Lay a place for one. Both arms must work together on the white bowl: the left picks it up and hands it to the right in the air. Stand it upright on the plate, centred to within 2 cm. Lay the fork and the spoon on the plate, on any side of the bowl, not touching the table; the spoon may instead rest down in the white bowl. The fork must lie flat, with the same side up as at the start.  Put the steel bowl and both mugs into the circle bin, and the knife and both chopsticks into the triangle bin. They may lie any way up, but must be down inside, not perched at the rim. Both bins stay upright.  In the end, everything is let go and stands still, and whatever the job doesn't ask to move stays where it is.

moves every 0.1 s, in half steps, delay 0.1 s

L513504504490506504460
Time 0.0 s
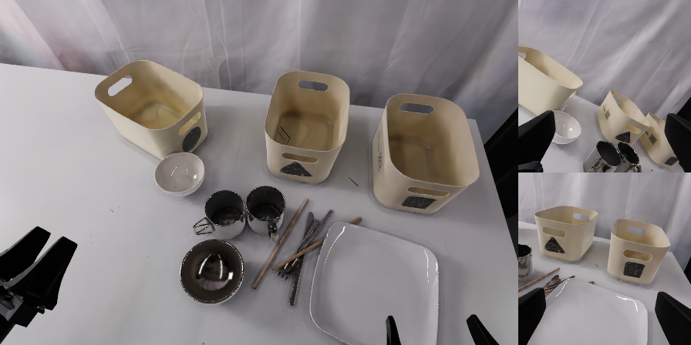C556 R558616267502519598599489500100 L432598290541494591575446462100

L528506509481510507460
L545508514470516511460
L554506517464520512468
L560510518460520513482
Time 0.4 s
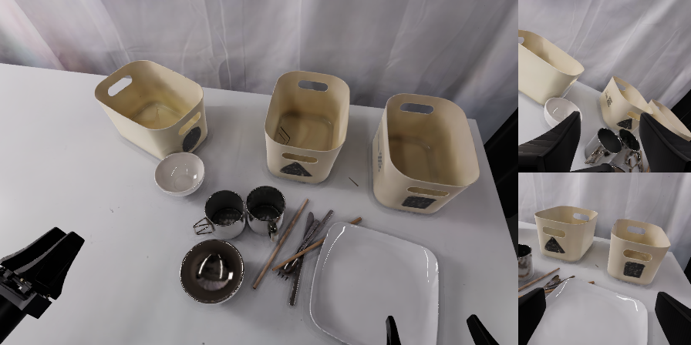C556 R558616267502519598599489500100 L437601292547510588577446465040

L562512520458520515494
L564514519458518515500
L567516521460516517500
L569518522461514519500
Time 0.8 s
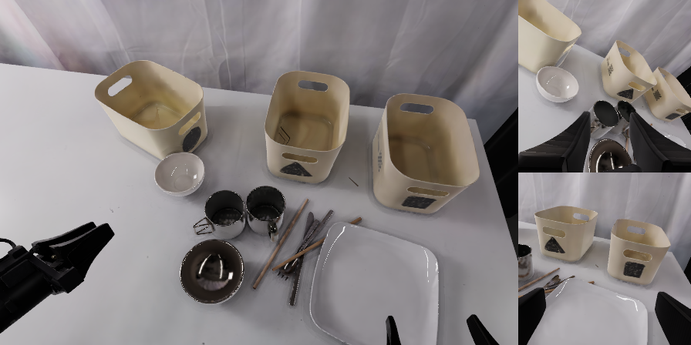C556 R558616267502519598599489500100 L447604295553535577578445471035

L569520524461514521500
L572522528463510523500
L574524530466510524500
L574524530470508526500
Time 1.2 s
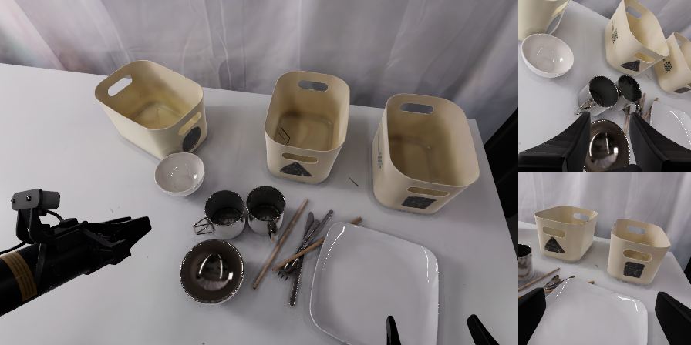C556 R558616267502519598599489500100 L458608300552558562584450477035

L574524530472508527500
L574526530476504526500
L574528528478502526500
L574528528482500523500
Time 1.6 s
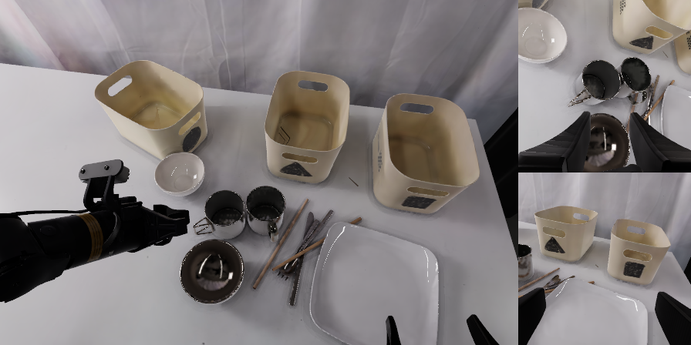C556 R558616267502519598599489500100 L471614305543575550590461482035

L572530528484500525500
L572530528488498524500
L572530526492496524500
L572530526496494523500
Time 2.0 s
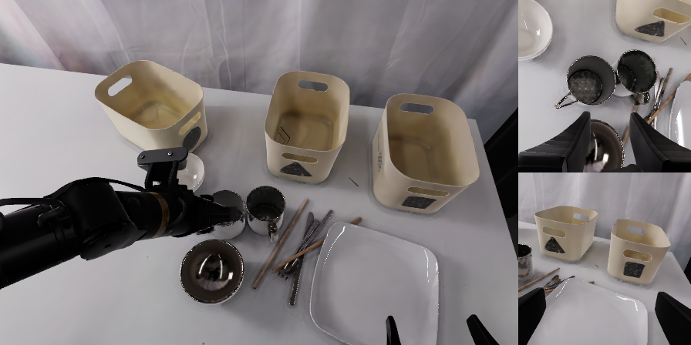C556 R558616267502519598599489500100 L483620310531585543595473485035

L570530528498492523500
L570530528502490522500
L570530528504490522500
L570530526507488519500
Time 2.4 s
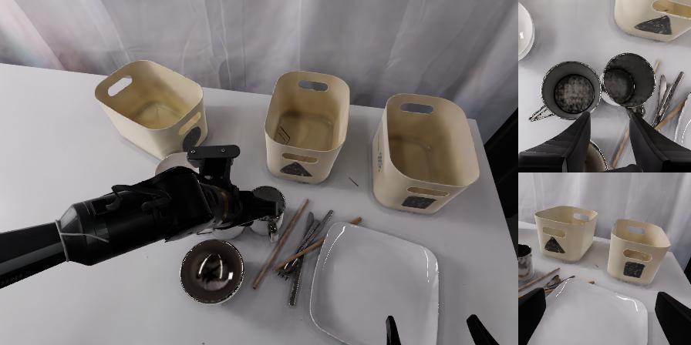C556 R558616267502519598599489500100 L494626315518588544598485490035

L567528525509488517500
L546516516506490511500
L541514513508492509500
L539514514510490508500
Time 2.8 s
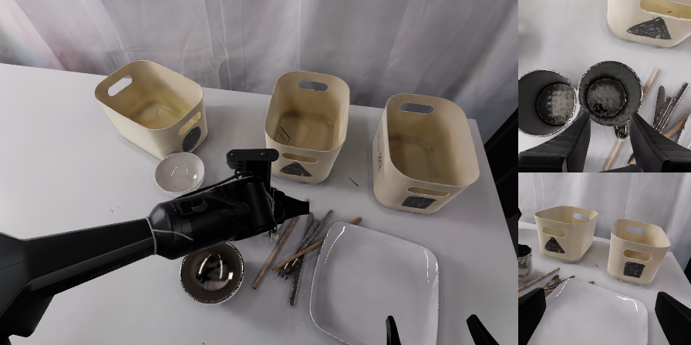C556 R558616267502519598599489500100 L503631318509588547600493495035

L541514511512490508500
L530510507509492507500
L523508506507494505500
L521504506507494505500
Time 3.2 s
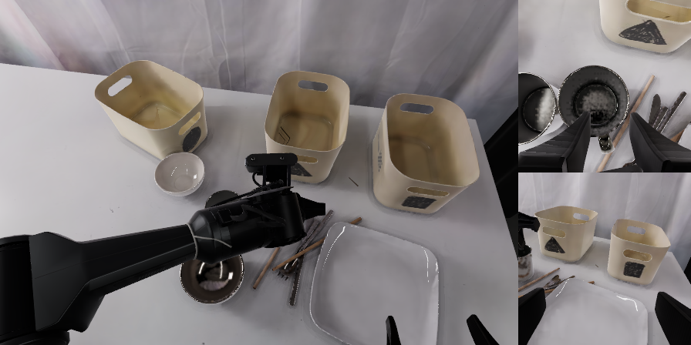C556 R558616267502519598599489500100 L509634320503586552600497498035

L521504504507494503500
L521504502507494503500
L519502503507496503500
L519502503507496503500
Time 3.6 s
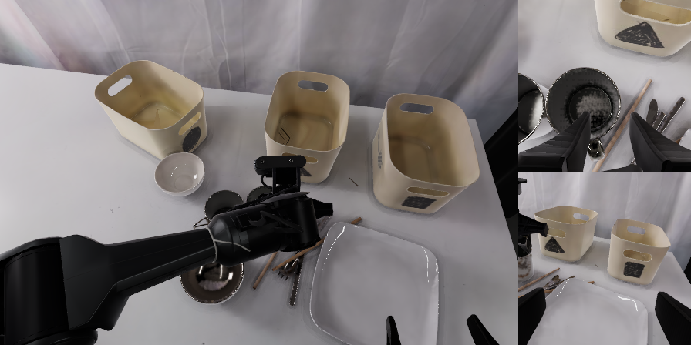C556 R558616267502519598599489500100 L512636321500584554600499501035

L517502503507496503500
L513500502506496501500
L508498499
L506494497
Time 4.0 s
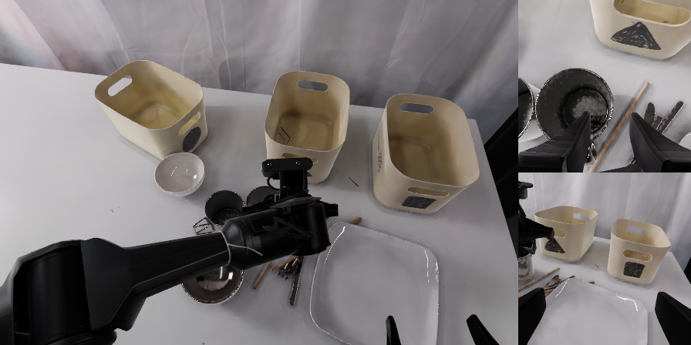C556 R558616267502519598599489500100 L513638321499583556600500503035

L506492497
L504494497
L504494499
L504494499
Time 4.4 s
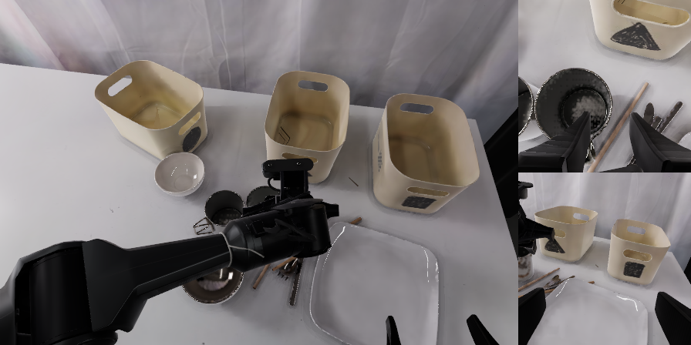C556 R558616267502519598599489500100 L514637321499583556600500503035

L502496500
hold
hold
hold
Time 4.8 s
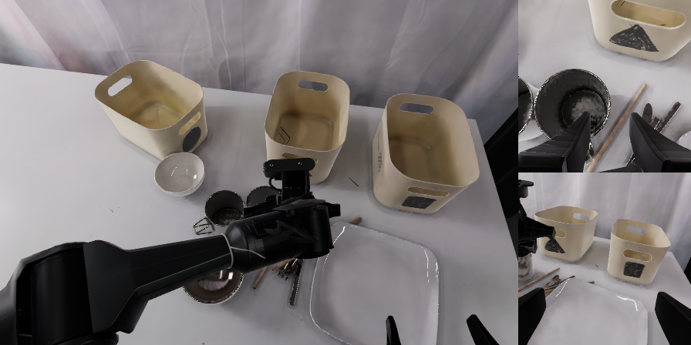C556 R558616267502519598599489500100 L514637321499582557600500503035

L500516512
L500530522
L500532524
L501530526
L503524526
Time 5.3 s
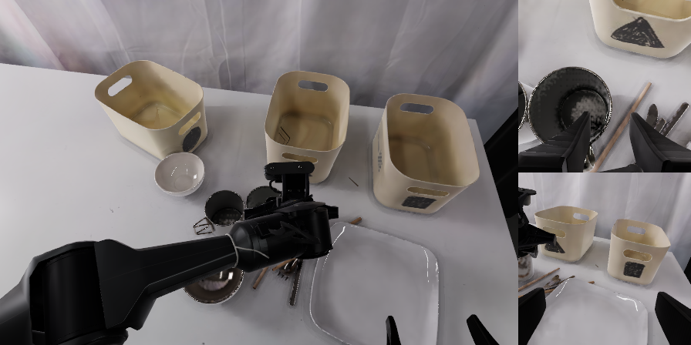C556 R558616267502519598599489500100 L514641323497583556600502503035

L502520524
L501516520
L503512520
L503512520
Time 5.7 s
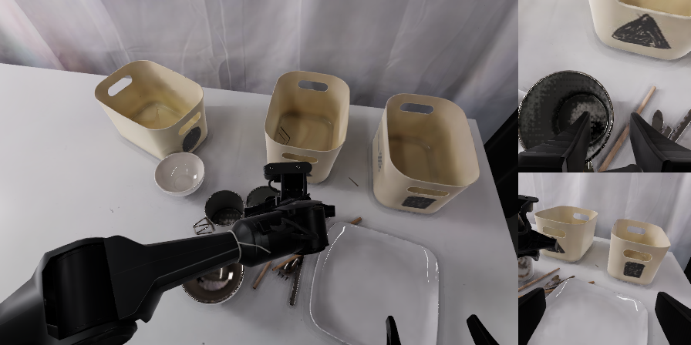C556 R558616267502519598599489500100 L514645325497583556600502503035

L503512520
L503514520
L503508516
L502502512
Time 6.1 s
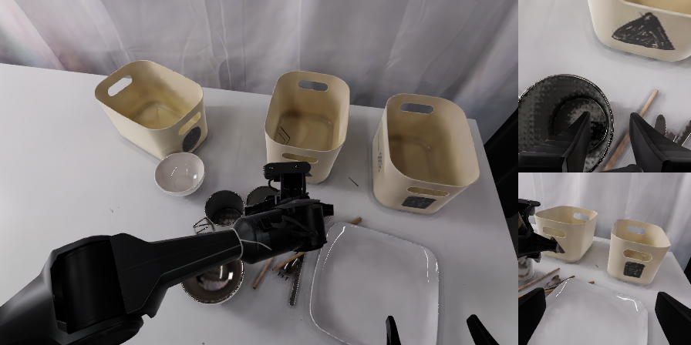C556 R558616267502519598599489500100 L514647327497583556600502503035

L502500510
L501500508
L501500508
L501500508
L501500506
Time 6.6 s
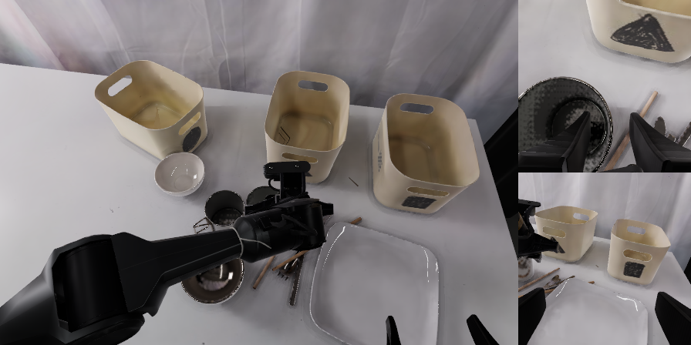C556 R558616267502519598599489500100 L514647328498582557600501503035

hold
hold
hold
L500500500500500500466
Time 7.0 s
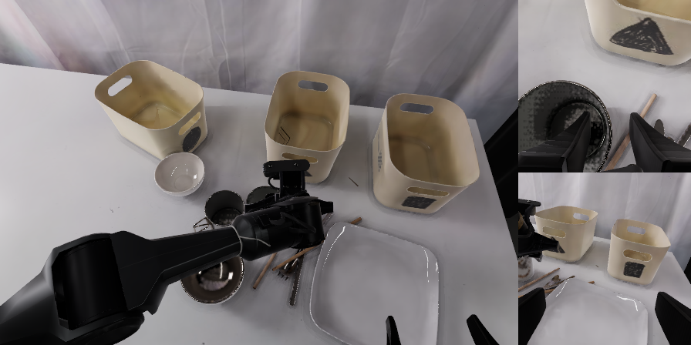C556 R558616267502519598599489500100 L514647328498582557600500503035

L500500500500500500466
L500500500500500500481
L500500500500500500492
L500500500500500500492
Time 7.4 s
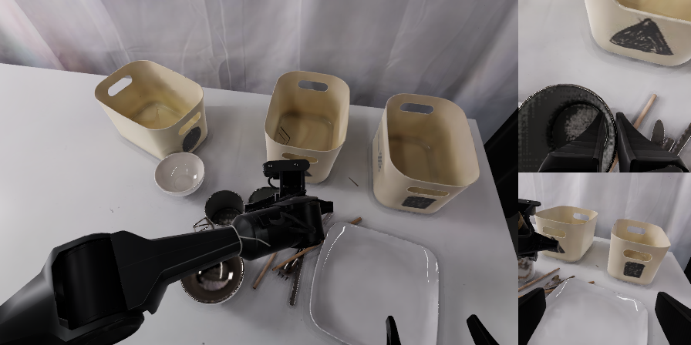C556 R558616267502519598599489500100 L514647328498582557600500503009

L500502500500500500492
L500480498
L498460498
L498434498
L498410498
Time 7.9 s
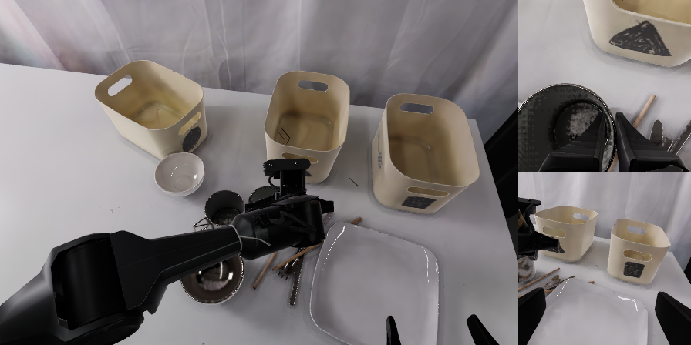C556 R558616267502519598599489500100 L514645328498583556600500503009

L498422498
L496446499
L496472499
L495482497
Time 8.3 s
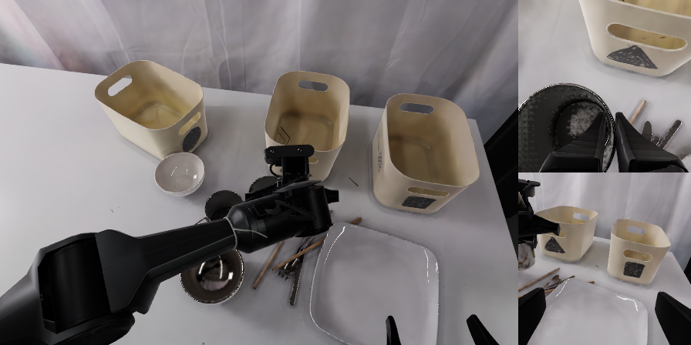C556 R558616267502519598599489500100 L515637328499582557600500503008

L498482498
L498482498
L498484500
L500488500
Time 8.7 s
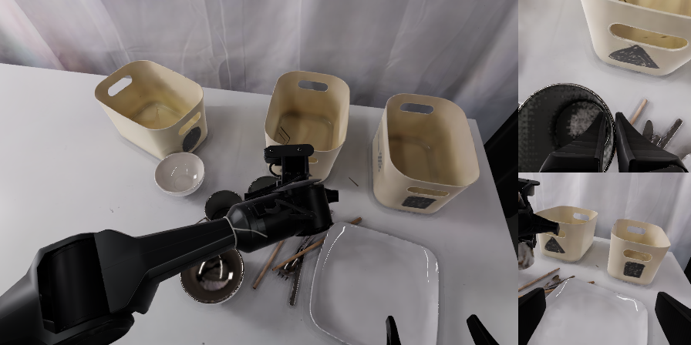C556 R558616267502519598599489500100 L514636328498582557600500503008

L500492500
hold
hold
hold
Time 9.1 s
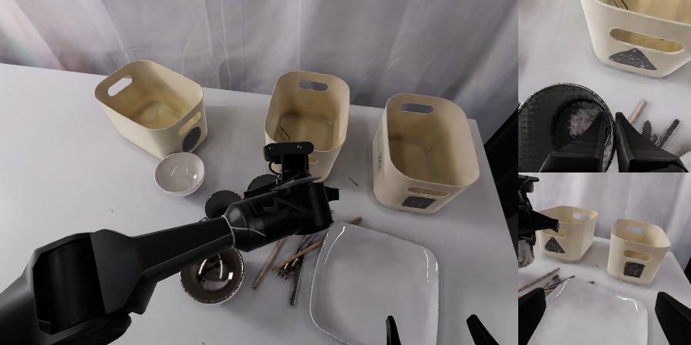C556 R558616267502519598599489500100 L514635328499582557600500503008

hold
L504478513498504490493
L508456525497508480493
L500430545498514476493
L492414560501518473493
L476416563505518481493
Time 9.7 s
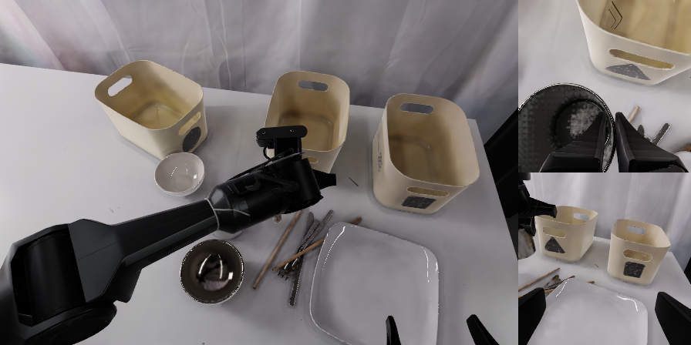C556 R558616267502519598599489500100 L513626334509584554599490499008

L464426563506518489493
L459442556507516495493
L456454550508514501493
L451462547507514503493
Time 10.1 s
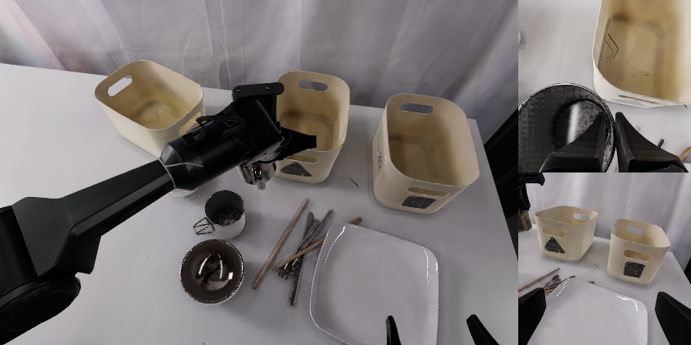C556 R558616267502519598599489500100 L504615344516582555599487491008

L447468546507514507493
L443474546506514509493
L441478545506512511493
L437482544504512513493
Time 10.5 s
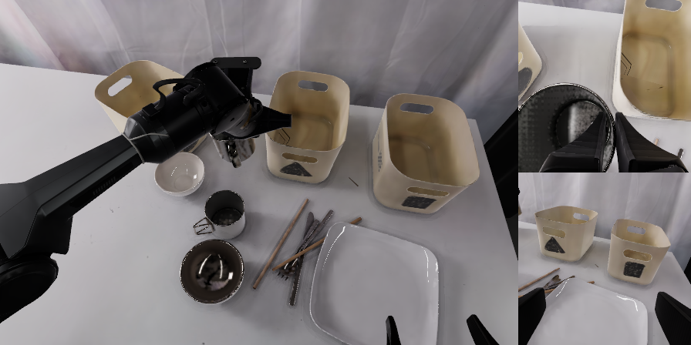C556 R558616267502519598599489500100 L494610352515581556599492485008

L436482542504512513493
L435482544504514513493
L435482546504514513493
L437482548504514513493
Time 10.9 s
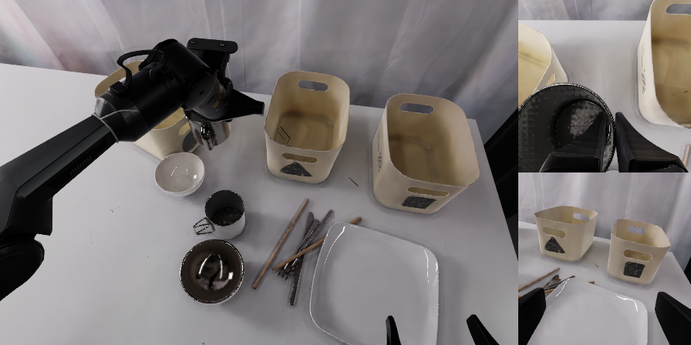C556 R558616267502519598599489500100 L482607359512582556598501478008

L440482549504514511493
L442490553504516510493
L443500557504516510493
L446514562502516510493
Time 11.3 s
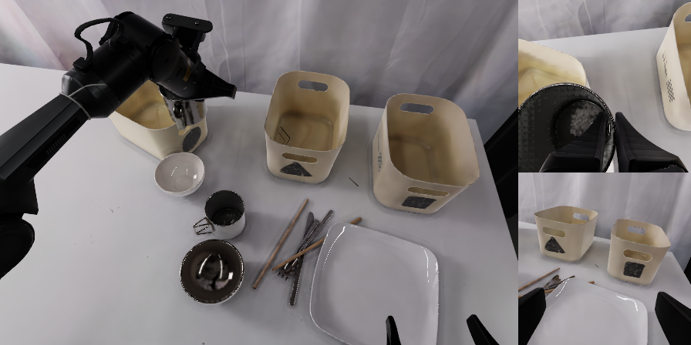C556 R558616267502519598599489500099 L470603368512581558595507471008

L450522564499516508493
L452530563499518504493
L454538561498518502493
L457546558498516500493
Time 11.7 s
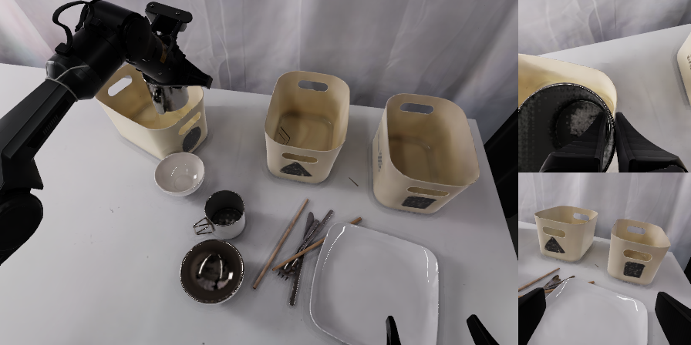C556 R558616267502519598599489500099 L460606378514582556592511463008

L459552558498516498493
L461556558497514494493
L463558555497514492493
L465562553498512490493
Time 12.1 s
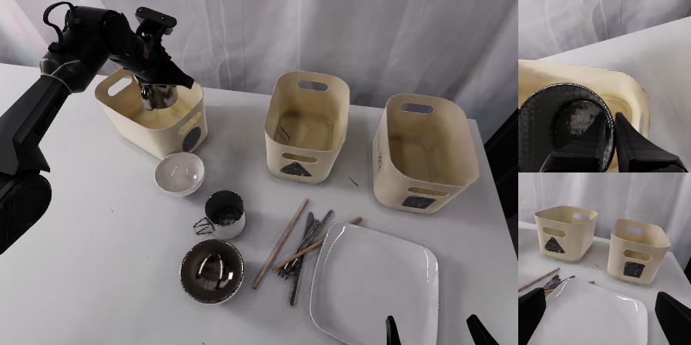C556 R558616267502519598599489500099 L452614386519583553589508455008

L464564549498512490493
L467562546501510492493
L472558548505508491493
L470558550507504493493
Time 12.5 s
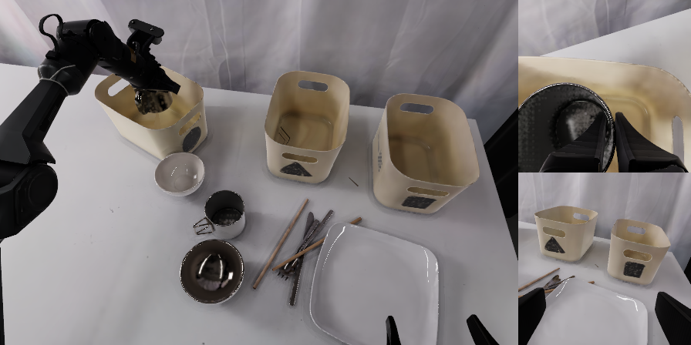C556 R558616267502519598599489500099 L445624392525583549587504450008

L469560554509500492493
L474550547509498494493
L475548543509496494493
L478542538508496497493
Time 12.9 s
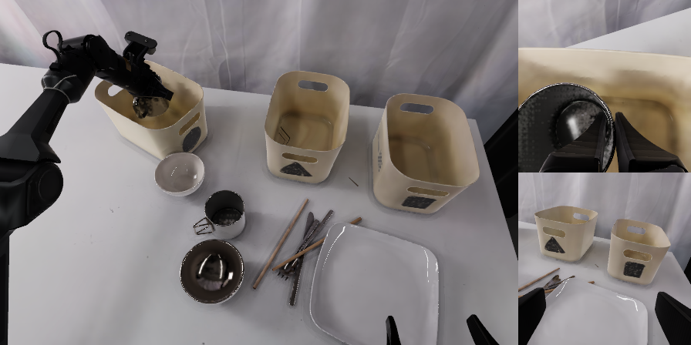C556 R558616267502519598599489500099 L439633398527582551586503450008

L485532531508496497493
L488530526506496497493
L492530524506498497493
L494530523506498497493
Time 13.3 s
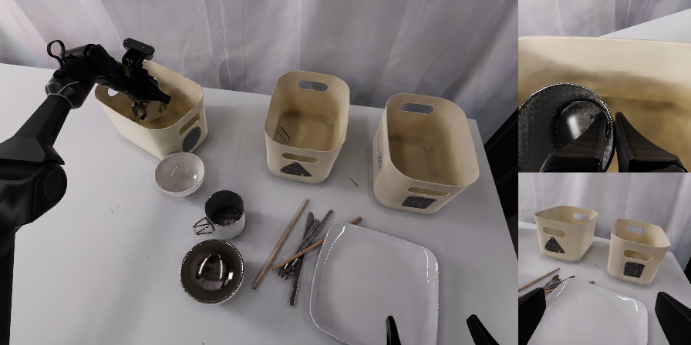C556 R558616267502519598599489500099 L437638401526581552587504451008

L494526521506498497493
L497522519504496497493
L499520516
L500520514
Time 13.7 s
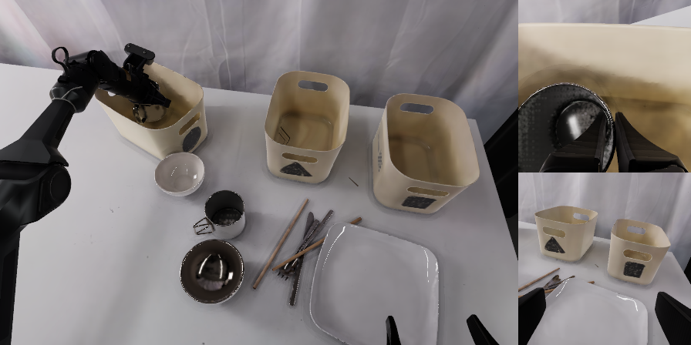C556 R558616267502519598599489500099 L436642403526581552587504451008

L502522512
L502520514
L502518512
L502514510
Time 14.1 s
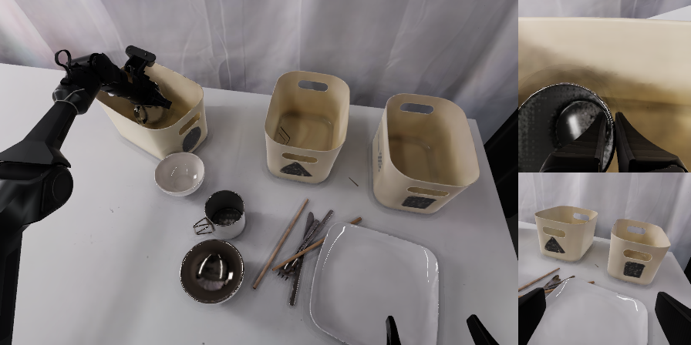C556 R558616267502519598599489500099 L435644403526581552587504451008

L504510510
L504506510
L504506510
L504506510
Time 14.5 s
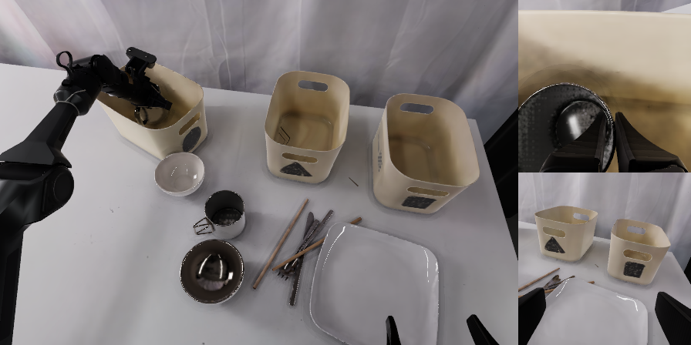C556 R558616267502519598599489500099 L435644404526581553587504451008

L503506508
L503504504
hold
hold
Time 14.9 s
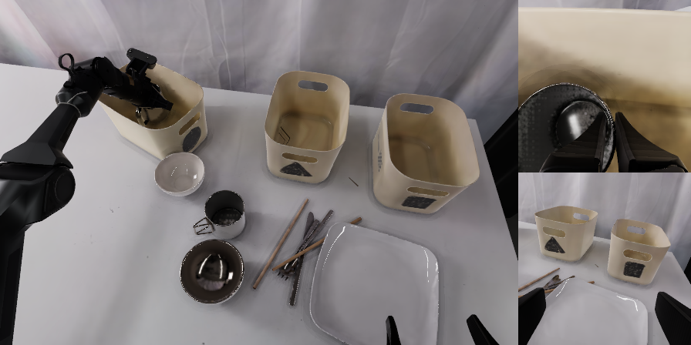C556 R558616267502519598599489500099 L436645405526580554588504452008

hold
hold
hold
R500500500500500500460 L502500500498502498519
R500500500500500500460 L502500500498502498519
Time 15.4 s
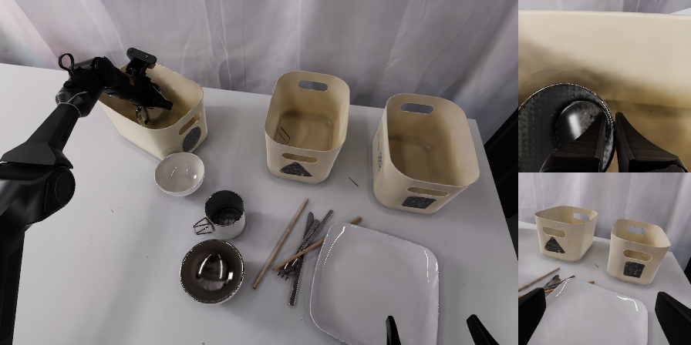C556 R558616267502519598599489500084 L436645405526580554588504452013

R500500500500500500460 L500502498498502500513
R500500500500500500460 L499512492
R500500500500500500463 L497514492
R500500500500500500480 L497512494
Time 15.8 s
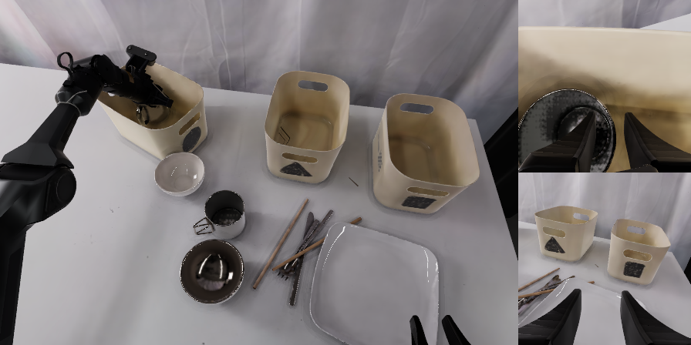C556 R558616267502519598599489500020 L436644405527579555587503452025

R500500500500500500494 L497506496
L498504498
L498504500
L498504500
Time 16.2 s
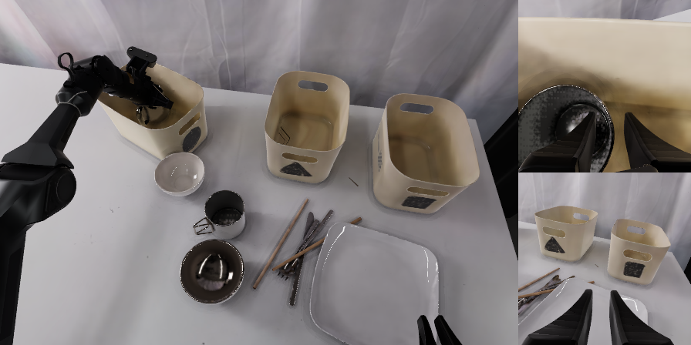C556 R558616267502519598599489500014 L436644405527580554587503451025

R496502503493500505500 L497476494502498500500
R493504505486498511500 L496446489
R489506508478498516500 L505428469500498500500
R488502510477500520500 L512416455498500500500
R490498510481500520500 L512432455496500501500
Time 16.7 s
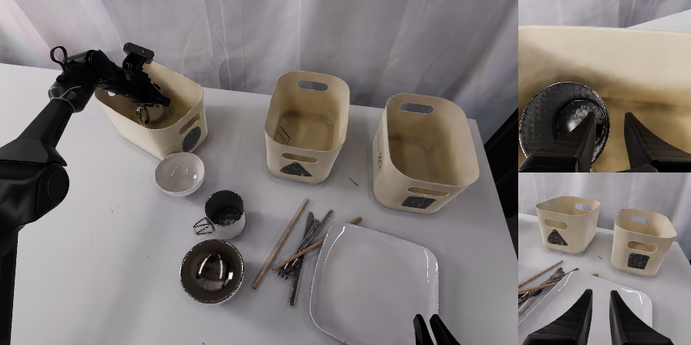C556 R557618268501529596600495501014 L436637401527581553588502452025

R488500512479500520500 L519446446492502501500
R486502515474502523500 L523458435486502502500
R483504517470502526500 L527462422484502503500
R481504520470504526500 L529458420484502503500
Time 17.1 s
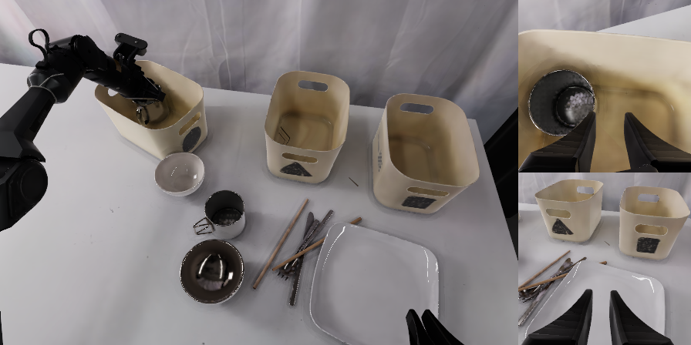C556 R556619270497543590600506500014 L438629391526584547587500451025

R479504520468506526500 L528458418488500502500
R479506522468506524500 L526460418492496501500
R480506524467508522500 L526466416494496503500
R480508526467510520500 L525468421
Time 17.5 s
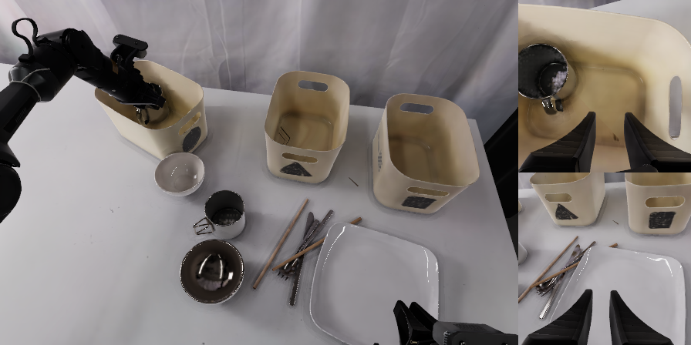C556 R552621273492558581598520495014 L441623377525588541588497452025

R480508528469512518500 L525472423500496502500
R480508528469514518500 L523476423
R481508530468514516500 L525484423500496500500
R479510532468514514500 L527490420
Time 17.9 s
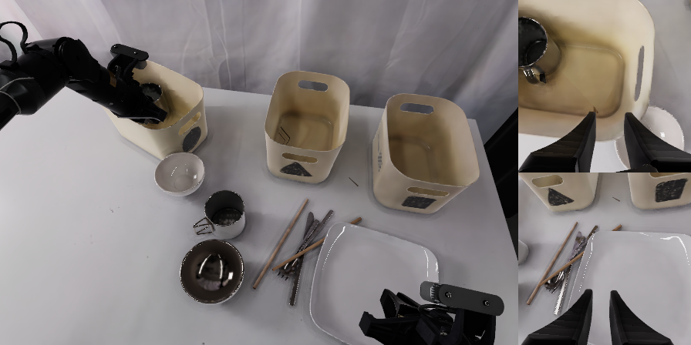C556 R549623277491572569594528483014 L445620363524589539589497454025

R477514532468516514500 L527498422500498500500
R475516533466518514500 L527504422500498498500
R476520535468520512500 L525512423498498498500
R476520535467520510500 L525516423498500498500
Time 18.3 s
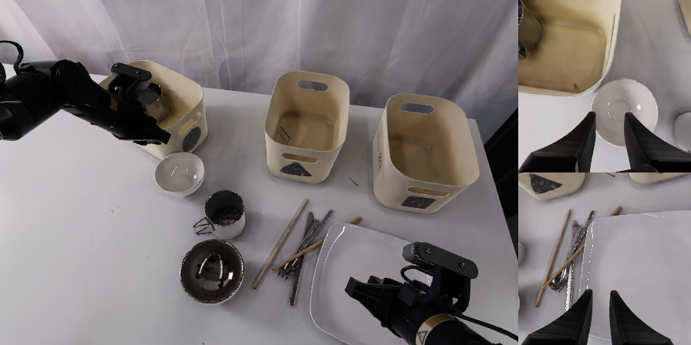C556 R545626282491583555590531468014 L448621349524590536589495455025

R474524537467520510500 L523520425497500496500
R474526537467522508500 L523522425497500496500
R470526538469524507500 L526524426497500496500
R468528538468526506500 L528524426497500494500
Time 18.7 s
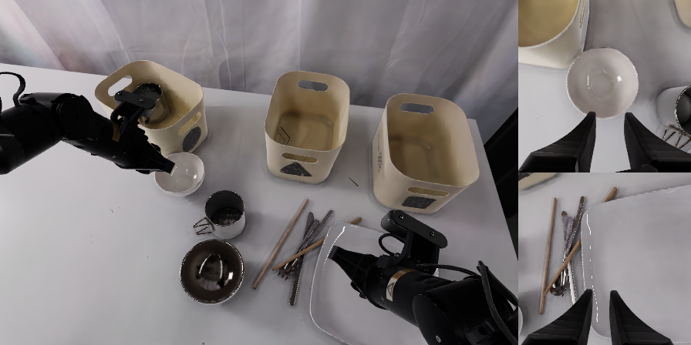C556 R541631288493592539584526452014 L451626335524592532589492455025

R466530538468528506500 L528524426497500494500
R466532538470528503500 L530526426497498492500
R466534538470528501500 L530526426497498492500
R466536538472530501500 L530526426499498492500
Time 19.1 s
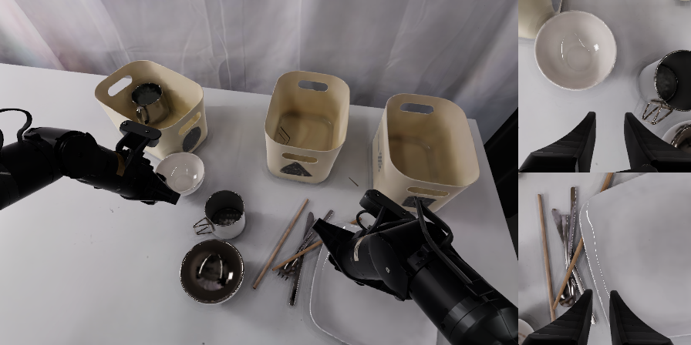C556 R535636295496597524575518436014 L455631322526592528589489455025

R466536538473530499500 L530526426498500490500
R466536536473532499500 L530526426498500490500
R476524525482522499500 L522516451501498492500
R481522518486520498500 L519514456501498494500
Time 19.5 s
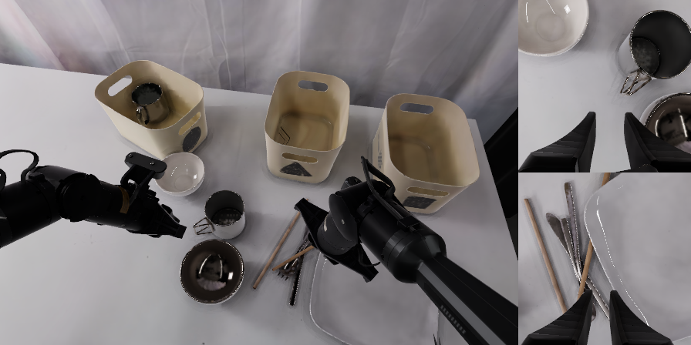C556 R530642302500599512563509423014 L459636310529592525588485455025

R480520516486518498500 L517512458503498493500
R479520518487518498500 L517512456501500492500
R484514513489514498500 L513510469501500494500
R487510506491510497500 L510506476
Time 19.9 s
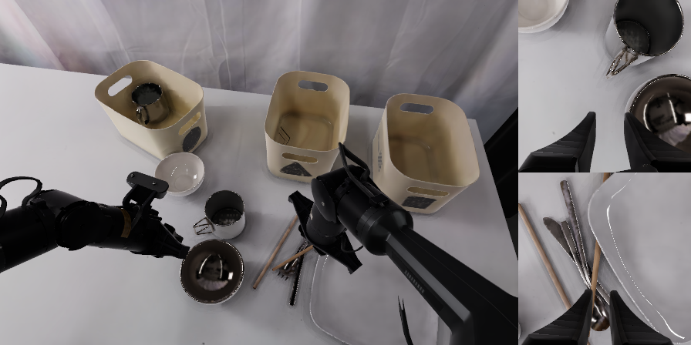C556 R527645305502600506557504418014 L460639303531592525588482455025

R490506504494508499500 L510504478
R492506503494506499500 L508504478503500495500
R494504503496504499500 L507504481503500495500
R494504501496504499500 L507504483
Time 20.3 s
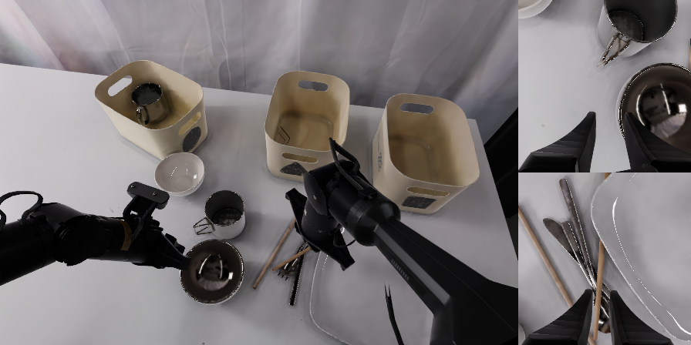C556 R526646306503600504554502416014 L461640300532591525587481455025

R494504501496504499500 L507504484501500496500
R494504501496504499500 L507504484
R496504501496504499500 L508502486
L507500491
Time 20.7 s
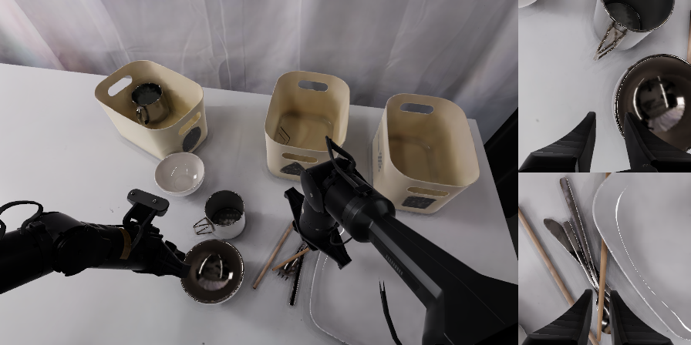C556 R526647307503600503553501415014 L462641297533591524587480455025

L506498497
L504498499
L504498499
L504498499
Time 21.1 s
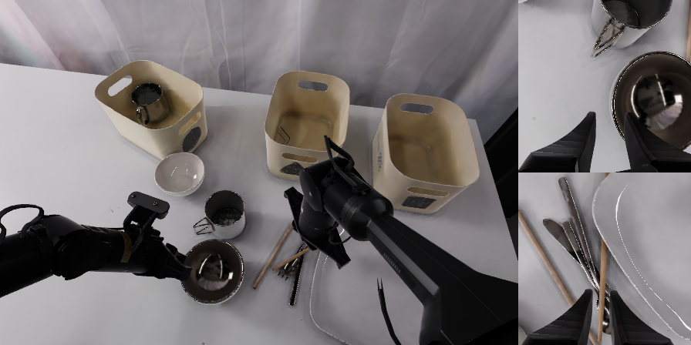C556 R525647307503600503552501415014 L462641297533591524587480456025

hold
hold
hold
hold
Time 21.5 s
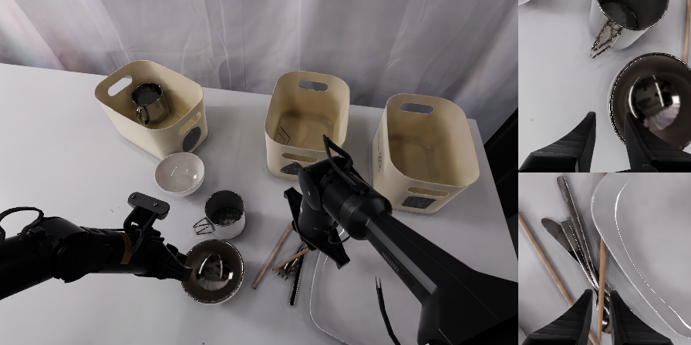C556 R525647306504600502552500415014 L462641297534591525587480456025

hold
R500518500 L507516505500500498513
R500534502 L512530510500500498513
R500538502 L514534512500500500506
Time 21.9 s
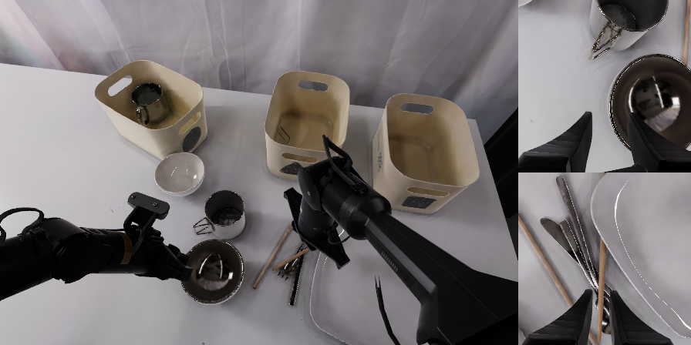C556 R525648306504600501552499415014 L463642298535590526587479456037

R500540500500502502500 L514536510
R502536498 L514534508
R502532498 L511532506
R502526498 L509526503
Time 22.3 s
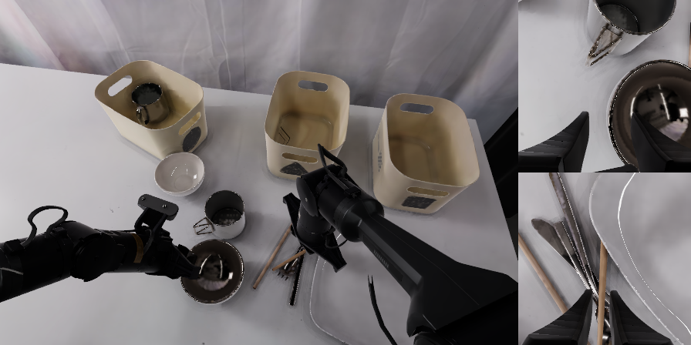C556 R525654307504600501552499415014 L465646299535590527587479456038

R502524500 L507524503
R504524497 L507524503
R504524497 L507524503
R504524497 L507524503
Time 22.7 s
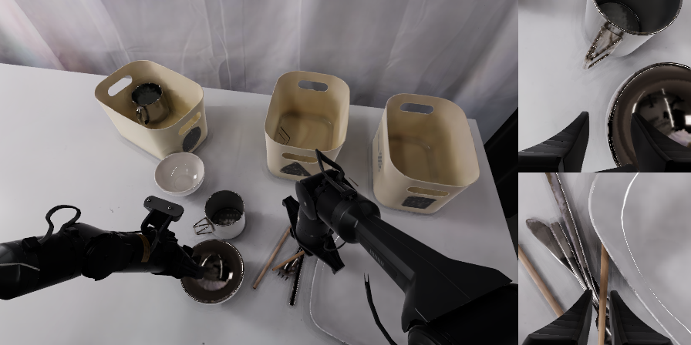C556 R525656307504600502552499415014 L467649300535590527587479456038

R502518498 L504520501
R502512498 L502514500
R501510496 L500510498
R503508495 L500508498
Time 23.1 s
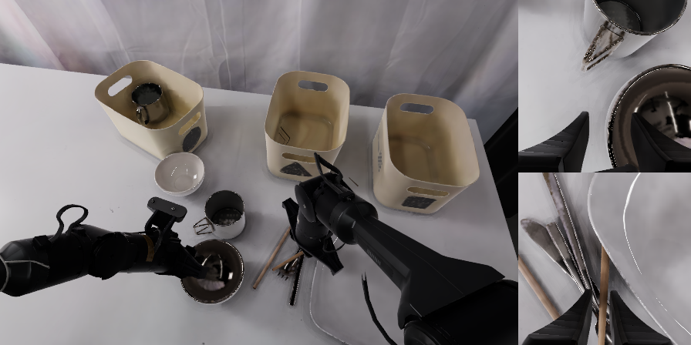C556 R525658307504600502552499415014 L467650300535590527587479456038

R503508495 L500510498
R503508495 L500510498
R502506498 L500506498
R501504496
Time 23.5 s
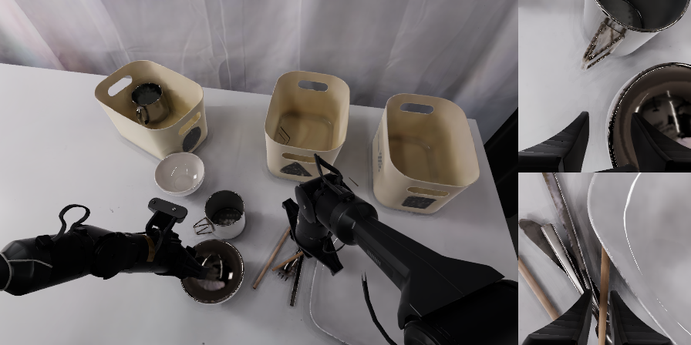C556 R525658307503600502552500415014 L467651300534590526587479456038

R503504495
R503504495
R503502495
R503502495
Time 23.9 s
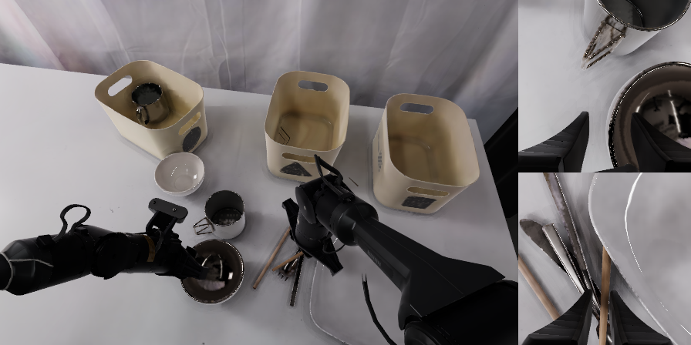C556 R525658307503600503552501415014 L467651300534590526587479456038

R502502498
hold
R502502500500502500485 L500500500500500498462
R502502498500502500485 L500500500500500500462
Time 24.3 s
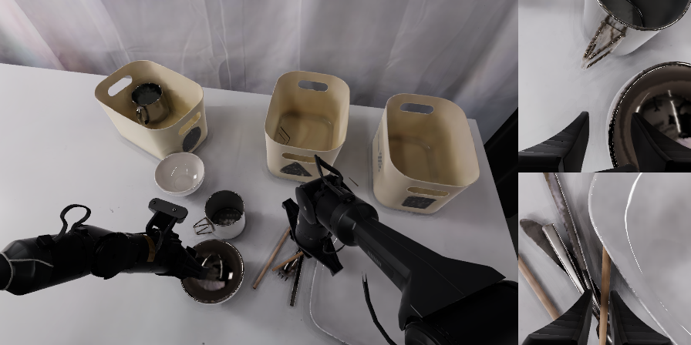C556 R525658307503600503552501415005 L467651300535590526587479456023

R502502498498502498495 L500500500500500500478
R502502498498502498495 L498502500500500500492
R502502498498500498495 L498500500500500500492
L498500500500500500492
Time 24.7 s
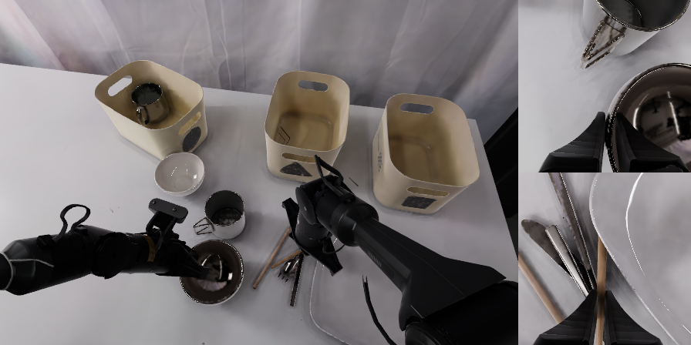C556 R525658307503600503551502414005 L467651300535590525587479456009

R498496502 L498486500
R495490507 L498470500
R491490516 L500450500
R486490523 L503428504
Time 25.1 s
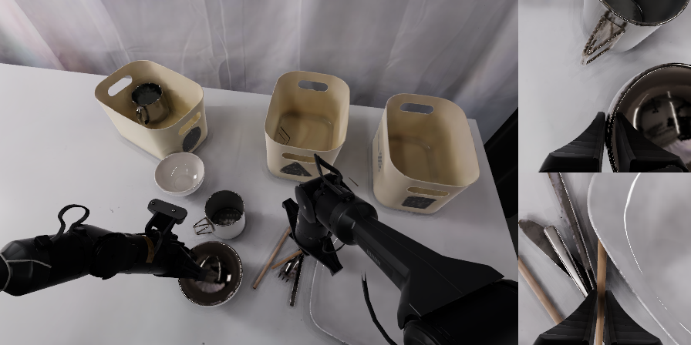C556 R525658307504600501551499414005 L466650299533591523587479456009

R481482532 L505428507
R475472541 L505436507
R478460536507498503495 L505456507
R482450527509498503495 L503470508
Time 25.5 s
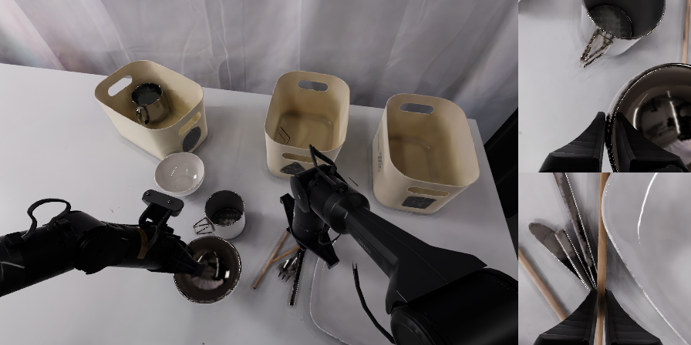C556 R524657310505600499550496414005 L467642299533591523587480455009

R485448521509498503495 L506478509
R487450519509498503495 L506480509505500495492
R485450519509498505495 L506480509505498495492
R485450521511498504495 L506480511505498495492
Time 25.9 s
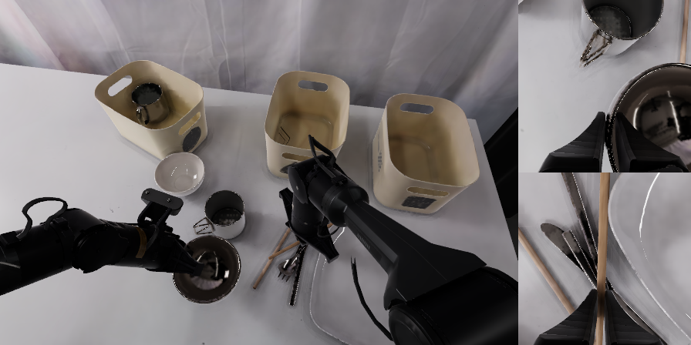C556 R524654311505600497550495414005 L466641299533591523587480455009

R485450521511498504495 L506484509
R487450520511498504495 L503488508
R485450519511498504495 L501494504
R487456519511498504495
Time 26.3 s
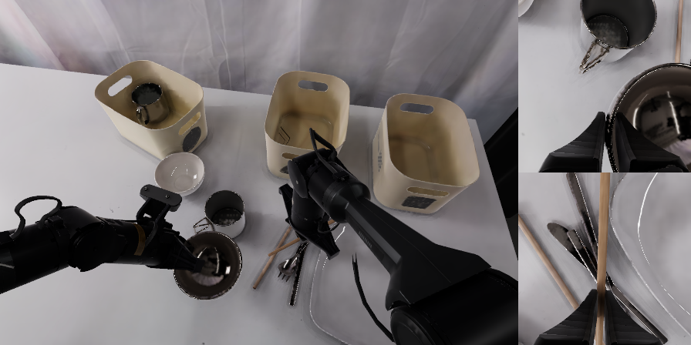C556 R524651311506600497550494414005 L467639300535590525587479455009

R487462519511498504495
R487468519511498506495
R487468519513498506495
R487468519513498504495
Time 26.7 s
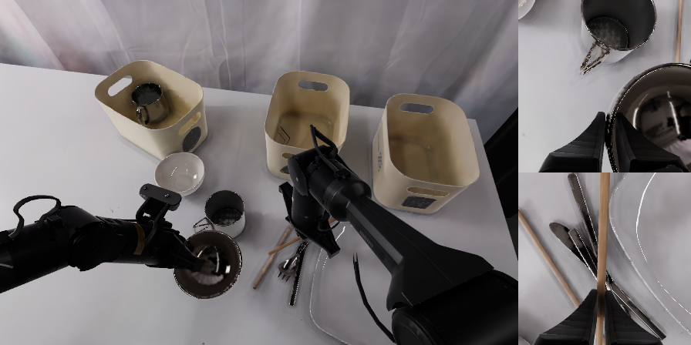C556 R523650311505600497550494414005 L467639300535590525587479455009

R487470519513498504495
R489476516511498504495
R492484514507498503495
R495492509
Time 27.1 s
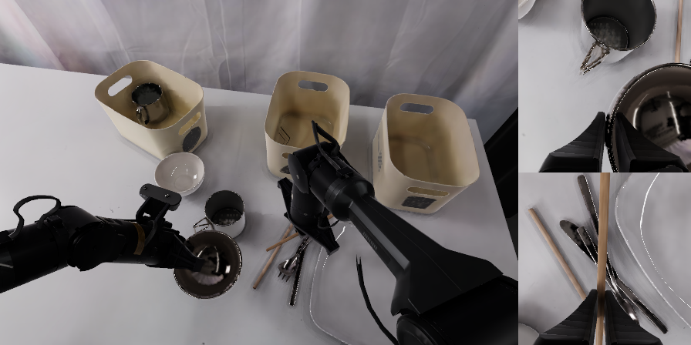C556 R522647312504600500550498414005 L467639300535590525587479455009

R499498504
hold
hold
R504486510506500497495 L493482517496498501492
R508472521511498496495 L486464537494494499492
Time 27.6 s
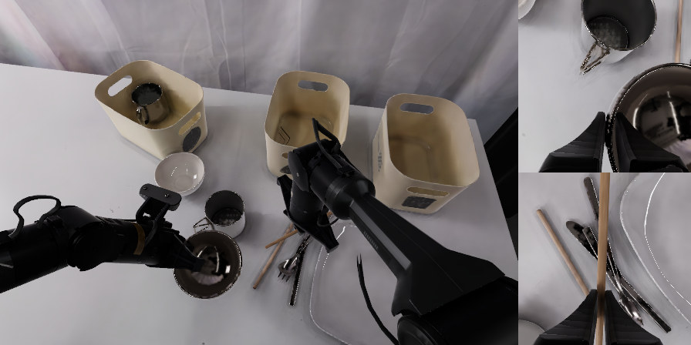C556 R522646313503600501550500414005 L467639301534590525587479456009

R515450540521498494495 L480448558491490497492
R521436551527496491495 L475444567491490497492
R522430559529496491495 L475454565491490497492
R523428561529498491495 L474466561491492497492
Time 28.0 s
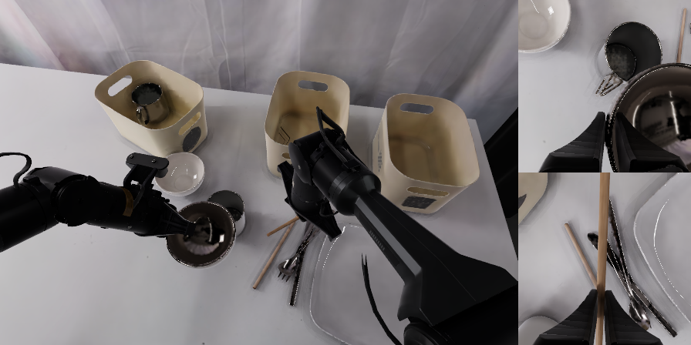C556 R523638320505599514553509416005 L463628312535590526590475464009

R523430561529498491495 L476472559491492497492
R520450543521498492495 L485482541494496499492
R522450547521498492495 L485484541496496499492
R522446555523498494495 L480484550496494499492
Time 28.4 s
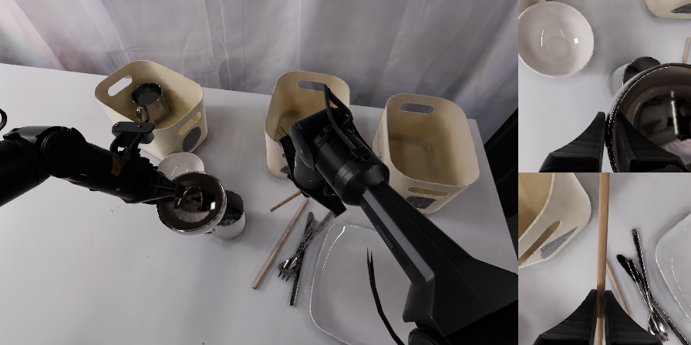C556 R524628328508596527555519419005 L459623321535590526591474468009

R520456547519500495495 L485490539496494499492
R519458553519498495495 L482488546497494496492
R519458560521496494495 L479486552497492496492
R519472550517496493495 L485492541497496496492
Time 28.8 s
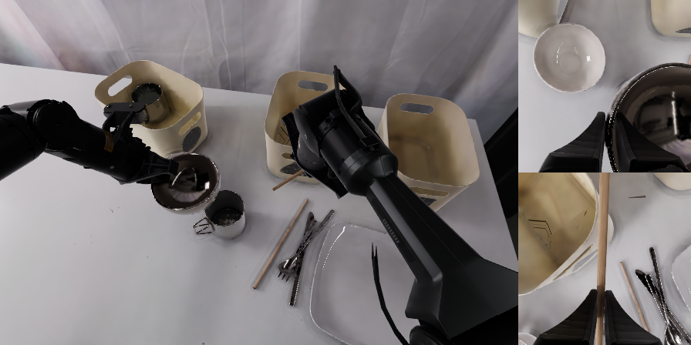C556 R525619337508592539555529422005 L456619330535589528592472473009

R519476550515496493495 L484490547497494496492
R518476554515494493495 L479488554497494496492
R515474564517492493495 L473484568499490496492
R516474568519492493495 L472484572501490494492
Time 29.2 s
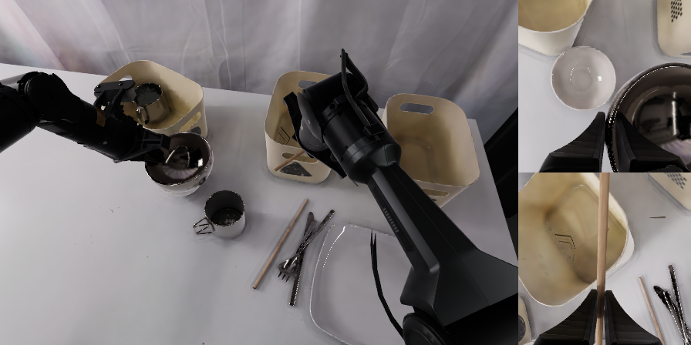C556 R526614345507588548558535426005 L451616340535589530593471478009

R514478571519492493495 L472486572501490494492
R515482573519492493495 L472488572501492494492
R515490575519490491495 L472488574503492493492
R513496575519488491495 L472490574503492493492
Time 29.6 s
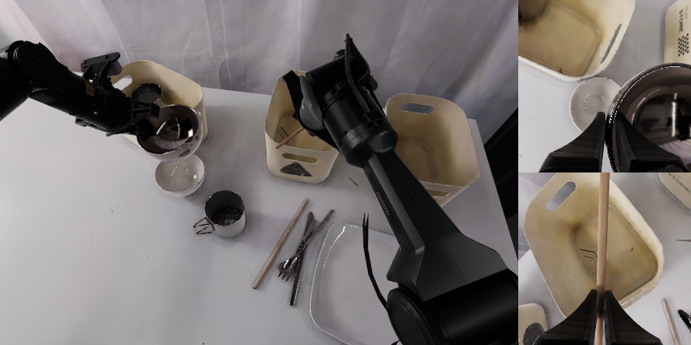C556 R526610356506582557562542433005 L446612353536587535593468484009

R511510573516486487495 L470492574503494493492
R509520574514486485495 L470496574503494495492
R506532568511482484495 L473504576503496495492
R503540562509480480495 L475508575504498497492
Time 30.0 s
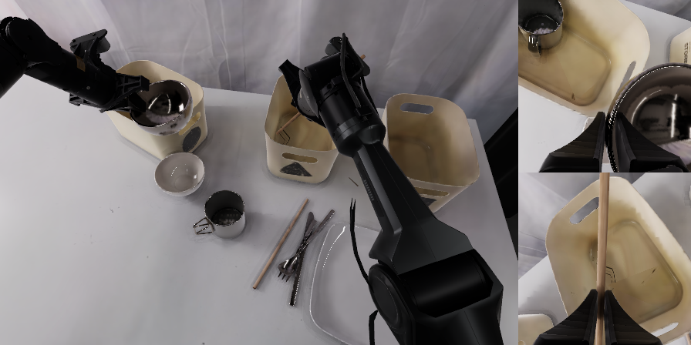C556 R525613367504577564569544442005 L440610366536584540593466487009

R501552551503480483495 L477520575504502501492
R499558541500482488495 L478530573505504505492
R501562530497488494495 L482544570504508511492
R502562524496492501495 L483554568505512517492
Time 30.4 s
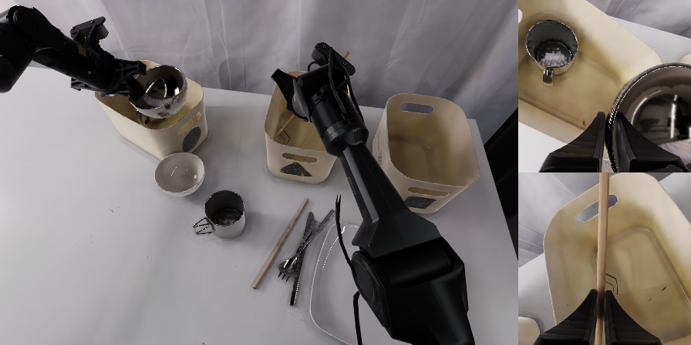C556 R524622373503577564577539450005 L436613379535583543594468486009

R501560520496494503495 L486564559504514522492
R503558518495496505495 L491568552504514526492
R503562516495496505495 L499570541502514522492
R504568513493498505495 L506570533501512518492
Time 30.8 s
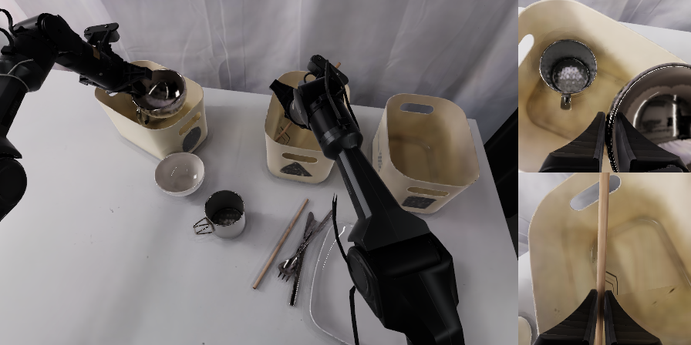C556 R522630375499579562577540450005 L432624389527586543596480480009

R506566513493498505495 L514572524498510513492
R506568511491498506495 L515572518495506507492
R508566509491498506495 L517572515494504503492
R508558509493500505495 L515564514496502501492
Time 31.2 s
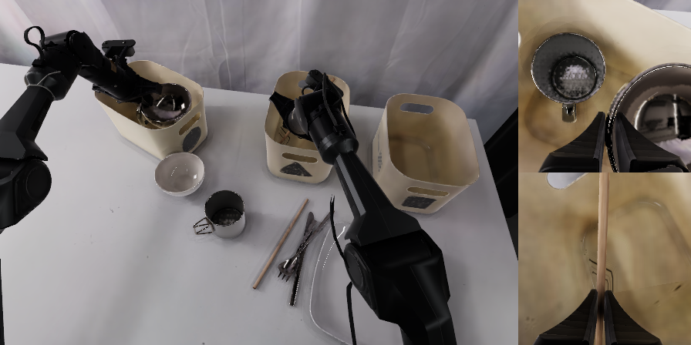C556 R522641376495582557576541449005 L434635391524589539596483477009

R508540509 L514548512
R507530507498500502495 L514538510498500500492
R507524507498498502495 L514534508
R509524507 L513534506498500498492
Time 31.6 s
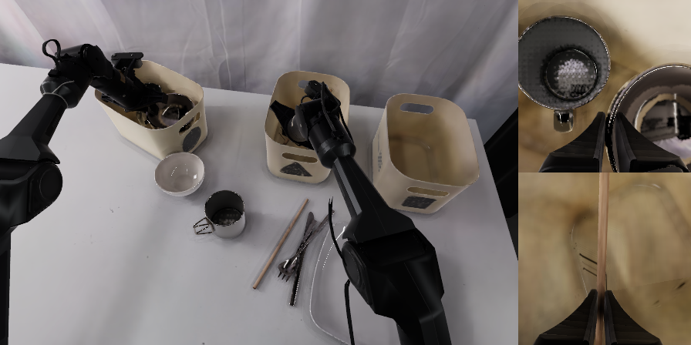C556 R521645376493583556575541448005 L434642392524590537596483478009

R511526506496500501495 L513532504
R511524504 L511528504496500499492
R511524502496500501495 L513524504
R510524500 L513524502496500499492
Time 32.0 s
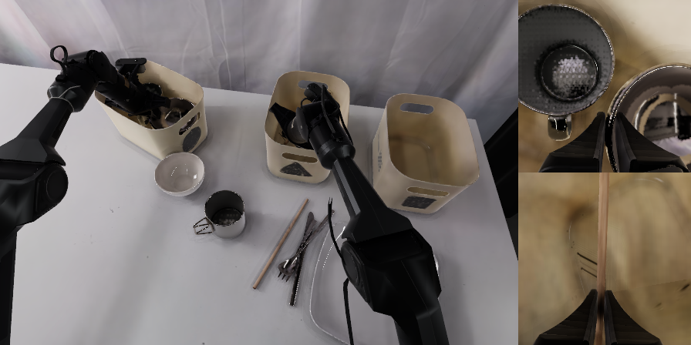C556 R521648376492583555575541448005 L434646393524590536596482479009

R510526500494500501495 L512526498
R510526500 L512522498496500499492
R512520500 L511518496
R512514500 L511512496
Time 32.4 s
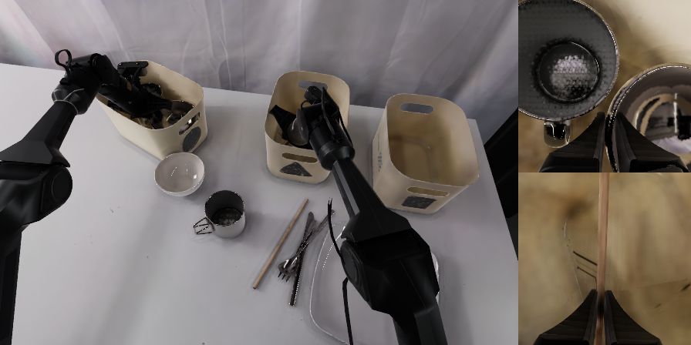C556 R521650376492584554574541447005 L434649393524591535596482480009

R510512500 L512508498
R512510500 L512508498
R510510500 L512508498
R510512500 L510508496
R510510500 L508504499
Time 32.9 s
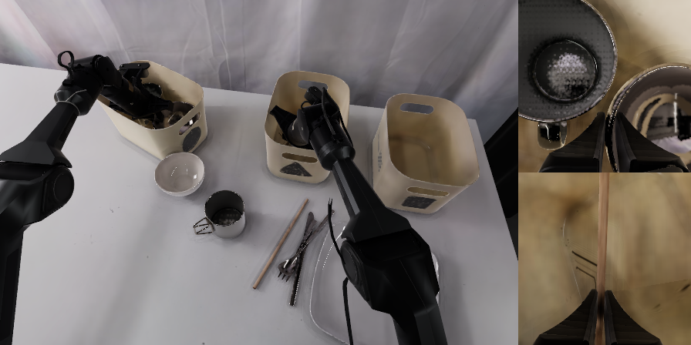C556 R522651376492584553574541447005 L436650393525591534596482480009

R508506501
R506504501
hold
hold
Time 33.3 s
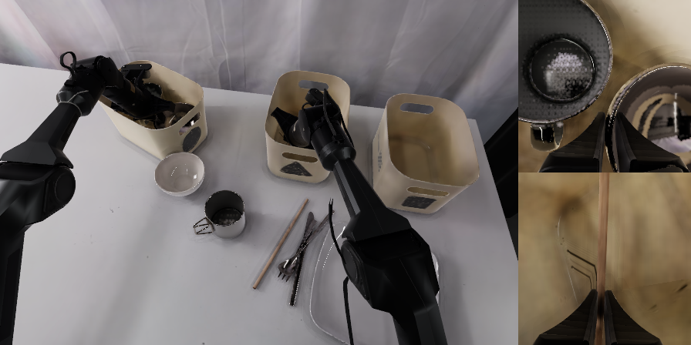C556 R522652376492585552574540447005 L436650393525591534596482480009

hold
hold
R500498500500500500515 L500500500500500500518
R500498500500500500515 L500498500500500500518
R500498500500500500510 L500498500500500500513
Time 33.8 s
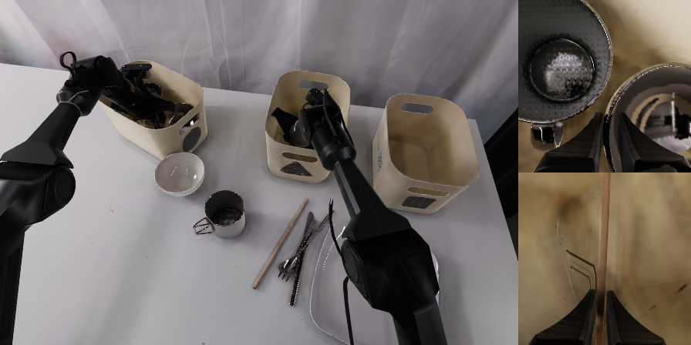C556 R523652376492585553574540446018 L436650393525591534596482480025

hold
R496500499 L499504496
R496502499 L499504496
R496474501506498497500 L497476496504502501500
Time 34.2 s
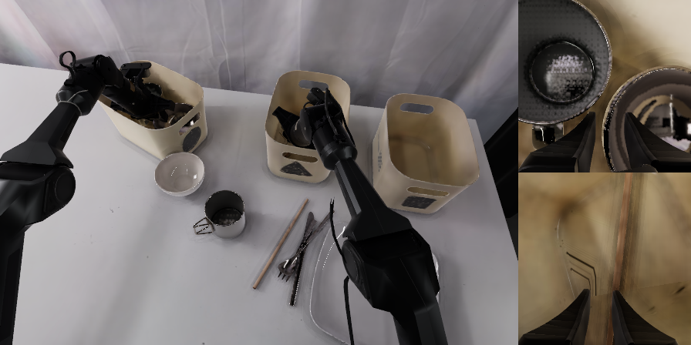C556 R523651377492585553574540446019 L436649393525590535596482480026

R496448501511500496500 L495448497511506502500
R491416495513496496500 L509418482511510504500
R488388492515492495500 L521400468511512506500
R489384471509488492500 L531402446505514507500
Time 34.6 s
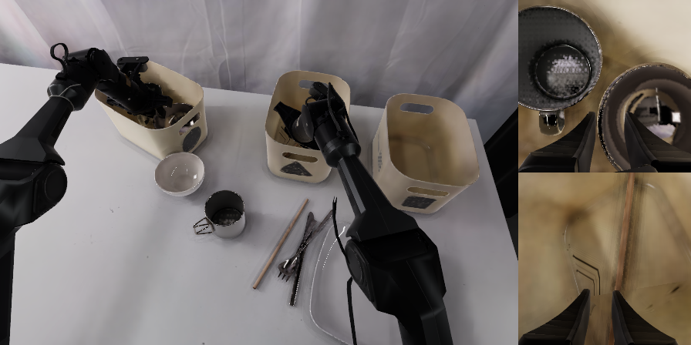C556 R524642377492582557575542449019 L437639390525589537596483476026

R491392451502486486500 L538414428500516510500
R500412431493490485500 L537432422498514511500
R506430420487494486500 L533444421498512513500
R512448419486496488500 L529456424500510512500
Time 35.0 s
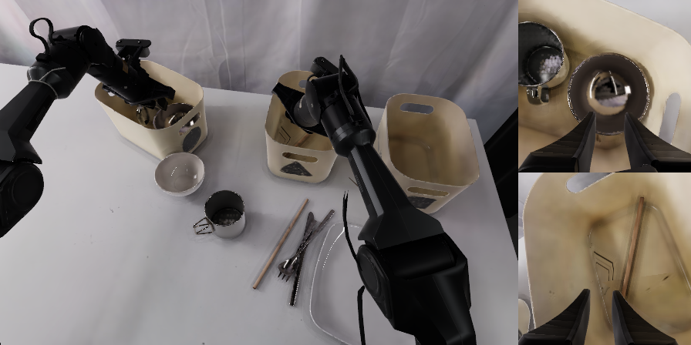C556 R523625368494583555580538453019 L445625379525590535594487468026

R514462418484498491500 L528462426502510512500
R516474418484500493500 L528474430504510510500
R518484418483500493500 L531480432508510509500
R520494415481500493500 L533492433508510509500
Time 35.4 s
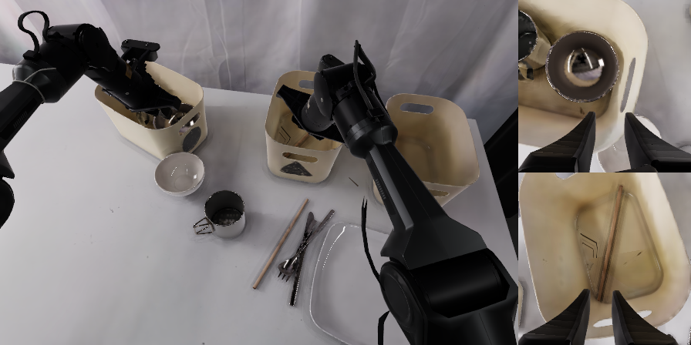C556 R526619355496588548581531450019 L451619365523591534592491462026

R522504415481502493500 L533502433508510509500
R522520419479502494500 L533514433507510507500
R525534425479504496500 L533522435507510507500
R527548434479506496500 L534528437507510505500
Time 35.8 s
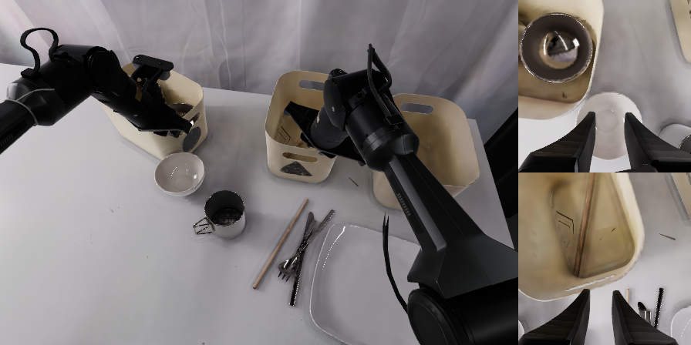C556 R530621342499593537582522447019 L457621353522592534589496455026

R527558443479506498500 L534532439509510505500
R529564454482508499500 L534534441509510503500
R530568462484508499500 L534536441509510503500
R527568471486510500500 L533538444508510501500
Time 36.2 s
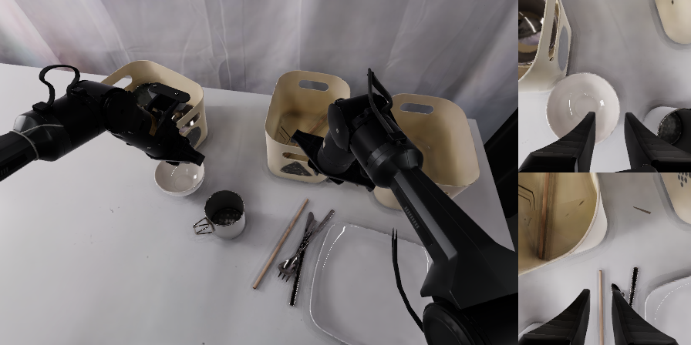C556 R534631333503597525581513443019 L464627341522591534586498450026

R523564478490508500500 L530536448508510501500
R519558482492508501500 L525530457508508499500
R516554485492508501500 L520524466506508499500
R512542488492506501500 L512516478506506499500
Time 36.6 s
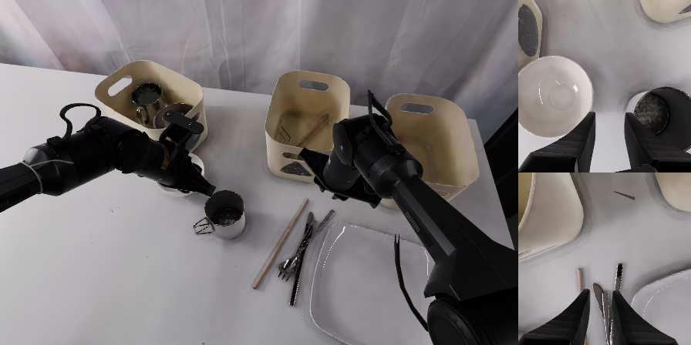C556 R538640330504598520579510440019 L469632332525590535584498445026

R508536490494506501500 L509512482506504499500
R508534490494506501500 L507510484506504499500
R507532491496506501500 L506510487506504501500
R507530491496506501500 L506508489504504501500
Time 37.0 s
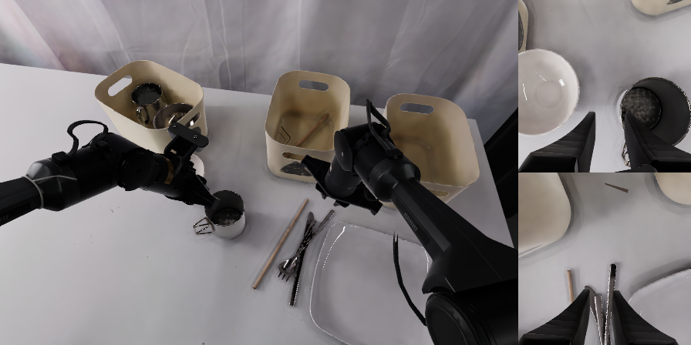C556 R539644329504598518578508438019 L471634329526590535583498444026

R507528491496504501500 L504508489
R508528490496504501500 L504508489504504499500
R508528490496504501500 L504508489
R507524493496504501500 L503506491
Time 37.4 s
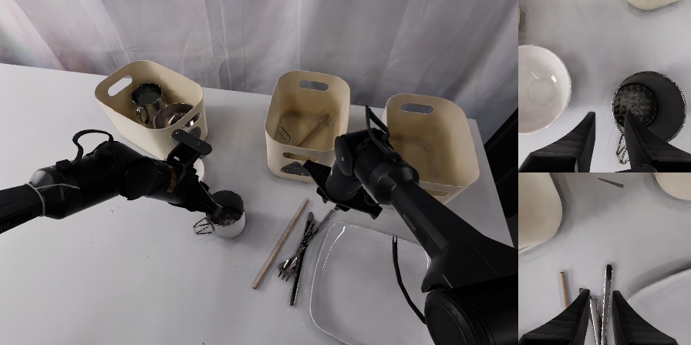C556 R540646328504599517578507437019 L472636327526590535582499442026

R503518493 L501504496
R503514493
R501512496
R501512496
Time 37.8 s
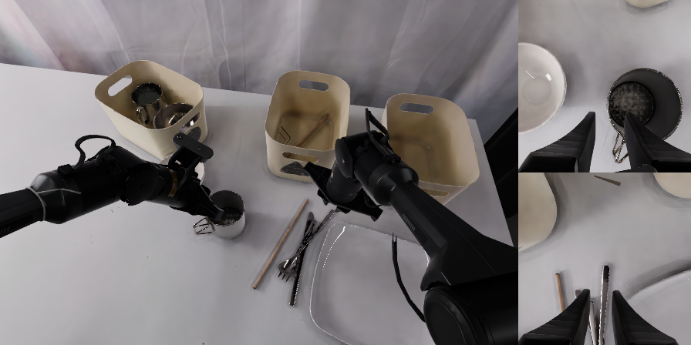C556 R540647328504599516577507437019 L473636326527590535582498442026

R501512496
R501510496
R501506496
hold
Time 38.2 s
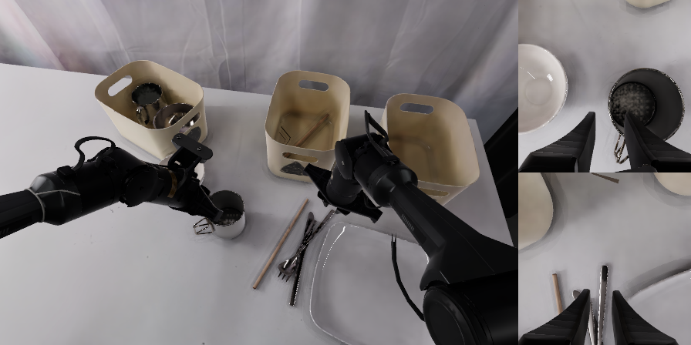C556 R540649327504599515577506437019 L472636326527589537581499442026

hold
hold
hold
R501518504 L505516507500500500508
R501534506500502500500 L511530514500500500508
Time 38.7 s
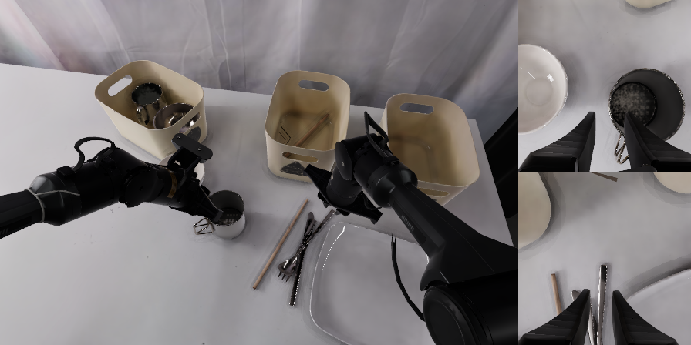C556 R540649327504599515577507436019 L472636326527589537581500442030

R501538506 L511536516
R501536504 L511540514
R501530506500502500500 L510536512
R501526506 L510530512
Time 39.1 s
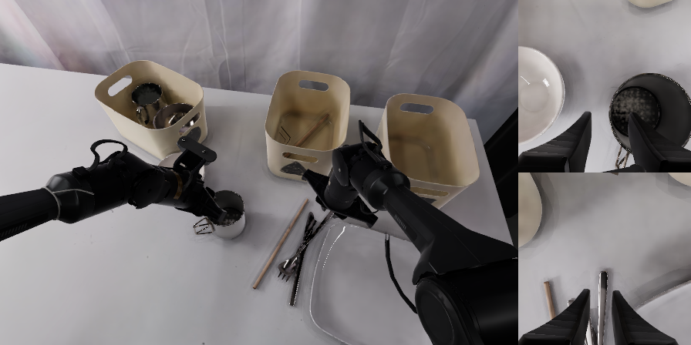C556 R540655328504599515576507435019 L474641328527589537581500442033

R501522504 L508524513
R501518504 L508522513
R501516504500502500500 L508520513
R500518502 L511518514
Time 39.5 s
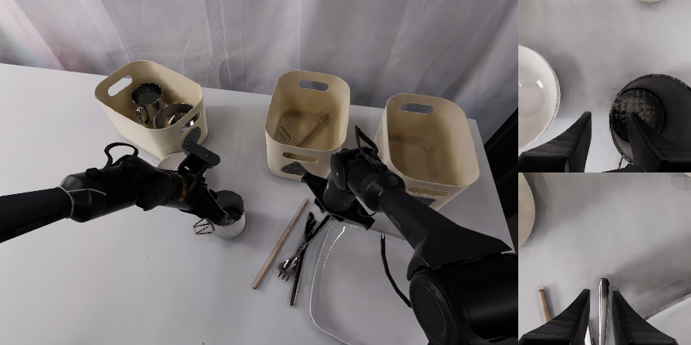C556 R540659328504599515575507435019 L474645329526589537581500442033

R502518502 L511516514
R502514502 L510512512
R502508502 L508508509
L505504507
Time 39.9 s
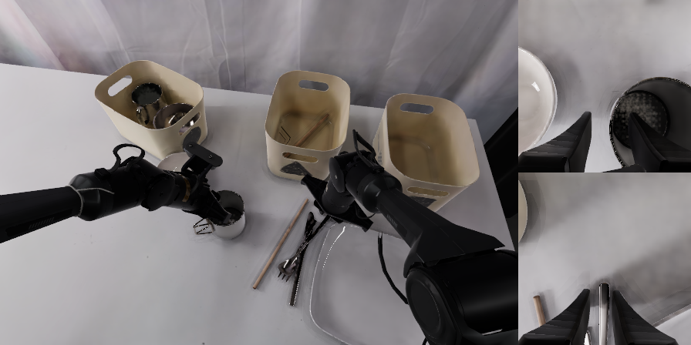C556 R540661329504599515575507434019 L475647330526589537581500442033

L505504507
L505502507
L505502507
L503502506
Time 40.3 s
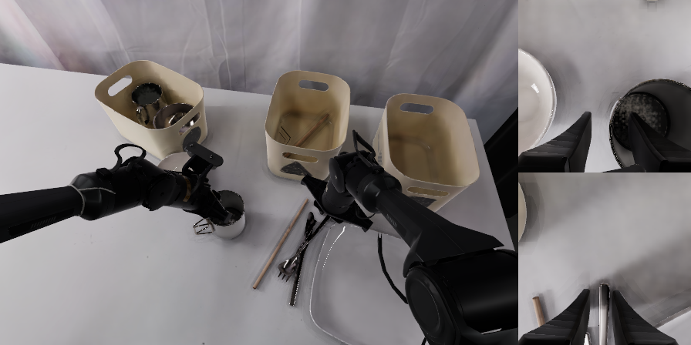C556 R540661329504599515575507434019 L475647331527589537581500442033

L503502504
hold
hold
hold
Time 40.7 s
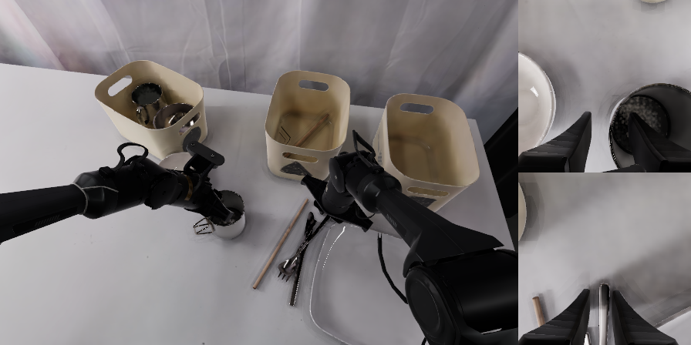C556 R540661329504599515575507434019 L476647331527589537581500442033

hold
R500500500500500498480 L498500498500500500467
R500500500500500498480 L498500498500500500467
R500500500500500500491 L498500498500500500482
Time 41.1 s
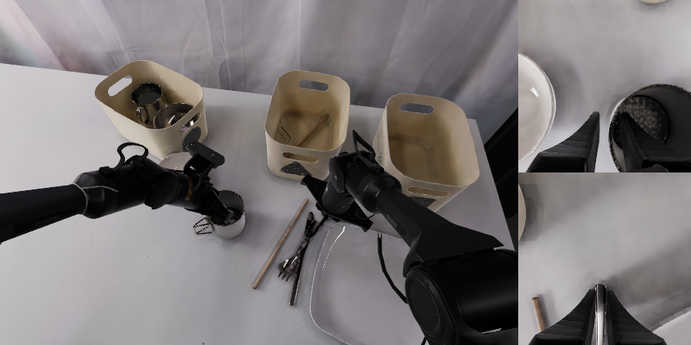C556 R541661329504599515575507434008 L476647331527589537581500442007

R498498500500500500492 L500502498500500500494
R498498500500500500492 L498502498500500500494
L498500498500500500494
R500478500 L498480498
R500458498 L498460498
R500432498 L497434496
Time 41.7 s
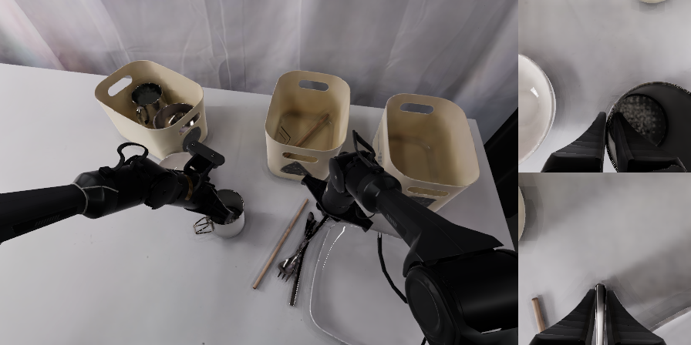C556 R541661328504599514575506434008 L475647330526590536581500441007

R498408500 L500408500
R497422505 L501426504
R498450502 L501454504
R498474500 L498478502
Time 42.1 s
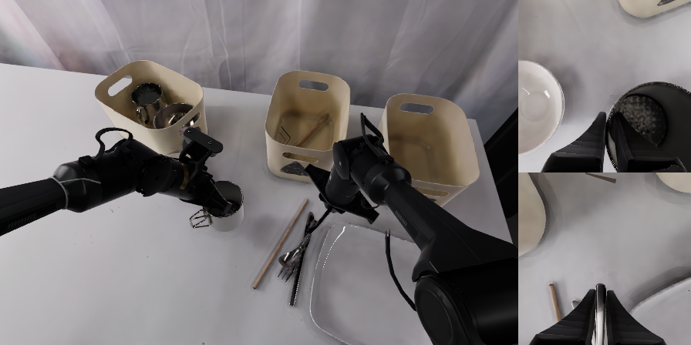C556 R541651329505599514574506433008 L476637330527589536581500441007

R498484500 L498484502
R498484502 L499484504
R498482502 L499484504
R496484503 L501486504
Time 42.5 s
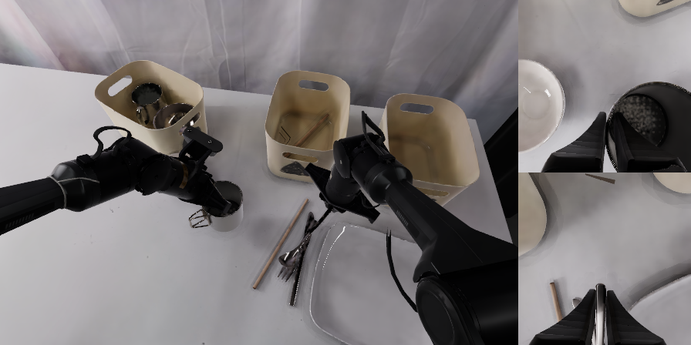C556 R541650329505599514574506433008 L476637330527590536581500441007

R498488502 L501488504
R498494502 L500494502
hold
hold
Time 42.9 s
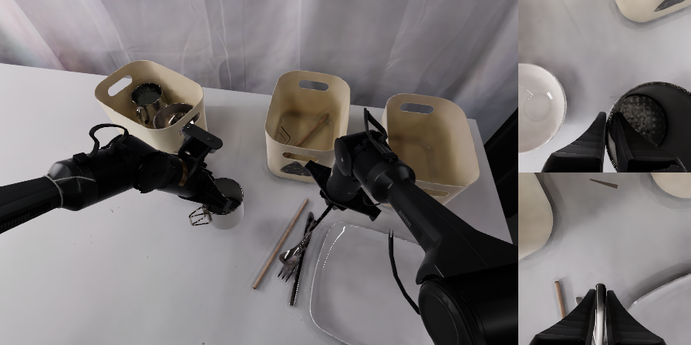C556 R541649329505599515575507434008 L476635330527589537581500441007

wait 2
R514498487502492498492 L491482516503504504494
R528494475505482495492 L482464534505508507494
R537494465505478493492 L470448548508514511494
R539498467505476495492 L465442553508518513494
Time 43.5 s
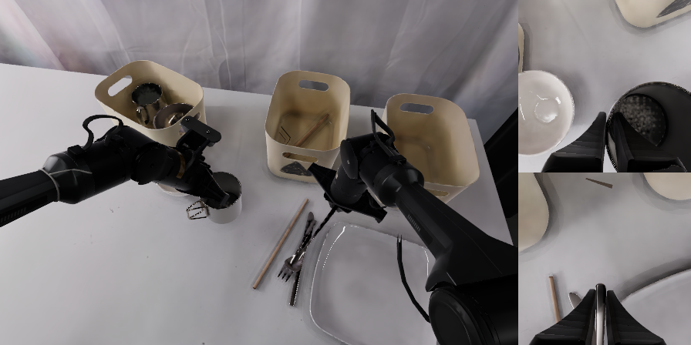C556 R544647325504599516579507439008 L474630335526589538579504438007

R536500471505478495492 L467452546506518511494
R538502473506478497492 L469454544506518511494
R538504473506480497492 L469456544506518511494
R534506476504482499492 L473464541504516510494
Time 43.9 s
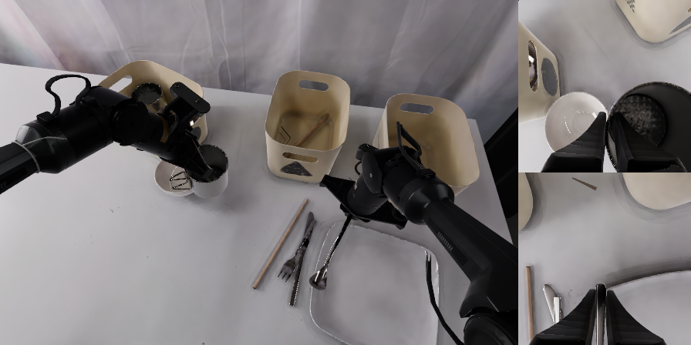C556 R550646321504598519586506449008 L468619344525588541571513431007

R534508476504484499492 L471462544504518510494
R539508477504484499492 L470462548506520511494
R537508477502486500492 L471466544506518509494
R539508477502488498492 L470466548508520509494
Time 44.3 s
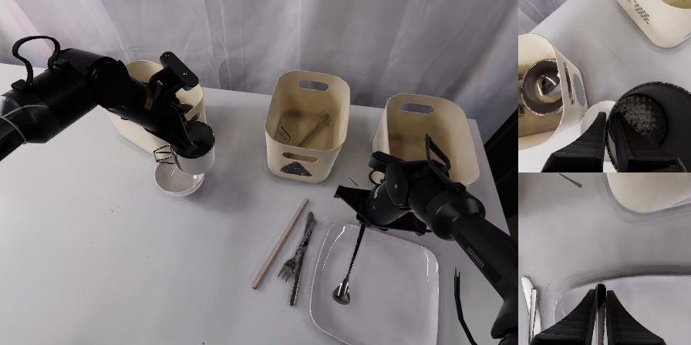C556 R557646317502598521590507457008 L463610352524587544563520425007

R542510474502490498492 L470466552508520511494
R535510478502492498492 L475474545506518509494
R540512475502490498492 L474478547508520509494
R546512472502490498492 L472478552510522510494
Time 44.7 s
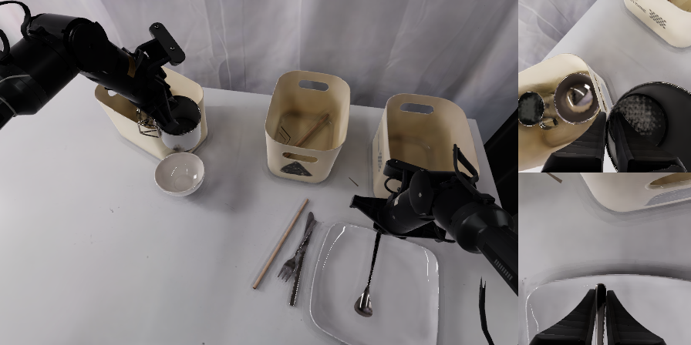C556 R563646313502598521592507461008 L458602360524585547554528421007

R553514466502490498492 L468482562513526514494
R555516464502490498492 L465488569513528516494
R552520462502492498492 L466506573513530516494
R548524463501492496492 L468522573511530516494
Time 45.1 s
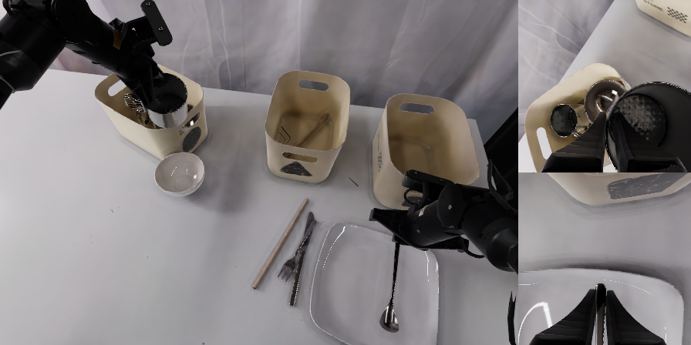C556 R573648307501598522594506466008 L452598372524582551539540417007

R539526469501494496492 L478544569509528517494
R530526474502494498492 L485560564505526515494
R518524485 L493572554502522514494
R509524492 L496578547500518510494
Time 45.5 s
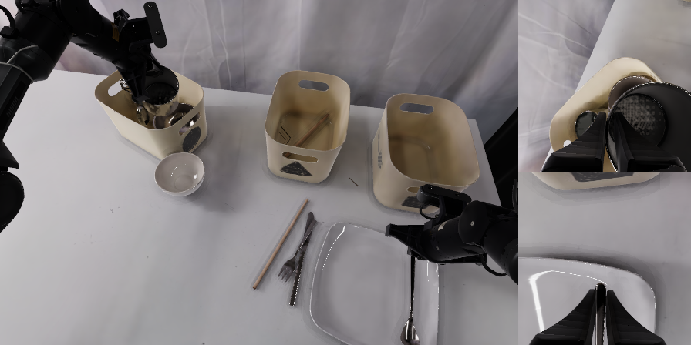C556 R578651303502597522595506469008 L448605383524582552522547415007

R503526495 L501576540499514508494
R501528496 L505570540501512506494
R499532496 L507568537501510504494
R499534494 L508568535501508504494
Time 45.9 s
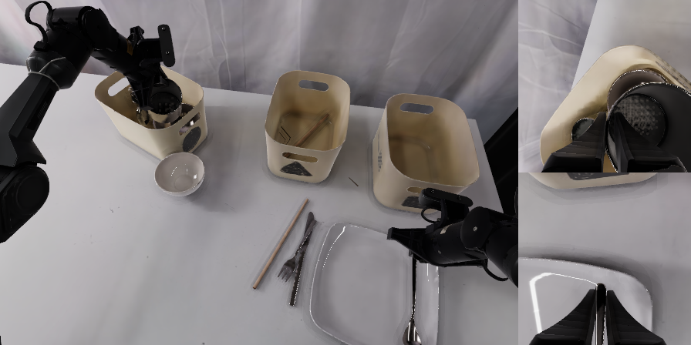C556 R579653303502597524595506470008 L448617388523584548513547413007

R499530494 L511568530500508502494
R499524494 L513564526500506502494
R499518494 L514548520
R499516492 L513542518500504500494
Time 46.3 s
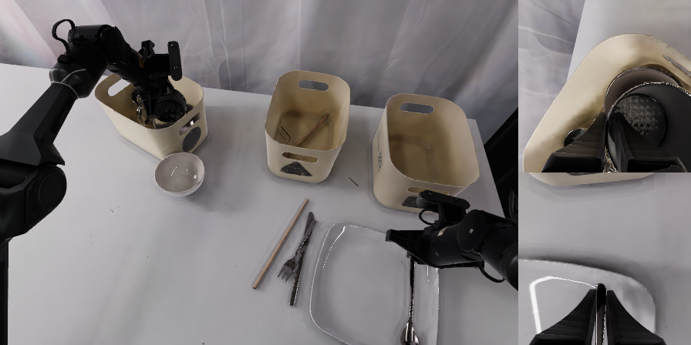C556 R579654303502597524595506470008 L448627391523585547510546412007

R499516492 L513536516
R499514494 L512534512500504500494
R499508496 L514532510
R500504500 L514528508500502502494
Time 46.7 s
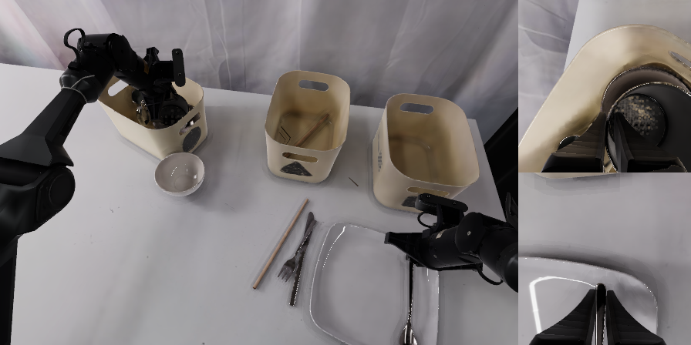C556 R579656302501597523595506470008 L449632393523586546509545411007

L514526508
L512524508500502502494
L510526508
L507524507
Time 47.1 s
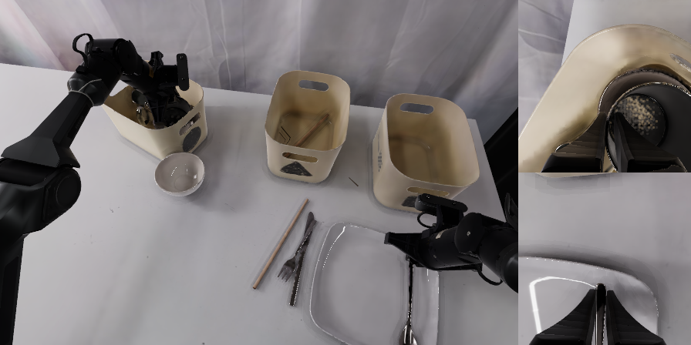C556 R579656302501597523595506470008 L450634394522586546508545411007

L507520505
L507514505
L507512503
L507510503
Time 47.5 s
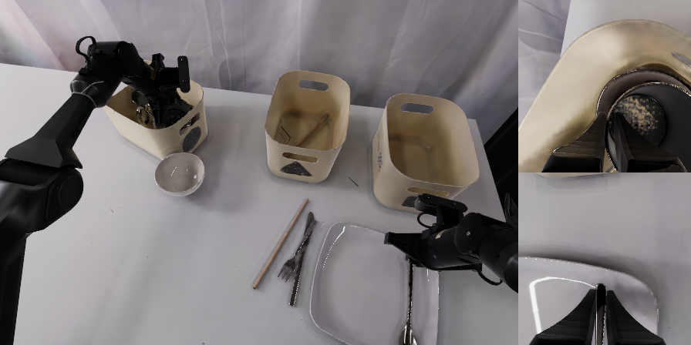C556 R579656302501597523595506470008 L450635394522586545508545411007

L507510503
L506510501
L504512499
L502510500
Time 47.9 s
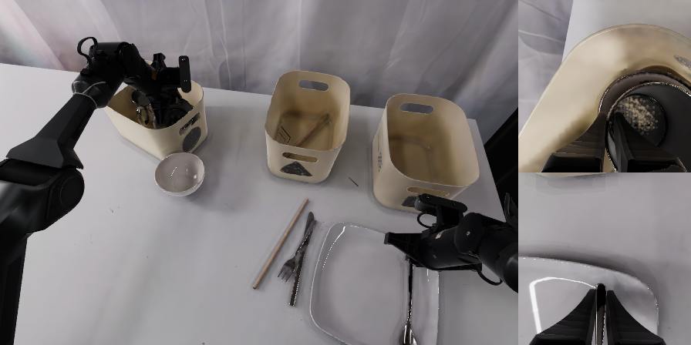C556 R579656302501597523595506470008 L451636394522586546507546411007

L500506500
L500504498
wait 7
R500500498500500500514 L500502498496502501520
R500500498500500500512 L500502498496502501520
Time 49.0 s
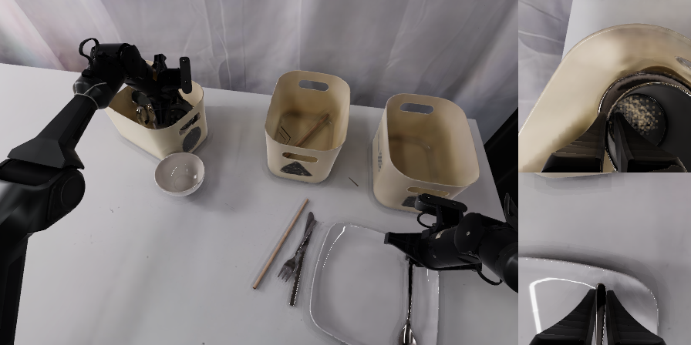C556 R579656303502597523595506470011 L451636394522586546507546412012

R498500500500500500508 L500502498498500500514
R500498500
L500494502
L501490504
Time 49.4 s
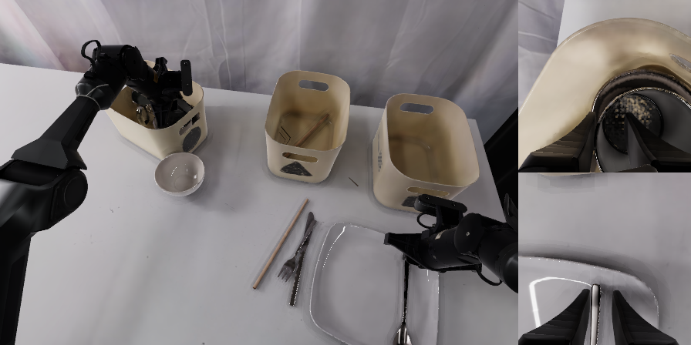C556 R579657302501597523595506470019 L451638394522587544507544410026

R496480501 L498462498505498495500
R492462501 L495438493507496493500
R475460506498500502500 L501422473505488491500
R460462515497502505500 L507420460500480490500
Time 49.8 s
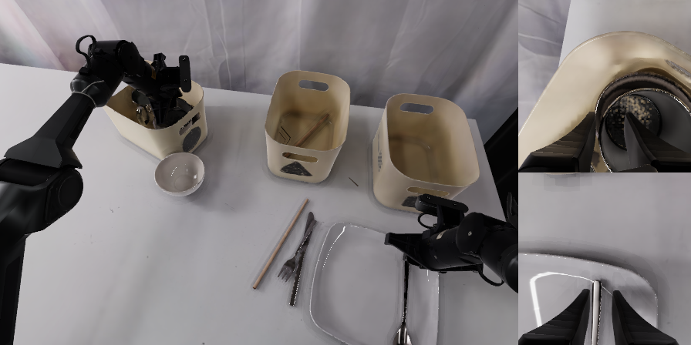C556 R578654302501598522595507469019 L451631392523586546509545411026

R460472515 L508442462499480492500
R454478514497500505500 L512456455497476492500
R446480514495500505500 L517466444493472495500
R438482515495502505500 L519468434497464492500
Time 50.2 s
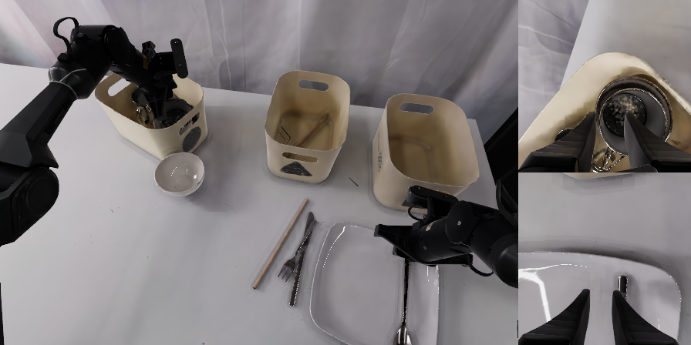C556 R570651304498598520594509468019 L453622384521586547523542412026

R433484514495504505500 L518466430500460490500
R433490512493504505500 L519474432508456488500
R435492509490504504500 L519484434512456490500
R434494507490504504500 L517502436512460490500
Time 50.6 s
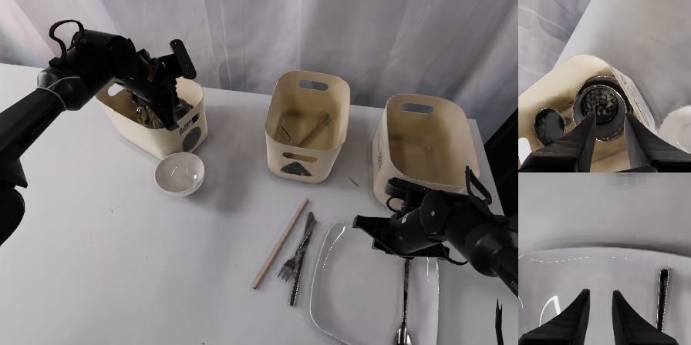C556 R559650306495598517593511466019 L457617371514584552545541421026

R434496505490504502500 L516514438512464490500
R434496505490506502500 L514524443514468487500
R434496505490506500500 L515530445514472487500
R434494505490508500500 L515538449512476486500
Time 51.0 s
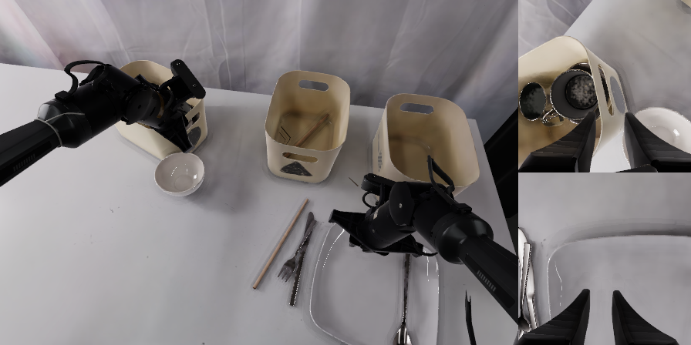C556 R547649307493599512592511462019 L459621360507581559562543434026

R434494505489510498500 L516542453509478484500
R434492507491514495500 L516550451507480481500
R433492510491516493500 L517554448504484479500
R437492509491516493500 L518554450504486479500
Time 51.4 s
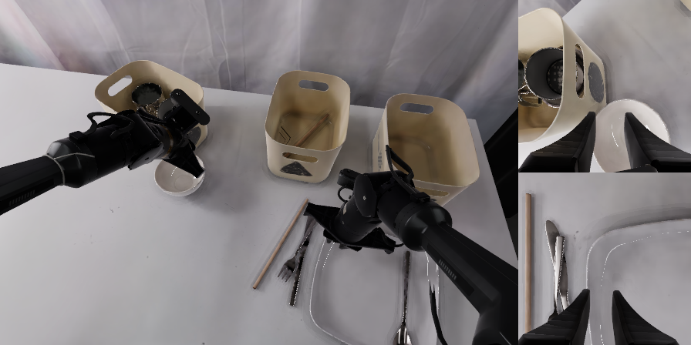C556 R536649308495600508589508455019 L461630351507578562573538444026

R446492507493516493500 L517550456501490482500
R456492506492514491500 L515542461499492484500
R466492504494512491500 L513532467498496488500
R478494504495508493500 L510522476500496490500
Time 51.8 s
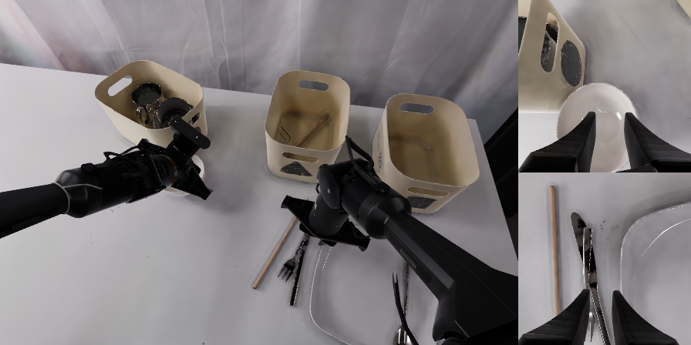C556 R527648310498600505585504448019 L463638344510578562580531448026

R486496502497504494500 L509518480499498492500
R490496502 L507516481499500494500
R492496501499502496500 L505514483499500496500
R494494501 L505514483499500496500
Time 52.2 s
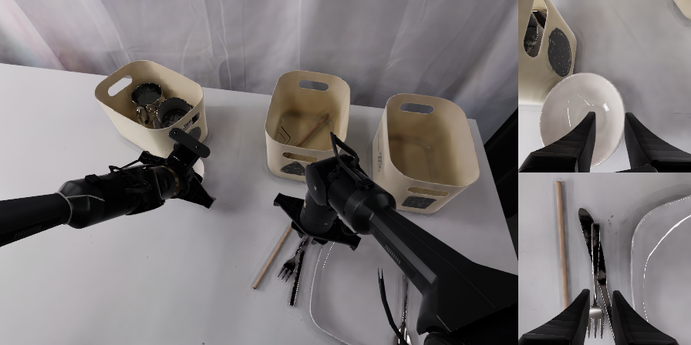C556 R525648310499600504584503446019 L464640341511578561582527450026

R494494501499502494500 L505512485497502496500
R494496501 L505514485497502496500
R494496501 L505514483
R496496501 L504512485497500496500
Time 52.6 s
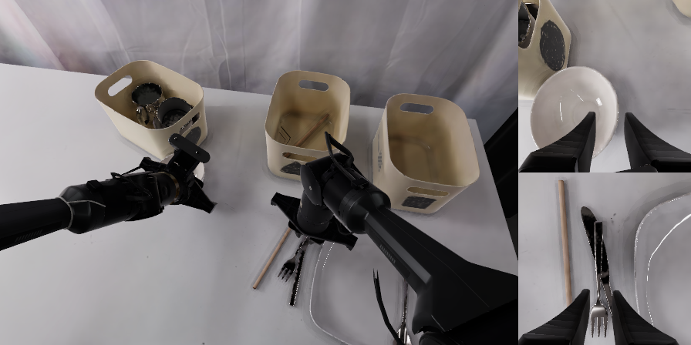C556 R524648310500600504584502445019 L465642339513579561583525450026

R498496502 L502506489
R500494502 L501502494
R500494502 L501502496
L501502496
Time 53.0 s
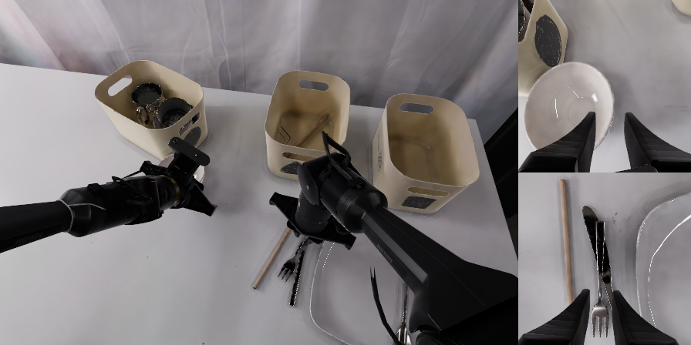C556 R524648310501600504584501445019 L465643338513579560583524450026

L501502496
hold
hold
hold
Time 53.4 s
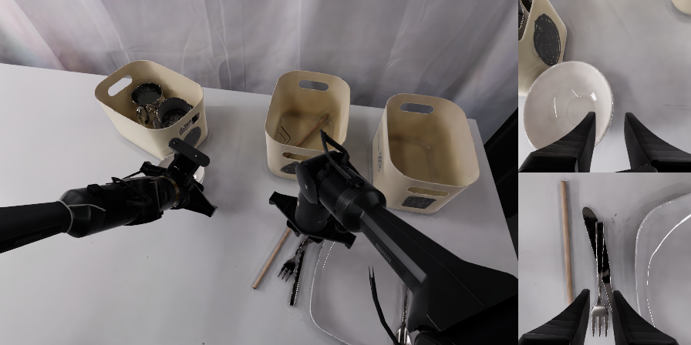C556 R524648310502600504584500445019 L465643338514579560583524450026

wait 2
R496522499498498500500 L502516512500500500512
R494538499 L506528521502500500512
R494540499500496500500 L506532523500500500506
R496540499 L504532526
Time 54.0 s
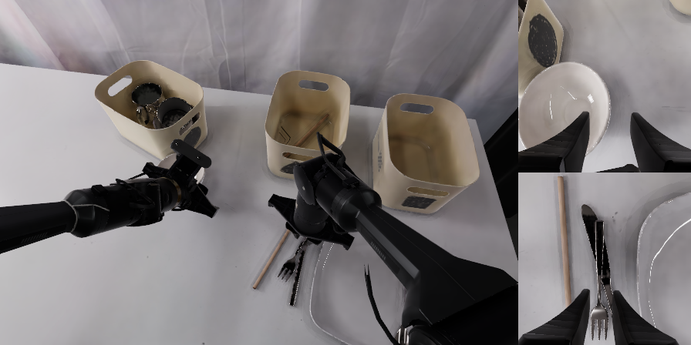C556 R523651310503600502584499446019 L466646339514579560583524449037

R500536498 L505526528
R500534500 L503522528
R502528498 L503518526
R502526498 L500516524
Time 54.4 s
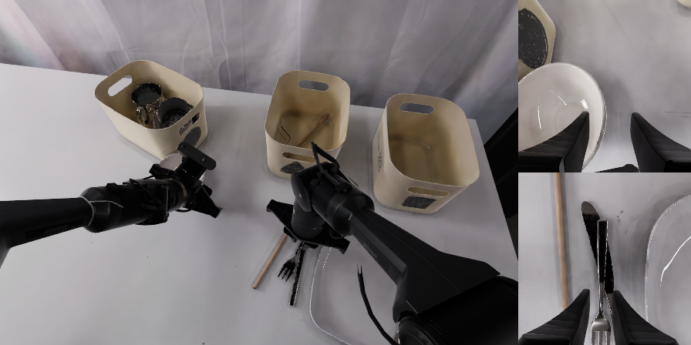C556 R523656310502600502584499446019 L467650341515579560582524448037

R502524498 L500514522
R502524498 L500516522
R502524498 L500516522
R502520498 L499512518
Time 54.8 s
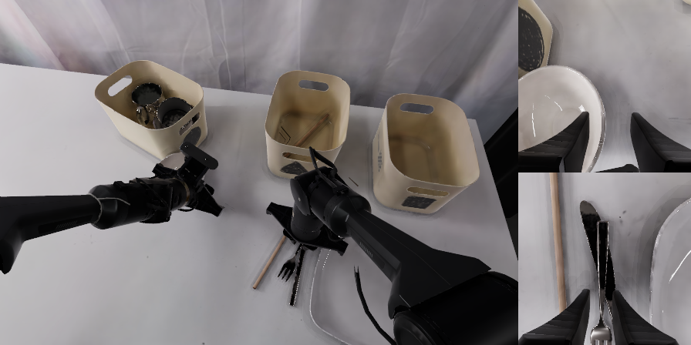C556 R523659310502600503584499446019 L468652343515579560582524448037

R502514498 L496508515
R501510496 L496504513
R503508495 L496502513
R503508495 L496504513
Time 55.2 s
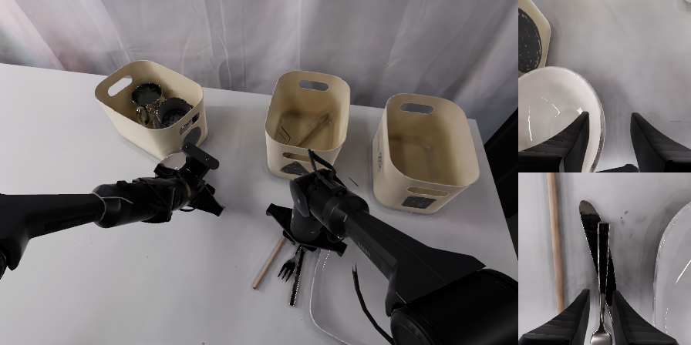C556 R523660310502600503584499446019 L468653343515579560582523448037

R502504498 L496504513
L495502509
L499500506
L499500504
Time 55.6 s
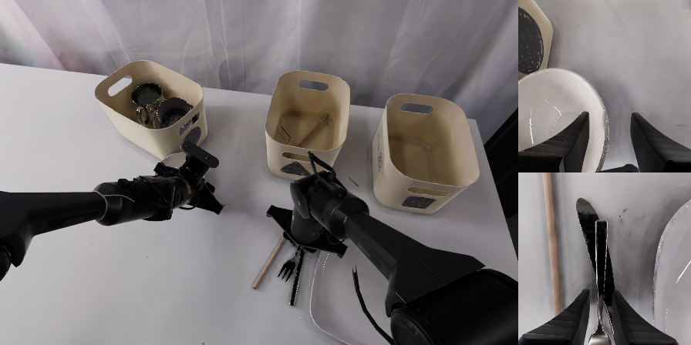C556 R523660310502600502584499446019 L468653344514579560583524449037

hold
hold
hold
R500500498500498500480 L500500498500500502463
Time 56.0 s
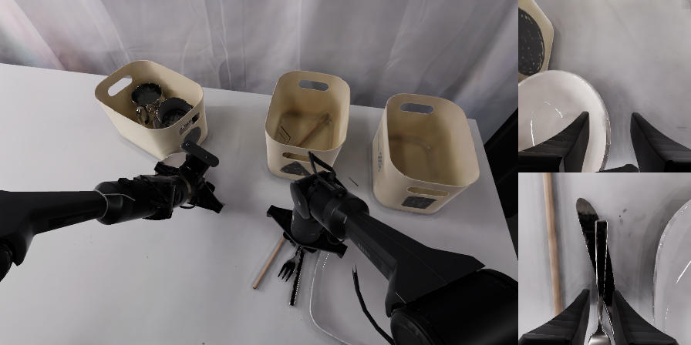C556 R523660310502600502584499446019 L468653345514579560583524449037

R500500500500498500480 L500500498500500502463
R500502500498500500494 L500500498500500500478
R500502498498500500495 L502500498500500500494
R500500498498500500495 L502500500500500500494
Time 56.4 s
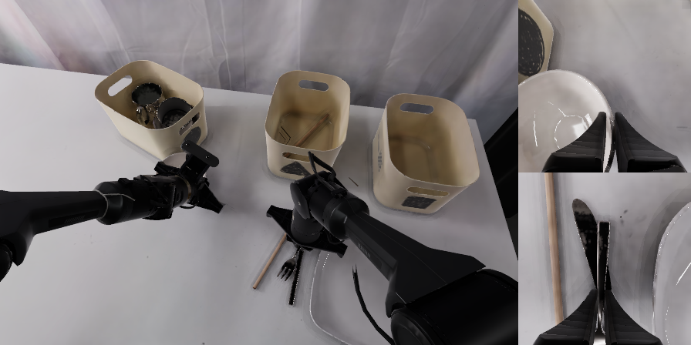C556 R523660310502600503585500447005 L468653345514579560583524449007

R500500498498500500495 L500500498500500500494
R500486498 L500484500
R500470498 L500468500
R498438500 L500436498
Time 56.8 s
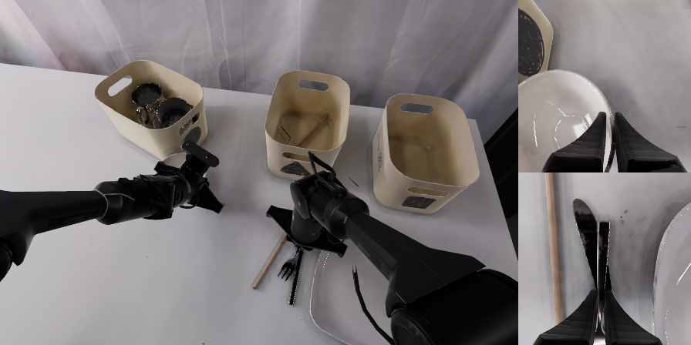C556 R523660310503600502585499447005 L468653344514579559582523449007

R498406500 L500404500
R495416507 L501420504
R495446507 L502450502
R497474505 L500478502
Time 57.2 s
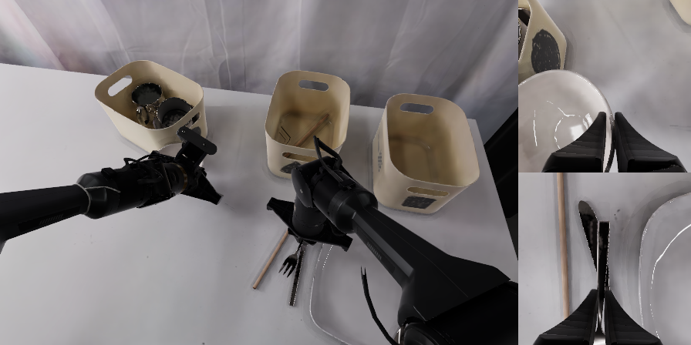C556 R523650310503600502585498448005 L467643344513580559583524449007

R498482502 L500484502
R497482505 L501484504
R497484505 L503484504
R497484505 L503486504
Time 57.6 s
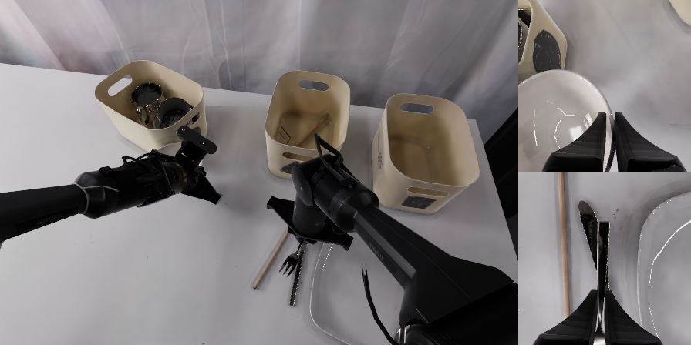C556 R523650310503600501585498448005 L467642344513580559583524449007

R499488504 L502488502
R498494502 L500494500
hold
hold
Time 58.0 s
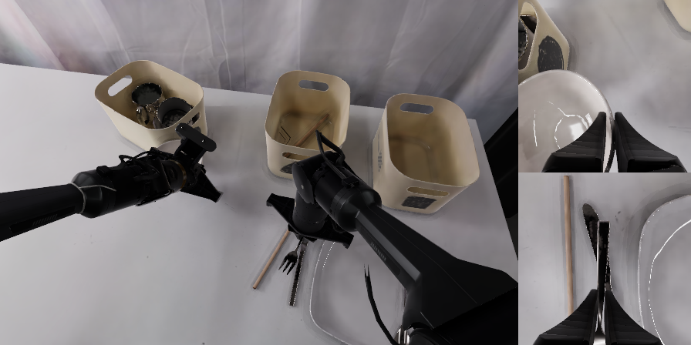C556 R523648310503600502585499448005 L468641345514579560583524449007

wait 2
R513500494502496502495 L511500480498512502494
R526502485502492502495 L522500462494522503494
R543506476502488502495 L529502444493532505494
R552512471502486500495 L539506432491540506494
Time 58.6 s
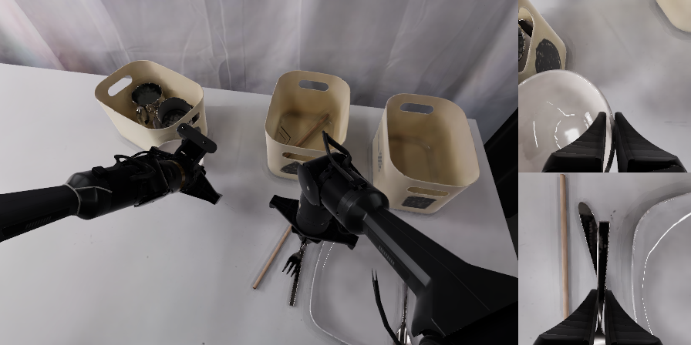C556 R526647308502600503587500450005 L469640341517580557578525442007

R555516468502486500495 L542506428490542504494
R555518466502486500495 L542504428492544503494
R553520464502486498495 L542504428492544503494
R550520463502486498495 L542504428494544503494
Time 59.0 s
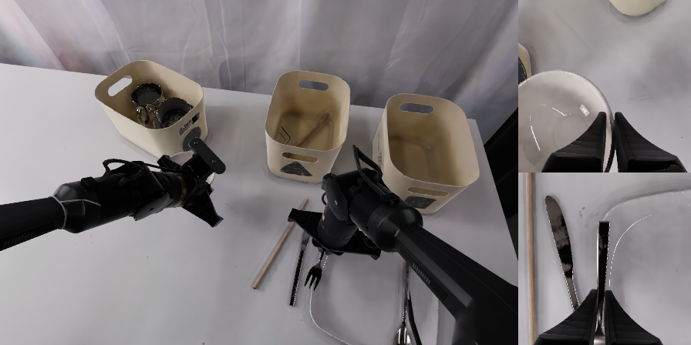C556 R535649302501600503590500457005 L475639330527584548562523425007

R546524463502486498495 L542504426496546503494
R544526464502488498495 L540506424496546503494
R536528471502490498495 L537508422496546503494
R526526477502492498495 L537510420496548501494
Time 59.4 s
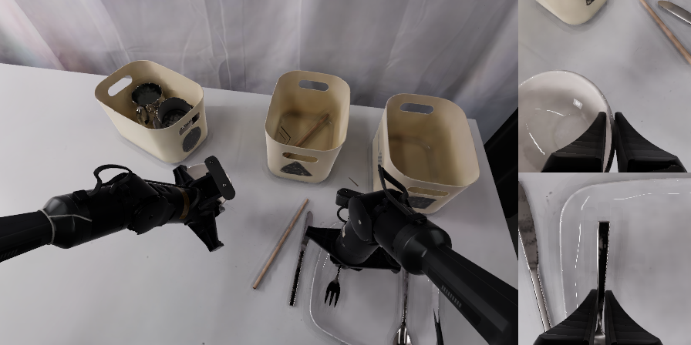C556 R542652296501600504593500463005 L482639318538585538540522411007

R516526487 L537510419496548501494
R511524492 L537510419496550501494
R508524497 L537510419498548498494
R506526497 L537510419499548496494
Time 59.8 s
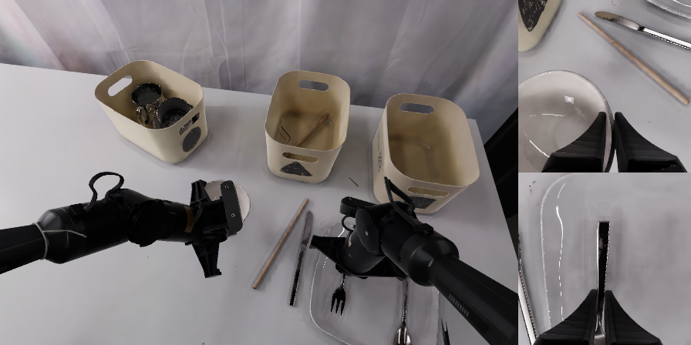C556 R543654295501600505593501464005 L489639306547585524514520403007

R506530497 L534508417499548496494
R507532495 L533508419501548494494
R507528493 L520508442499534496494
R507522493 L517508448499530496494
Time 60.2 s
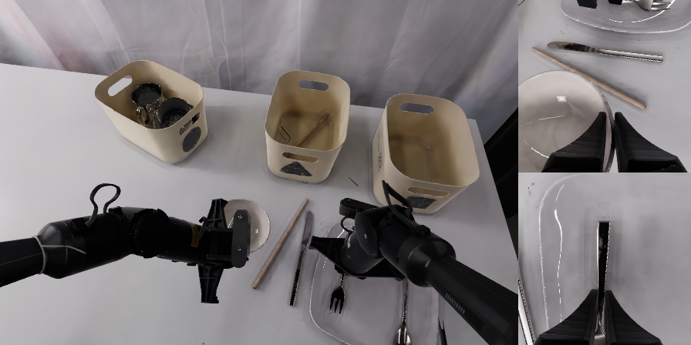C556 R543656296501600506593501464005 L494639295555582512489521403007

R507518493 L518508450499526496494
R507518491 L517508448499526496494
R507518491 L511510458500520498494
R505514493 L508510464498518498494
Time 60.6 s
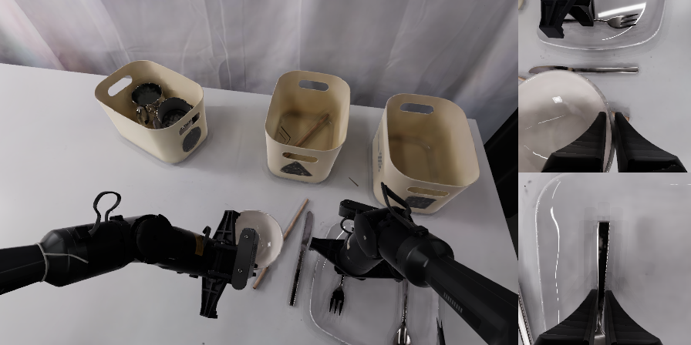C556 R543657295501600505593501464005 L498638289559580506477524406007

R504508497 L504510467498516498494
L505510469498514498494
L505512469498512498494
L503510471498512498494
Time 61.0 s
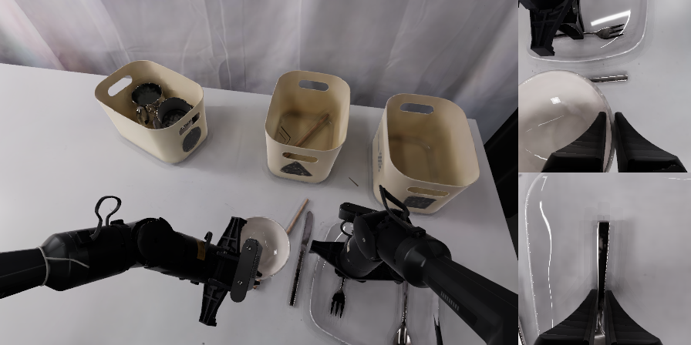C556 R544658295502600505594500465005 L499638286561579502471525408007

L503510471498512498494
L503512471498512500494
L502512475496508501494
L499512480494504503494
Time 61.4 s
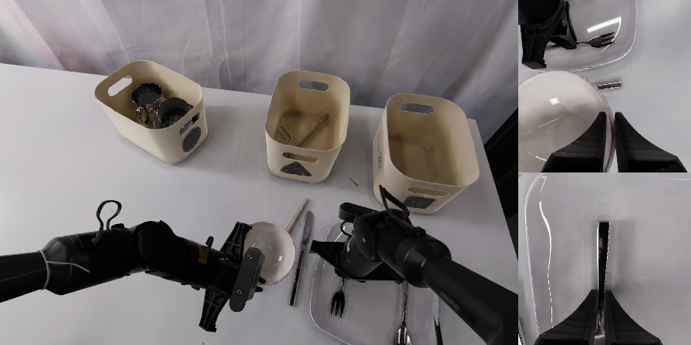C556 R544658295502600505594500465005 L501638283563578500466528410007

L495514485494502503494
L494514487494502503494
L494514489494502503494
L494514489494500503494
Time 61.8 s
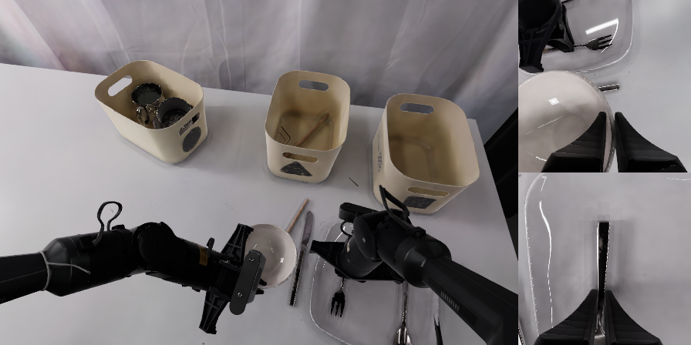C556 R544658295502600505594500465005 L501638283563578499465527410007

L494512491
L497510494
L499506496
L500504498
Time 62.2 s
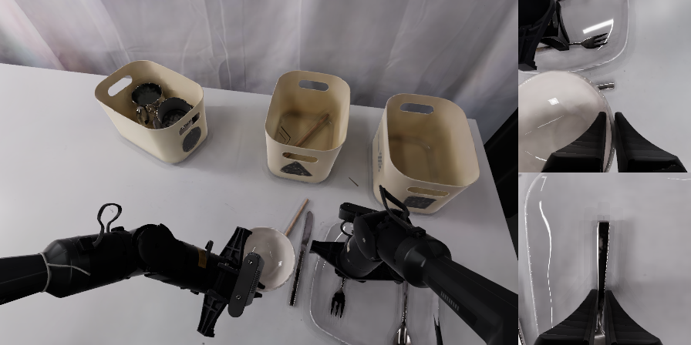C556 R544658295502600505594500465005 L500639282562578498465525410007

hold
hold
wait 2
R500500500500500500515
R500500500500500500515
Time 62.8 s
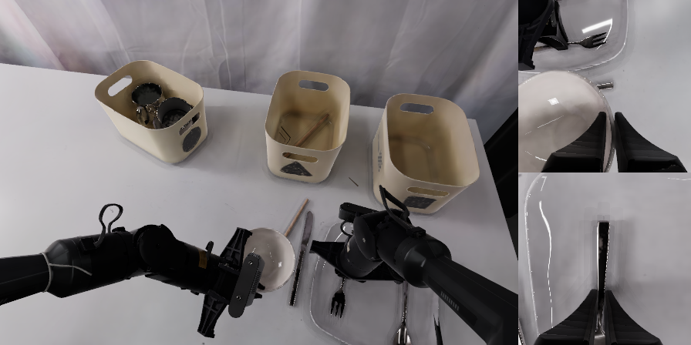C556 R544658295502600505594500465009 L500639282562578498465525410007

R500500500500500500510
hold
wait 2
R489462506503488506500
R478424512506476509500
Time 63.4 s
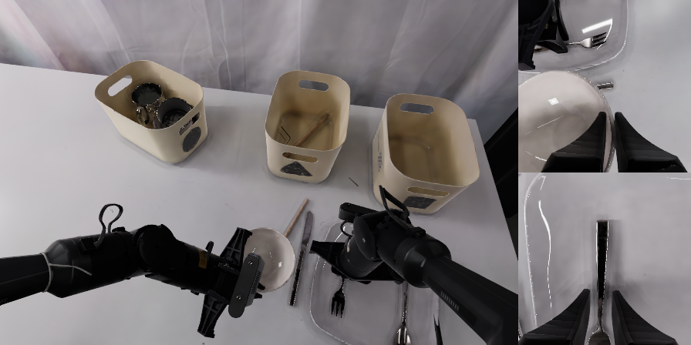C556 R544658295502600505594500467019 L500639282562578498465525410007

R465412520509464515500
R457416524511460518500
R455432520514456520500
R452438518514456520500
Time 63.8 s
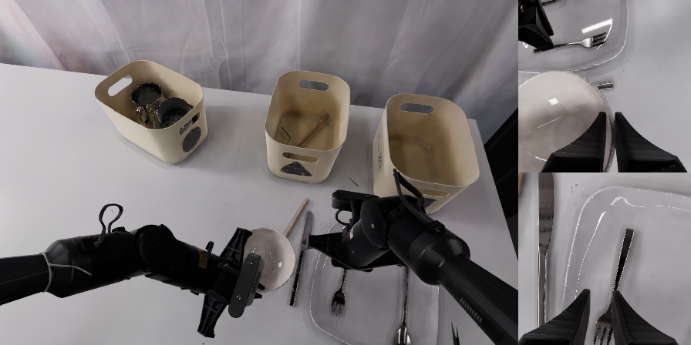C556 R539647298493599509599508489019 L500639282562578498465525410007

R452440518514456520500
R452440518514456522500
R454442518516456522500
R454444516516454524500
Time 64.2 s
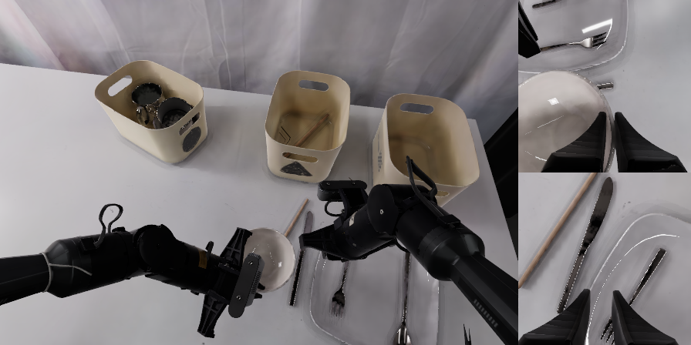C556 R532641300480597511597519515019 L500639282562578498465525410007

R456446516518454523500
R456448516518456523500
R456452514518456521500
R456456514518456521500
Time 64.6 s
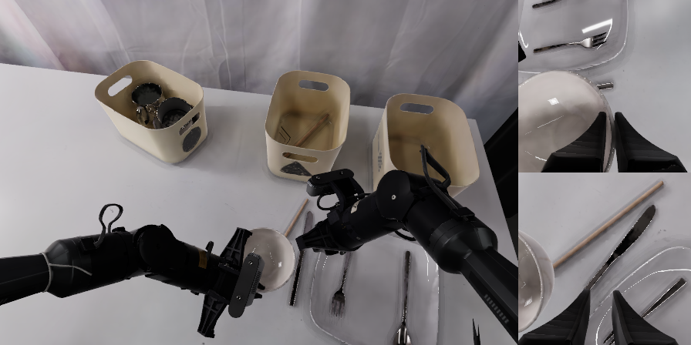C556 R526635302466593511588527540019 L500639282562578498465525410007

R458462513518454521500
R460468513518454521500
R459474511520456521500
R459478511520456521500
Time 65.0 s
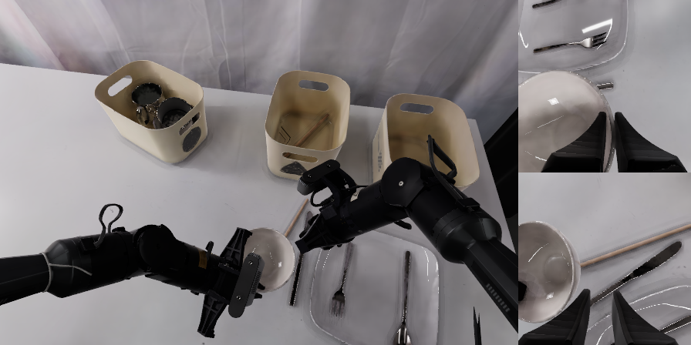C556 R521632304454588510571530563019 L500639282562578498465525410007

R471480509515470516500
R473482509515472514500
R473484509515474514500
R473484509515472514500
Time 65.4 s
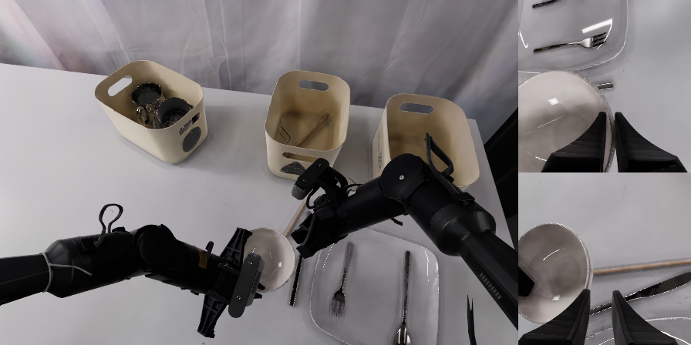C556 R517631305447585507557529577019 L500639282562578498465525410007

R473486509515474514500
R473486507515474514500
R473486507515474514500
R477486506512480512500
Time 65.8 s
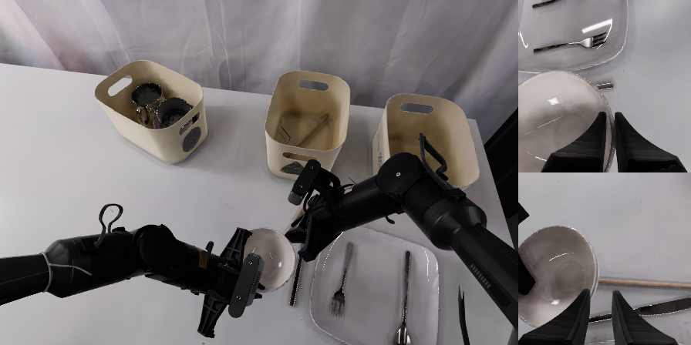C556 R514632305442581505543525587019 L500639282562578498465525410007

R483484507508488509500
R487484506503494508500
R489484504501498506500
R490482504
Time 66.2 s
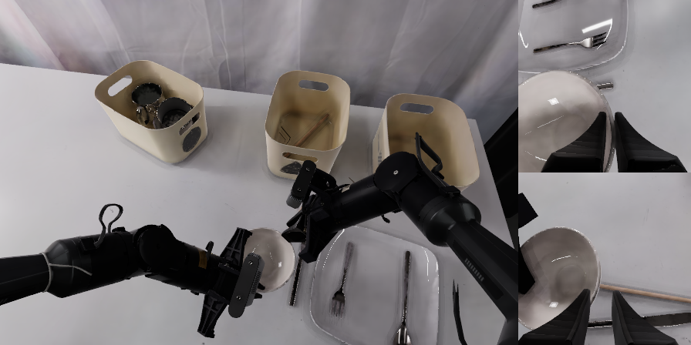C556 R513632306441580504538524589019 L500639282562578498465525410007

R490482504
R490484504
R492486501
R496492501
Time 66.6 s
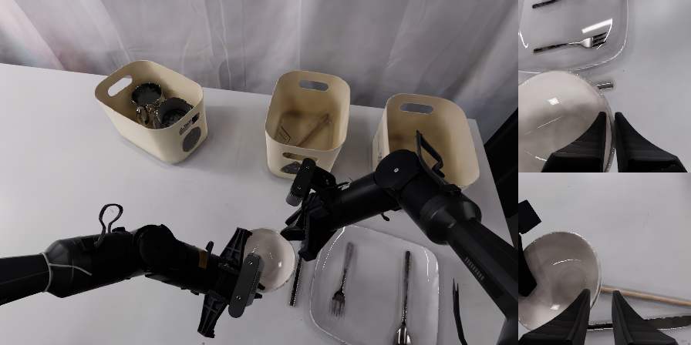C556 R512631306439579504538524589019 L500639282562578498465525410007

R498496500
hold
hold
R486514502500500500519
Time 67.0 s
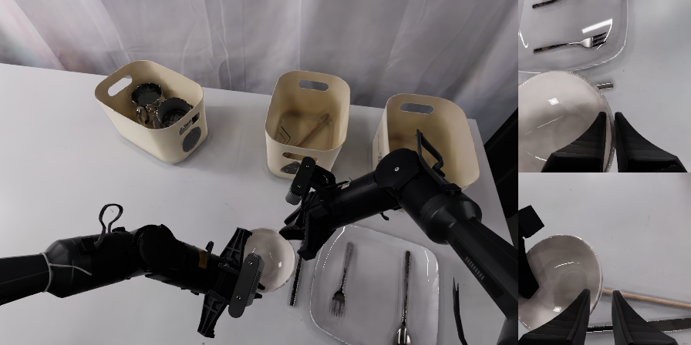C556 R512630306439579504538525589019 L500639282562578498465525410007

R476526502500500500519
R474530504502500500508
R474534503
R478534500
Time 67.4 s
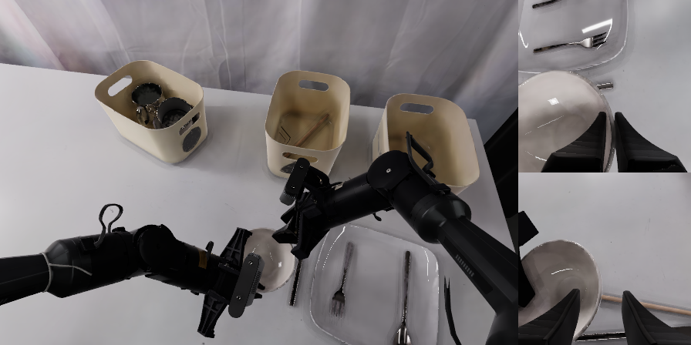C556 R509633307438578505538524589037 L500639282562578498465525410007

R479532498
R483528497
R485526496
R487526496
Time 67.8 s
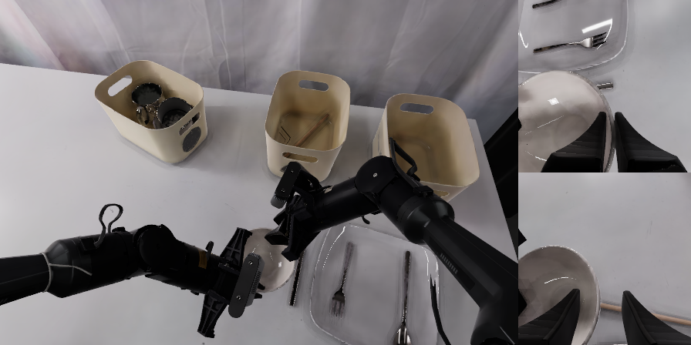C556 R506635308438578505538524589037 L500639282562578498465525410007

R487528494
R487528494
R491522495
R495518495
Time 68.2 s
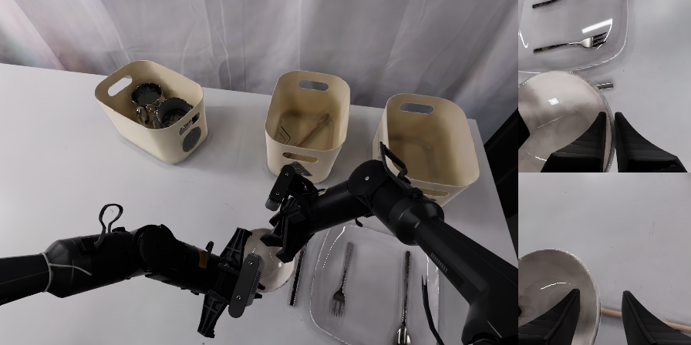C556 R504638308438578505538524589037 L500639282562578498465525410007

R497514494
R499512494
R499514494
R499514494
R499510494
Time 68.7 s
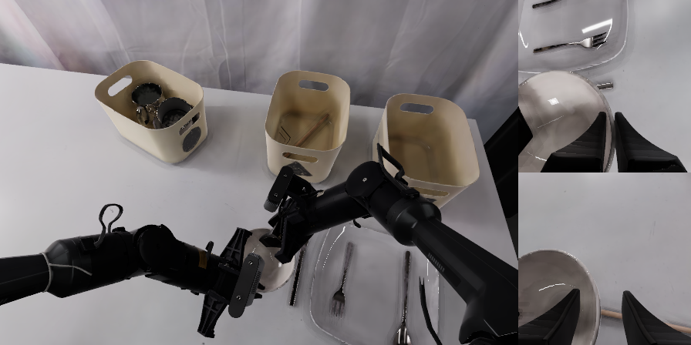C556 R504639307438578505538524589037 L500639282562578498465525410007

R499506496
hold
hold
hold
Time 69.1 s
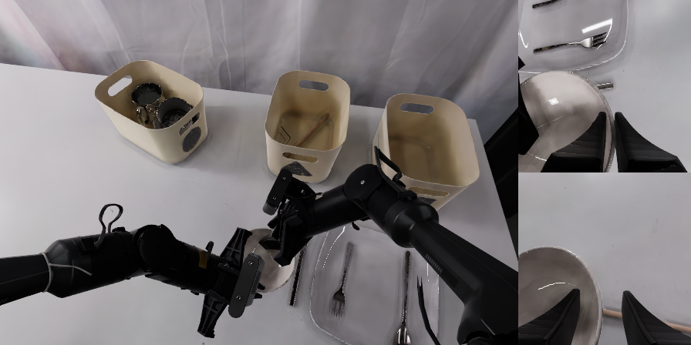C556 R504639307439579505538524589037 L500639282562578498465525410007

R500500500500500500462
R500500500500500500462
R500500500500500500478
R500500500500498500492
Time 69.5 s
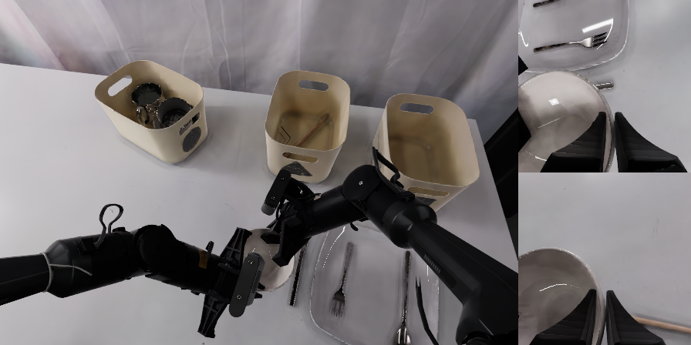C556 R503640307439579505539525589007 L500639282562578498466524409007

R502498500502496500493
R502498500502496500493
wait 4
L500500500502502500530
L500500500502502500530
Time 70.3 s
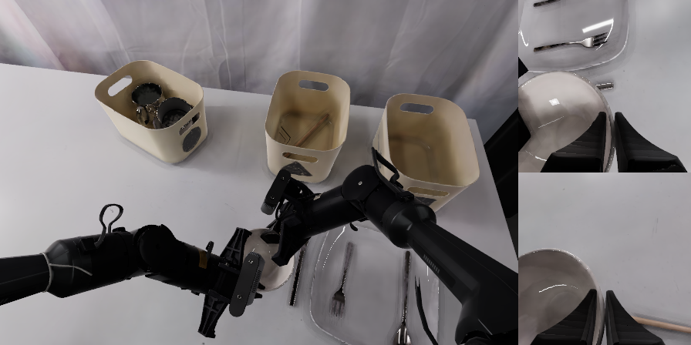C556 R503640307439579505537524590007 L500639282562578498465525410015

L500500500500500500520
R501498504496508501493
R499496504496508501493 L500500500496496501500
R499496504496508501493
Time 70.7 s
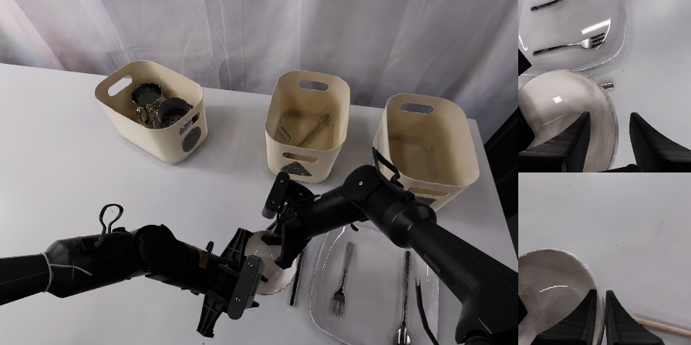C556 R504640306439579504535523591007 L500639282562578497463526411035

R499498504498506500493
L482476501
L462454503
L462452503
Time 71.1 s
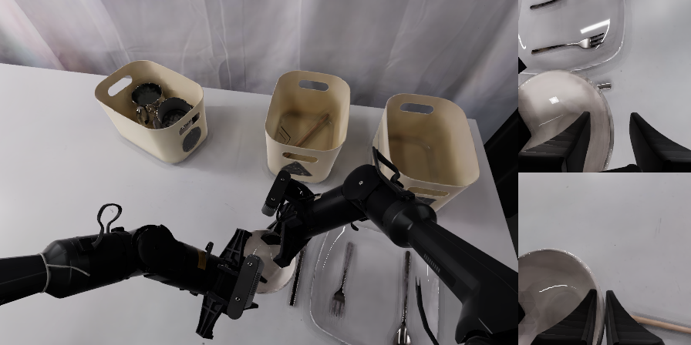C556 R504640306439579504537525590007 L498636281562578496464525410035

R524502512506504497493 L454456504498494500500
R546506520509508494493 L448460503494488503500
R569510524512512490493 L440464502489480504500
R583512520514512487493 L436470503485474507500
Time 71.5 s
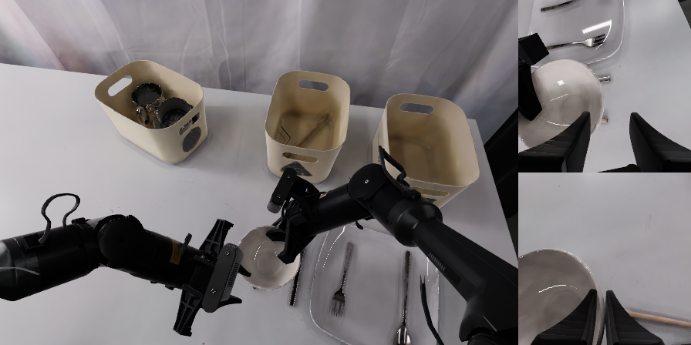C556 R509641310440580509542521588007 L491629281562579498468522408035

R588510513514510487493 L435478501483470507500
R589508507512510490493 L437482501483466509500
R587506497509510492493 L439484500483466509500
R587504489507510495493 L439486500485464509500
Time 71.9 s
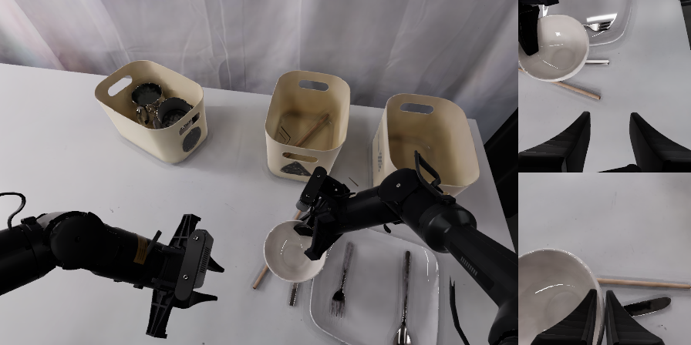C556 R523642312446582518549514586007 L481625281559581501484512402035

R585502477502510502493 L441488500486464511500
R582500469497512507493 L443490500486464511500
R577500466493512509493 L445490501488464510500
R573498463492512512493 L445492501488464510500
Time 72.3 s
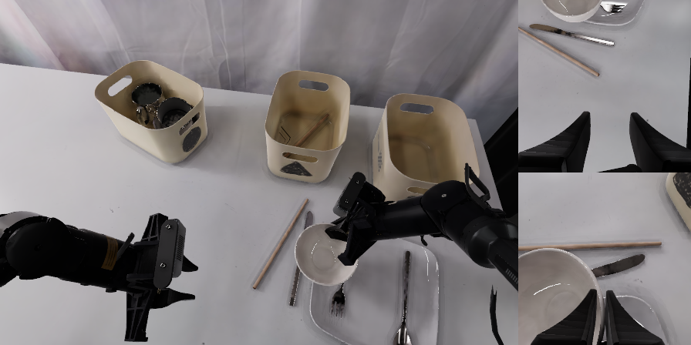C556 R539642310447582523557514581007 L472623281553584505503503400035

R571500463492512512493 L462494501493474507500
R571502463493514509493 L480498501497486505500
R568504462493514509493 L492500503
R564506462495512509493 L496500503
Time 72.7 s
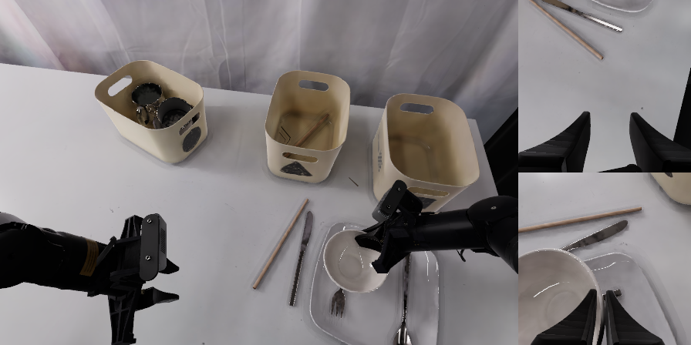C556 R552643306446580525564520574007 L468622280549587507514500401035

R541504468497506507493 L497500505
R531510470497504505493 L497500505
R525516469497504505493
R525518469495504505493
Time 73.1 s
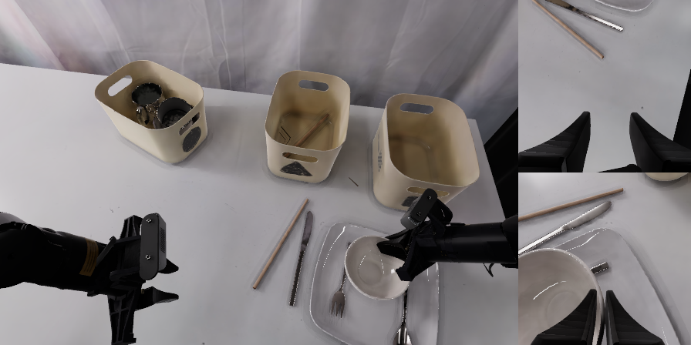C556 R561644303446579528568521570007 L467622280549587507514500401035

R518516475497502505493
R505522481497498505493
R495526483497496505493
R491528485497496505493
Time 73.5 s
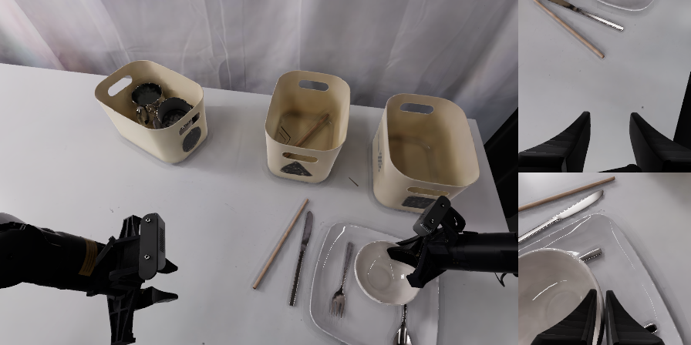C556 R564646301446579528569522569007 L467622280549587507515500401035

R494526487
R494524491
R495524493
R495522493
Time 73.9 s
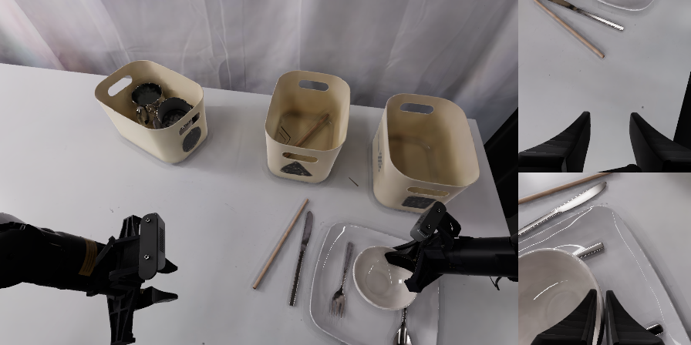C556 R564649300446579528568522569007 L467622280549587507514500401035

R494516491
R492510491
R492508491
R492508491
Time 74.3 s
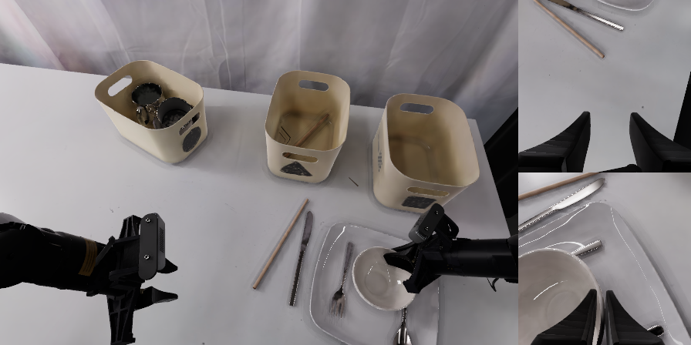C556 R564650300446579528568522569007 L467622280549587507514500401035

R492508491
R495506493
R497502496
hold
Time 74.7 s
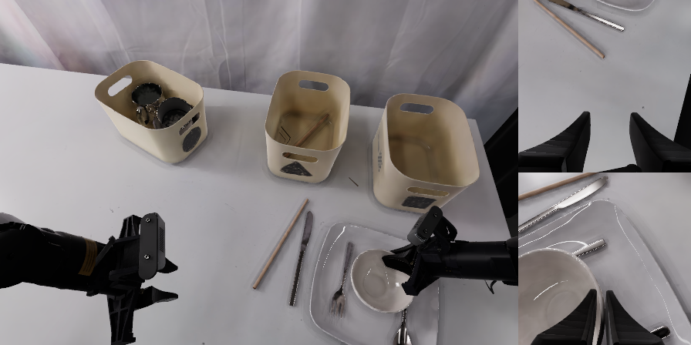C556 R563651299445579527568524569007 L467622281549587507515500401035

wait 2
R500500498498500500523
R498500498498500500523
R498500498500500500516
hold
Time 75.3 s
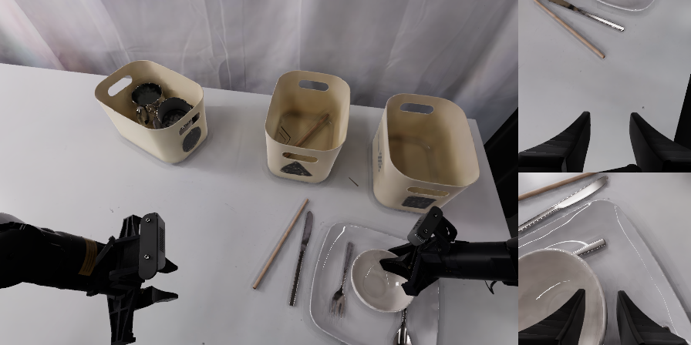C556 R563651299445579527568524569029 L467622281549587507515500401035

hold
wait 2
R515478493
R530458487
R516456507493508493500
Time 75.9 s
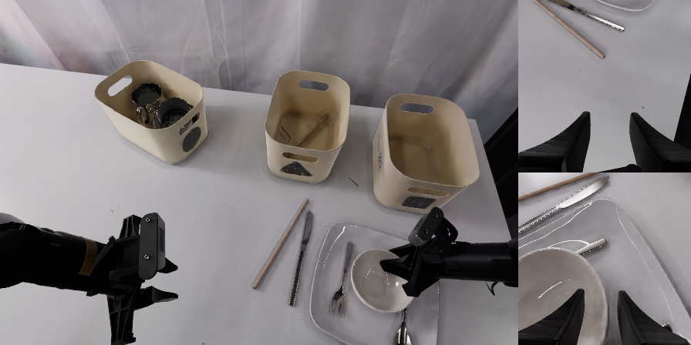C556 R564649298444578527568525569029 L467622281549587507515500401035

R496460533485514486500
R469476552480520481500
R453486559482524479500
R447492556484528478500
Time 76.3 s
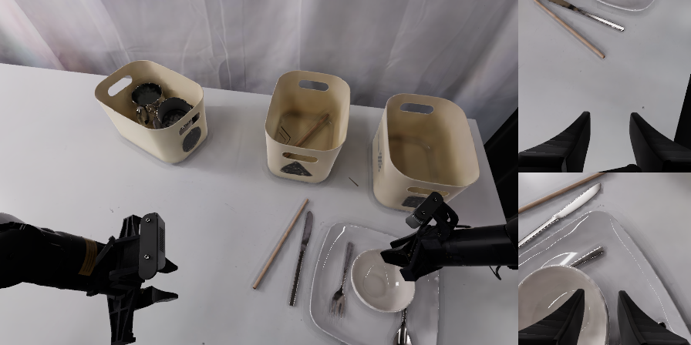C556 R560646303452585522576528559029 L467622281549587507515500401035

R444492550486532480500
R446490540489532482500
R449490531491534481500
R453490522491534481500
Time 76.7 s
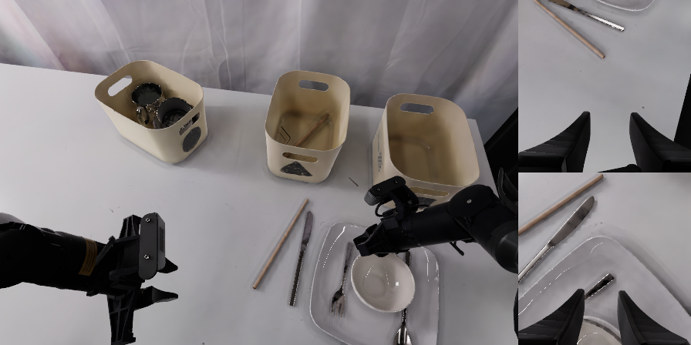C556 R549647307463591518587526542029 L467622281549587507515500401035

R456490516491534483500
R459490509491534483500
R458490505491534485500
R458492503493536485500
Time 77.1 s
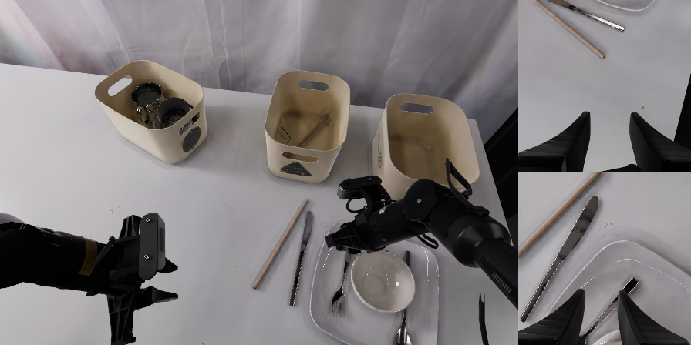C556 R541648306475596513595522523029 L467622281549587507515500401035

R458492501493536485500
R455492500495536483500
R455492500495536483500
R457496495495536485500
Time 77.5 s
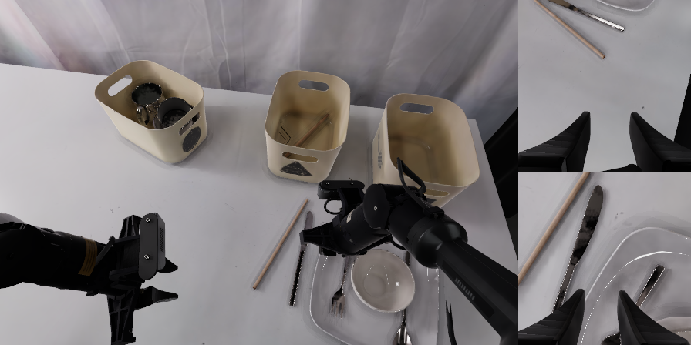C556 R533648304486598511599514502029 L467622281549587507515500401035

R461498495496532487500
R469500495496526489500
R480498503499516492500
R485498505501512492500
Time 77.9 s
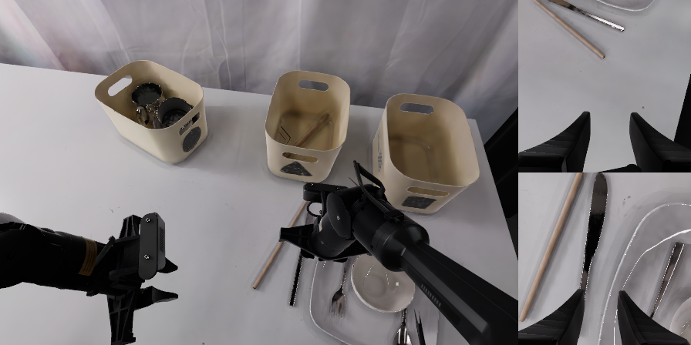C556 R527649301494600508599507485029 L467622281549587507515500401035

R485496507503510491500
R485496507503512493500
R483496505503510493500
R483498505503510493500
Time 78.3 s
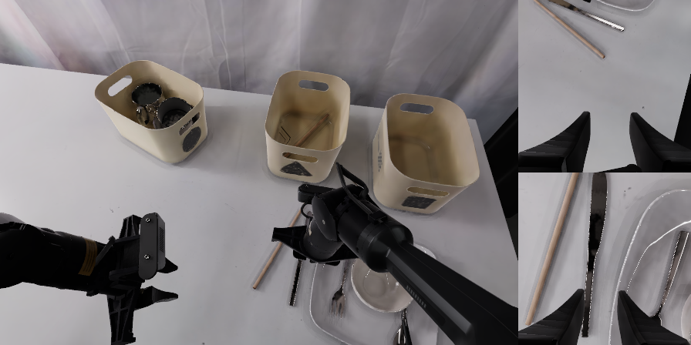C556 R525649300498600507598504478029 L467622281549587507515500401035

R483498505503510493500
R485496507503508493500
R492494510503504495500
R496494511
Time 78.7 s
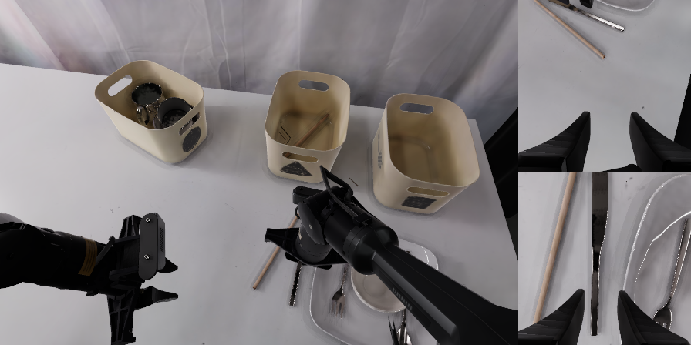C556 R523650299501600506596501473029 L467622281549587507515500401035

R498494513
R498494513506498497500
R498494513506498497500
R498496511
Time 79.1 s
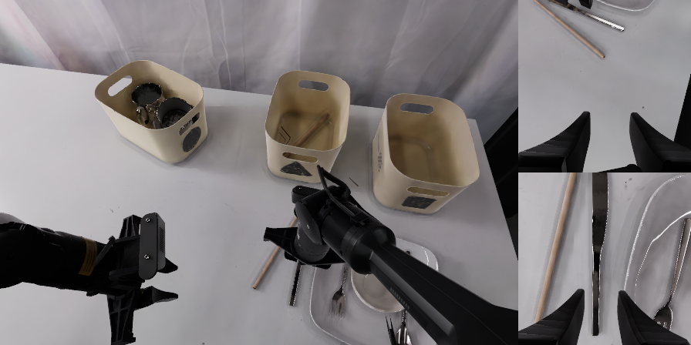C556 R523649299502600507596500473029 L467622281549587507515500401035

R497498507
R499498504
hold
hold
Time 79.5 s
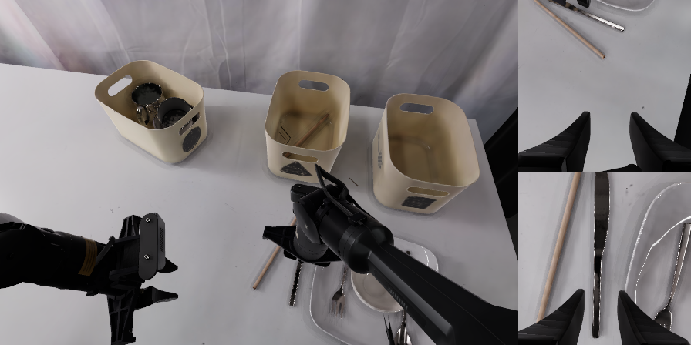C556 R523649300503600508596500473029 L467622281549587507515500401035

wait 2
R496520501506498499494
R494536499512498498494
R493540497512498498500
R497542496508500499500
R500538500
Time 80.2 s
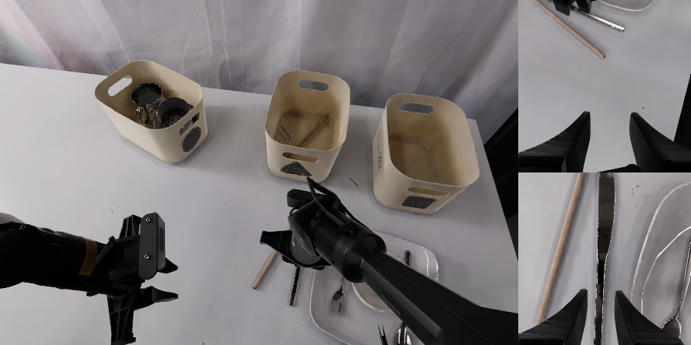C556 R522654300504599514597500474024 L467622281549587507515500401035

R502532500
R504528499
R504524497
R504524497
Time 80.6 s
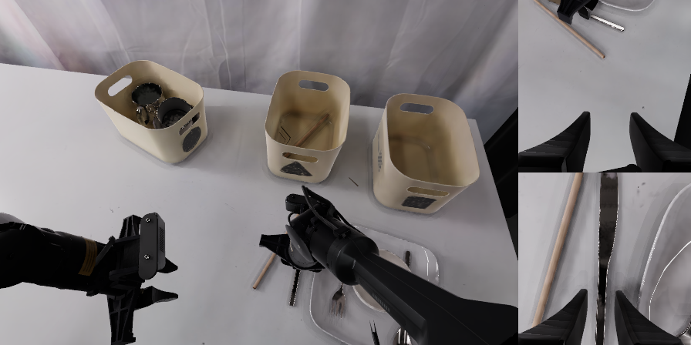C556 R521658301504599515597500474024 L467622281549587507515500401035

R504524497
R504524497
R503520495
R505514495
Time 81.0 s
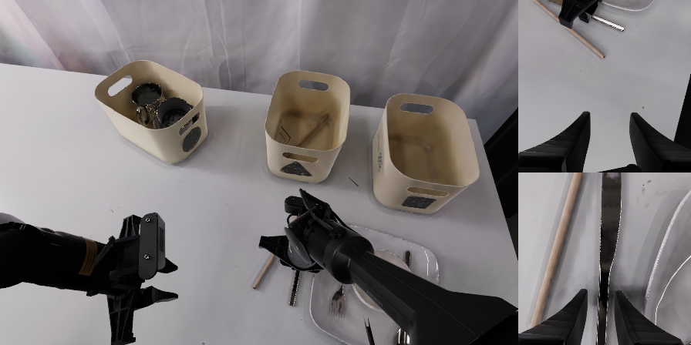C556 R521660302504599515597500474024 L467622281549587507515500401035

R505510493
R505508493
R505506493
R503506493
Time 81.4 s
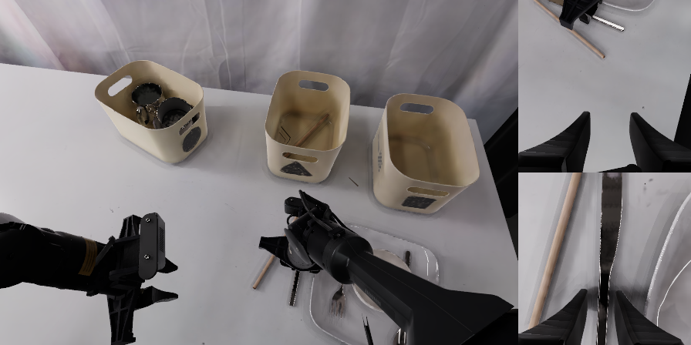C556 R521661301504599515597500474024 L467622281549587507515500401035

R503504495
R502502498
hold
hold
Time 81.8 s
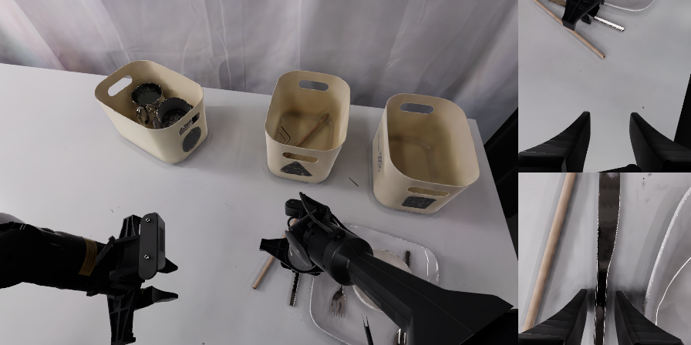C556 R522661301504599515597500474024 L467622281549587507515500401035

hold
R500500500500500500476
R500500500500500500476
R502500500500500500487
R502500500500500500487
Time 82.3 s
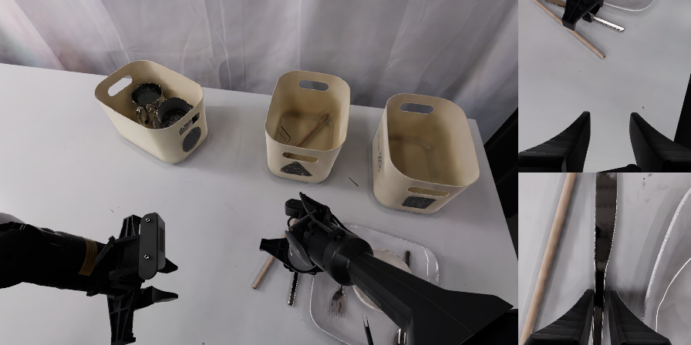C556 R522661301504599515597500474013 L467622281549587507515500401035

R502500500500500500487
R500480500
R502460498
R502434498
R500410502
R497426507
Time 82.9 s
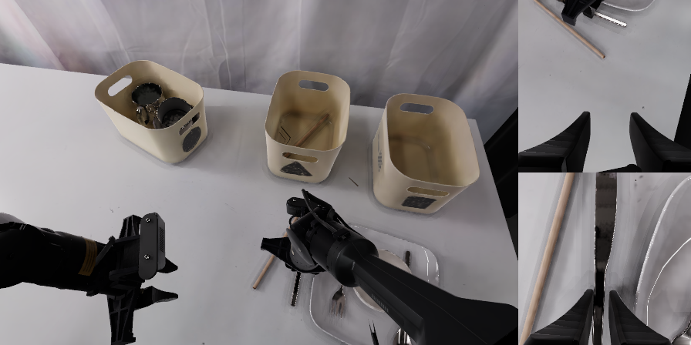C556 R523655300505599514597499475013 L467622281549587507515500401035

R495454507
R494478503
R495484505
R495484505
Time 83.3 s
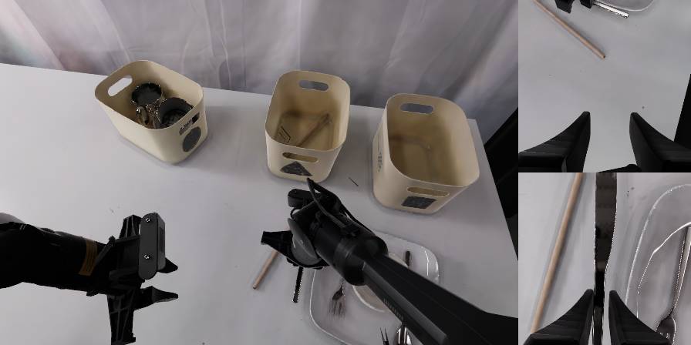C556 R523651300505599514597499474013 L467622281549587507515500401035

R495484507
R495486507
R497490505
R498494502
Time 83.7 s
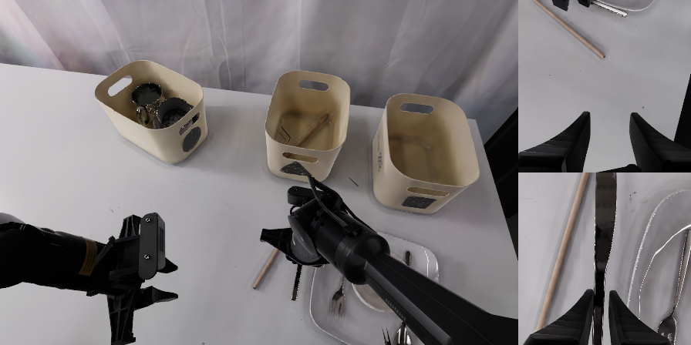C556 R522649301504599515597500474013 L467622281549587507515500401035

hold
hold
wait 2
R500476510508498501490
R498454523515498504490
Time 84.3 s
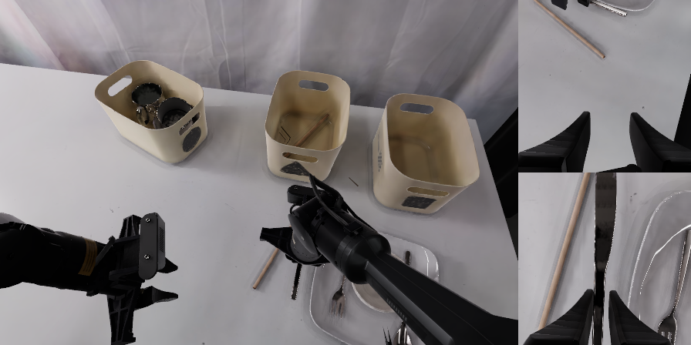C556 R522649301503599516597501474013 L467622281549587507515500401035

R497424541523498506490
R499406553530498509490
R505402562530500509490
R506402568530504511490
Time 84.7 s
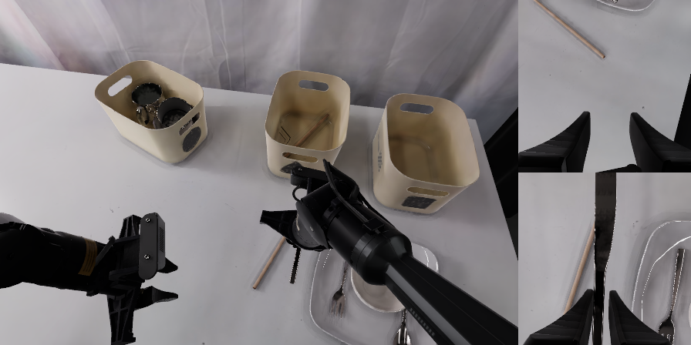C556 R521635309498596529596510475013 L467622281549587507515500401035

R507412576528506511490
R508420580525510514490
R506434578521510515490
R505450576515510516490
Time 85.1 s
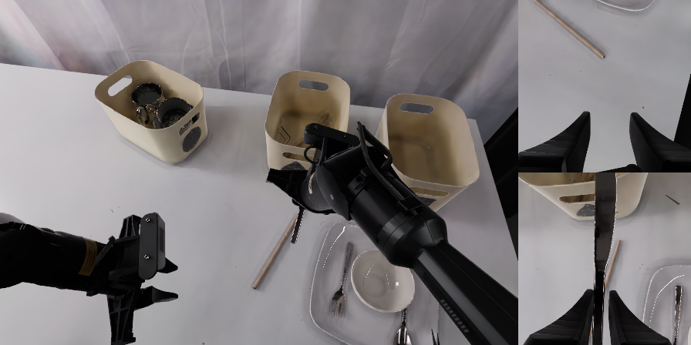C556 R522619322492589545594522472013 L467622281549587507515500401035

R503470577511510514490
R504480579509512515490
R506486582507512515490
R507490584507510517490
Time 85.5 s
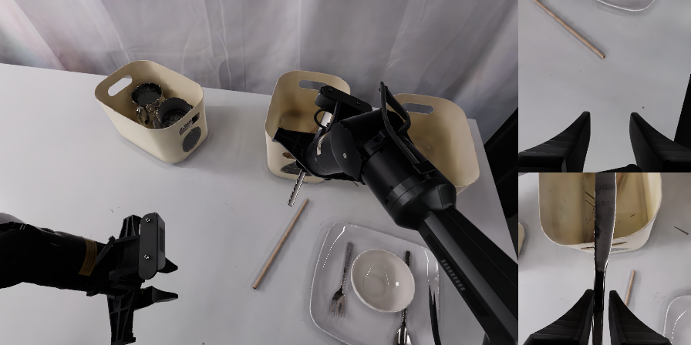C556 R523613335488585551589532468013 L467622281549587507515500401035

R507492586509508517490
R505494584509508517490
R503496587511506516490
R501498589511506516490
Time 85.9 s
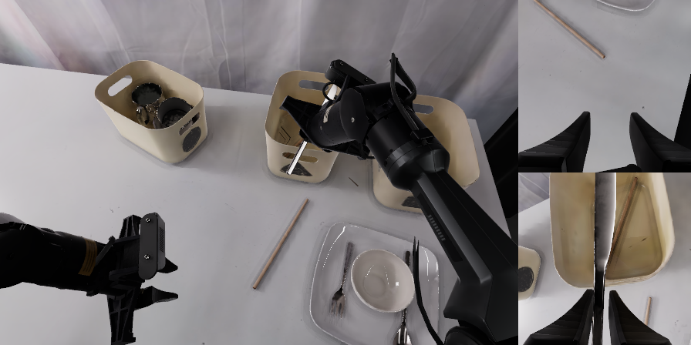C556 R524611349483581556584542465013 L467622281549587507515500401035

R499504589511502516490
R499508589513502514490
R495518588512496512490
R493526587514494510490
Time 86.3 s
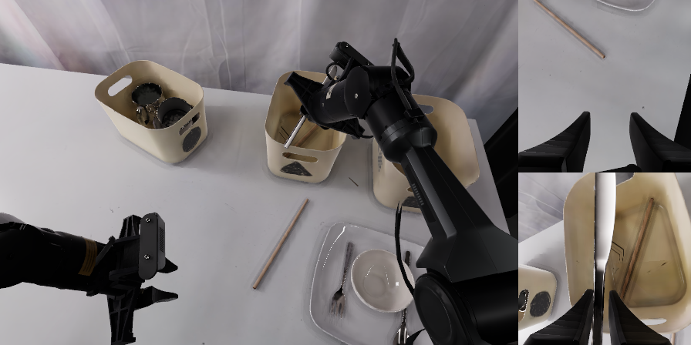C556 R524612364477576561579551466013 L467622281549587507515500401035

R487540579513488504490
R482550572512484498490
R477560557511480494490
R477568545507478495490
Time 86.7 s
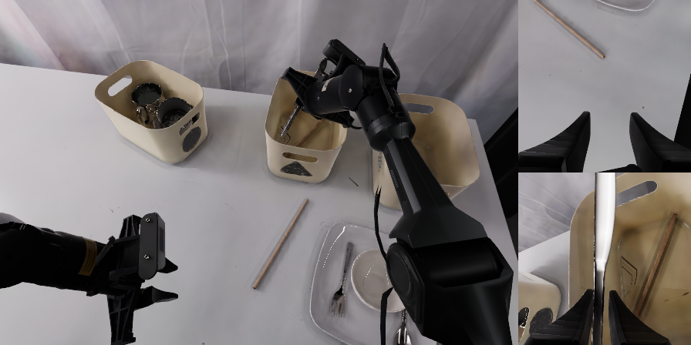C556 R522620375471573562581553476013 L467622281549587507515500401035

R479570530504480497490
R482568523502484500490
R485568517498488502490
R485566517499490504490
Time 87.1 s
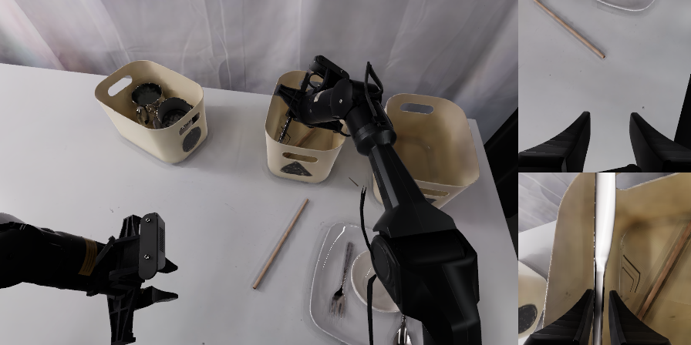C556 R519632378465574558584552484013 L467622281549587507515500401035

R488566514497492507490
R490562512497492507490
R493546509499496506490
R495538507499498504490
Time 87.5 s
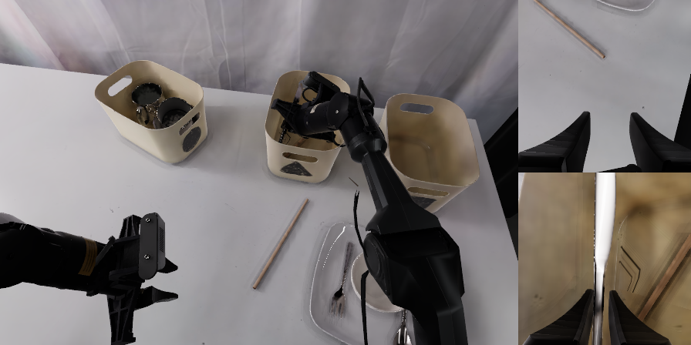C556 R517643378460574553583554486013 L467622281549587507515500401035

R495534507499498504490
R497534507
R497532507
R499528508500500502490
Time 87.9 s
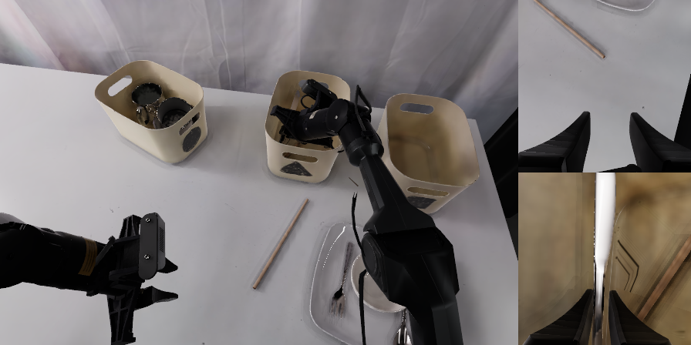C556 R516647378458574552582556487013 L467622281549587507515500401035

R499526508
R499528508
R499526506
R499518508500500502490
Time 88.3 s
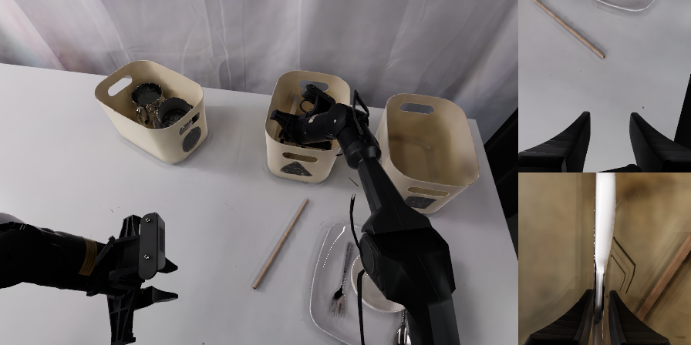C556 R516650378457575551582556487013 L467622281549587507515500401035

R499512508
R501510506
R500510502
R498508502
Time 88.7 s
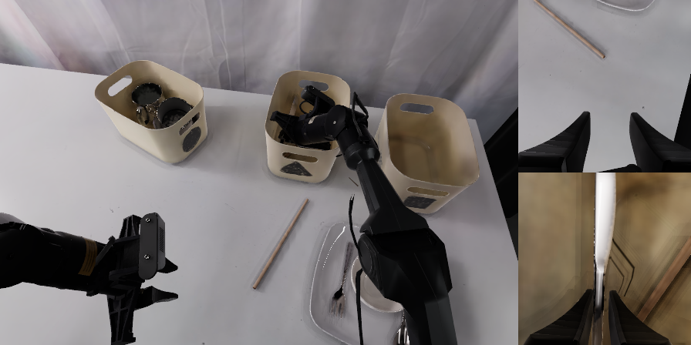C556 R516651379457575551582556487013 L467622281549587507515500401035

R498506502
R498506502
R498504502
hold
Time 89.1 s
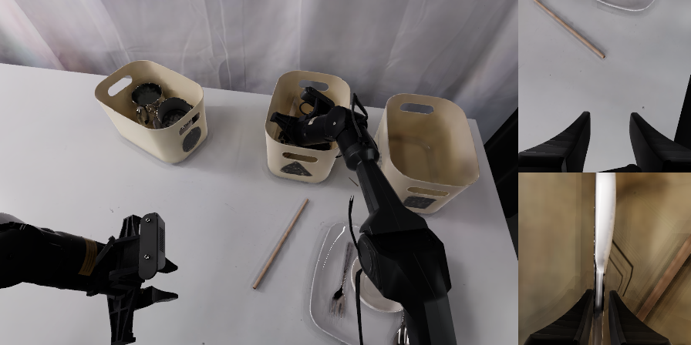C556 R516652379457575551582556487013 L467622281549587507515500401035

hold
hold
R500498502502502500514
R500498502502502500507
hold
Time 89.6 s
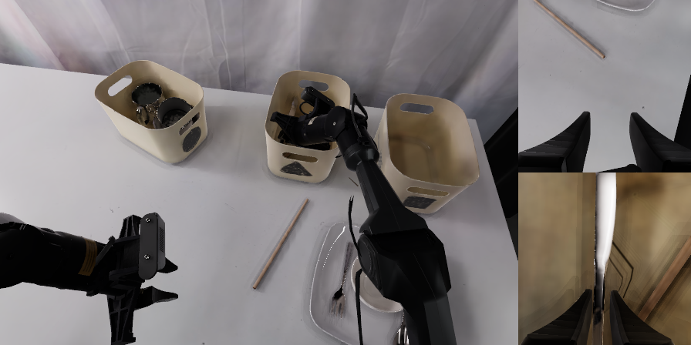C556 R516652380457574552581556487022 L467622281549587507515500401035

R497502496
R497500494
R497498496
hold
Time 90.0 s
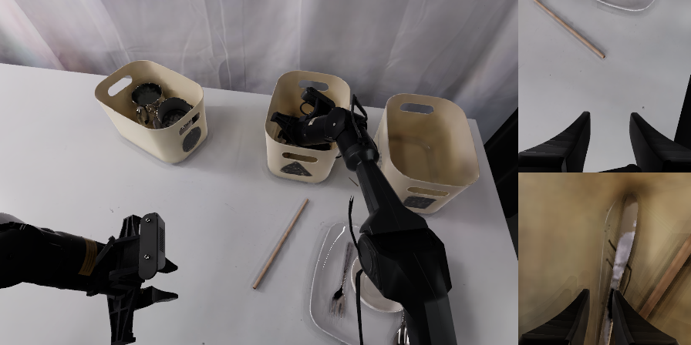C556 R517652380458574552581556486020 L467622281549587507515500401035

R499472494
R500448488502500498500
R501422469500500488500
R500410453496498478500
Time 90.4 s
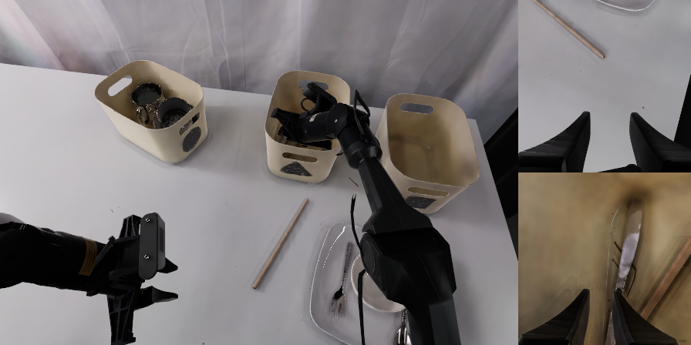C556 R517645379458574553581556486020 L467622281549587507515500401035

R501412437493500469500
R502418429490502463500
R504428420490506463500
R506436416490510463500
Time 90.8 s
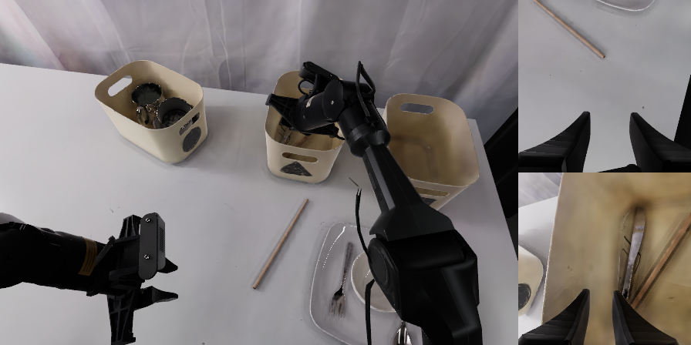C556 R516628369471581552590541485020 L467622281549587507515500401035

R508452415488512466500
R508464417489514470500
R510484417487516472500
R510500417486516476500
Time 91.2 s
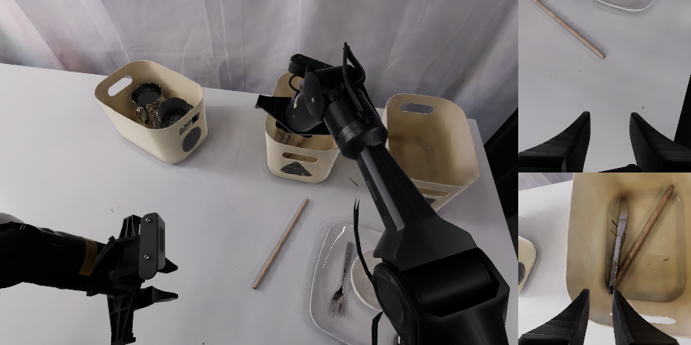C556 R515618355488586549594525478020 L467622281549587507515500401035

R510520419484518478500
R508534419482518481500
R507548426483518483500
R506556430485518484500
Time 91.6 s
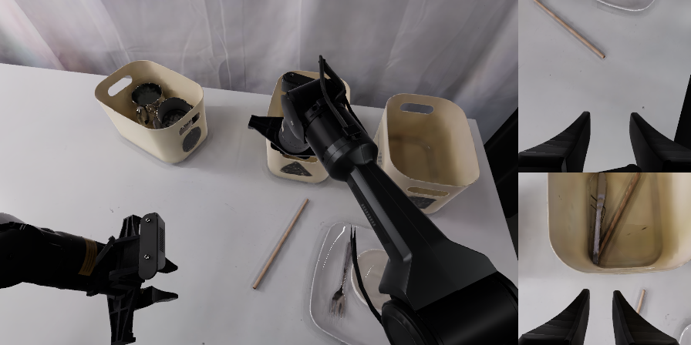C556 R515621341501591542594514469020 L467622281549587507515500401035

R505560436488518488500
R504562440490518490500
R501562447492516491500
R499564449492516491500
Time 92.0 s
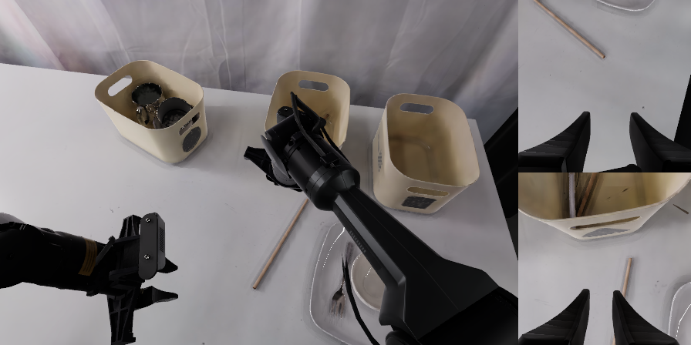C556 R515632330509593535591506459020 L467622281549587507515500401035

R500564453493514493500
R501558457495512495500
R504550463497510494500
R503542471499508496500
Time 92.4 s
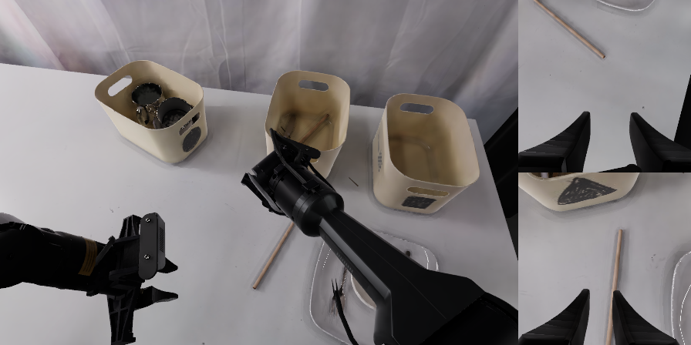C556 R514641321514595530588502453020 L467622281549587507515500401035

R505528481499506496500
R505524485499506496500
R506520487499504496500
R506520487
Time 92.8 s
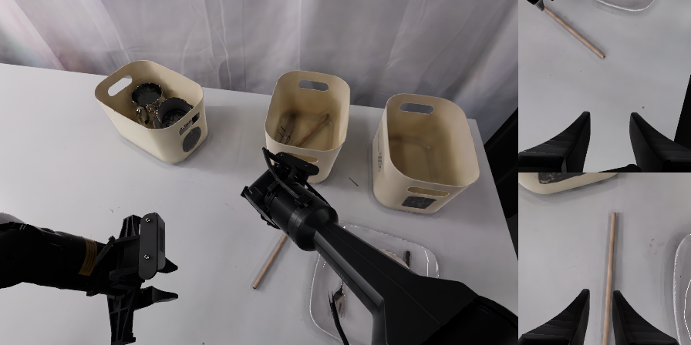C556 R514646318515595529586502449020 L467622281549587507515500401035

R506518489499502496500
R505516491
R505514491499504494500
R507516491499504494500
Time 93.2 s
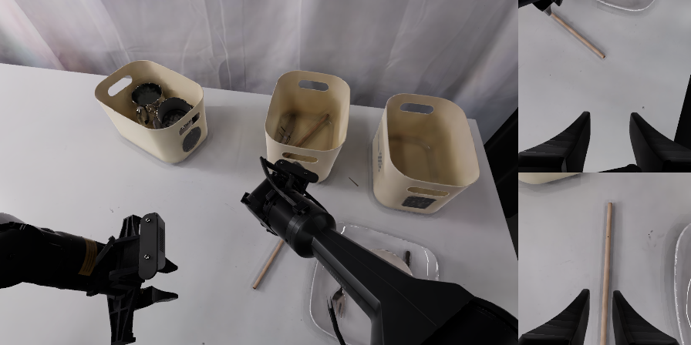C556 R514648316515595528586502448020 L467622281549587507515500401035

R507514491
R509512494
R508510499
R508508501
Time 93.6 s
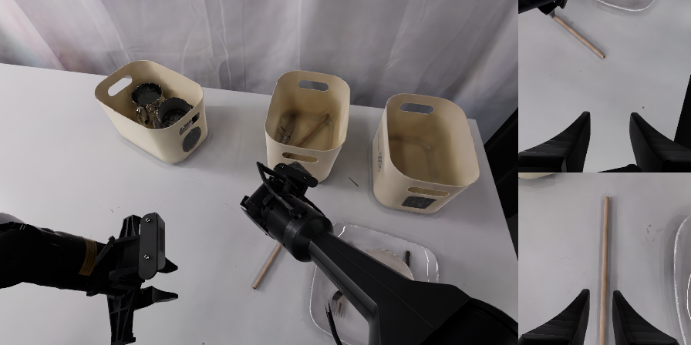C556 R514649315516595528585501447020 L467622281549587507515500401035

R508506499
R508506499
R506506499
R504506499
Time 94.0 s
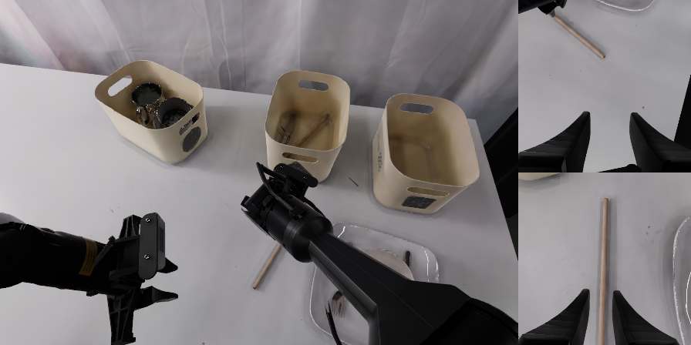C556 R514649315517594528585501447020 L467622281549587507515500401035

R504506499
R504506497
R502504498
R502504498
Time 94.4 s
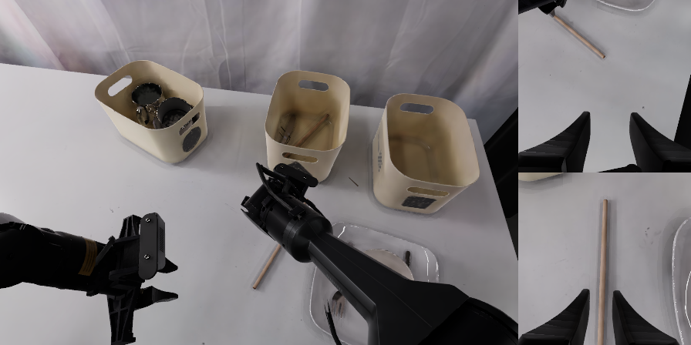C556 R514649315517594528585500447020 L467622281549587507515500401035

hold
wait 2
R500520500500500500508
R498536498500498500508
R498538498
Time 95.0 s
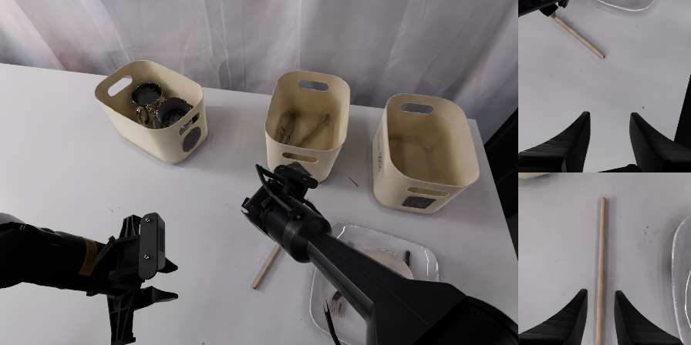C556 R515652314518594527585499447027 L467622281549587507515500401035

R499532504
R499526508
R500522510
R500518510
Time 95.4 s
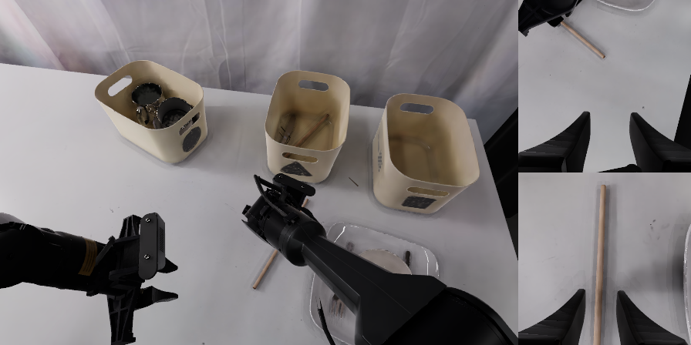C556 R515657314518595527585498448027 L467622281549587507515500401035

R502516510
R502514510
R504516510
R506516509
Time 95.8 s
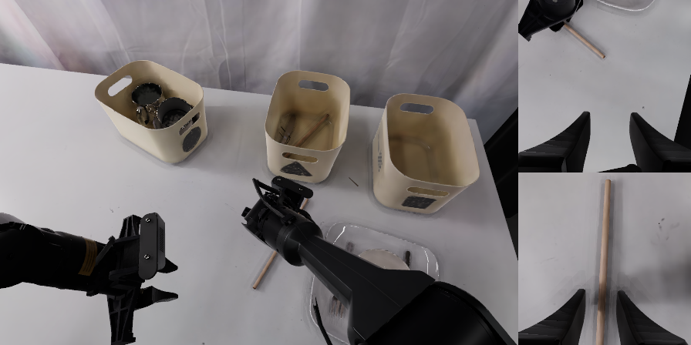C556 R514660315518594527586499449027 L467622281549587507515500401035

R506510509
R505504507
R505500507
R505500505
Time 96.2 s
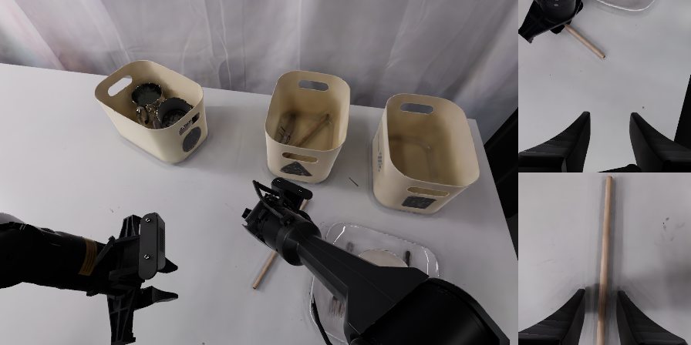C556 R514661315518594527586499449027 L467622281549587507515500401035

R505500505
R505500505
R505500505
R503500504
hold
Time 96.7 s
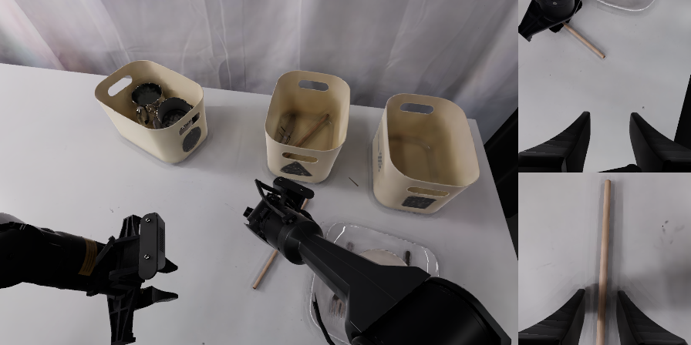C556 R515661316518594528586499448027 L467622281549587507515500401035

hold
hold
R500500500500500500472
R500500500500500500472
R500500500500500500487
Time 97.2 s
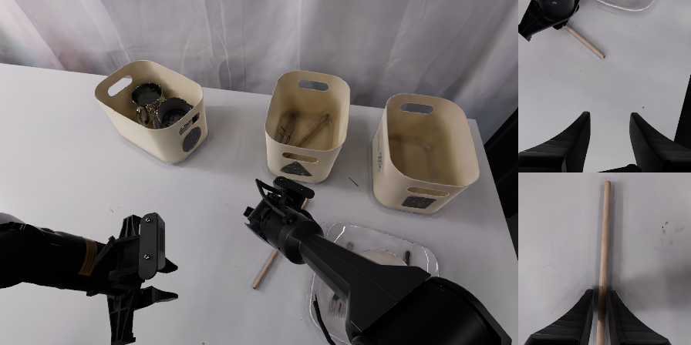C556 R515661316517594528586500448005 L467622281549587507515500401035

R500500500500500500495
R500500498498500500495
R500500500500500500495
R502480500
R502460498
R502432498
R498408500
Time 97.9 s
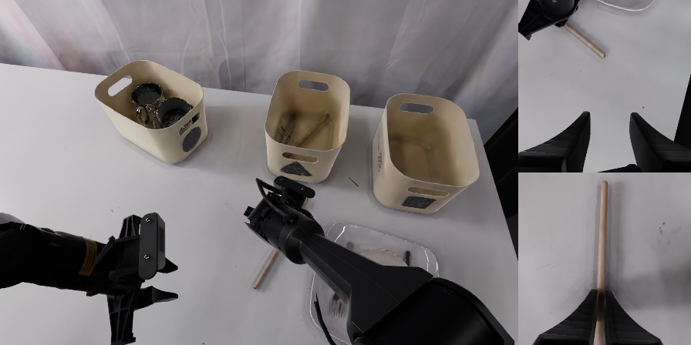C556 R516658316518594527586498448005 L467622281549587507515500401035

R494424503
R494452503
R496476501
R496484501
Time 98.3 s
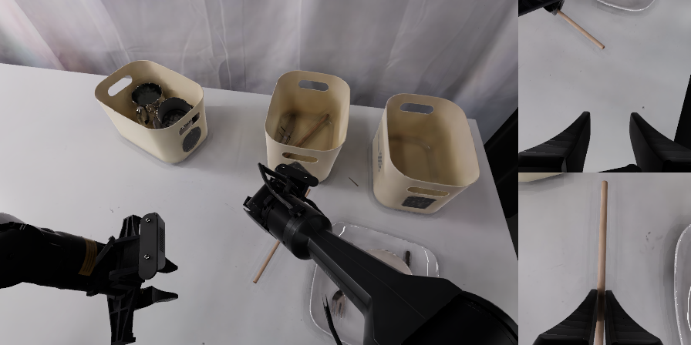C556 R516651316518594528586499448005 L467622281549587507515500401035

R496484501
R494484501
R496486501
R496490503
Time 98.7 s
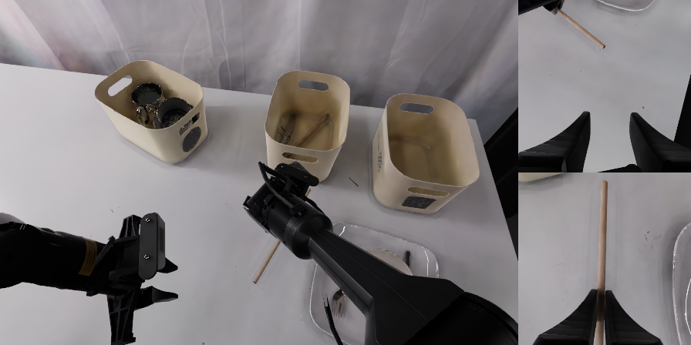C556 R515650316518594528585499448005 L467622281549587507515500401035

R498494500
hold
hold
hold
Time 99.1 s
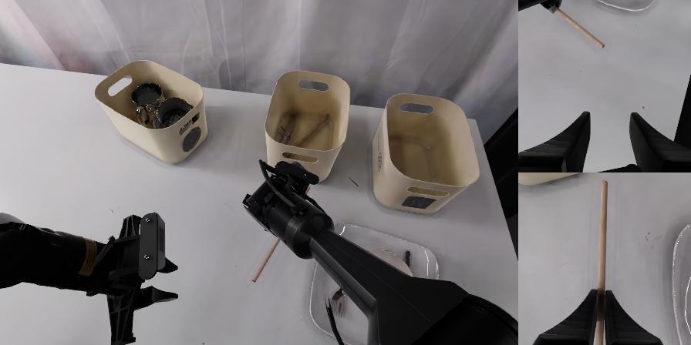C556 R515649316517594528586500448005 L467622281549587507515500401035

hold
R494496501499492496495
R490490500499482492495
R482480501498468488495
R476474502497458484495
R472468505499452482495
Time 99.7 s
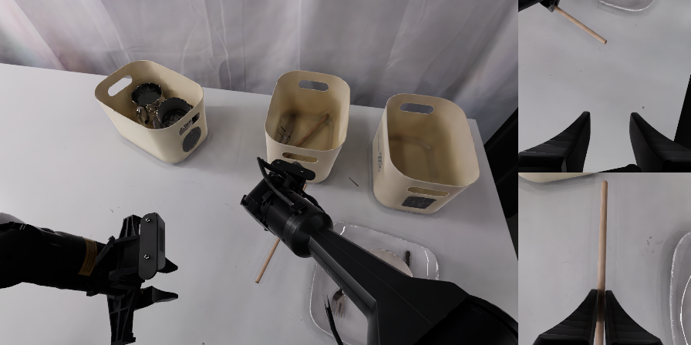C556 R514646317518594529591495459005 L467622281549587507515500401035

R473464509501450480495
R476462512502450479495
R478460516502452477495
R481458522504452477495
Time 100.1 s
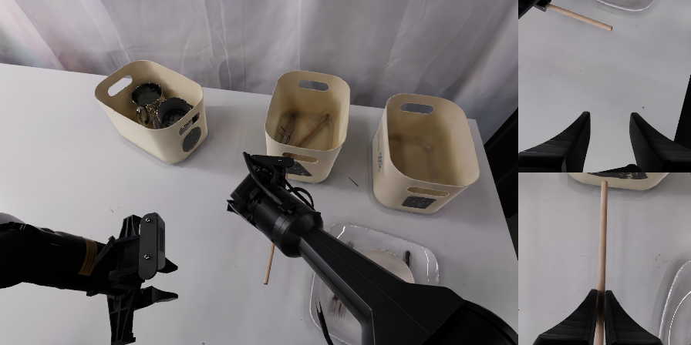C556 R509641318518593533598486485005 L467622281549587507515500401035

R482456525504452477495
R484454535506452477495
R487452543506452475495
R494450558508452474495
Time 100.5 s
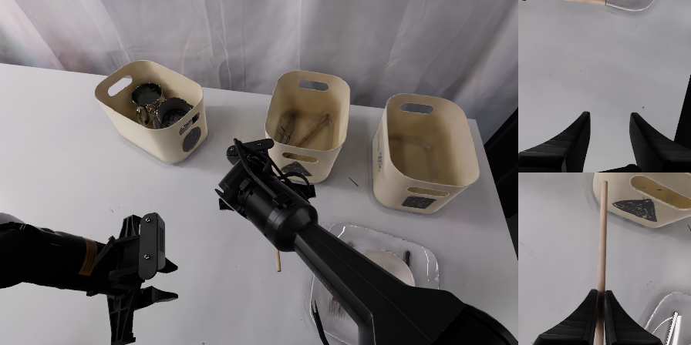C556 R507632324518590541597476510005 L467622281549587507515500401035

R498450567510454474495
R505454574512460476495
R513458577512468478495
R518464578515474479495
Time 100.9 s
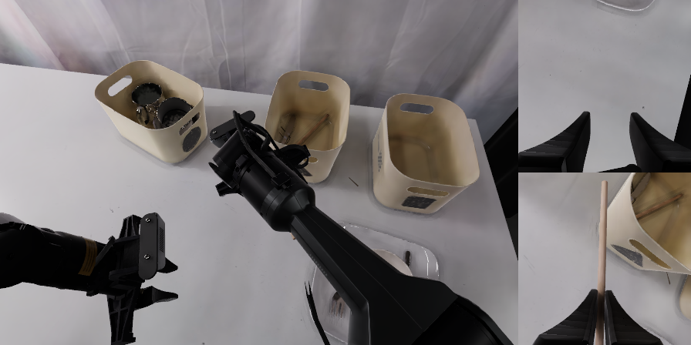C556 R506622335517585550588465531005 L467622281549587507515500401035

R520466578515476481495
R518466580515476483495
R516466582518476485495
R517468586520476486495
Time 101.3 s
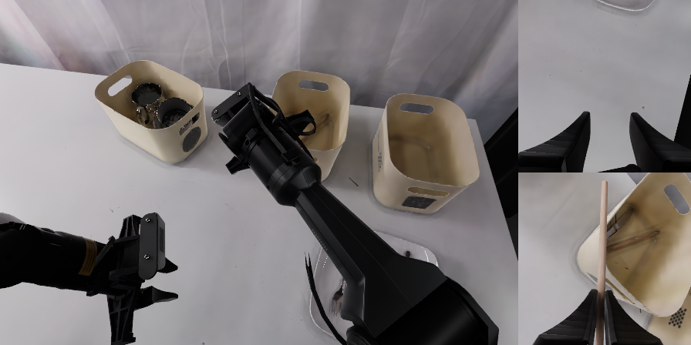C556 R509616347516580558581455539005 L467622281549587507515500401035

R515470587522478486495
R517474588522480488495
R520478590523482492495
R528488589522488498495
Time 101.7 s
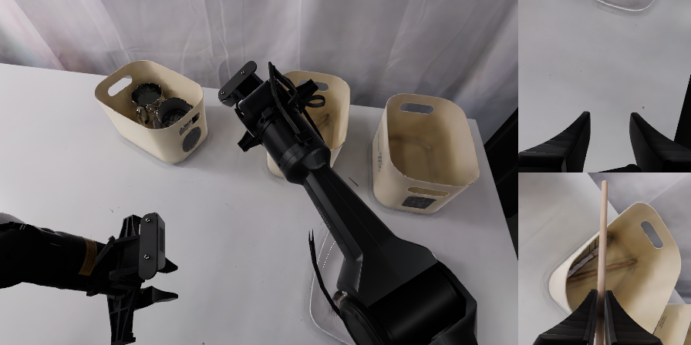C556 R512611360514572568573447542005 L467622281549587507515500401035

R532498588521494504495
R534518579515502516495
R535534571510506525495
R535552559506512532495
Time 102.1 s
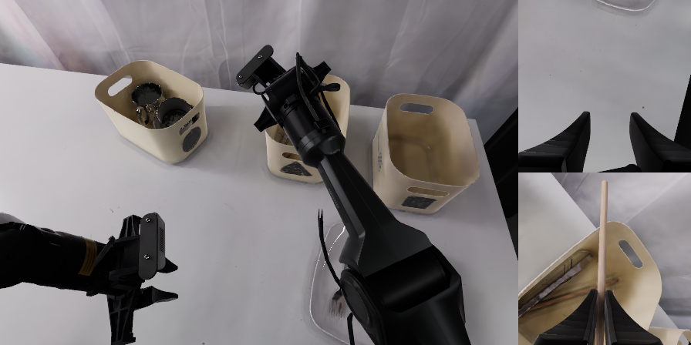C556 R519613373510567573576448538005 L467622281549587507515500401035

R534562553502516536495
R528566542500518536495
R522570533498518533495
R515570526497514527495
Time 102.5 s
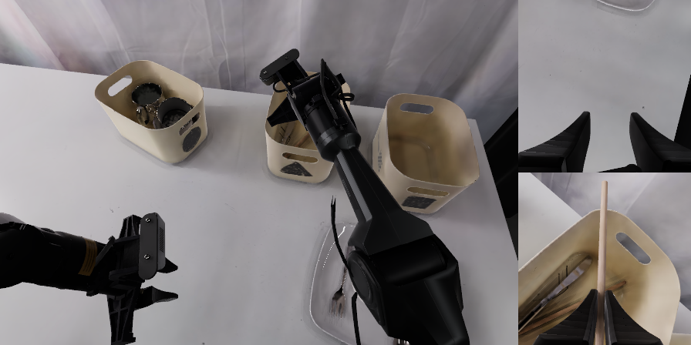C556 R525623379506570572588462530005 L467622281549587507515500401035

R510572521494512521495
R505576515493508516495
R502578512494506511495
R500550510497504507495
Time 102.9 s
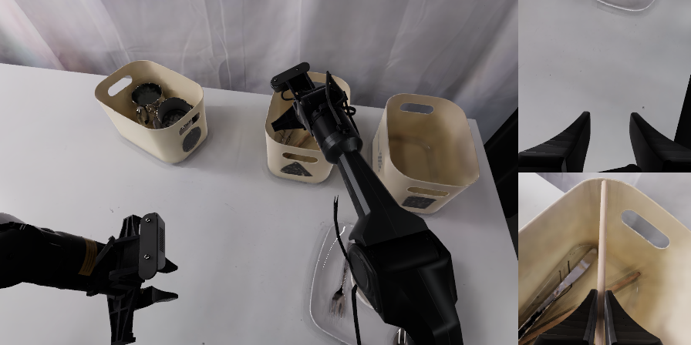C556 R527634381504574568592471527005 L467622281549587507515500401035

R497548509497502505495
R497548507
R497546507496502503495
R497534507
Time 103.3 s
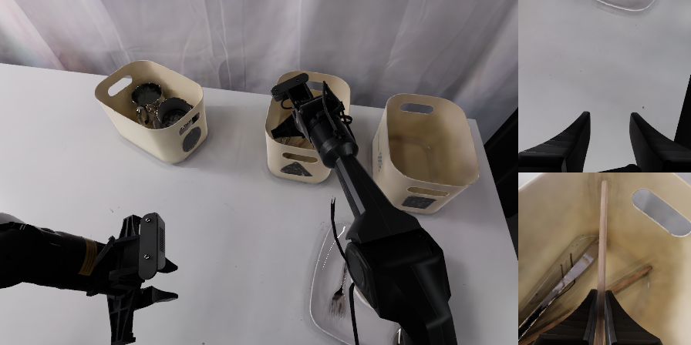C556 R527641381504575566592472527005 L467622281549587507515500401035

R499534506
R499528506
R499526506501502504495
R499530506
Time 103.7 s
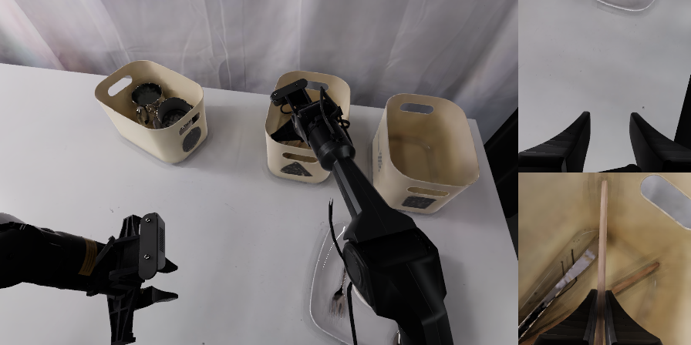C556 R527644381504576565592473527005 L467622281549587507515500401035

R501534504498500502495
R499534504
R499532504498502502495
R499526504
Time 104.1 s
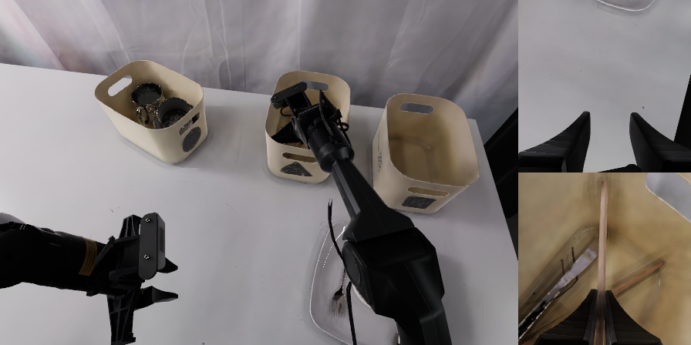C556 R527647381504577564592473527005 L467622281549587507515500401035

R499518504
R499510504
R499506504
R497506505
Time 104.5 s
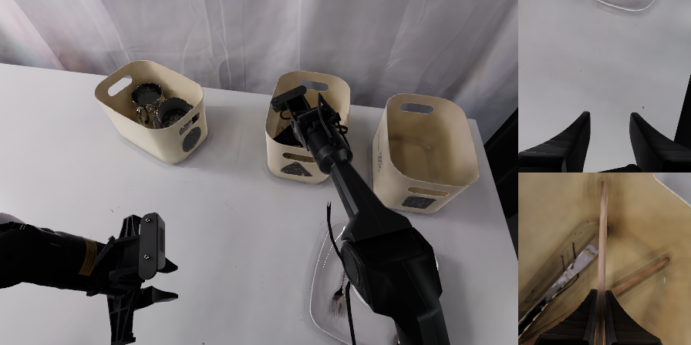C556 R527649381504577563593473527005 L467622281549587507515500401035

R499506504
R499506504
R500504502
hold
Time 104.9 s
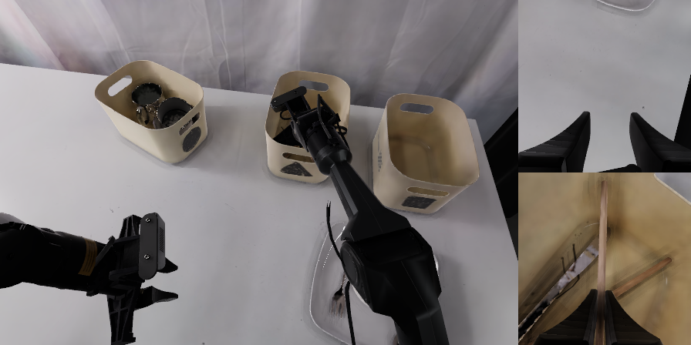C556 R527650381504577563593474526005 L467622281549587507515500401035

hold
hold
hold
R500498500500500500515
R500498500500500500515
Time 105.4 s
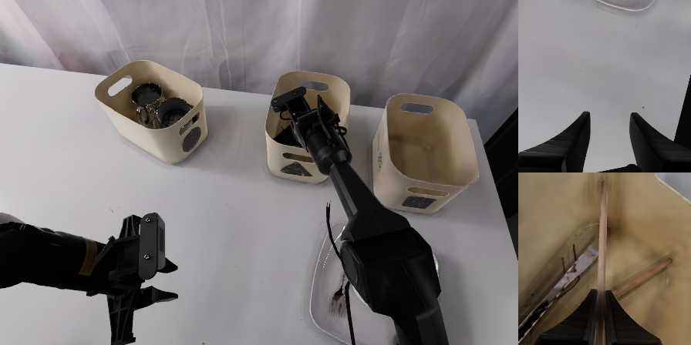C556 R527650381503577564593474526009 L467622281549587507515500401035

R500500500500500500510
hold
hold
hold
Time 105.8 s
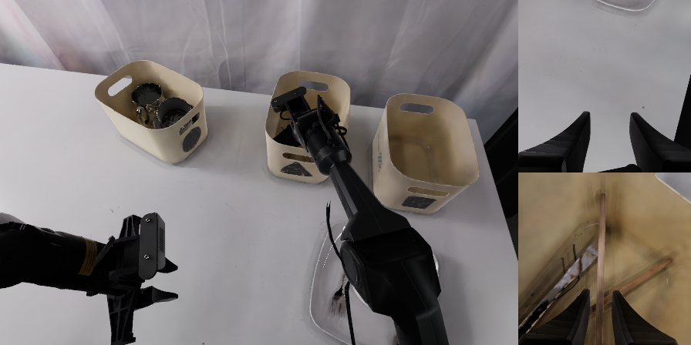C556 R527649381503577564593474526019 L467622281549587507515500401035

R499472496502498500500
R499446492504498499500
R501414480505500505500
R500394467504504511500
R502390455501506518500
R503394447499506520500
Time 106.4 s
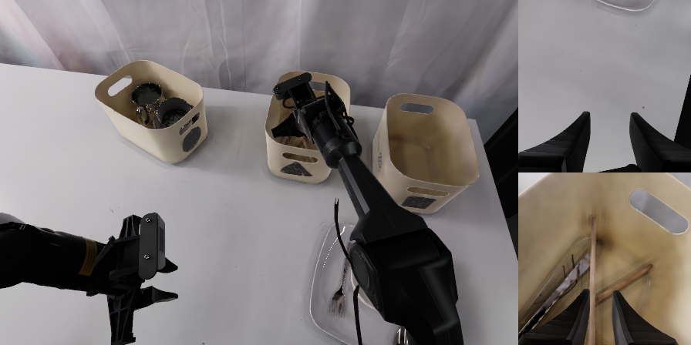C556 R527633378501574567594477524019 L467622281549587507515500401035

R502402441498508521500
R503406437498508523500
R501410435500506522500
R501410435500506522500
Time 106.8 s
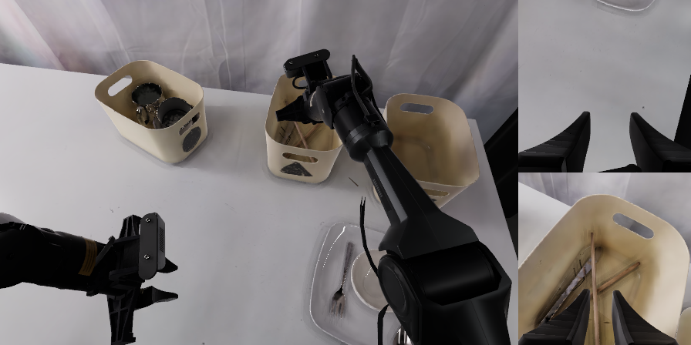C556 R528616370495573568597488520019 L467622281549587507515500401035

R500422443501506520500
R499434449501504518500
R500464465500502512500
R499488480497502507500
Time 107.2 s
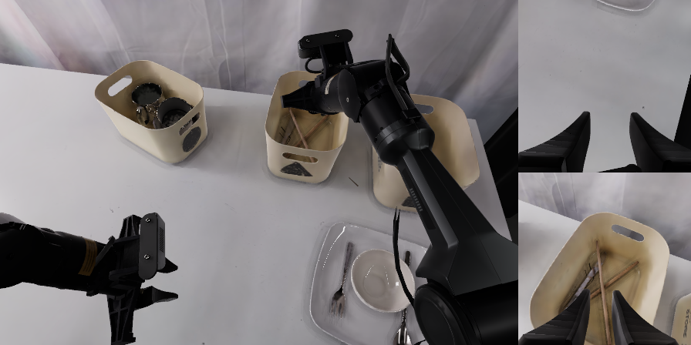C556 R528602362490570571599498517019 L467622281549587507515500401035

R498502488
R499506492
R499506492
R497506492
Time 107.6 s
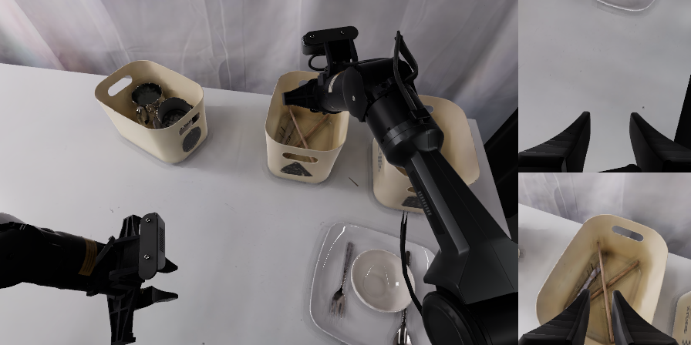C556 R528602362489570571599499516019 L467622281549587507515500401035

R497504494
R497502494
R497500496
hold
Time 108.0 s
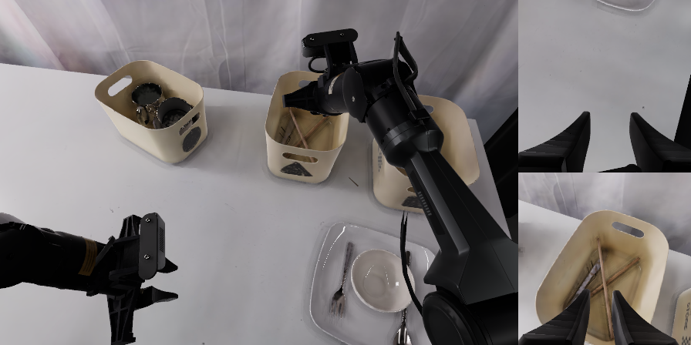C556 R528603361490571569599499516019 L467622281549587507515500401035

hold
hold
hold
hold
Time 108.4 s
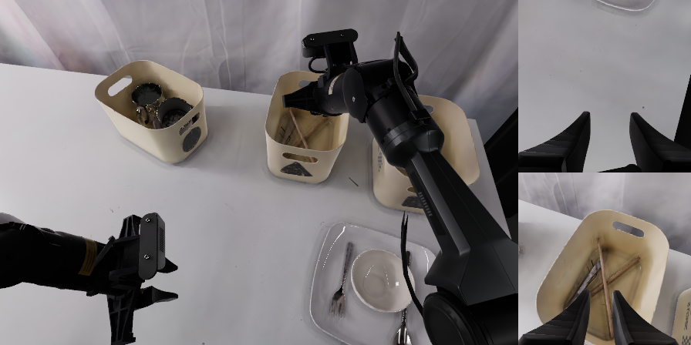C556 R528603361489571569599499516019 L467622281549587507515500401035

hold
hold
hold
hold
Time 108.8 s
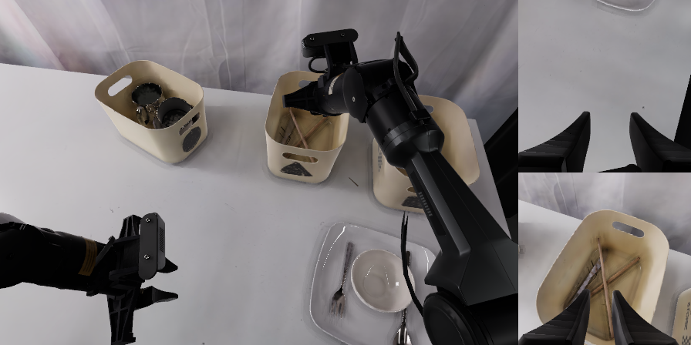C556 R528603361489571569599499516019 L467622281549587507515500401035

hold
hold
hold
hold
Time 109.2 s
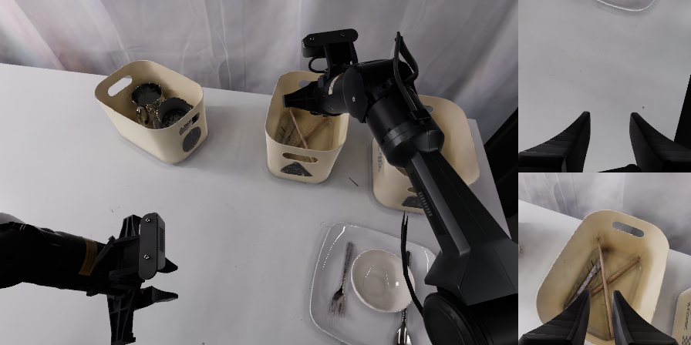C556 R528603361489571569599499516019 L467622281549587507515500401035

done
